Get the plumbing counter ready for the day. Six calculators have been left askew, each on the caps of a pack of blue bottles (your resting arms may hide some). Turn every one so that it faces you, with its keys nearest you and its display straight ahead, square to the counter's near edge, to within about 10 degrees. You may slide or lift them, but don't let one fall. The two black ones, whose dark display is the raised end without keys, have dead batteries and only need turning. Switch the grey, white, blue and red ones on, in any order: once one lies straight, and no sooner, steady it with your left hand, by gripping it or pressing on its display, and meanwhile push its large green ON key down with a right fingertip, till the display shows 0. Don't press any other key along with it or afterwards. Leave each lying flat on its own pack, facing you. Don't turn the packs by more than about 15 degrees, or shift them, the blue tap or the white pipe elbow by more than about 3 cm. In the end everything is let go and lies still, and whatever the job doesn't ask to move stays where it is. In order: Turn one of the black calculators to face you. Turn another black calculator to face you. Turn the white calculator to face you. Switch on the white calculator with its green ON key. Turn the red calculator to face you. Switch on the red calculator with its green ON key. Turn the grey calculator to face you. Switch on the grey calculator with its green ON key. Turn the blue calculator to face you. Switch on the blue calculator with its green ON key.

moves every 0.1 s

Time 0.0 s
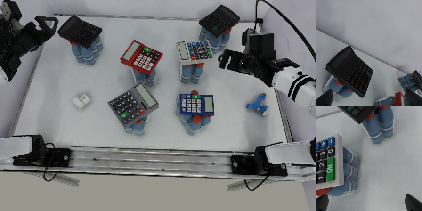C564 R572666379482571568596528496094 L407637395533531589577436494095

R500491500502500501500 L499502502498501502460
R500483500504500501500 L498505504496502503460
R500473502507500502500 L497509508491504506460
R501464504509499502500 L497509511489506509460
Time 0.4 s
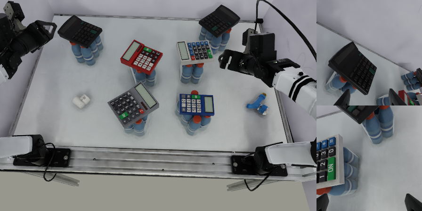C564 R572665379482571568596528497094 L407641396533537587578438497042

R505465516510496502500 L495509513486508512460
R509470529509494501500 L493513512484510514467
R513477541509490500500 L493517510483510514485
R512484548508487499500 L495519507483510514500
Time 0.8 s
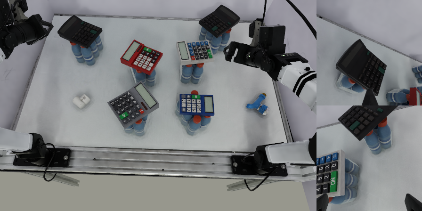C564 R577660385479568571596529500094 L405644402532553578585447501000

R509487547508485499500 L496518503484510512500
R508482549510484499460 L496516503485509511500
R507478550512483499460 L495514504486508511500
R508478552512482499460 L493514505486508511500
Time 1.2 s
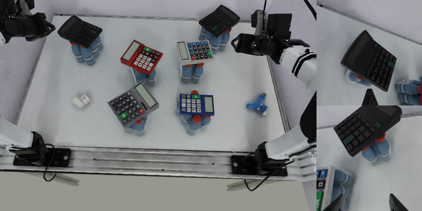C564 R582660398472566569595529510052 L404649405532567567590456501000

R504480538511486499460 L494510502489506509500
R504482536510486499460 L494511501489506509500
R504483536509485499469 L493511501488505510500
R509482546510484499487 L493511504487506511500
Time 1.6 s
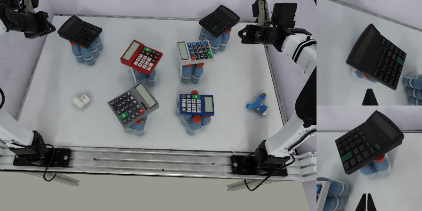C564 R585658410465562570593527523001 L402652407530576558593463501000

R513487546508485498500 L493513506487506511500
R511491538506485498500 L494515502487507510500
R506492530505486499500 L494513499488506509500
R501491519504488499500 L497508497491505507500
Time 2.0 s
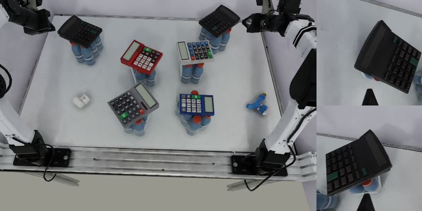C564 R590657423459560569591524533000 L400656410525584548596471501000

R501492514504490500500 L498505497492505506500
R501492512503491500500 L499504497493504505500
R502492514504492500500 L500503499494504505500
R503493513503493500500 L500504499494504504500
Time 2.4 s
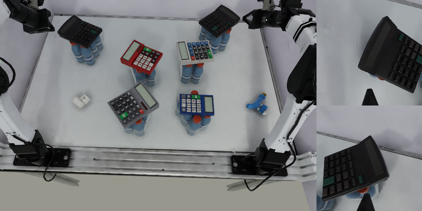C564 R591657427455559567589523539000 L399657410522587543597475500000

R503494510503494500500 L501504498495504504500
R501494507502495500500 L501502499496503503500
R501493507502495500500 L501502498497503503500
R501493508502495500500 L501501499497503503500
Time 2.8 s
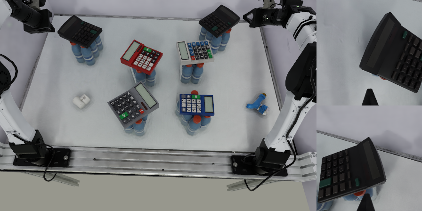C564 R592657429454559566588523542000 L399658410521589540597478500000

R502493510503495500500 L501501500497503503500
R502495507503495501500 L501500500497503502500
R502496504502496501500 L502501499498503502500
R501495502502497501500 L502500498498503502500
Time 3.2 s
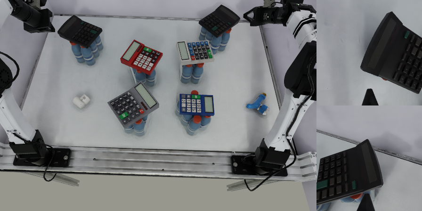C564 R593657431452559566587522543000 L398658411520590538598479499000

R500492502502497501500 L502499498499503501500
R499491502503497501500 L502499498499503501500
R499491503503497501500 L502499499
R500494502502498500500
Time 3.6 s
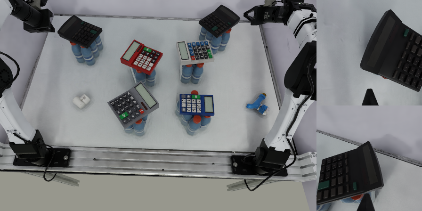C564 R593655431451557566586522545000 L399658410520591537598480497000

R500497501
hold
hold
hold
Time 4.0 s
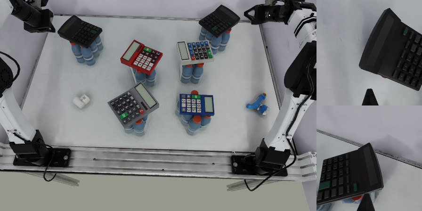C564 R593655431450557566586522546000 L399658410520591537598480496000

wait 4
R499508501499500500500 L500505500498499500500
R498516502497500500500 L499511498497499500500
R498530501495500500500 L499523498494499500500
R498542501492500500500 L499533497492499500500
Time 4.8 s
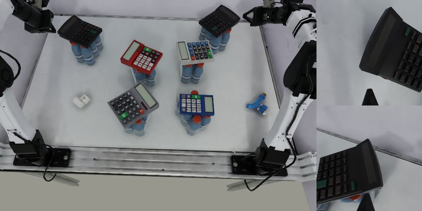C564 R593659432450559564586524545000 L399660411520591535598480497000

R498544500492500500500 L500538496490499500500
R498545499492500499500 L500541496490499500500
R498538498493500499500 L499533497492499500500
R498530498495500499500 L500525497494499500500
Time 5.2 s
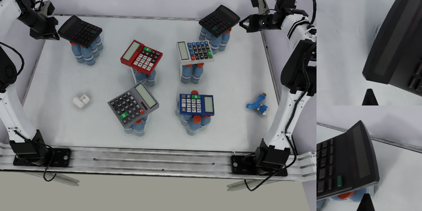C564 R593670432449563559586528544000 L399670410520594527598479499000

R499521498497500498500 L500516497497499501500
R499514497 L500511497
R495511502500499498500 L502508502
R492511507 L505506508500500500500
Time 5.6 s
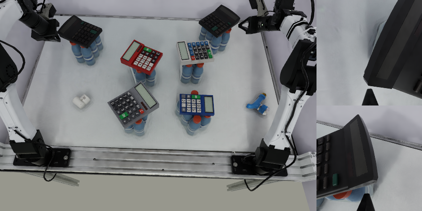C564 R593672432449563558585528544000 L399672410520595525598480499000

R491510518502499498500 L503505518502500500500
R489507528505498498500 L501503526504500500500
R486501533508498498500 L501501530505500500500
R484499532508497498500 L502500531506500500500
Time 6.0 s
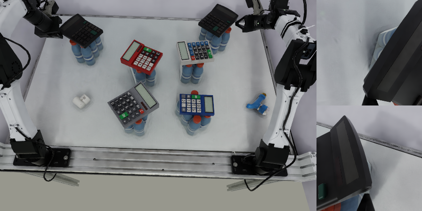C564 R591675439448562559585526546000 L400673417520594528598480497000

R487498522506498498500 L502499522504500500500
R485497520506498498500 L505500519504500500500
R485498515505498498500 L506499517504500500500
R484498517506498498500 L507499518504501500500
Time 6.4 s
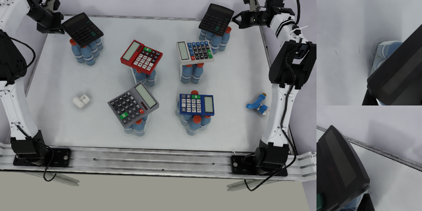C564 R589674446448559562584523550000 L401673423520593531598480496000

R486499513504498498500 L505499514503500500500
R486501510504499498500 L505500512503500500500
R488500509503499499500 L505501509
R488499509503499499500 L505500510502500500500
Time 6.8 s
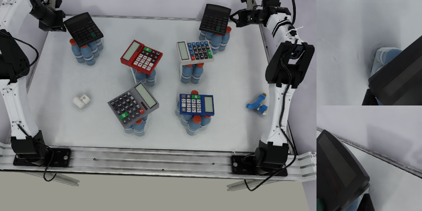C564 R586674448447557563583521552000 L402673426520592533598481495000

R487499510504499499500 L505500511503500500500
R488500508503499499500 L505501508
R487500506503499499500 L505500507
R487499508503499499500 L505499509502500500500
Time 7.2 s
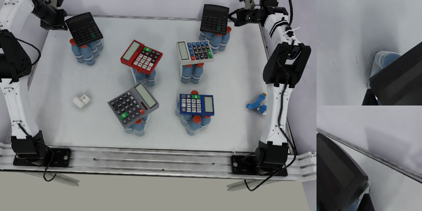C564 R585675450446556563583520553000 L403673429520592535598481493000

R489499507503499499500 L504500508
R490498506503499499500 L503501503
R492499503 L502501501
R493499502
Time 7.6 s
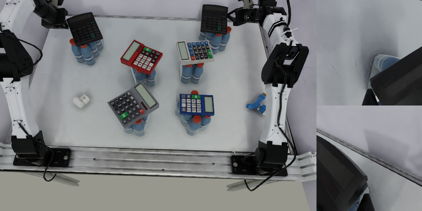C564 R584675451446555563582519554000 L403673430520591536598481493000

R493498502
R493499502
R494499502
R496499502
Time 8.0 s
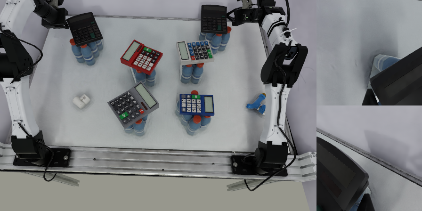C564 R582675451446555563582518554000 L403673430520591536598481493000

R498499502
R501499502
R502499502
R502499501
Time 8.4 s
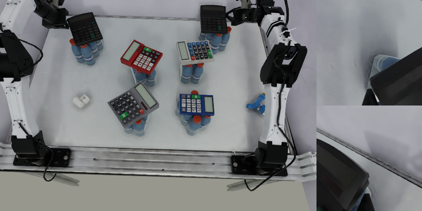C564 R582675452446555563582518555000 L404673430520591535598481493000

R502500501
R502500500
R502500500
R502501500
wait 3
L495496498501499500500
L490492496501498500500
L491483496503498500500
L493474496505499500500
L494458496508499499500
L494443496512499499500
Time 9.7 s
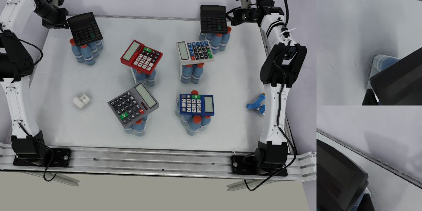C564 R582675452446555564582517554000 L404673430520591536598481493000

L497435496514498500500
L499431497515497500500
L509443496514492500500
L520459495512487501500
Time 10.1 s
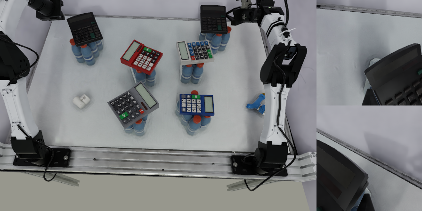C564 R582675452446555564582517555000 L404660430519587546598481495000

L531476493510481502500
L542483494511478503500
L532484499511480502500
L526482501513477502500
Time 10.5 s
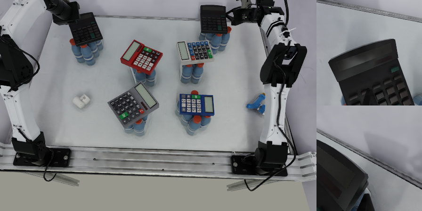C564 R582675452446555564582517555000 L420660426511586550598484507000

L521480502514474502500
L512480501513475503500
L519479499513475503500
L526479498514474503500
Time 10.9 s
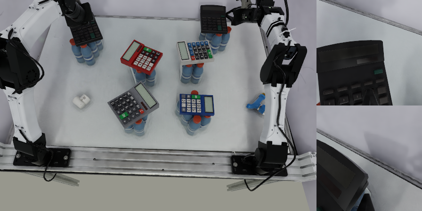C564 R582675452446555564582517555000 L429660425498583556596486524000

L518481498512476502500
L521484499512475502500
L521490500511473503500
L511499500507476504500
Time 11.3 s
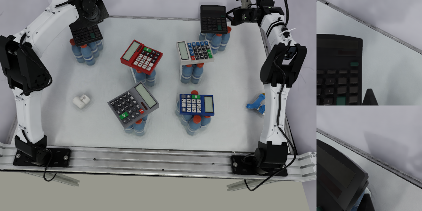C564 R582675452446555564582517554000 L442655425488576564590481539000

L509510497504477506500
L510514492502478506500
L504523494500481507500
L497534494496484508500
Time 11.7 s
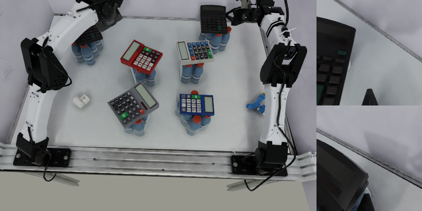C564 R582675452446555564582517554000 L450660425477574563583482552000

L489531492495489508500
L485529495495492508500
L484526496495495508500
L485524497495496508500
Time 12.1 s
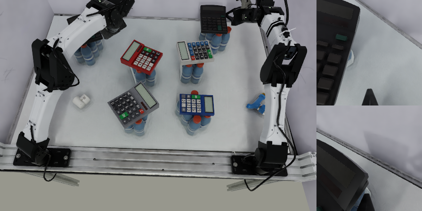C564 R582675452446555564582517554000 L451669423472577558581487557000

L486528497494496508500
L486524497495497508500
L486514497497497507500
L482503493498497506500
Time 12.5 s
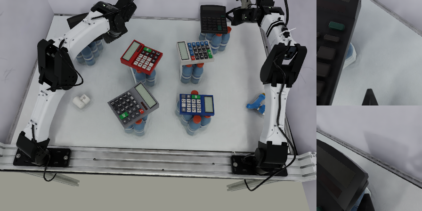C564 R582675452446555564582517554000 L450676423470578554581492558000

L477500489497497507500
L473499482496497507500
L472489481498497506500
L473478482500497505500
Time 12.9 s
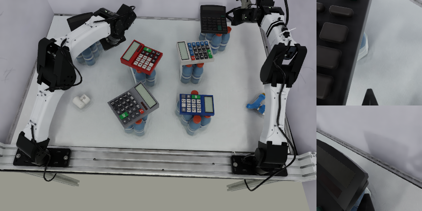C564 R582675452446555564582517554000 L446683417464581546581503558000

L475470489503497503500
L476471492504496503500
L476477493503496503500
L476481493502496504500
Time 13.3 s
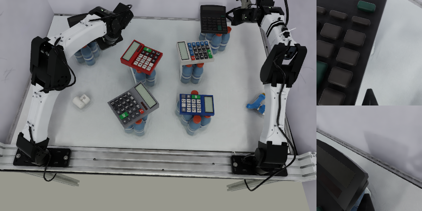C564 R582675452446555564582517554000 L444680414464581546581503558000

L476482494502496504500
L476482493502496504500
L475481492502496504500
L477480494503496503500
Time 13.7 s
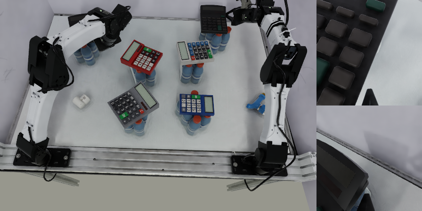C564 R582675452446555564582517554000 L442681413463582544581505559000

L479479496504497503500
L482479498504497503500
L483480499504497503500
L484481499504497503500
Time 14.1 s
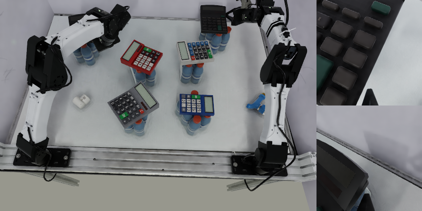C564 R582675452446555564582517554000 L441680412462582544580505559000

L484481500504497503500
L485482499504497503500
L488486500503498502500
L493494499
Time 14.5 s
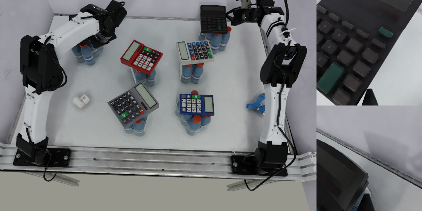C564 R582675452446555564582517554000 L438674413461579546579503561000

L497501499
L500506499
L501506499
L501506499
L501505499
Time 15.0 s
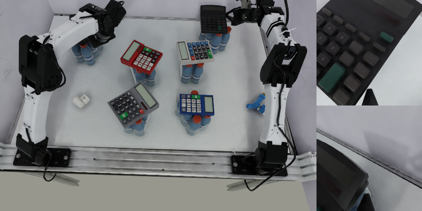C564 R582675452446555564582517554000 L437674413460579547579504562000

L501505499
L502504500
L502504500
L502504500
L502504500
L501504500
L501504500
L501504500
L501504500
L501503500
L501503500
L501503500
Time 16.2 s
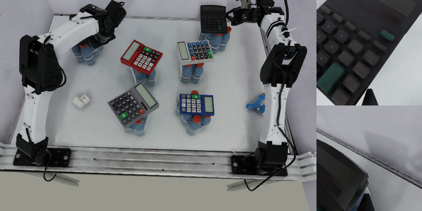C564 R582675452446555564582517554000 L437675413459579546579505562000

hold
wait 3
R506496500500501500500 L507495500501501499500
R513492500501503500500 L513491500502502499500
R511482499502502500500 L512484500504502498500
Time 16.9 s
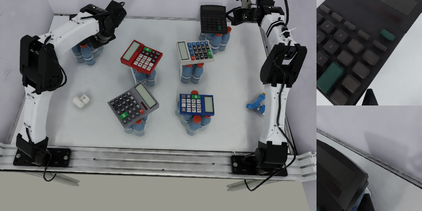C564 R582675452446555564582517554000 L437675413460579546579504561000

R511474499504502500500 L509478501505502498500
R508456499507502501500 L507467500507501497500
R505440499510501501500 L505454501510501496500
R503428499512501501500 L504443501512501496500
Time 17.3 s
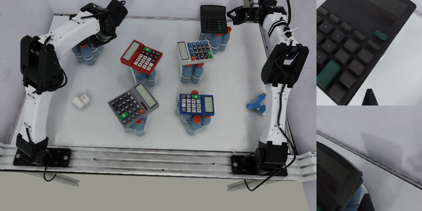C564 R584672452447554565583517554000 L439673413461579548579503561000

R502419498513501501500 L503436501514501495500
R497428490509504502500 L505436500514501494500
R491443480505508503500 L508441499513501492500
R483462469499513505500 L514453498510503490500
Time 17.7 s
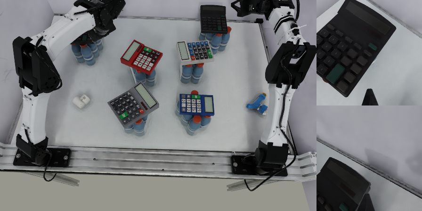C564 R584659449449551569585516551000 L440662414465576554580494560000

R478472466497517505500 L520465497508504487500
R477474475500515504500 L520472497506504487500
R477477477500517504500 L526474498506506484500
R482480475499519505500 L531474499507506481500
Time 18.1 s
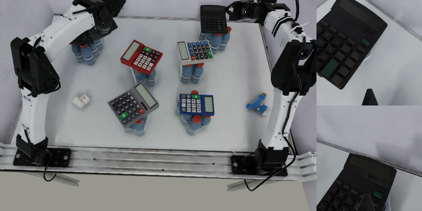C564 R574658439456555571589522539000 L444661413472579555581489558000

R486485474497519505500 L532473500507506480500
R485482471497520505500 L535473499507506478500
R482480470498521505500 L536475498506507477500
R484484470497520505500 L534477498506506478500
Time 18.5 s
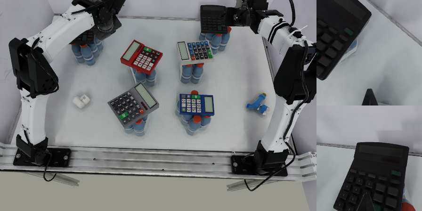C564 R567658429465560572593528523000 L451660413486581556581477554000

R483485468496521506500 L536476498506507477500
R484487469496523506500 L538475499507507476500
R488491470495522505500 L536474500507507477500
R486493466494522505500 L537473500507507477500
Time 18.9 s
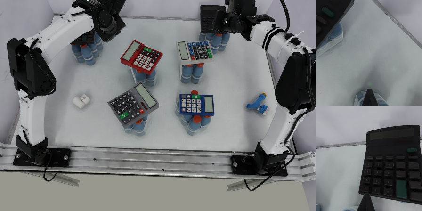C564 R558656421473562573594533507000 L458662413500583556579466550000

R486495463492523506500 L539471500507507476500
R490498463492522505500 L537471499507507477500
R490500461491523505500 L539470499506507476500
R490502460490524504500 L540469499507508476500
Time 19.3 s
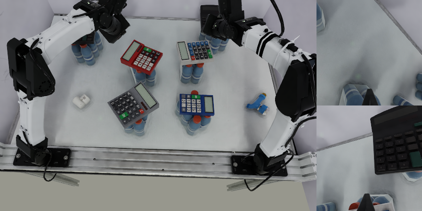C564 R550655412481567572592538489000 L466662413515582556576455547000

R493503462491523504500 L537467499507507477500
R492503459490523504500 L538469498507508476500
R492501458490524504500 L540467498507508475500
R495498462492523503500 L538465499507508476500
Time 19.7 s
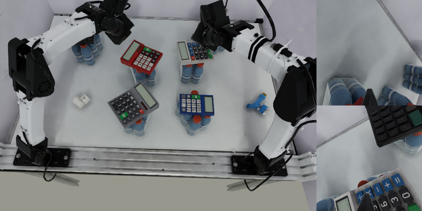C564 R542659401489574566587539470000 L473664412529579554570444544000

R492495461492523504500 L539463499508508476500
R491491462493524504500 L539462499508508476500
R494491466494523504500 L536465498507507477500
R494495466493522503500 L535463498507507478500
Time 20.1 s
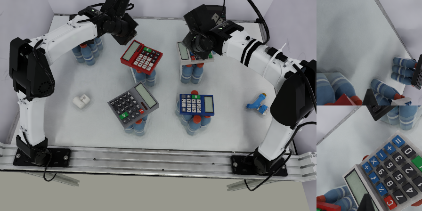C564 R534657390494579561578542454000 L481663412542574553563434541000

R497501468493521501500 L532463498507507479500
R499505472492520500500 L530464498507507481500
R502507479494516498500 L524467497506506484500
R505509483494514497500 L522468497506505485500
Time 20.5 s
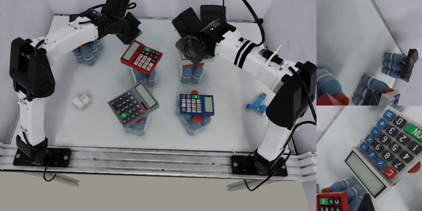C564 R529657383498582557569542441000 L486661413551568552557428539000

R507508485496512496500 L521470497506505487500
R505505486497511497500 L520472497505505487500
R504504487497509497500 L519472497506505488500
R504503489498508496500 L517473497505505489500
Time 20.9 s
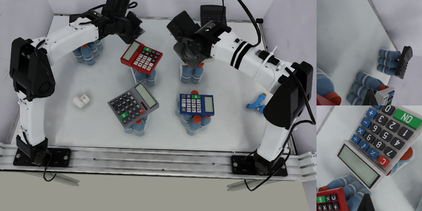C564 R528657379501585553564540435000 L488660413555565552553424538000

R505503491498508496500 L516475497505504489500
R504504491498508496500 L517476496505504490500
R504504490498507496500 L517476496505504490500
R506504493499506495500 L515477496505504491500
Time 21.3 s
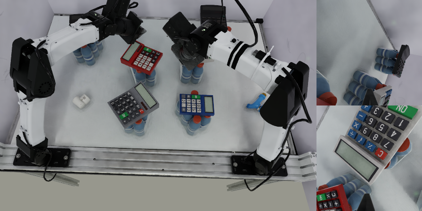C564 R526658377502586551561540431000 L490659413558563552551423537000

R508504495500505495500 L513477496505504491500
R509503498500504495500 L511478497504504492500
R510503499501503494500 L511478497504504493500
R509502499501503494500 L510476497505504493500
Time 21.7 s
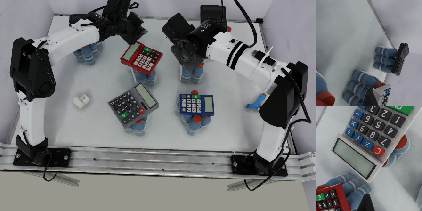C564 R526658376503586550560539430000 L491659412560562551550422537000

R509502499501502494500 L509477498505503494500
R508502499500502495500 L507479498504502495500
R505501500500501497500 L504483498503501496500
R503501500 L501486498502501498500
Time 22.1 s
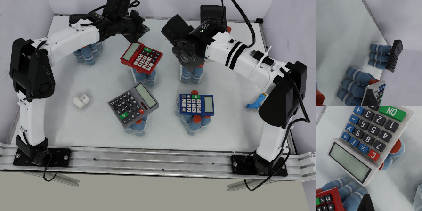C564 R528659376507586550560537429000 L493656412564558551547418534000

L499490499
L498497500
L498502501
L499504501
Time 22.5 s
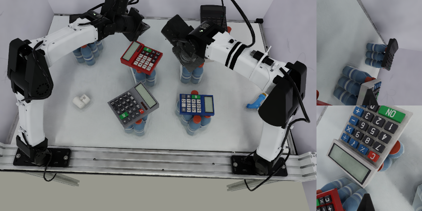C564 R528659376508586551560536429000 L493653411565556552546417532000

L499505501
L498504501
L499504501
L499504501
L499504500
L499504500
L499504500
L500504500
L500503501
L500502501
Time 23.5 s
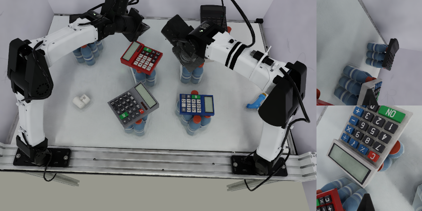C564 R528659376508586551560536429000 L493654411564557552546418533000

L500502501
hold
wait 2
R500509499498500499500 L507501507502500499500
R501519499496500497500 L514501513503500497500
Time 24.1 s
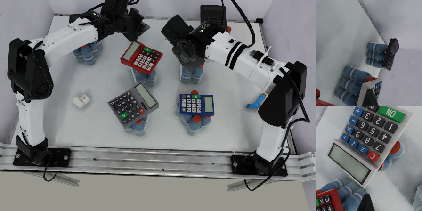C564 R528659376508586551560536429000 L493653412565556552546417532000

R501529498494500496500 L524502523506500496500
R501538498493500494500 L532506530507501494500
R501538497492500494500 L532507528507501494500
R501532498493500495500 L534506529508501494500
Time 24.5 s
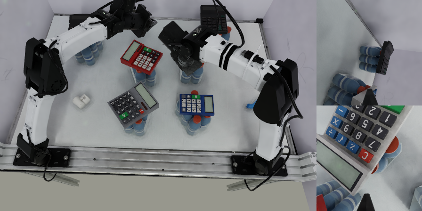C564 R528667376512588546562530427000 L501655419567551554543414527000

R501525499495500497500 L534501529509501493500
R501519498496500498500 L532495528510501493500
R501515498497500498500 L530497526509501493500
R501512498497500498500 L528501524508501494500
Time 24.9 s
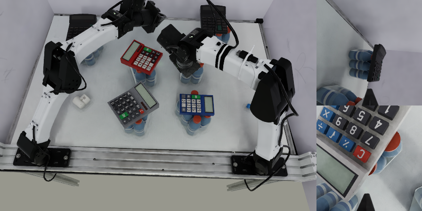C564 R528670376513589544562527427000 L511654428571541557537409519000

R500510503498501499500 L524502521507500495500
R499509509 L519507516504500497500
R493507517500502501500 L511513507
R487504524502502503500 L506514502
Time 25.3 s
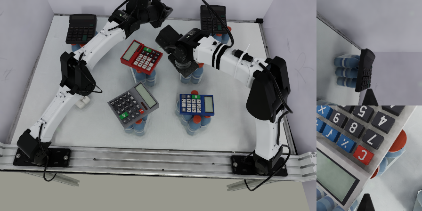C564 R527672378514589543562526426000 L517652433574532559532406511000

R485500529503503504500 L501517499496499503500
R486500530504503504500 L501511499497499502500
R489499533504504505500 L502508500
R493501533504504504500 L502509500
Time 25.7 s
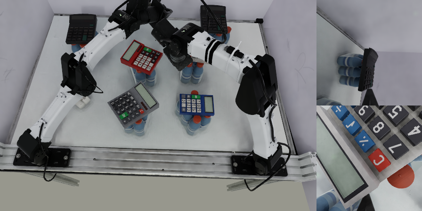C564 R522673387511588546559532426000 L517653433573534559533406513000

R497500525503504503500 L502509501
R499500523502504503500 L502508501
R500500520502503503500 L501504501
R500499521502503503500
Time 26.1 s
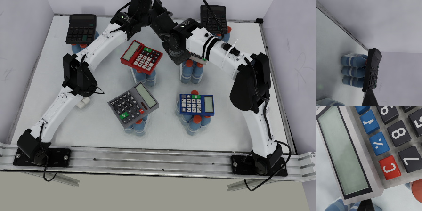C564 R521672393510587549556536425000 L517656433573536559534407514000

R502501516501503502500 L500496501
R502501515501503501500 L500495500
R502501512501502501500 L500496500
R503501512501502501500 L500497500
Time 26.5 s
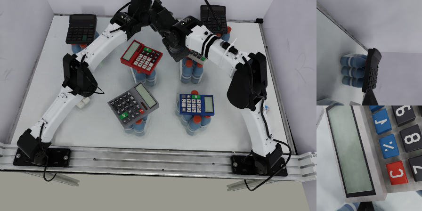C564 R521672397509586550554538425000 L517656433573536559534407514000

R505501512501503501500 L500497500
R504501511 L500497500
R503501512 L500497500
R503501511 L500497500
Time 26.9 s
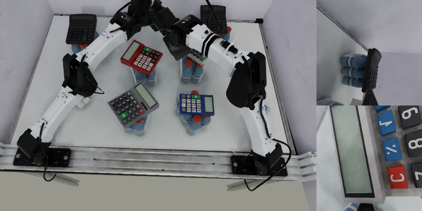C564 R521672400509586551552539424000 L517656433573536559534407514000

R503501509 L500497500
R504502506 L500497500
R504502503 L500497500
R504502503 L500497500
R504502502 L500497500
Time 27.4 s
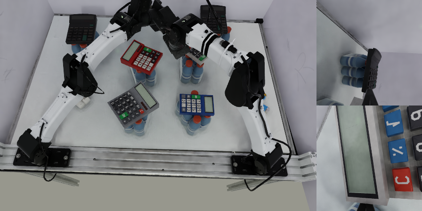C564 R521672401509585551552540424000 L517656433573536559534407514000

R504502502 L500497500
R504502502 L500497500
R503502501 L500498500
R502502500 L500498500
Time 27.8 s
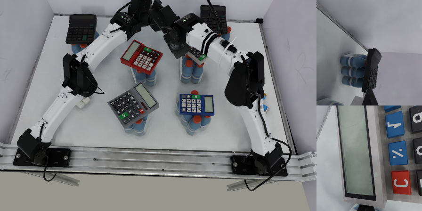C564 R522673402510586551551540424000 L517656433573536559534407514000

L500497500
L500498500
L500498500
L500498500
L500498500
L500498500
L500498500
hold
L500498500
hold
L500498500
hold
L500498500
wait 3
R496495497501499501500 L501498498
R492491494502498501500 L503498496500501500500
R492482494504499503500 L506498493500502500500
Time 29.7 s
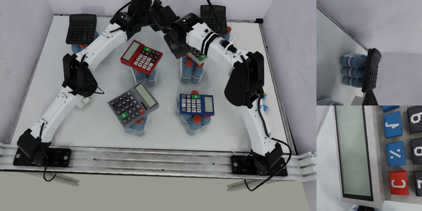C564 R522673401510586550551539424000 L517656433573536559534407514000

R494473496505499504500 L508498490
R495458497508499505500 L511498486499503501500
R498444498510500507500 L512498483499504501500
R499443499510500507500 L509499486499503501500
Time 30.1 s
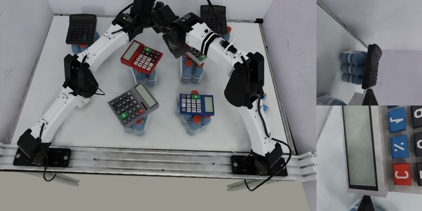C564 R521670401508585552551542425000 L520657430573537557535408515000

R502442498510498506500 L509497484499503501500
R505448498509496505500 L511489484501503499500
R513462499506491501500 L515484480503504498500
R520473501503485498500 L519486477502505499500
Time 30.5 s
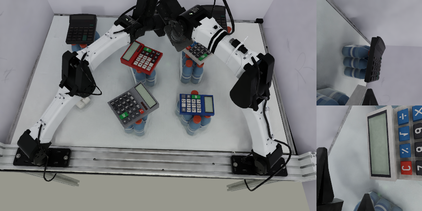C564 R521659401503582558553548430000 L523658425574539554537409516000

R527483502501479496500 L520490475501505499500
R531488507501475495500 L519491476501505499500
R531488508501471495500 L516492478501505500500
R526486508502469496500 L513491480500504500500
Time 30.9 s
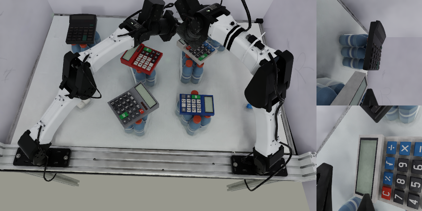C564 R533660402498584553568540439000 L528658418577540550538409514000

R523485507502467496500 L512490482501504500500
R522486505502466496500 L512492482500504500500
R523487504502466495500 L510492482500504500500
R524488503501465495500 L510492482500504501500
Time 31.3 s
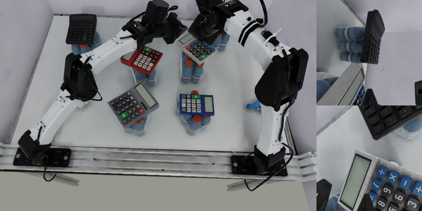C564 R542660405489586549584535458000 L532657414578540548539409513000

R524489503501465495500 L508492484500503501500
R524489501501465494500 L507494485499503501500
R525489499501465494500 L506494487
R524489500501465494500 L504493488
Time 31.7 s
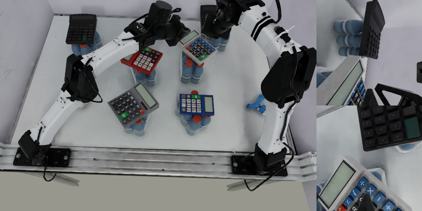C564 R552659407481588543594529483000 L535657410579540546539409512000

R523492501500466494500 L503492490500502501500
R523498501498466493500 L503492491
R520508499496469493500 L501492493
R518515495494471494500 L500491494
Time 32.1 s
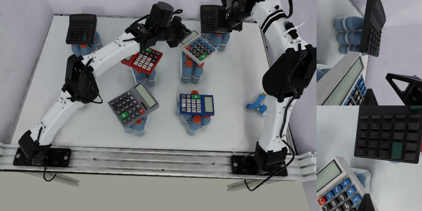C564 R561658410477590538597522508000 L535658409579541545540409512000

R512527492491478495500 L500490495
R506535492490483497500 L499491495
R500541492489488498500 L499490495
R497542493489492499500 L499490495
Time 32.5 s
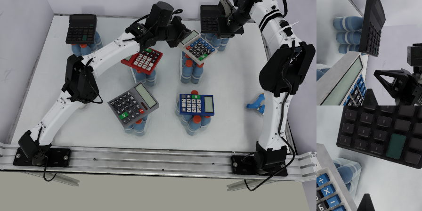C564 R564668409477594526596518520000 L535657409579541545540409512000

R497535494491495500500 L500492496
R497527494493497501500 L500496497
R497516494495497501500 L500502498
R497510494496498502500 L500504500
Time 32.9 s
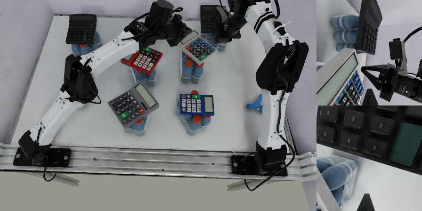C564 R565674409478595520596518521000 L535654408580541545540409512000

R493508491496497502500 L500503501
R489507487496496502500 L500503501
R486506477494495501500 L500502501
R484506468493494501500
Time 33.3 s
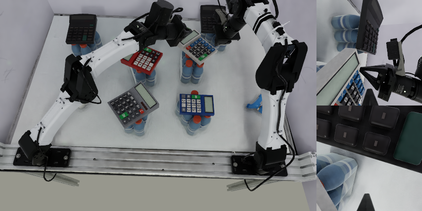C564 R564677407479596517596518521000 L535655407580541544540409512000

R482502462493493501500
R482492461495493501500
R485482464498493502500
R488479464499494502500
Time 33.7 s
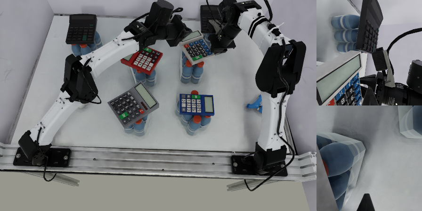C564 R560680397480598507595518524000 L535655407580541544540409512000

R492483472499495502500
R493486473499496502500
R493490475499496502500
R493492472498496502500
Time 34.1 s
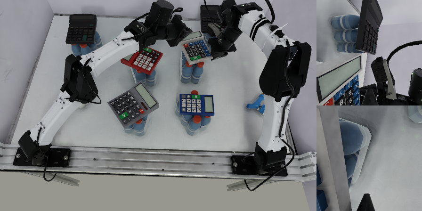C564 R559679390480598504595518526000 L535655407580541545540409512000

R492489479499496503500 L500502501
R490487485501496503500 L500502501
R490488486501496503500 L500502501
R489489484500496503500
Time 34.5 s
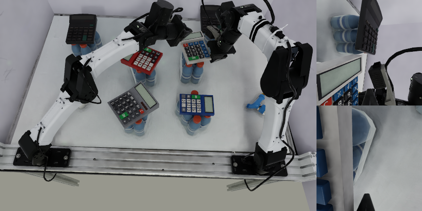C564 R558679387480598503594518527000 L535655408580541545540409511000

R488489483500495503500
R490489485501496503500
R490490485500496503500
R490490485500496503500
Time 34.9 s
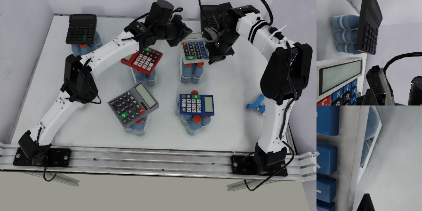C564 R556679386480598502594518529000 L535655408580541545540409511000

R491490488501496503500
R493490489501497503500
R494490489501497503500
R495489491501498503500 L500502500
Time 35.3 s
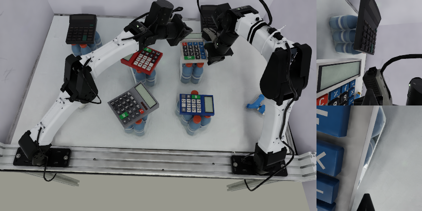C564 R555679385481598501594518530000 L535654408580540545539409511000

R496489491501498503500 L500504500
R495489492501498503500 L500506500
R495490493501498503500 L500506500
R496493495501498502500 L500505500
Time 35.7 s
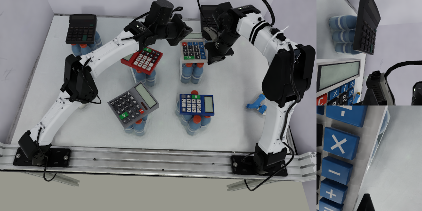C564 R554676383479598502593519532000 L536653408580540545539409511000

R498499497 L500505500
R499503498 L500505500
R500504500 L500505500
R500503501 L500505500
R500503501 L500505500
R500503501 L500504500
R500503501 L500504500
R500503501 L500504500
R500503501 L500504500
R500503501 L500504500
R500503501 L500504500
R500503501 L500504500
R500502501 L500503500
R500502501 L500503500
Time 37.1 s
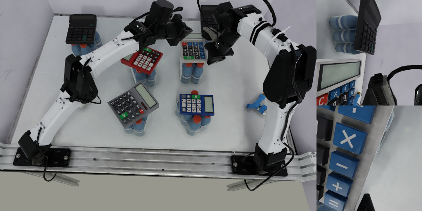C564 R554676382478598502592520533000 L535654408580540545540409511000

R500502501 L500503500
L500503500
L500502500
hold
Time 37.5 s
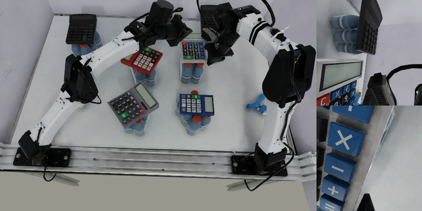C564 R554676382478598501592520532000 L535655408580541545540409511000

hold
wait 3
R505495501501502501500 L496499500
R510491500502503501500 L491499500
R510482501504503502500 L483498501500498499500
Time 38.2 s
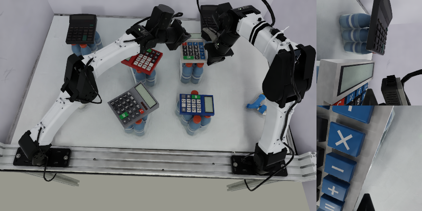C564 R554676383478598501592520532000 L535663407578545543543411515000

R508474500506502503500 L477478501503497496500
R507460500509502504500 L472460503506496493500
R505447499512502506500 L470460508506494493500
R503444499513502507500 L476459512507493492500
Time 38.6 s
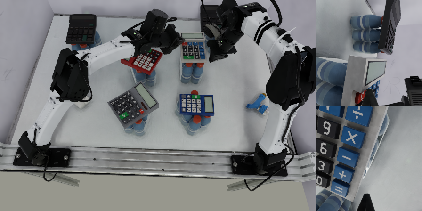C564 R555670383476597507592520533000 L529665406577547544544412516000

R501446499513502507500 L483459513507492492500
R493459500510504509500 L495460511507491492500
R485472500506507511500 L504460510507490492500
R472483502504511516500 L514460509507490492500
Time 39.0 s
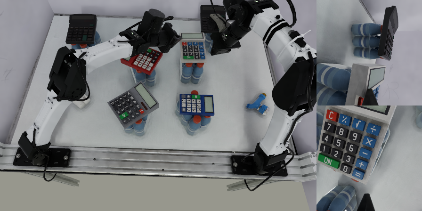C564 R553661384470594516592524532000 L527664409575544549542411517000

R462488504504514520500 L522461510507490492500
R456490503504515522500 L529470507505491493500
R456488505505515522500 L528489503501492497500
R468484508506512518500 L516502502498493500500
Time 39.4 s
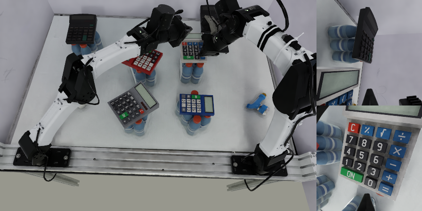C564 R541663384458589520590537522000 L537655410576534555534407511000

R473483509506512517500 L508508503497494501500
R476483508505511515500 L502507504497494501500
R481484505505509513500 L501496504499495499500
R485489503503507510500 L499495504499495499500
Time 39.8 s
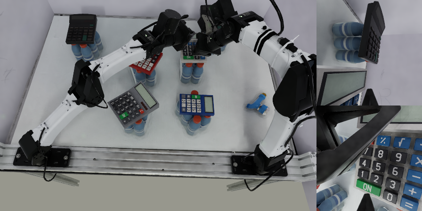C564 R535663385452584525588546515000 L539660410574538556536408514000

R490493503503505507500 L496497503499496500500
R494495503502504506500 L496497503499496499500
R495497501502503505500 L497497503500497499500
R496497500501502504500 L497497503500497499500
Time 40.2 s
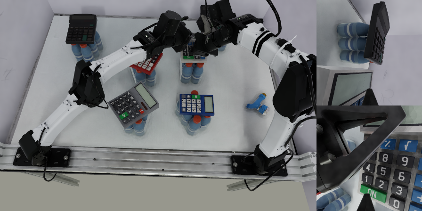C564 R533663386450582527586549513000 L539663410573540556538409516000

R497499499501502503500 L498493503500497498500
R498500500500502502500 L498493503500497498500
R499503500 L498494503500497498500
R499504499 L498495504500497498500
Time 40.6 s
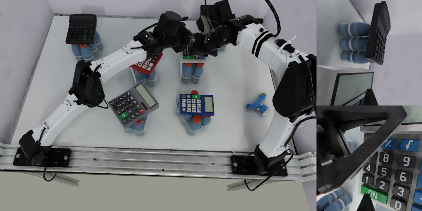C564 R533664386450582527586549512000 L539663410573541556538409516000

R499503499 L498495503500497498500
R499502499 L498495503500497498500
L498495503500497498500
L498494503501497498500
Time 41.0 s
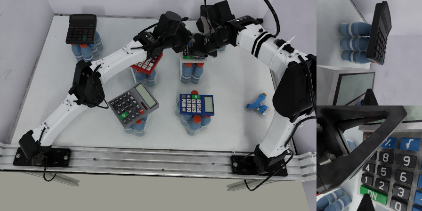C564 R533664386450582527586549512000 L539664410572541556539409517000

L498493503501497498500
L498492503501497498500
L498487503501498497500
R500496500 L499487502501498498500
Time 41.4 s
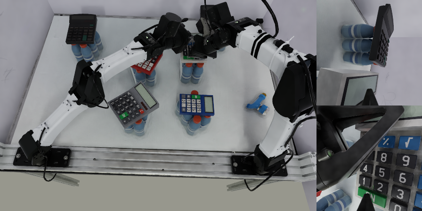C564 R533666386449582527586550511000 L538665411571541557538409518000

R500495500 L500488501
R500495500 L501488500
R500495499 L500493500
R500496499
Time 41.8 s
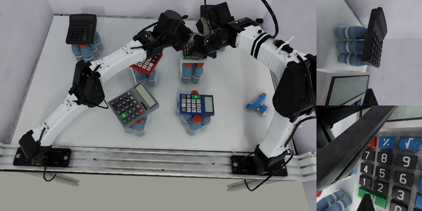C564 R532666386449582528586550511000 L538661411571538559536408517000

R500496499 L499503499
R501497500 L499503499
L500503499
L500502499
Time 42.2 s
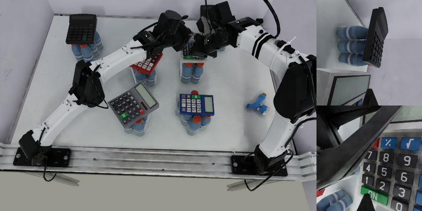C564 R532664386449581528586550511000 L538662411571539558536408517000

hold
hold
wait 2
R500504500499500499500 L501504499
R500507500 L501508499
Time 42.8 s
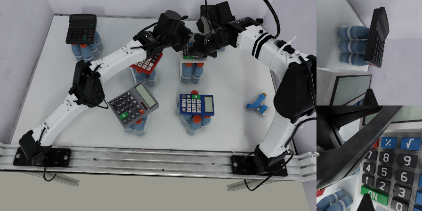C564 R532664386449581528586550511000 L538663411571540558537409518000

R500507500 L501509499
R500510500498500498500 L500503499500501500500
R500513500497500498500 L500498497
R500512501497500498500 L499498497
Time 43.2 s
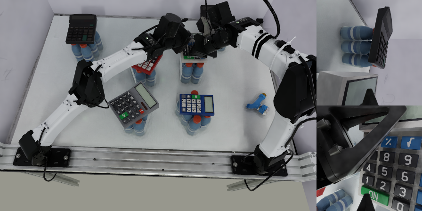C564 R532665386449581528586550511000 L538665411571540558537409518000

R500512501497500498500 L500501497
R499512500497500498500 L499503497
R500512501497500498500 L499506496
R500512501497500498500 L498508495
R500511500497500498500 L498508495
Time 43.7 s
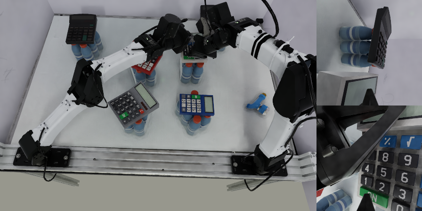C564 R532666386449582527586550510000 L538665411571538559536408517000

R500508500 L498508496498501502500
R500502500 L498508496498501503500
L498508496498501503500
L498508496498501503500
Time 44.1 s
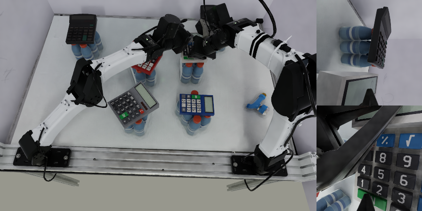C564 R532668386450582526586550510000 L538665411571538559535408517000

L498508496498501503500
L498508496498501503500
L499508496498501503500
L499508497498501502500
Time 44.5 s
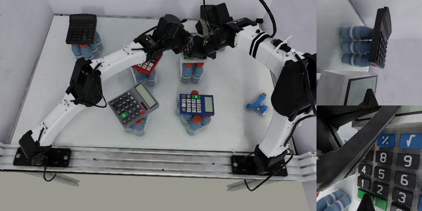C564 R532667386450583526586550510000 L538665411571538559536408517000

L499507497498501502500
L499507497498501502500
L500507498
L500507498
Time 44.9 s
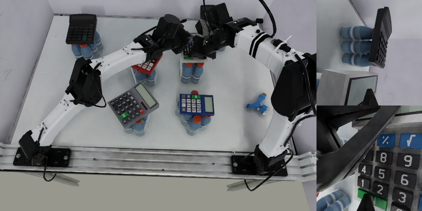C564 R532667386450583526586549510000 L538665411571539559536408517000

L500507499
L500507499
L500507499
L500506499
L500505499
L500505499
L500505500
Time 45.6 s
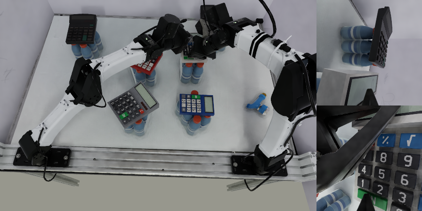C564 R532667386450583526586549510000 L538665411571539558536408517000

L500505500
L500504500
L501504500
L500504500
L500504500
L500506500
L500506500
R500502500 L500505500
R500503500 L500506500
R501506499 L500505500
R502509499 L500505500
R502509499 L500505500
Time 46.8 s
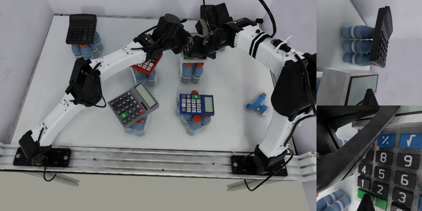C564 R532667386450583526586549510000 L538665411571540558537409518000

R502509499 L500505500
R502509498 L500505500
R502509498 L500505500
R503508497 L500505500
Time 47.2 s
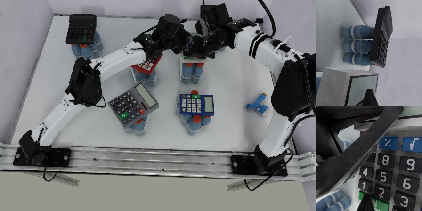C564 R532668387449582527586550511000 L538665411571540558537409518000

R504509496 L500505500
R504508496 L500505500
R504508496 L500505500
R504508495498500498500 L500505500
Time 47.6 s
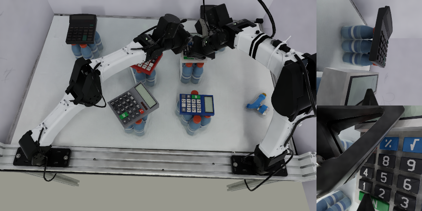C564 R532668387448581527586551511000 L538665411571540558537409518000

R504508495498500498500 L500505500
R503501497500500499500 L501497501501500499500
R501494499501500501500 L502489501503500498500
R501484499504499502500 L503479502505500495500
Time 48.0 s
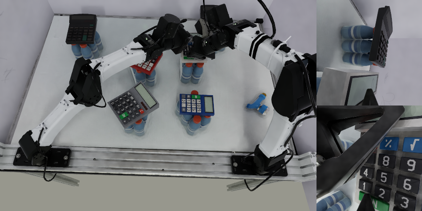C564 R532668387448581527585551511000 L538665411571540558537409517000

R500474499506499504500 L503468503507500493500
R502470497507499505500 L504463503507500492500
R504466494508500505500 L504459503508500491500
R503468495508499505500 L504459503508500491500
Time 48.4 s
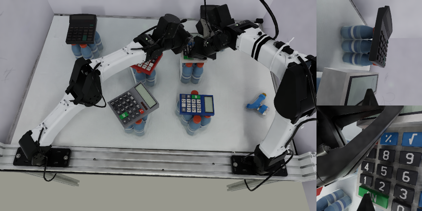C564 R532666385448581528585551512000 L538665411571540558537409517000

R500470499507499505500 L504460503508500491500
R499475502506499504500 L504460503508500491500
R498479503505499504500 L504460503508500491500
R498479503505499504500 L504460503508499491500
R498479503505499504500 L504460503508499490500
R498480503505500504500 L504460503507499491500
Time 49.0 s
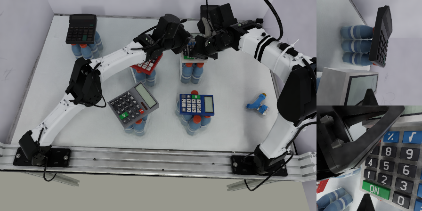C564 R533663384447580529585551513000 L538665410571539558537409517000

R498481503505500504500 L503461504507499491500
R498484504504500503500 L503463503507499491500
R498491504503500502500 L502466503506499492500
R498497504 L501472502505499494500
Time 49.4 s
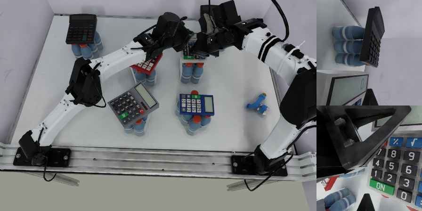C564 R533659385445577532583553516000 L539661411573534559533406513000

R499500503 L500478501503499496500
R499501502 L500481500502499497500
L499485500
L499490500
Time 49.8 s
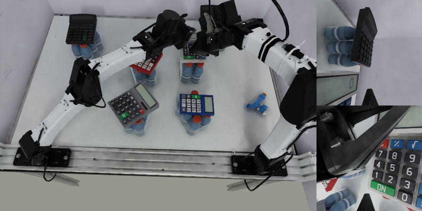C564 R532659385445576533583553516000 L540656411574530560530405511000

L498496500
R500502500
R500503500 L498504500
R500503500 L498506501
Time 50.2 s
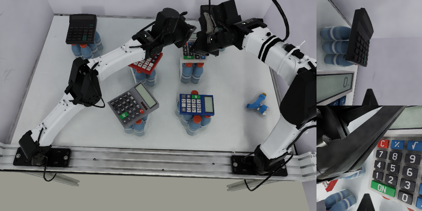C564 R532658385445576533583553516000 L539654411575529560528405510000

R500503500 L499507501
R500503500 L499508501
R500503500 L499508501
R500503500 L499508500
R500502500 L499508500
R500502500 L500508500
R500503500 L500507500
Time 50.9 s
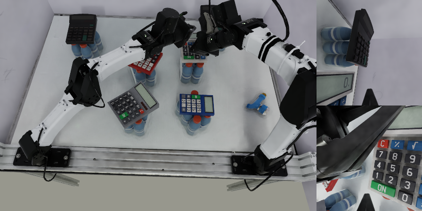C564 R532658385445576533583553516000 L539654411574529561529405511000

R500502500 L500506500
R500502500 L500505500
R500502500 L500504500
L500504500
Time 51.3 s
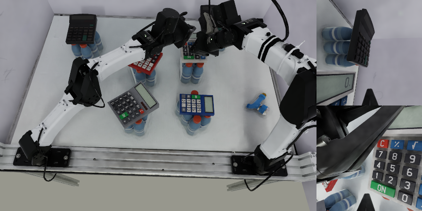C564 R532659385445576533583553516000 L539654411574530560529405511000

L500504500
L500504500
L500503500
hold
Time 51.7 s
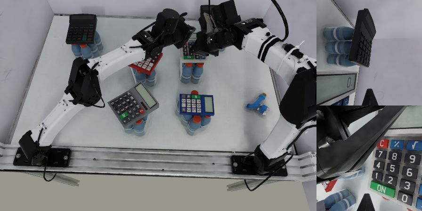C564 R532659385445577533583553516000 L539655411574530560530405512000

hold
hold
R499500499500498499500 L498495499501501500500
R496500498501497498500 L495490498502502501500
R493500495503494496500 L485488494504504505500
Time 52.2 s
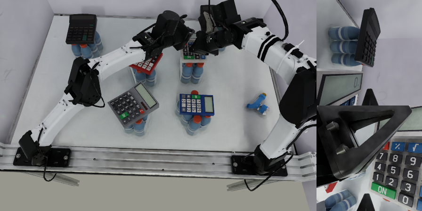C564 R532658386445576534583553517000 L538659411573534560533406514000

R491501492504491493500 L475479490507507508500
R486502488505487491500 L466471484510511512500
R484502487506485489500 L461461485513514513500
R489504488505487490500 L468463493513512509500
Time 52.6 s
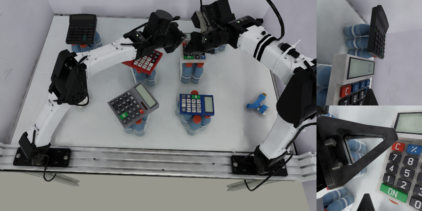C564 R527657384446578532584547528000 L529657405572542555546411508000

R490505488505487489500 L466475494512512512500
R490505488505486488500 L465492489510513516500
R492504489504488490500 L472504488507512516500
R490504487505487490500 L468503486507513518500
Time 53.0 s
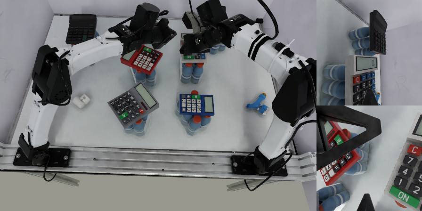C564 R523657382448580530583539540000 L519653402571547553557418497000

R490505486505486489500 L464497486508514518500
R492505489505488490500 L468497487506512516500
R489504489505487489500 L464495487507512517500
R490505487506486488500 L462496486507513518500
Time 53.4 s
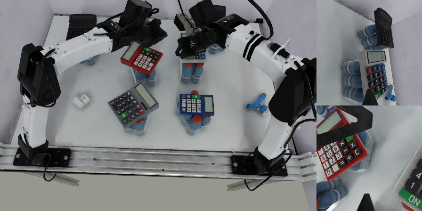C564 R518657380451582529581530551000 L509652399568554549568428486000

R493504489505488490500 L468504486505512517500
R491504487505487489500 L464505485505512518500
R491504487505486488500 L462505485506513519500
R492504490505488490500 L467507486504512517500
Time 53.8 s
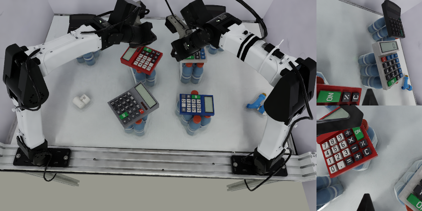C564 R514657378454584529576521562000 L499653395563563546577441476000

R491505488505487489500 L464505485505512518500
R491506487505486488500 L461504485505513519500
R494505490504489489500 L467507486504512517500
R491504488505487489500 L463507486504512519500
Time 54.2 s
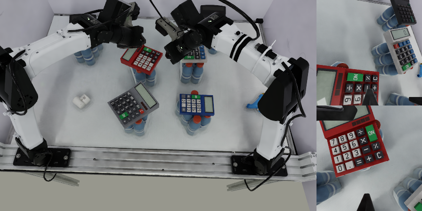C564 R509657376457586528570512571000 L489652391557569544582454466000

R492505487505486488500 L460508486505512520500
R495504489505488489500 L465510487503510518500
R493504489505488489500 L460510487504510519500
R495505488505488488500 L459508488505511520500
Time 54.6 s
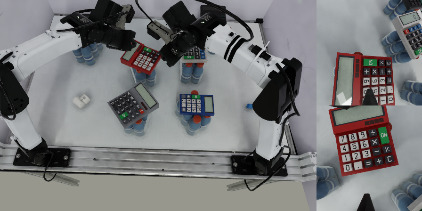C564 R505656374460587528562503578000 L480653387550576542584468456000

R496504491504490490500 L464510489504509518500
R496505490504490490500 L465508490503509518500
R499505491503491491500 L469508491503508516500
R499505492503492491500 L470510492502508516500
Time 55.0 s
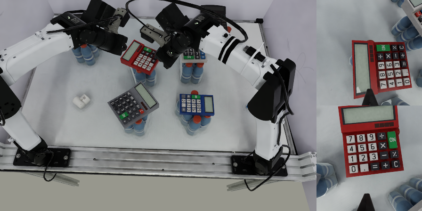C564 R503656372463588529555496583000 L471654384543580542584483448000

R500504493502494493500 L475510494501506512500
R500504493501494493500 L478508496501505511500
R501504493501495494500 L481507496501504509500
R501504494501495494500 L482507496500504509500
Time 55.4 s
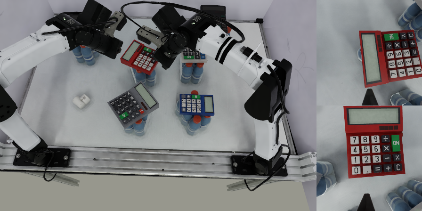C564 R501656372464589529552492585000 L466655382538583542582491444000

R502505493501495494500 L483506497500503508500
R502504494501496494500 L485505498500503507500
R501504494501496495500 L484506498500503507500
R501504494500496495500 L484506497500503507500
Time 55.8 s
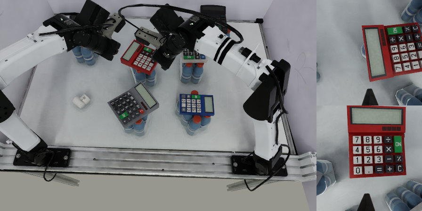C564 R501656371466589530549490587000 L463656381535584542581496442000

R501504494500496495500 L485506498500502506500
R502504495500497495500 L488505499499501505500
R503504495500498495500 L491505500499501504500
R504504495500498496500 L493504501499501503500
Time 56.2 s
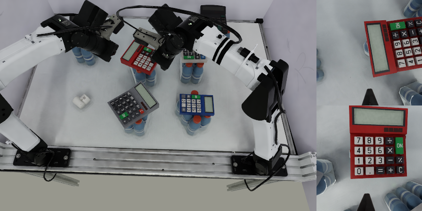C564 R500656371466589530548489587000 L462656381533584542580498441000

R504504495499498496500 L494504501
R503504496499498497500 L494504501
R503503497 L494504501
R501502498 L495504501
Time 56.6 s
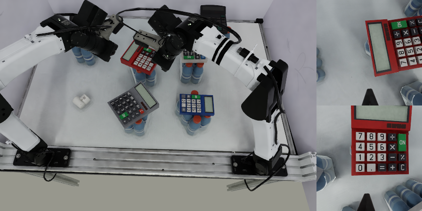C564 R501657370468591528546488588000 L461656381532585542580499440000

L497503500
L499503499
L500502500
hold
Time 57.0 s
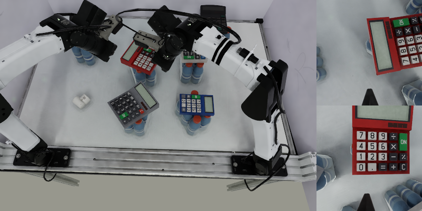C564 R501657369469591528545488588000 L460657381532585542580500440000

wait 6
R500508500499500499500
R500516499498500498500
R500530498496500495500
R501543498494500493500
R501548499493500492500
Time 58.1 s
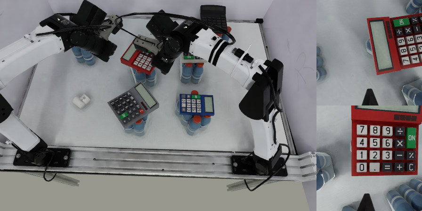C564 R501664369472593525545490589000 L460657381532585542580500440000

R501546499494500493500
R500534499496500495500
R500525499497500496500
R499514500
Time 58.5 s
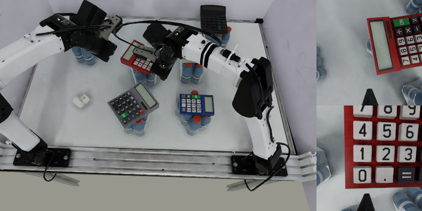C564 R501674369478596519544492589000 L460657381531585542580500440000

R500509500
R495504502501500501500
R490501504
R485500501502499502500
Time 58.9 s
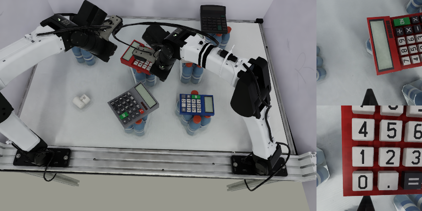C564 R500676369478596519544492589000 L460657381531585541580500440000

R482500499502498502500
R483499496502497502500
R487497497502498502500
R489496499502499502500
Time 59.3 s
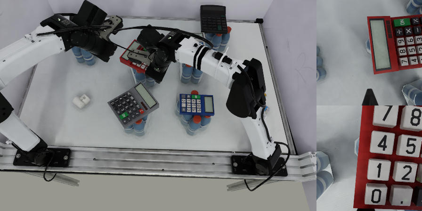C564 R496677367478596519541492591000 L460657381531585541580500440000

R489496501502499503500
R488497501502499503500
R488497501502499503500
R487497501502499503500
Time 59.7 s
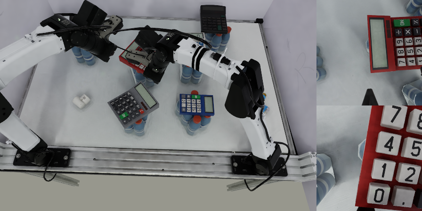C564 R494677367477595519540492591000 L460657381531585541580500440000

R487497502502499503500
R490497502502499503500
R493497503
R495497503
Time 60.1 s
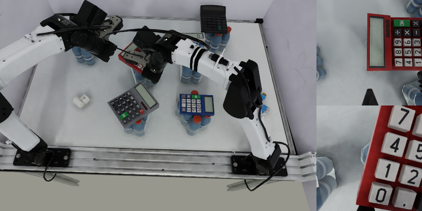C564 R493677367476595519539491592000 L460657381531585541580500440000

R495497503
R495497503
R495497503
R496497502
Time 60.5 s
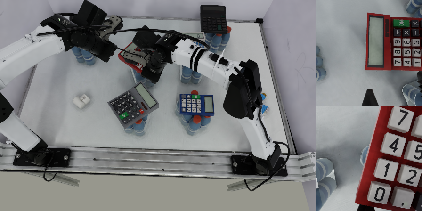C564 R492676367475595520539491591000 L460657381531585541580500440000

R497498501
R498499501
hold
hold
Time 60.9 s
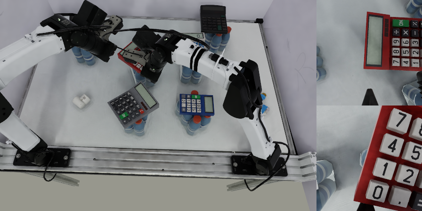C564 R492676368474594521540491591000 L460657381531585541580500440000

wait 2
R505496496 L492500501
R510492492499500499500 L483501502
R509483492501500500500 L492504503499500500500
R509474492502500502500 L506507501498502501500
R508459493504500505500 L519513496497504501500
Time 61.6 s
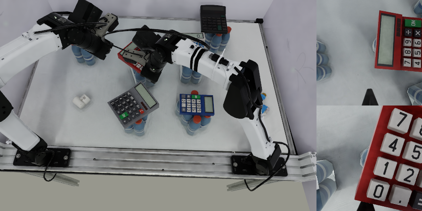C564 R491675368473594521539490591000 L457658384529586542582500442000

R508445493506500507500 L523520497495503503500
R509449494505500507500 L519520495495503503500
R509451494505501507500 L512524496495501503500
R509453495504502506500 L505528496494500504500
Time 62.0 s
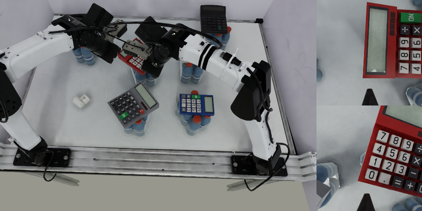C564 R492664367467591526540488591000 L461664383528589537580500440000

R512462500502506506500 L503527496494500504500
R516468505500510507500 L503529496494500504500
R523476511497517508500 L502521495495500503500
R527483517495522508500 L502512495
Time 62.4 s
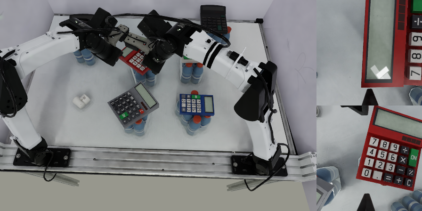C564 R493658369464589530547490588000 L462671383525591533580500440000

R531489522494527509500 L505507500499500500500
R530493524493528510500 L508506505
R529494522493529510500 L510505516500498499500
R527491523494529511500 L511503526501497499500
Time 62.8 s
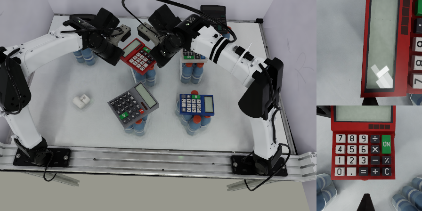C564 R500660377467588533568499573000 L463672386525591532580500440000

R525489520495526511500 L511500528502497498500
R522489516496523510500 L510500525502497498500
R519488511497519509500 L507500521502497498500
R514487506498513507500 L505500514
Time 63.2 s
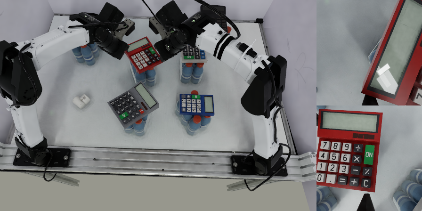C564 R505660382467588536581507558000 L467673393526590535581500441000

R513487504498511506500 L505499511
R513487503499509505500 L505499510
R513488503499509504500 L506499511501499499500
R513488504499508504500 L505501509501499499500
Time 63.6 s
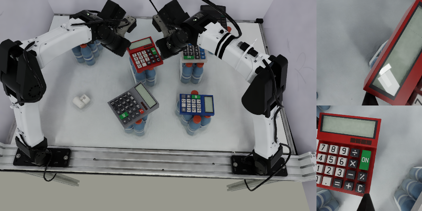C564 R506660384467587537585510552000 L469672397527589536581500441000

R512489503499508504500 L504502507
R513489503499508504500 L505501507
R513489504499508504500 L506500508501499499500
R512489502499506503500 L504500505
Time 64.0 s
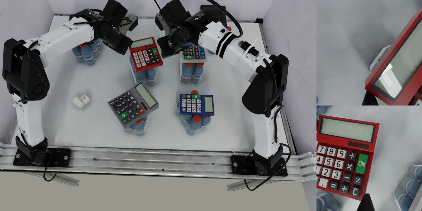C564 R507660385468587537587512548000 L470672399527589537581500441000

R510489500500505503500 L501502502
R509489499500504502500
R508490498500503502500
R508490498500503502500
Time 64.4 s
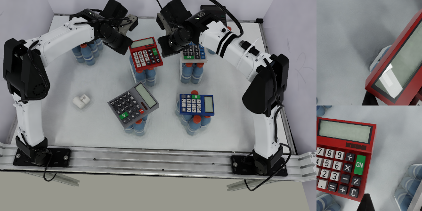C564 R508660386468587537588513546000 L470672399527589537581500441000

R508490498
R506491498
R504495499
R501502499
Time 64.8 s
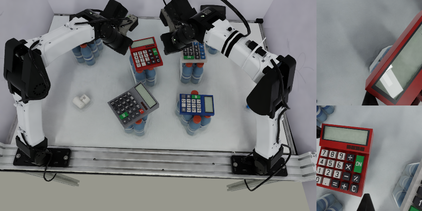C564 R509656386467586540589514544000 L470673399527589537581500442000

R500506499
R500507499
R500506499
R500505499
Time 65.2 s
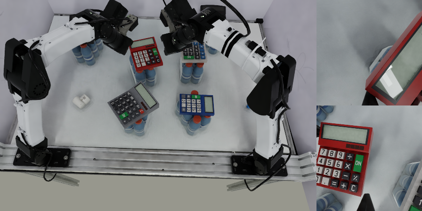C564 R510656385467586539589514544000 L470673399527589537581499442000

R500504500
R500503500
R500503500
R499503500
R499503500
R500503500
R500503500
R500503500
R499503500
R499503500
R500503500
R499502500
hold
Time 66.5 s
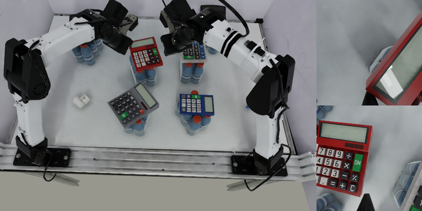C564 R510657385467586539589514544000 L470673399527589537581500442000

hold
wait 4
R501506501500499499500 L496496498500499500500
R501514501498499498500 L491492497501498499500
R501528501496500496500 L491482497502499498500
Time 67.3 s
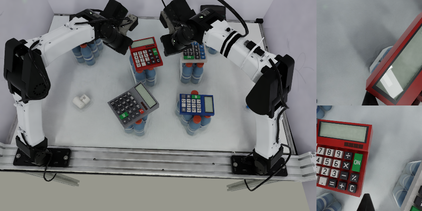C564 R510658385468587538589514544000 L470673399527589537582500442000

R501541500494500494500 L492474497504499497500
R502546500493500493500 L493459496507499496500
R502545500494499494500 L494445495509499494500
R501534500496499496500 L498443496508499493500
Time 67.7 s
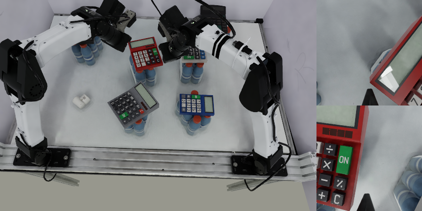C564 R510671385474591531590511542000 L470666400529586541582500443000

R500525500497499497500 L502447498506499492500
R499513502 L513465501499499491500
R499508502 L522484500491499491500
R494503500 L528499500486499491500
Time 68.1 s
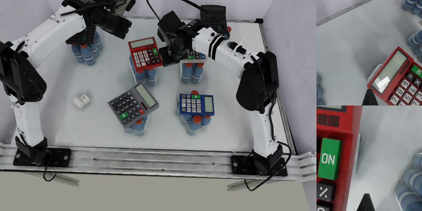C564 R510676385476593528590510542000 L474651405537580548583495444000

R490500497502497501500 L530517497481500492500
R490499497502497501500 L520525489482501496500
R488499492502496501500 L513520485484501497500
R486499488501495501500 L509509484488502497500
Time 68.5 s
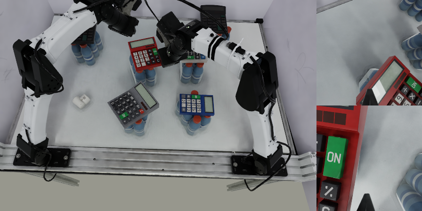C564 R509676383476593528589510543000 L480657407539583539584485447000

R486499487501495501500 L510501487491502497500
R489499489501496501500 L509502489492502497500
R491499492501497501500 L506507488492502499500
R491499493501497501500 L504511486492502500500
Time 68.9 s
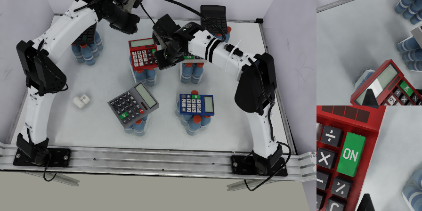C564 R506676381475593527588510546000 L481655407542583537583482448000

R491499493502497501500 L503509487493502500500
R489499492502496501500 L503507488494502500500
R491499494502497501500 L503506488495502500500
R491499495501497501500 L503506490496502500500
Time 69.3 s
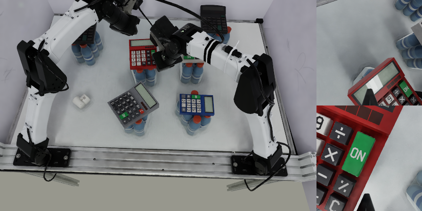C564 R504676379474593527587511548000 L481656406542584535583480448000

R492500496501497501500 L503504492497502500500
R493500497 L501504495
R493499497 L499504497
R494499498 L498503499
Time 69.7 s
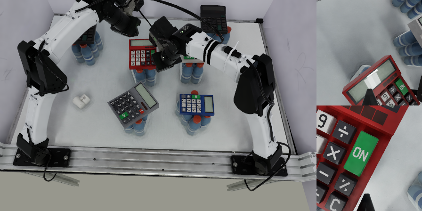C564 R503676379474593526587511548000 L482656404543585532582479447000

R495499499 L498503500
R495499499
R495499499 L499498501
R495499499 L499497502
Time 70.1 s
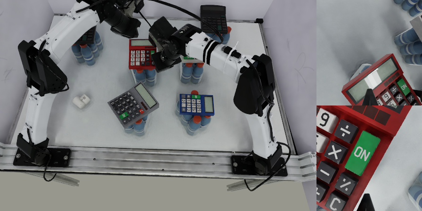C564 R503676378474593526587510549000 L482658404542585531582479447000

R496500500 L500497502
R498500501 L500497502
R499500502 L500497501
L500497501
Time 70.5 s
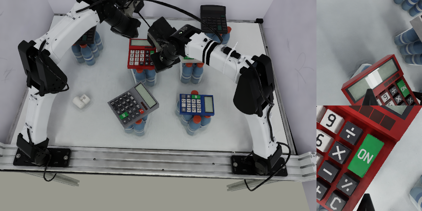C564 R502675378473592527586511550000 L482658404542585531582479447000

L500497501
L500497501
L500497501
L500497501
L500497501
L500497501
L500497501
L500497501
L500497501
L500497501
L500497501
L500497501
L500498501
L500498501
R506497499500501500500 L501497499
R512493499500502500500 L501496497
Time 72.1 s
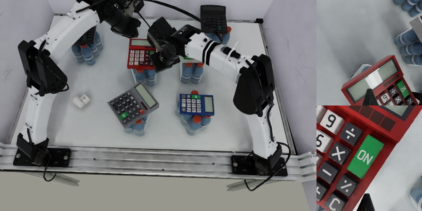C564 R502676378473593527586510550000 L482658404542585531582479447000

R511484499502502501500 L500500497
R508470500504502504500 L500503497500499501500
R504449503508501508500 L500506497499499501500
R503435502510501510500 L500506497
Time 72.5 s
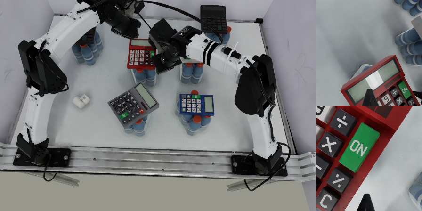C564 R503675377473593527586510550000 L482659404542585531582479447000

R503439502509501509500 L500505497
R503440502509501509500 L499507496498500501500
R502443503508501509500 L499505496
R499449506505503511500 L500504497498500501500
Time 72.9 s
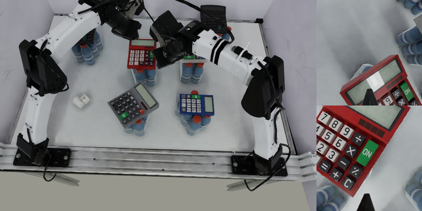C564 R503666378468589532585512551000 L482661404542586531582479447000

R497452510503506513500 L499506497
R493460516499509516500 L499507497
R489469519496512518500 L499508497
R485478522493514519500 L499508497
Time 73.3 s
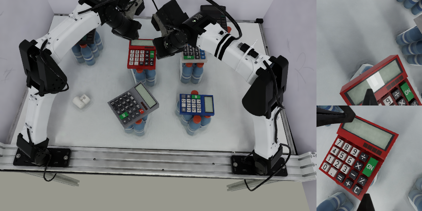C564 R501657382460585535586523545000 L482661404541586531582479447000

R483491523490514518500 L499507497
R482497521490513517500 L499506497
R484495519491512516500 L499505497
R488494513494509512500 L499505497
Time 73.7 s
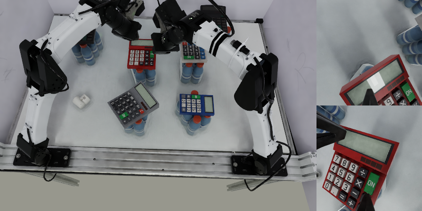C564 R497661388454583531587537532000 L482662404541586530582479447000

R490492510497506510500 L499504497
R493493507499504507500 L500502497
R494495506499503505500
R497497506500503504500
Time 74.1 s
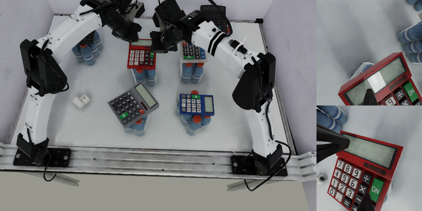C564 R496662389451582530587541528000 L482663403540587529582479447000

R498500505499503502500 L500497499
R498500505499502502500 L500496500
R499502504 L500496500
R499501504 L499497500
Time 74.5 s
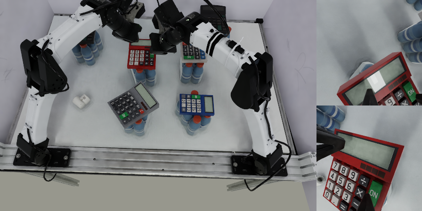C564 R495665389452583529587541527000 L482663403540587529583479448000

R500497504 L499496500
R500495504500502502500 L499497500
R500496503 L499498501
R501496503
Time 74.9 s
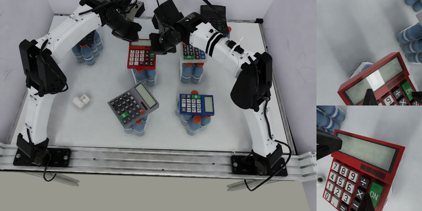C564 R495665389451582529587541527000 L482662403541586529582479447000

R501495503
R501495503
R500495502
R500495501
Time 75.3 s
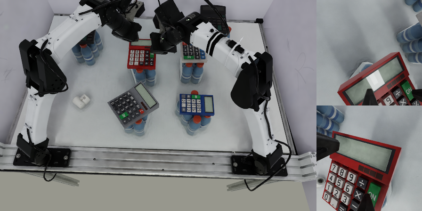C564 R495665390452582529587542526000 L482662403541586529582479447000

R499495501
R499495501
R499495501
R499497500
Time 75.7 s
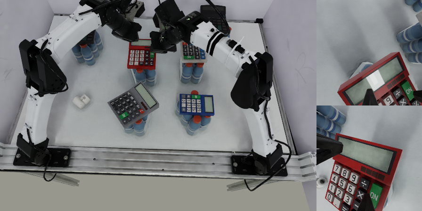C564 R495663390451582530587543526000 L482662403541586529582479447000

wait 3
R501503499 L500505500499500501500
R501504499 L500508500498500502500
R501505499 L500509500
R501506499499500499500 L499512500498500502500
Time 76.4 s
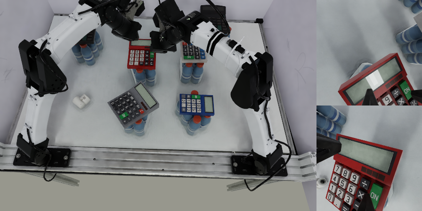C564 R495663390451582530587543526000 L482661403541586530582479447000

R501508499 L499519500496500503500
R501508499 L497521498496500503500
R501508499 L495523496496500503500
R501508499 L495524496496500503500
R501508499 L496520496497500503500
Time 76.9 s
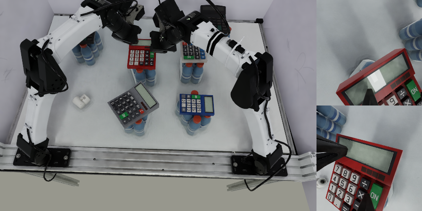C564 R495664390451582530587543526000 L481665402539588527583479448000

R501508499 L499507499
R501506499 L499506499
R500503500 L498505499
L498506499
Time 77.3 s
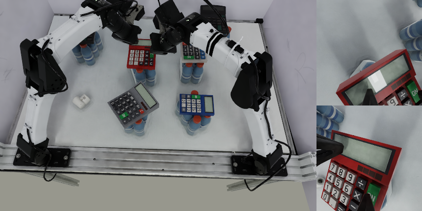C564 R495665390451582529587542525000 L482666402539588528583479448000

L498506499
L499505499
L498505499
L499505499
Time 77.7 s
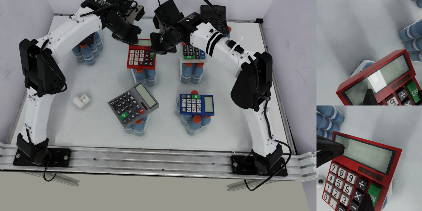C564 R495665390451582530587543526000 L482666402540587528583479448000

L499505499
L499505499
L498505499
L498505499
L498505499
L499505499
L499505499
L499504499
L498504499
L499504499
L499504499
L499504499
L499504499
L499504499
L499504499
L499504499
R500503500499500499500 L499504499
R500507500 L499504499
R500507500 L499504499
R501506499 L499504499
R502506499 L499503499
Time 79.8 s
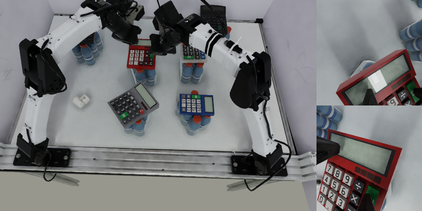C564 R495667390451582529587542525000 L482666402540587528583479448000

R503506498 L499503499
R503504497 L499503499
R505504496498500497500 L499503499
R505504496498500497500 L499504499
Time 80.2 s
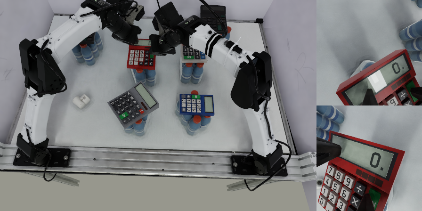C564 R494667391450581530586543526000 L482666402540587528583479448000

R505504496498500497500 L499504499
R505504496498500497500 L499504499
R505504496498500497500 L499503499
R505504496498500497500 L499504499
R505504496498500497500 L499503499
R504503496498500497500 L499503499
R504503497 L499503499
R503503497 L499503499
R502503499 L499503499
R502503499 L499503499
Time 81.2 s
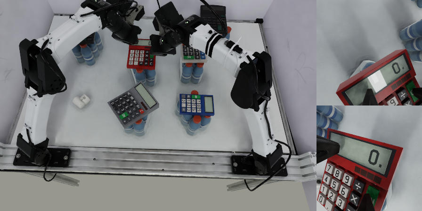C564 R495667390451582529587543525000 L482666402540587528583479448000

R501502500 L499503499
R500502500 L500503499
R500502500 L500504499
R500502501 L499504499
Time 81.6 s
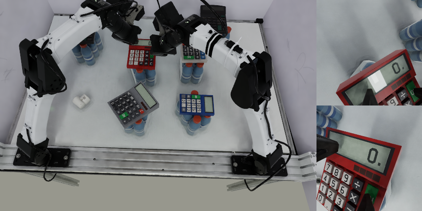C564 R495668390452583529587542525000 L482666402540587528583479448000

R500502501 L499503499
R500502501 L499503499
R499502501 L500503499
R499502501 L499504499
R499502501 L499504499
R500502501 L499504499
R500502501 L500503499
R500502501 L500503499
R498494503502500502500 L499503499
R495486505504500504500 L499503499
R491474507507500507500 L499503499
R488463510510500510500 L500504499
R489463511510500510500 L499504499
R489458511510500511500 L501496501501500499500
R489453511511500512500 L503489503503500497500
R488453510511499512500 L505484505505501496500
R488454509511499512500 L506480506506501495500
R488454509511499512500 L507476507507501494500
R488454509511499512500 L508474508508501493500
R488454509510499512500 L509471509509501493500
R488454509510499512500 L509470509509501493500
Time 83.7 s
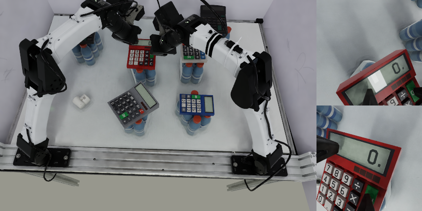C564 R495667390451582529587542526000 L482666402540587528583480448000

R488455509510499511500 L510467509509501492500
R489457508510499511500 L509464509510501492500
R491462507508499509500 L509462509510501491500
R494475504505500506500 L509462509510501491500
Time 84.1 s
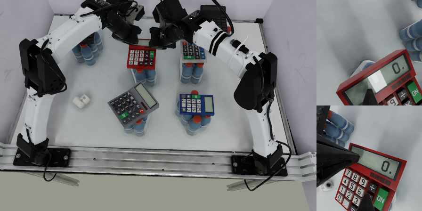C564 R493656393445575537584546530000 L482666402540587528583480448000

R496492502501500503500 L509462509510501492500
R498508499 L510462509510501492500
R500514498497500498500 L510462509510501491500
R501515498497500498500 L510462509510501491500
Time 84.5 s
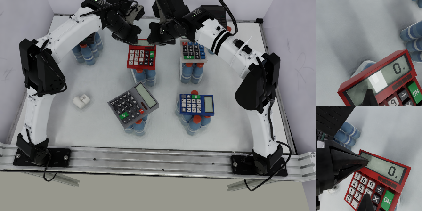C564 R492653393443573538582548532000 L481665402539587529583480448000

R501514498497500498500 L510463508510501491500
R501514498497500498500 L510463508510501491500
R501512499497500498500 L509466507509501492500
R501511499 L506470504507501493500
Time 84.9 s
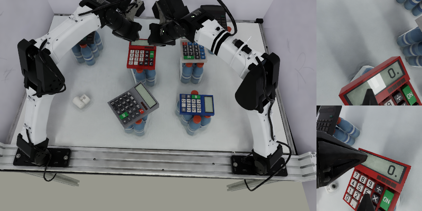C564 R492654393443573538582548531000 L483660404543584534582480447000

R501509500 L505478501504501495500
R501509500 L503491499
R501509500 L502502498
R501508500 L500510498497500501500
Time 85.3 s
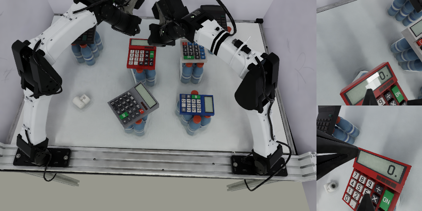C564 R492655393443574537582548531000 L484654405547580538581478445000

R501506500 L500511498497500502500
R501503499 L499511498497500502500
L499511498497500502500
L498511499497500502500
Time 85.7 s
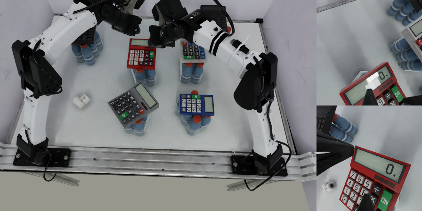C564 R493656393444575536583547530000 L484654405547580537581478445000

L499511499497500502500
R500498500 L499510499498500502500
R500498500 L499510499
R500497500 L500509500
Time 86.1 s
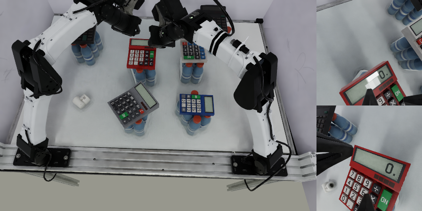C564 R493657393444575536583547530000 L484654405547580537581478445000

R500497500 L499509500
R500498501 L499508500
R500498500 L499508500
R500498501 L500505501
R500498500 L500502501
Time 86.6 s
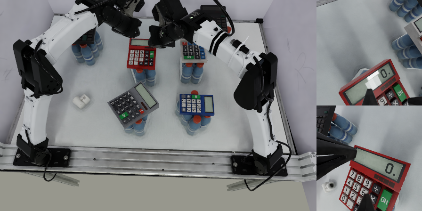C564 R493657393444575536583547530000 L484657404546582535581478446000

R500498500 L500499502
R500498501 L500497502
R500498501 L500497501
R502498493502498499500 L498497494500502501500
R504499487502495497500 L495497487500503501500
R508499473504491494500 L489497473498507503500
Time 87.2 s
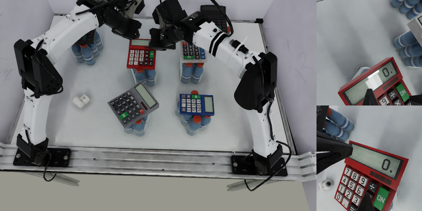C564 R494661391446577533584546529000 L483661403544584532581479446000

R510490463507486493500 L485491462499510504500
R508481468509487496500 L489473469503509501500
R505476466511485496500 L489463465504511499500
R506481465511484495500 L489466460503513500500
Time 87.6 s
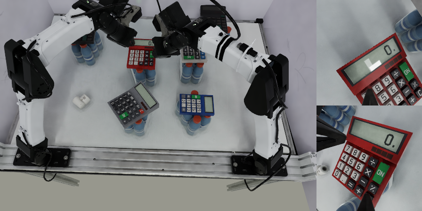C564 R497660381448580529583540540000 L478661395541587528579481441000

R508490463509484493500 L487478453500514502500
R509493460509483492500 L485484449498514504500
R510492459510483491500 L485485447498515504500
R512493459510483491500 L484486449497514504500
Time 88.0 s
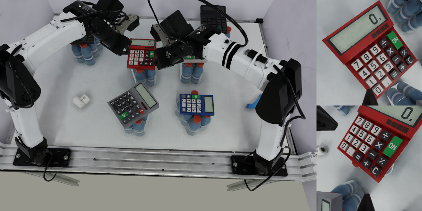C564 R499660369449582525578532553000 L473660382539590521572484433000

R514493458510483490500 L483486448497515504500
R515494458509483490500 L482487447497515504500
R515496460508483489500 L482490448496514504500
R516498458508483489500 L482492446496514505500
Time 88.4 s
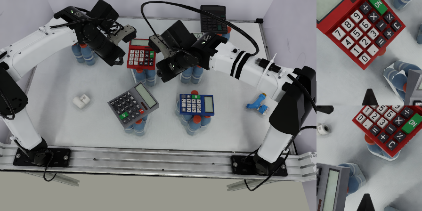C564 R502659357452585522571523566000 L468660370536592513565485425000

R517499457508483488500 L482492446495515505500
R518501459508484488500 L482494450495514505500
R517500461508484489500 L482495452495513505500
R517500466507486490500 L483495456495511505500
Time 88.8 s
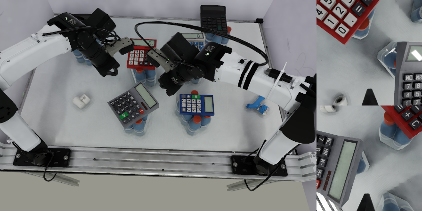C564 R504659344456588520562513577000 L463661358532595505557486419000

R516501470506488490500 L485496460495510505500
R513501479505491492500 L488494469497508503500
R512501482505492493500 L488495473497507502500
R512502485504493493500 L488495476498506502500
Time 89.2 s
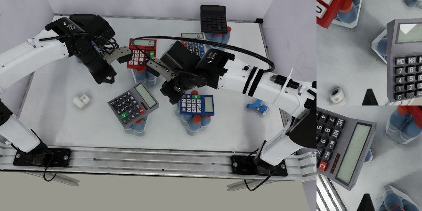C564 R506659338460590519556508583000 L461661351528596501552485416000

R512501484504493494500 L489494477498505502500
R510499485504493494500 L491493478498505502500
R510499487504494495500 L491493480498505501500
R510499488504495495500 L490494481498504502500
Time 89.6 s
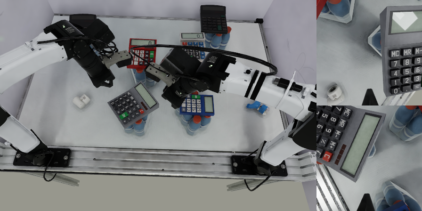C564 R507659334462590518552505585000 L460662347527596499549485414000

R510500489504495495500 L490495480498504502500
R510500488503495495500 L490494480498504502500
R509500491503496496500 L491494483499504501500
R508500493503497497500 L492493487
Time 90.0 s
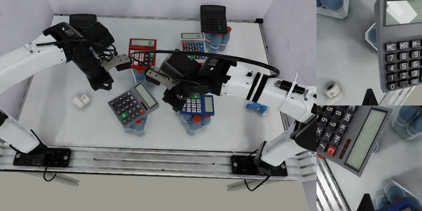C564 R508659332463591518550503587000 L459662345525597497547485413000

R508500496502497497500 L493493489
R506500496502498497500 L493493490
R506499497502498497500 L494493490
R505499497502498498500 L494492491
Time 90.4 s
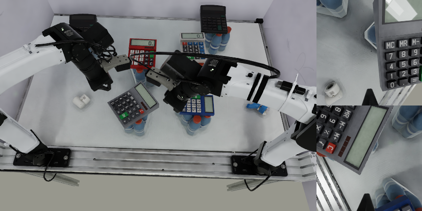C564 R509660331464591518549502587000 L458662344525597497546485413000

R505499497502498498500 L495493492
R503498498 L496495494
R503500499 L498499497
hold
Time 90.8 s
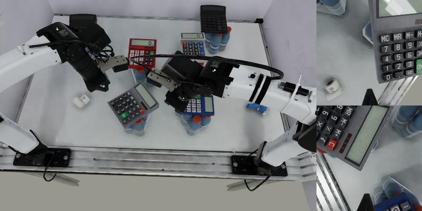C564 R510659331465591519548500588000 L457660342525597497545485412000

hold
hold
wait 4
L502509499
L502517497499501500500
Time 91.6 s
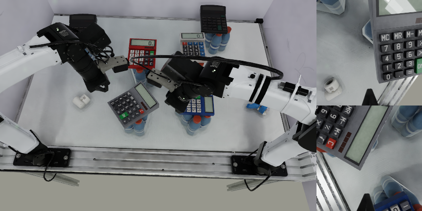C564 R510659331465592519548500588000 L456661342524597496545485412000

L503528498499501501500
L504533501
L506528505501500498500
L507523507
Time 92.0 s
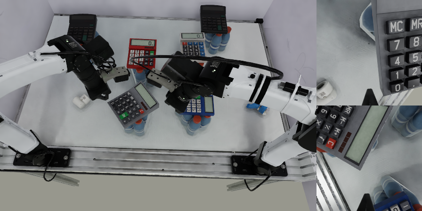C564 R510659331465592519548500588000 L455671339521597492545483412000

L511511502502502497500
L512506495502504497500
L512502485501506498500
L510501480501507498500
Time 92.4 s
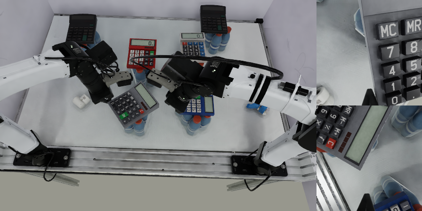C564 R510659331465592519548500588000 L457674337521597492541484410000

L507499481501507498500
L505496488502504497500
L506494491502503497500
L507495493502503497500
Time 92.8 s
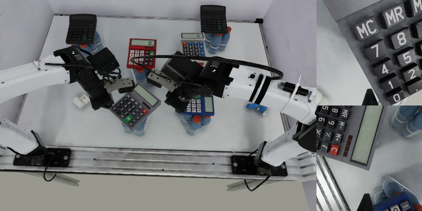C564 R510659331465592519548500588000 L458674332520597490536483408000

L508496492502504497500
L508496492502504497500
L507496494502503497500
L507496494502503497500
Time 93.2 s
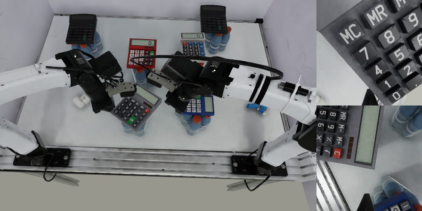C564 R510659331465592519548500588000 L460674329520597490532484407000

L507496494501503497500
L506496496501502498500
L505496499501501498500
L504496500
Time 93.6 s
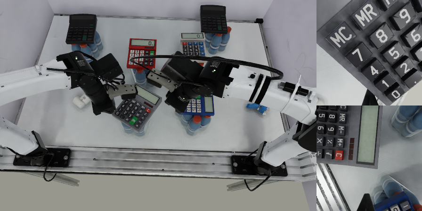C564 R510659331465592519548500588000 L460674327520597489529483406000

L504496501
L504496501
L504496501
L504496501
L504496502
L503496502
L503496502
L503496502
L503496502
L502497502
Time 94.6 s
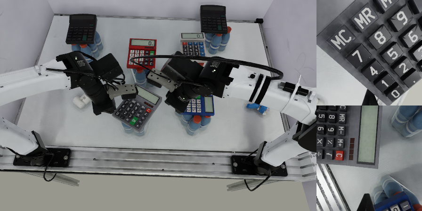C564 R510659331465592519548500588000 L461674327521597490529484406000

L502497501
hold
hold
hold
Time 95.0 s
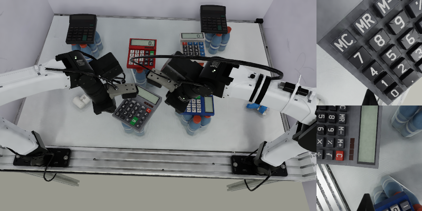C564 R510659331465592519548500588000 L461673327522597490529484406000

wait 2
R502500507 L495497502500498500500
R504500514 L491493504500496500500
R501500517500499500500 L491485504500497500500
R498499517 L492480503
R488502502500497500500 L493472502
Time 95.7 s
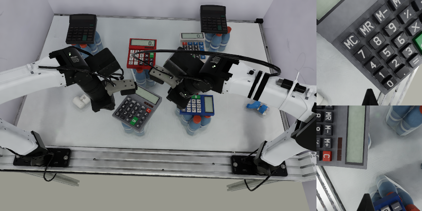C564 R512661335467592519549499587000 L462668329525596492529485405000

R480501488500496501500 L492469499498498503500
R480505485499497500500 L490474502497497505500
R483511487499498498500 L488482506497496506500
R489519495498500495500 L487495520497492509500
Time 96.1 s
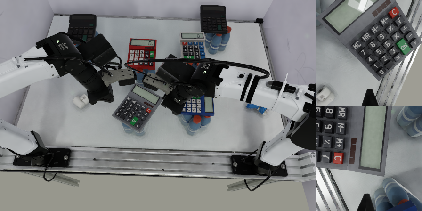C564 R508665330468594516545500589000 L463656330529596495530486406000

R493524501497502494500 L487506533497488511500
R495516502498502496500 L489513528496490511500
R496511502499502497500 L489515533497488512500
R497506501 L488512536499488511500
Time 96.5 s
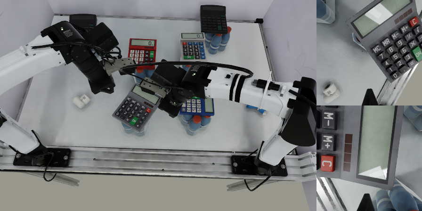C564 R507671330473595513545501589000 L463656339525597496539486409000

R497505501500501499500 L490509542500486511500
R498505501 L488511547500485512500
R499505500 L487512547500484513500
R499503500 L487512535499488512500
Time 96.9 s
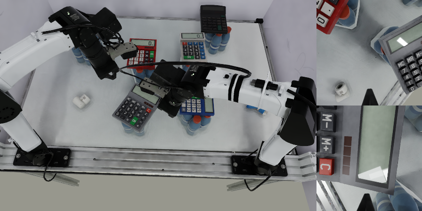C564 R507672331473595513545501589000 L464655353522598502551490414000

R495502503 L486513531499488511500
R490502507 L486512528498489511500
R487502517501504500500 L487515524498491510500
R485497526502506501500 L487519519497492510500
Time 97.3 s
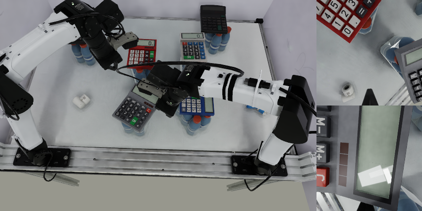C564 R505674332475596512546501589000 L464655361519598504558492419000

R489494522502505502500 L486521509496494510500
R488492524502505503500 L487517505497496509500
R488493522502505502500 L488514504497497508500
R485493521502504503500 L489513504498497507500
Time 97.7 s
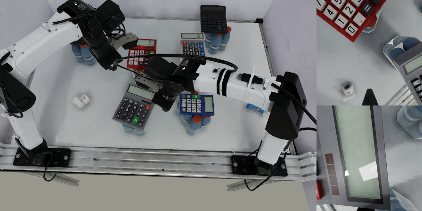C564 R502674338474596514549501587000 L463656362517598504559493420000

R488494517502503502500 L489513504497497507500
R491494514502503502500 L489513504498497507500
R490493513502503502500 L490512504498498507500
R489493513502503502500 L493509502498498505500
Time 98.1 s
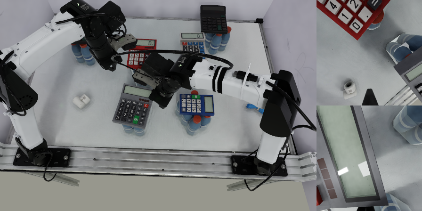C564 R500674341473595515550500587000 L462659363512599502561494421000

R489494514502503502500 L496504500
R491495512502503502500
R492494511502502502500
R491494511502502502500 L501498500
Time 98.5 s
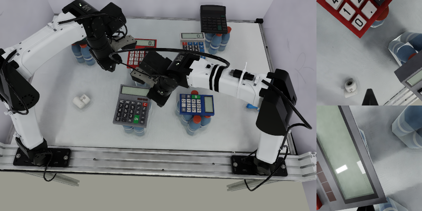C564 R498674342473595515550500587000 L461660363510599502562495422000

R491493511502502502500 L501498501
R492493510502502502500 L501498501
R495494508
R496494507
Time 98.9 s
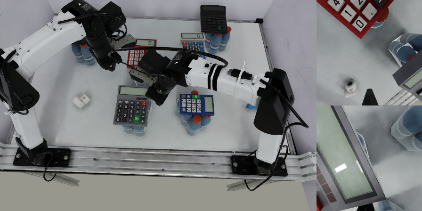C564 R497674343472595516550500586000 L461659363511599502562495422000

R496494507
R496494506
R497494506
R498496504
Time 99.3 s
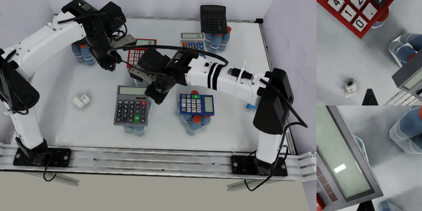C564 R496673344471594517551500586000 L461659363511599502562495422000

R499498502
hold
hold
hold
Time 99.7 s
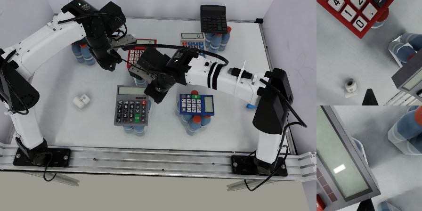C564 R496672345471594518552500586000 L461659363511599502562495422000

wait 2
R506497499
R511493499500501500500
R510485499501501502500
R510477499502501504500
R508464497504500506500 L503500498
R507453496505500509500 L506498496501501499500
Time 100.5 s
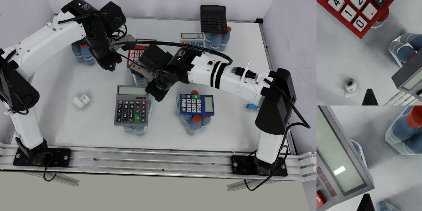C564 R497669346469593520553500585000 L461659363511599502562495422000

R508452493506499508500 L511497492
R508456491506499507500 L516496489501502499500
R507468481508496502500 L522495484500502499500
R507479472509494498500 L527494481500503498500
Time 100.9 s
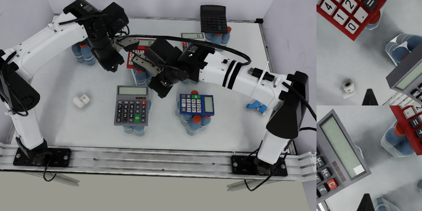C564 R498659345464590525552497585000 L464658361512599503560495420000

R500489460511490493500 L529497479
R495496453512489490500 L528500479499502499500
R497501461511491489500 L523502482
R492502467511492489500 L522502483499501500500
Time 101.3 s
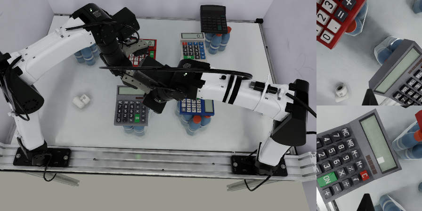C564 R493657330466589530541485590000 L472657355513599503557495418000

R486502473511494489500 L522502484
R484502480510495490500 L520502486499500500500
R481505479509496490500 L521504484498501501500
R485506481507496490500 L520505484
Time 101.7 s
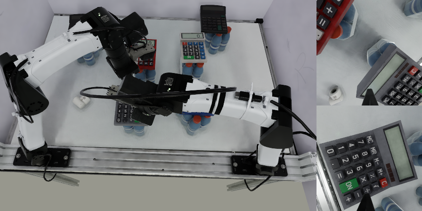C564 R485658323471589535533475591000 L477657352514599502556494417000

R491503488506498492500 L516505487
R497509492504499492500 L515506486498501501500
R503514495503500492500 L514505487
R504514497502500493500 L513504489
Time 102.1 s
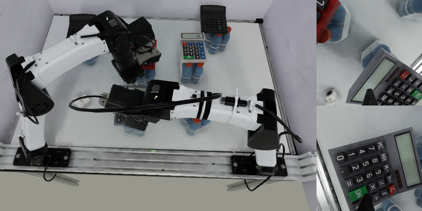C564 R481661321475589537530471591000 L481658349513599501555494417000

R504514497501500494500 L512506490498500501500
R504512497501500495500 L510508490498500502500
R505509497501500496500 L508508492
R505507497501500496500 L506510493498500502500
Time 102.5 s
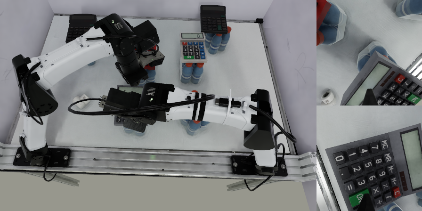C564 R481663321477590537530470591000 L483660347512599500555493417000

R505506497501499496500 L505510493498500502500
R505505497501499496500 L504511494498500503500
R505505497501499497500 L503512494498500503500
R505504497501499497500 L503513494498501503500
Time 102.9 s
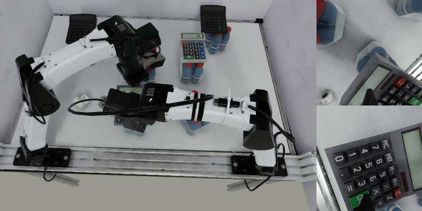C564 R481664321478590537530470591000 L484662347510599499555493417000

R505503497501499497500 L503509494
R505503497501499497500 L502508494
R505504498 L502508494
R505503499 L502507494
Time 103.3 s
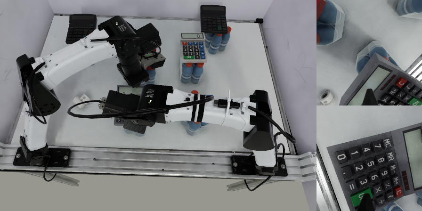C564 R481664320479590538529469591000 L484662347510599499555493417000

R504503500 L502507494
R503502500 L502507494
L502507495
L501506497
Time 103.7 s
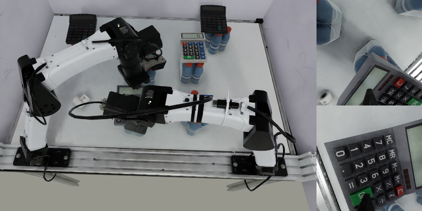C564 R482665320480590538528468590000 L484663346509600498554493416000

L501504499
R500498500
R499498500
R499498500
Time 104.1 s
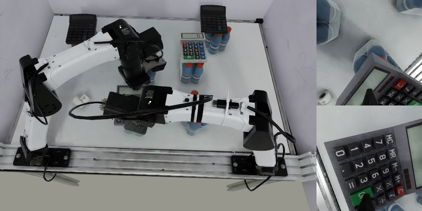C564 R482665320481590538528468591000 L484664346508600497555493417000

R499498500
R500498500
R499498500
R499498500
R499498500
R499498500
R499498500
hold
R499498500
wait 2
R500498500
hold
R499499500 L500502500499500500500
R500500500 L501504500499499501500
R500501500499500500500 L501507500
R500503500 L501509500498500502500
R500503500 L501510500
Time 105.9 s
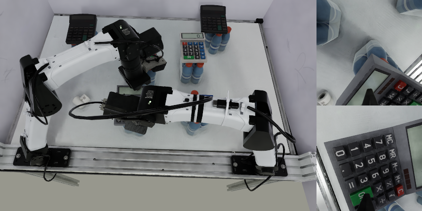C564 R482665320481590538528468591000 L484665346508600497555493417000

R500502500 L501510500
R500502500 L500507500
R500503500 L500505500
R500502500 L500505500
R500502500 L500505500
R499502499 L500505500
R499502499 L500505500
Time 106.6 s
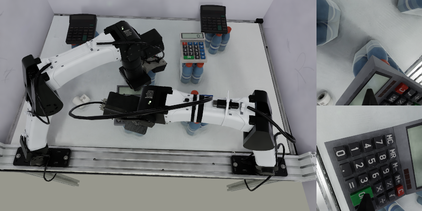C564 R482665320480591538528468591000 L485666346507600497555493417000

R499502499 L500505500
R500502499 L500505500
R500502500 L499505500
L499504500
L500505500
L500505500
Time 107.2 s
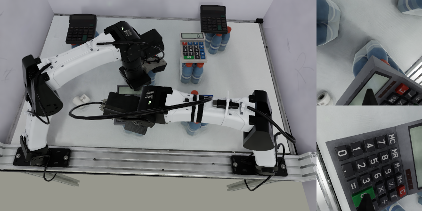C564 R482666320480591537528469591000 L485666346507600497555493417000

L499505500
L499504500
R499503500500500499500 L500505500
R500506500500500498500 L500505500
R500507500 L499505500
R500510499 L499504500
R501513499 L500504500
R501513499 L500505500
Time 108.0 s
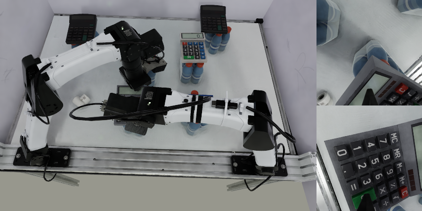C564 R483667320481591537528469591000 L485666346507600497555493417000

R501509500 L500505500
R501505500 L500505500
R501505500 L500505500
R501505500 L500505500
R501505500 L500505500
R501505500 L500505500
R501505500 L500505500
R501505500 L500505500
R498498502502501501500 L500505500
R495490503503501504500 L500505500
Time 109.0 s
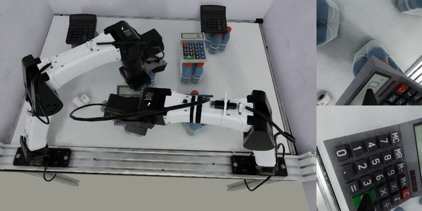C564 R482668320481591537528469591000 L485666346507600497555493417000

R493480504504502507500 L501499501501500499500
R492470505505502509500 L503493502502500497500
R494466505505502509500 L504484502503500495500
R495463504505501510500 L504476502504500493500
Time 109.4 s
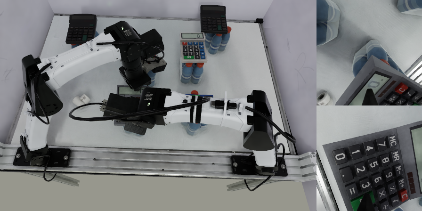C564 R482667321479590538529468590000 L485666346507600497555493417000

R495464503504501510500 L504473502505500492500
R495465503504501509500 L504471502505500492500
R495469503504501508500 L504470502505500492500
R495473503504501507500 L503470502505500492500
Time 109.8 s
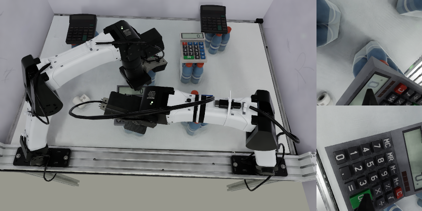C564 R481665321477589539529468590000 L485665346508600497555493417000

R496474503503501507500 L502472501505500493500
R496474502503501507500 L501474500504500493500
R496476502503501506500 L501475500504500493500
R497480501502501505500 L501475500504500494500
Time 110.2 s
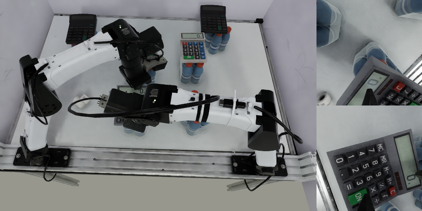C564 R480659321473587541531467589000 L485663346510599499555493417000

R499490500 L501478500504500494500
L501485501502500496500
R502507500 L500495500
R502507500 L501502500
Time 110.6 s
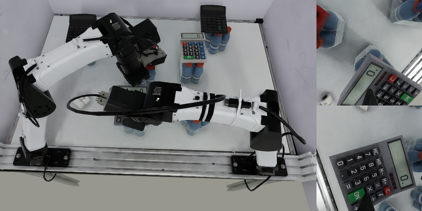C564 R480656322471586543532467589000 L486656346517599502554493416000

R502507500 L500506500
R502507500 L499507499
R502507500 L499507499
R502507500 L499507499
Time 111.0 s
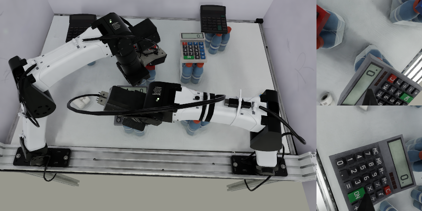C564 R480656322471586542533467589000 L486656346517599502554493416000

R501507500 L500506500
R501506500 L500506500
R501506500 L500506500
R501506500 L501504500
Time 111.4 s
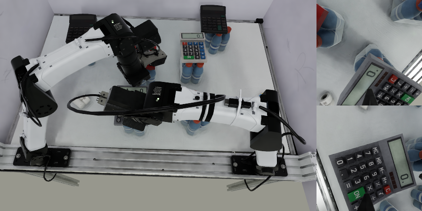C564 R480657321471586542533467589000 L486658346515599501555493417000

R500506500
R500505500
R500505500
R500505500
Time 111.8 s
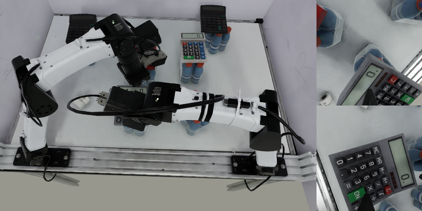C564 R480657321472586542532467589000 L486658346515599501555493417000

R500504500
hold
hold
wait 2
R508500498499499499500 L493500498501503499500
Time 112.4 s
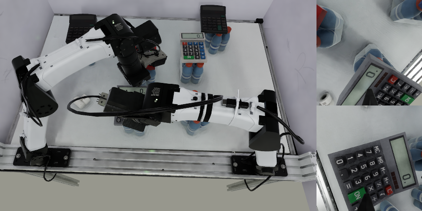C564 R480658321473587542532467589000 L486658346515599501555493417000

R515500497498498498500 L485499496502506498500
R530500496495497496500 L474499492503511497500
R539491495493495497500 L467490489506516494500
R534480497494496500500 L474482495507514491500
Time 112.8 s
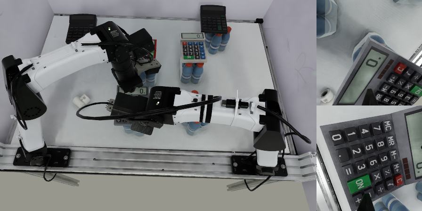C564 R489665320481591537528469591000 L478662342511599498547492412000

R536476499494495501500 L479480496508516489500
R538481499493494499500 L483487496508517490500
R545491498492492495500 L481496493507519492500
R548492501491492494540 L484495492507520492500
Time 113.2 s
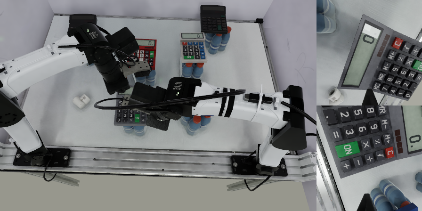C564 R500662320483594530526475593005 L471659340517599499533493406000

R548491503490491494540 L489491492507520491500
R547491503490491494540 L493491492507520490500
R547492506490490494540 L497493490507521491500
R547493507489489493540 L500494490507521491500
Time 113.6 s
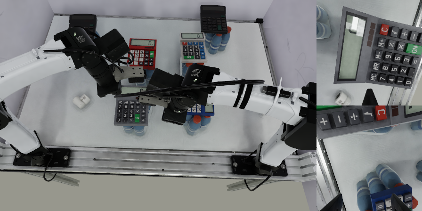C564 R514662324489597520521482596069 L468658337523597499516495401000

R545494508489489493534 L503494490507520492500
R544494511489489493515 L512494487507522491500
R544495511489488493507 L518495485507524491500
R534494506491489495500 L518495486506520492500
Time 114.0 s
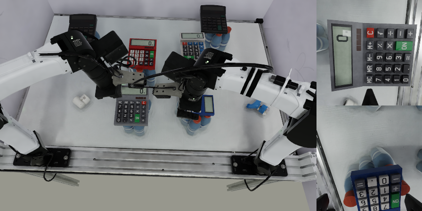C564 R527663330497599510516490598093 L470657334528596498497499400000

R530493505492490496500 L526495484506522491500
R527493504492490497500 L533496484507523491500
R522493504493491498500 L541496483507524491500
R518493504494493498500 L544497486506522491500
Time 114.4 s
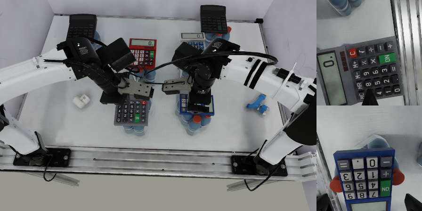C564 R535663334500600504511496599093 L478657328532595496477504403000

R511493501496493499500 L542496491505518492500
R505493498497494500500 L535495495504514493500
R501493497497495501500 L529494496504511493500
R500493498498496502500 L525494496503509494500
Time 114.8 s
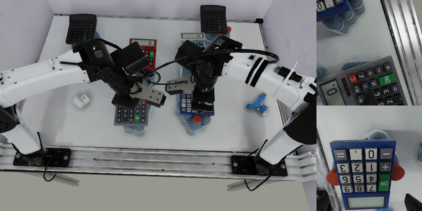C564 R537663334502600502508498600093 L487657326534594494465507407000

R499492498498497502500 L521495496503508494500
R499492499498497502500 L519495497502507495500
R498492498499498502500 L515496497502506495500
R498493499 L514496498502505495500
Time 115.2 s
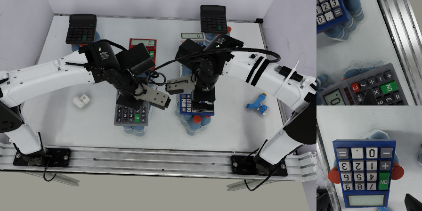C564 R537662334501600502506498600093 L490657325535593494461509408000

R499496499 L514496497501505496500
R500498499 L516496497502505496500
L516496497501505496500
L511497497501504496500
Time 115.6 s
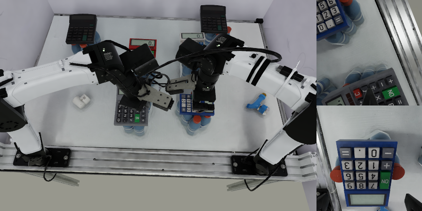C564 R537662334501600501505499600093 L493657324536593493458510410000

L508496498501503496500
L506496498501503496500
L506496498501502496500
L506496498501502496500
L506496498501502496500
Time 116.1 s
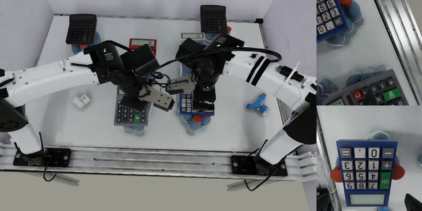C564 R537662334501600501505499600093 L494657324537593493458510410000

L505496498501502497500
L503497499
L501498499
hold
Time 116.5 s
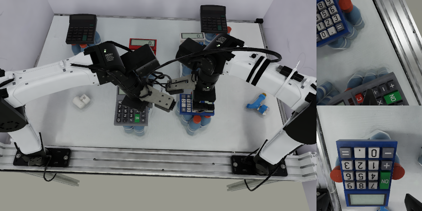C564 R537662334501600501505499600093 L495657324539592493456512411000

hold
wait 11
R502506499
R503512499499501500500
R504518499
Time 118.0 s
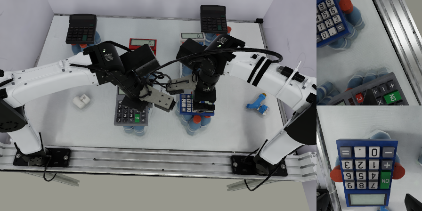C564 R537662333501600501505499600093 L495656324539592493456512411000

R503522499
R500522500
R498519500
R498517500
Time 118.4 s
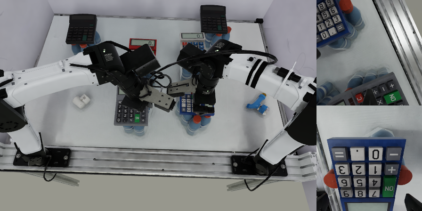C564 R538667333502600500506500600093 L495656324539592493456512411000

R498516499
R499516499
R499515499
R499512499
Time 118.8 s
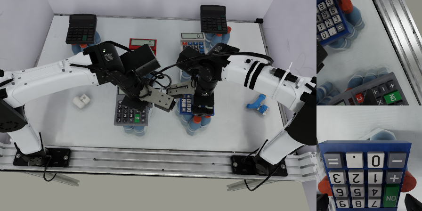C564 R538670334501600500506500600093 L495656324539592493456512411000

R499509498
R500507498
R500507498
R501507497
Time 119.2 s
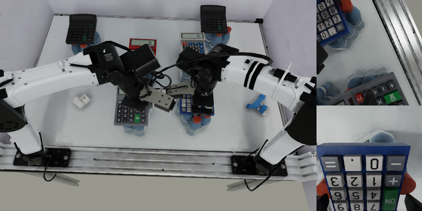C564 R537671334501600501506499600093 L495656324539592493456512411000

R501507497
R501506497
R500503498
hold
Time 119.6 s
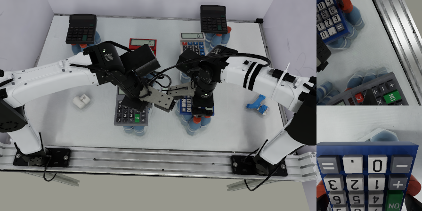C564 R538672333501600500506500600093 L495656324539592493456512411000

hold
hold
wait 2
R499500499499499499476
R499500500499499499476
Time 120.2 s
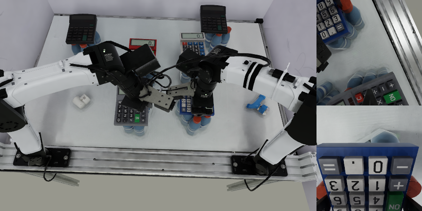C564 R538672333501600500506500600082 L495656324539592493456512411000

R499500500499499499485
R499500501500500499493
R498495503500500499493
R496489505500500499493
R496489505500494499490
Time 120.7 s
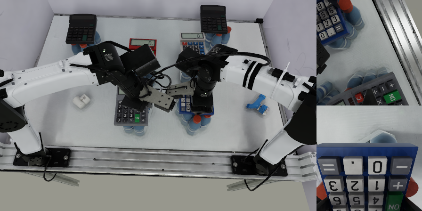C564 R537671334500600500506500600078 L495656324539592493456512411000

R498492503500488499490
R501498500499474498490
R503500499499461498490
R502500500500448499490
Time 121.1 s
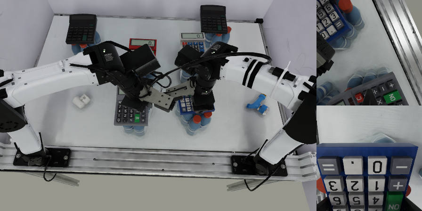C564 R536670334500600500484500599078 L495656324539592493456512411000

R501500501500439499490
R501500500500433499490
R501500500500430499490
R501500500500432499490
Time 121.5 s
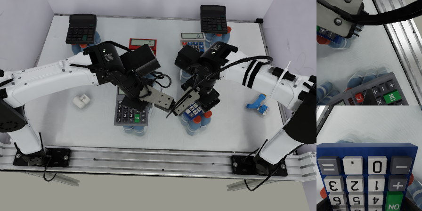C564 R537670335500600500432500573078 L495656324539592493456512411000

R501500500500435499490
R501500500500448499490
R501500501500459499490
R500502502500474499490
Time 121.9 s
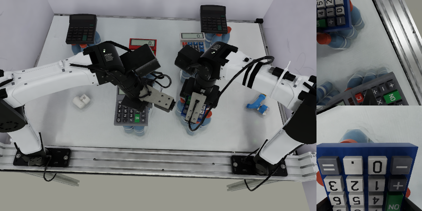C564 R537670335500600501406500534078 L495656324539592493456512411000

R499505503500484499490
R498507503500491499490
R498509503500495499490
R499511503500497499490
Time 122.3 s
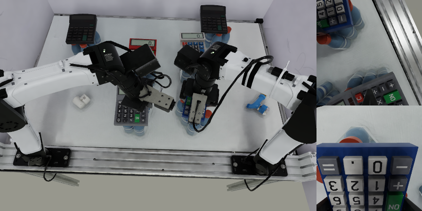C564 R536670335499600501403499525078 L495656324539592493456512411000

R500510502
R502509500
R502508500499499498490
R503507500499499498490
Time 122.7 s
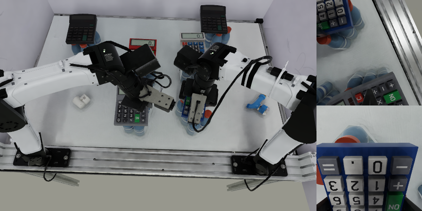C564 R536671336499600502403499525078 L495656324539592493456512411000

R503507500499499497490
R503507500499499497490
R503506500499499498490
R503504500
R502501500
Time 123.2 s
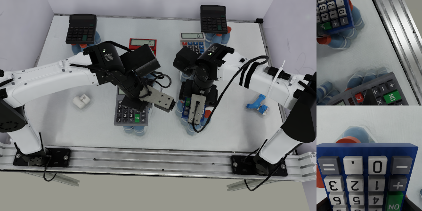C564 R536672336500600501403500524078 L495656324539592493456512411000

hold
hold
R502500500500500499517
R501500500500500499517
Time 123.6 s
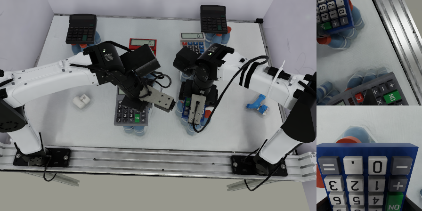C564 R536672335501600500403500523086 L495656324539592493456512411000

R501500500500500499515
hold
R500490500 L504500501
R500482500 L507500501500501499500
R499470501501500501500 L513500502
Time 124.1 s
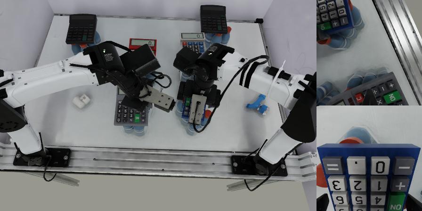C564 R536671335501600500403501523093 L495656324539592493456512411000

R499460501 L519500503501501498500
R506463503502502502500 L528500504501502497500
R514470504503504500500 L532502505501502497500
R528482511505509499500 L537503507501502496500
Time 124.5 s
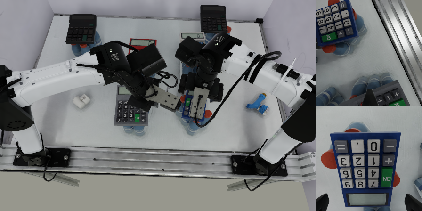C564 R537664337500600502403499525093 L501656324541591493455514412000

R535484518509512499500 L538503507501502496500
R529486515509510500500 L530502506501501496500
R530490518511511500460 L528501505501501496500
R528493522512513500460 L527501504501502496500
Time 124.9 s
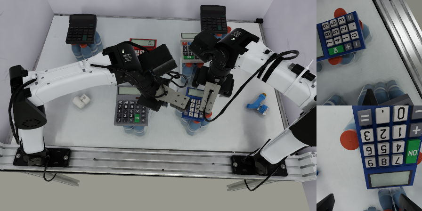C564 R547661342503600508406500535067 L508656325543590493454515413000

R525495522512512501460 L527500505501501496500
R527493530515516501460 L527506505501502498500
R526492533517518501460 L526510504
R518492527514515502469 L521509504
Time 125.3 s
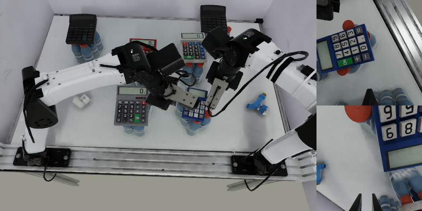C564 R557662348507598517412498547007 L515657326545589494453518413000

R517493530515516501488 L516514503
R515492532517517501500 L511518502499501502500
R515493535518519501500 L509523502499500503500
R514492536518520501500 L509530502498500505500
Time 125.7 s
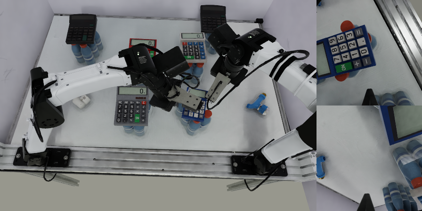C564 R562663356512596526419494559000 L517660326543590493452516413000

R509490533517518501500 L508532502498500505500
R505491529516516501500 L507533502498500506500
R503493524513513501500 L506531502499500505500
R501495521511511501500 L505530502499500505500
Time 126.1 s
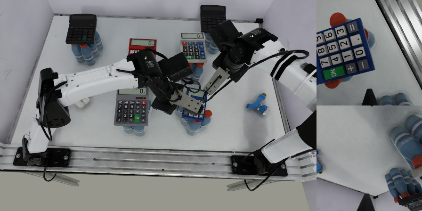C564 R565661362516592535427487567000 L517667326538592491452512413000

R500497516508508501500 L505527502499500504500
R499497512506506501500 L505526502499500504500
R499497509505505501500 L505524503500500503500
R499497507504504501500 L504523503500500503500
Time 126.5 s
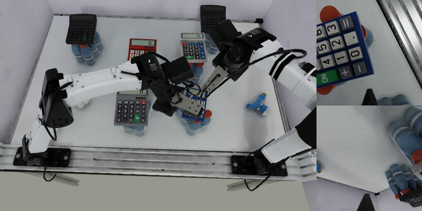C564 R565661364518591537429486569000 L517671326536593490451509413000

R499497507504504501500 L504519502
R499497507503503501500 L505516503
R499497506503503501500 L511514501501501501500
R499497505502502501500 L516514500501501500500
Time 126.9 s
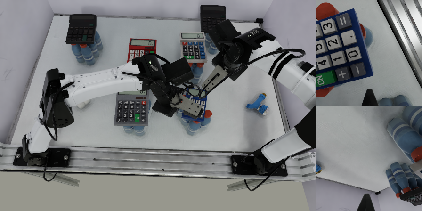C564 R565662365518591538431485571000 L518672325535593490451509413000

R499496503 L516513500
R499496502 L517509499501502498500
R499496502 L516504500502501498500
R499497502 L517502501502501497500
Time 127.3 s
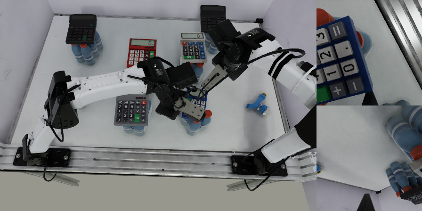C564 R565661365519590539432484571000 L521674324535593489449509414000

R499497502 L518503500502501497500
R499498501 L514506500
L514507500501501498500
L514506501
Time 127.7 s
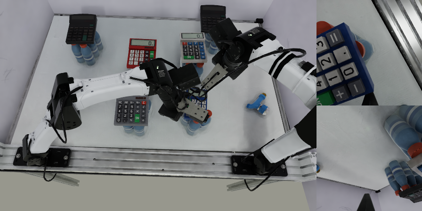C564 R565661365518590539432483571000 L523674323536593489448510415000

L512506502
L512505502
L509506502
L508505503
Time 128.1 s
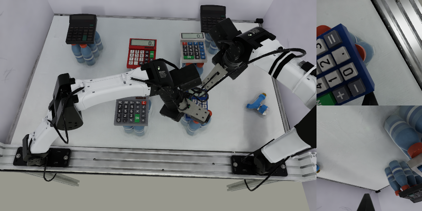C564 R565661366518590539432483571000 L524674322537592489448511415000

L508506503
L508506503
L507506503
L504504502
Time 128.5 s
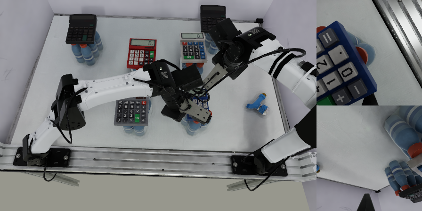C564 R565661366518590539432483571000 L525676323536593489448511415000

L503500502
L502497501
L502497501
L501497500
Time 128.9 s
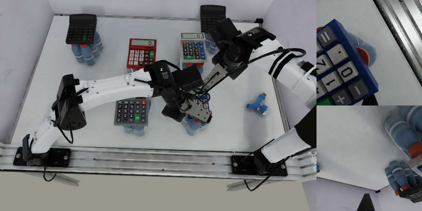C564 R565661366518590539432483571000 L526676323537592490448511415000

L501497500
L500498500
hold
hold
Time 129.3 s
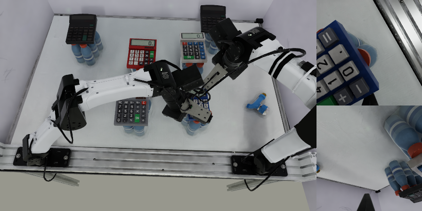C564 R565661366518590539432483571000 L526675323537592490448512415000

hold
R499500496 L493496500
R498499493501499500500 L487492500
R496499489501498500500 L488483500500500499500
R495498484 L489471500501500496500
R494497479502497500500 L494452500502500492500
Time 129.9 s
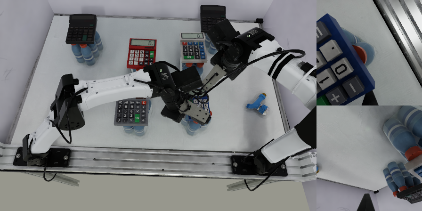C564 R563660364517590540430482569000 L525676323537592490448511415000

R495497474503497500500 L494440500503500489500
R500498478 L494447500502500491500
R498498476503499499500 L493449499502500491500
R496498475503499498500 L492452499502500492500
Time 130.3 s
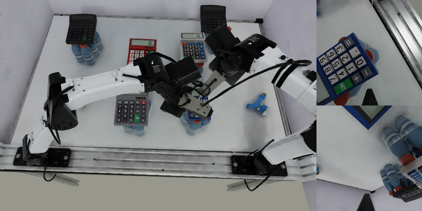C564 R560659359514589543427480566000 L526663323545589492449519416000

R492500468503498498500 L479461500500500493500
R490499464503497498500 L468466503499500493500
R492499467503498498500 L456473506497500493500
R494500471503499498500 L452478511496500492500
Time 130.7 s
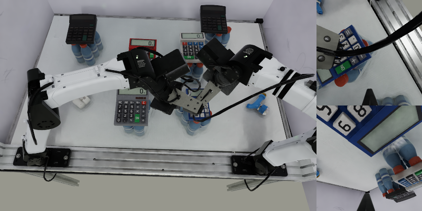C564 R553658350511588547423478560000 L516657324548588492451519415000

R497501476503500497500 L457484512495501491500
R496503477503500497500 L459490512494502491500
R494502477503499497500 L460492510493503490500
R495502479503499498500 L465493508493503490500
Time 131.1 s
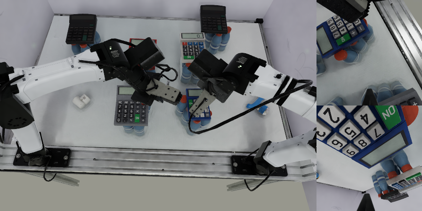C564 R548658344510587549420478555000 L503656329552585490455517412000

R493503480504499498500 L469492510492503488500
R490503480504499497500 L475491512491503487500
R486504481505498497500 L492493514488504486500
R485506483505498497500 L507494516487504486500
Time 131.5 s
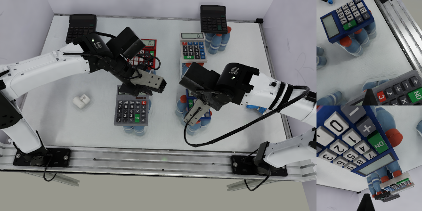C564 R541658338507585552417476550000 L495655336559579485458514410000

R487506489504499497500 L527495512488504486500
R489504493504500498500 L541499509488504488500
R490502496504500498500 L546500508489503490500
R490500497505500499500 L547498507490502491500
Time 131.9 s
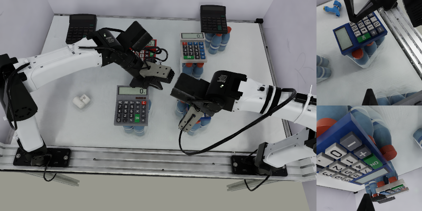C564 R537660335508584553415478547000 L506656342566572478458511410000

R489499498505500500500 L547496506490501492500
R490499498504500500500 L548495502490502492500
R493498500504500501500 L535497498491502494500
R492499501504500501500 L534499498491501496500
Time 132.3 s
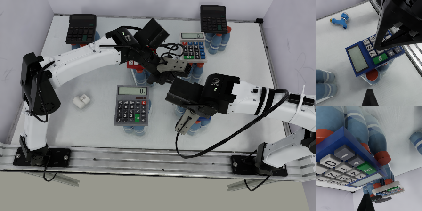C564 R534660334508583555414478545000 L520656344570567475459510410000

R492500501504500501500 L535499499491501497500
R491501501504500501500 L536497499492501496500
R492504501503500501500 L532505496491501499500
R495505502503501501500 L524512493490501501500
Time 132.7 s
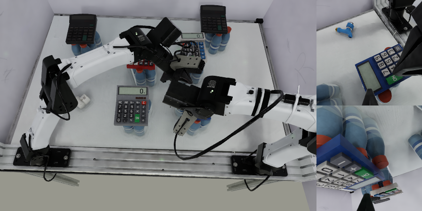C564 R532661334508583555413479544000 L531655346573563475459511409000

R496505502503501501500 L520510495490501501500
R498506502 L511514494491501503500
R499508501 L504517493491501504500
R501508501 L499518492492502505500
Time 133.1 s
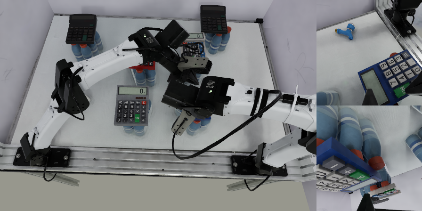C564 R531662334506583556413477544000 L536658346573563473460508409000

R502510500 L499517492492502504500
R503510500 L499515493493502503500
R504510500502501498500 L498514492493502503500
R504509500502501498500 L498514492493502503500
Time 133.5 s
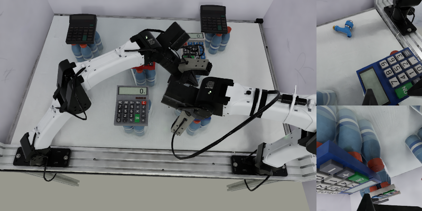C564 R531663334506583556413476544000 L536660347572564473460506409000

R504510500502501498500 L498516492493502504500
R504509500501501498500 L498517492493502504500
R504509500501501498500 L498516492493502504500
R504508499501501498500 L498512492494502503500
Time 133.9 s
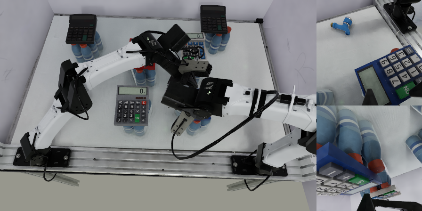C564 R531663334506583556413477544000 L536663346571565472460504408000

R504507499 L498508492495502502500
R504507499 L498505492495502501500
R504507499 L498506492495502501500
R504506500 L498506493495502501500
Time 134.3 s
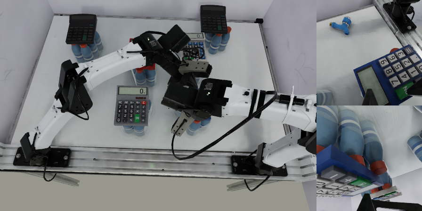C564 R531665334507583556413478544000 L536663346570565471460503409000

R502504500 L498506493495502501500
L498505495496501501500
L498505496497501502500
L498504498
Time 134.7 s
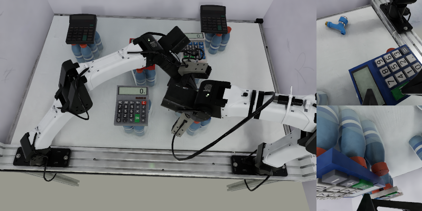C564 R531665334508582557413477544000 L536664345569564468458500409000

hold
hold
L501499501
L501497502
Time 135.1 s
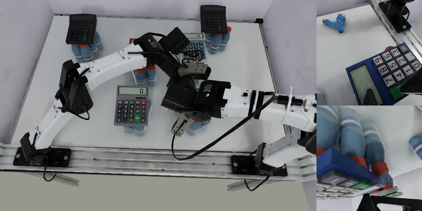C564 R531665334508582557413477544000 L535665344568565467458498409000

L502496501
L501496501
L501498501
hold
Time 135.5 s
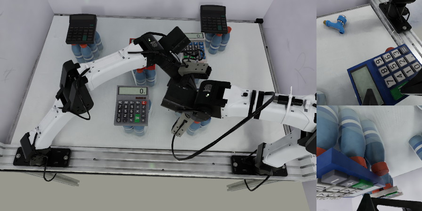C564 R532665334508582557413477545000 L536665344569565467458499409000

hold
L500503501
L499507501500500501500
R500501500 L499509501
L499511501
R500502500 L499513501499499502500
L498515502
L497514503
L497511503
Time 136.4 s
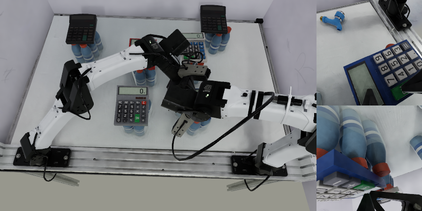C564 R532666334508582557413478545000 L535667344568565466458497409000

L498506503
L496506504
L494506504501499502500
L494506504501498503500
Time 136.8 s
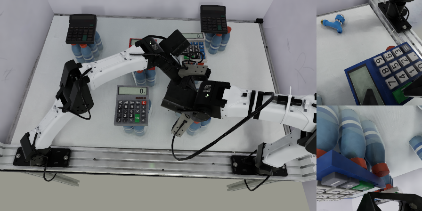C564 R531666334508582557413477545000 L536667344569564466457498410000

L494506503501498503500
L495506501501499503500
L495506502501499503500
L495506501500499503500
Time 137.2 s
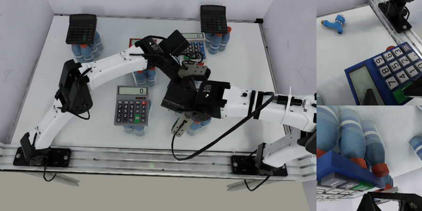C564 R531666334508582557413477545000 L536667344570563466457498410000

L495506501500499503500
L496506500500499503500
L497505501500499503500
L497504500500499503500
L497504500
R500503500 L497504500
R500506500 L497504500
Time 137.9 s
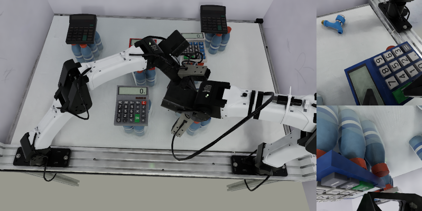C564 R531666334508582557413477545000 L536667344570563466457499410000

R499507500500500499500 L497504500
R499507498 L497504500
R498507498 L497504500
R498506498 L497504500
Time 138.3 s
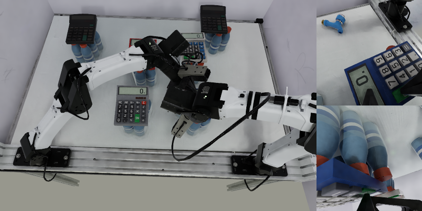C564 R532668334509582557413479544000 L536667344570564467457499410000

R498505498 L497504500
R499504497 L497504500
R499504497 L497504500
R499504497 L497504500
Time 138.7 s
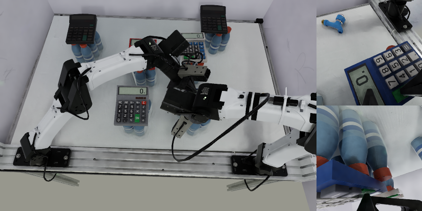C564 R532668334509581558413478544000 L536667344569564467458499409000

R499504497 L498504500
R499504497 L498504500
R499504497 L498504500
R499504497 L498504500
R498498501500501502500 L498504500
R496492504503501504500 L498504500
R495483505504501505500 L500495500500500499500
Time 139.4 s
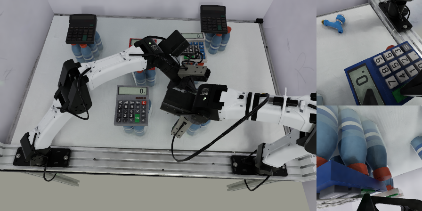C564 R531668334509581559413477544000 L536667344569564467458499409000

R495475506505501506500 L502486500501501496500
R497474505505501505500 L504479499502502494500
R497472505505501505500 L505474499502502492500
R498473505505501505500 L506470500503502491500
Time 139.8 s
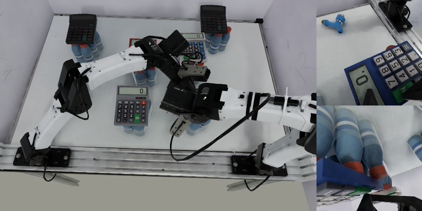C564 R530667335507580559413475544000 L536667344569564467457499410000

R500474504505501504500 L507467499503502490500
R501475504505501503500 L507465499503503489500
R501475504505501503500 L507464499503503489500
R500475504505501504500 L507461499503503488500
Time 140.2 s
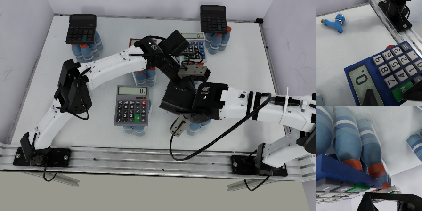C564 R530666335507580559414475544000 L536667344569564467457499410000

R500476504505501504500 L507458499504503488500
R501477504504501504500 L507455499504502487500
R501477504504501504500 L508453499504503487500
R501479503504501503500 L508453500504503487500
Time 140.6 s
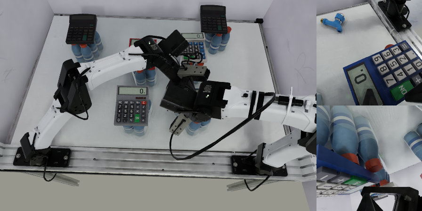C564 R530662335506579561414472544000 L535667344569565466458498409000

R501486502503501502500 L509454500504503486500
R502495501 L510455501505503486500
R501502500 L510458501504503486500
R500503500 L510458501504503486500
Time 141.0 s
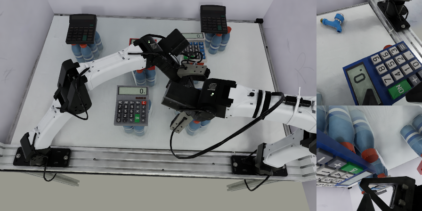C564 R530659336505578563415470544000 L535666343568565466458498410000

R500503500 L511458501505503486500
R499503500 L510460501504503486500
R499503500 L509465500503503488500
R499503500 L506475499502502490500
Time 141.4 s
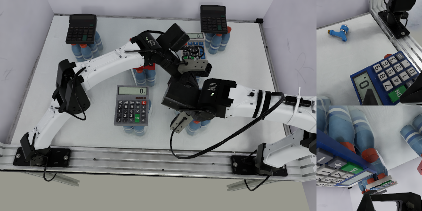C564 R530659336505578563415470544000 L537658344573559467456505410000

R499503500 L504486500501501494500
R499503500
R499503500 L500510501
R499503500 L499516501498499504500
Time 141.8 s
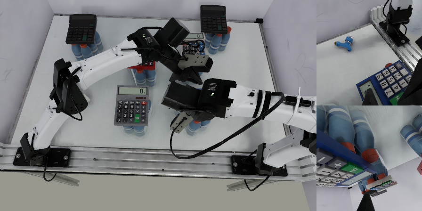C564 R530659336505578563415470544000 L538652344577555467456510411000

R500503500 L498516501498499504500
R500502500 L499515501498499504500
R500502500 L499512501499499503500
R500502500 L500507502
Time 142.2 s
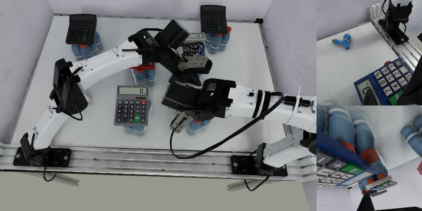C564 R530659336505578563415471544000 L538654343576556467455508411000

L500507502
L500506502
L500505502
L500505502
L500505502
L500505502
L500505502
L500505502
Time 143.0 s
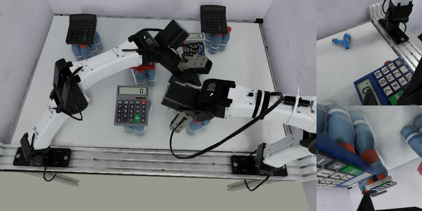C564 R530660336505578563415471544000 L538654343576556467456508411000

L500505501
L500504501
L500503500
hold
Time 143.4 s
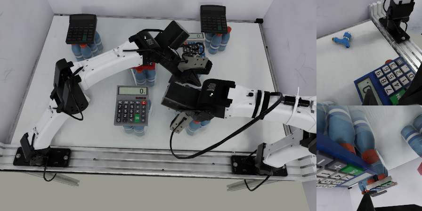C564 R530660336505578563415471544000 L538655344576557468456508411000

hold
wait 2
R505498500499500501500 L493498498500499501500
R510495501499501503500 L485497496501498501500
R517491503499503506500 L472491493503496502500
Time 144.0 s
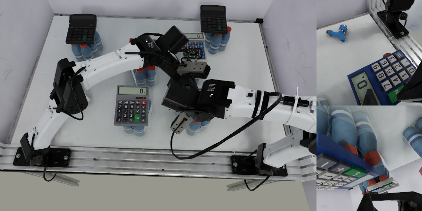C564 R532661336506579562415472544000 L535664343571561466456501410000

R524483505499504510500 L462470491507494499500
R520481505499503510500 L471448495510495493500
R519479505499503511500 L470443495512495491500
R517481504498503511500 L470451496512495492500
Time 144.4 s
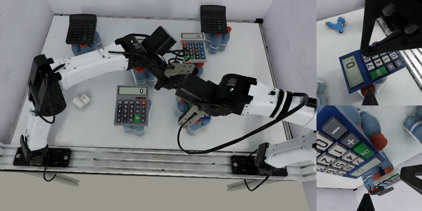C564 R538656337502579561420464549000 L524658340572564472460504408000

R520483505497504511500 L463468493510493497500
R520481505498505512540 L460470493510493498540
R518480505498504513540 L460466493511493497540
R515481504497504512540 L460464494511493497540
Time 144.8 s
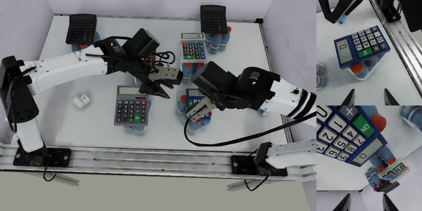C564 R545652339497580560428457555041 L510655337571568480466508406040

R511482504497504512540 L459465494511492497540
R507482504497503512540 L458468493511492498540
R504481503497503512533 L458473493509493499535
R502478504498503512514 L460475493508493500516
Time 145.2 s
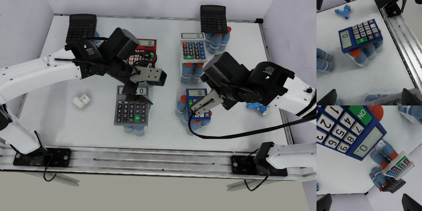C564 R549650341494582557435453560090 L498649335572569490472516405089

R499475504499503512507 L463479493507493501508
R498476503500502511500 L466483493506494501500
R499479501500501509500 L475487494505496501500
R499481500500501508500 L478488495504496501500
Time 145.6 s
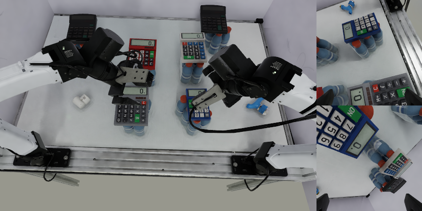C564 R549647342490583555440451562093 L489646333571571497476520405093

R499481500501502508500 L481489496504497500500
R498480501501502508500 L481491496503497500500
R499481501501502508500 L483489496503497500500
R499481501501503508500 L485488496503498499500
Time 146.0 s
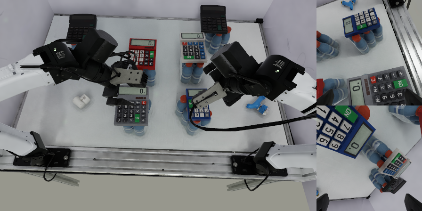C564 R548646343488583555441449563093 L485645333569572500478521405093

R499482501501502507500 L489489497503499499500
R498482500502502507500 L489490496503499499500
R499482501502502507500 L489490497503498499500
R499483501501503507500 L488489496503498499500
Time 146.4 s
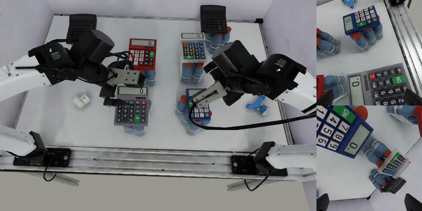C564 R548645343487583555443449564093 L483645332569573501479522405093

R499482501501503507500 L489489496503499499500
R499482501502502506500 L492489497503499498500
R499484500502502506500 L494491498
R499486500501502505500 L495492498
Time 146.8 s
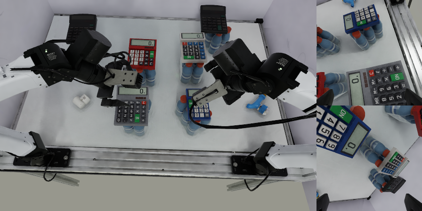C564 R548644343486582555444448564093 L481644332568573502480522405093

R499486500501502505500 L496491499
R500487500502501504500 L496490499502500498500
R500492500501501503500 L497491499
R501497499 L498494499
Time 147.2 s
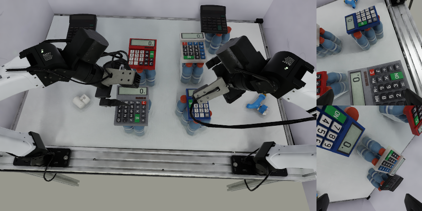C564 R548641343483581556447445564093 L480643331570572504480524405093

L500497500
hold
hold
hold
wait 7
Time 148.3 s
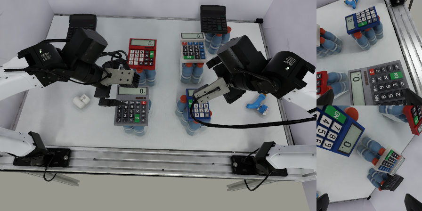C564 R548641343483581556447444564093 L480642331570572504481524405093

hold
hold
hold
hold
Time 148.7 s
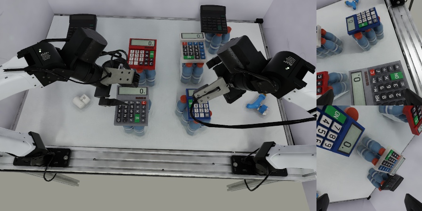C564 R548641343483581556447444564093 L480642331570571504481524405093

done
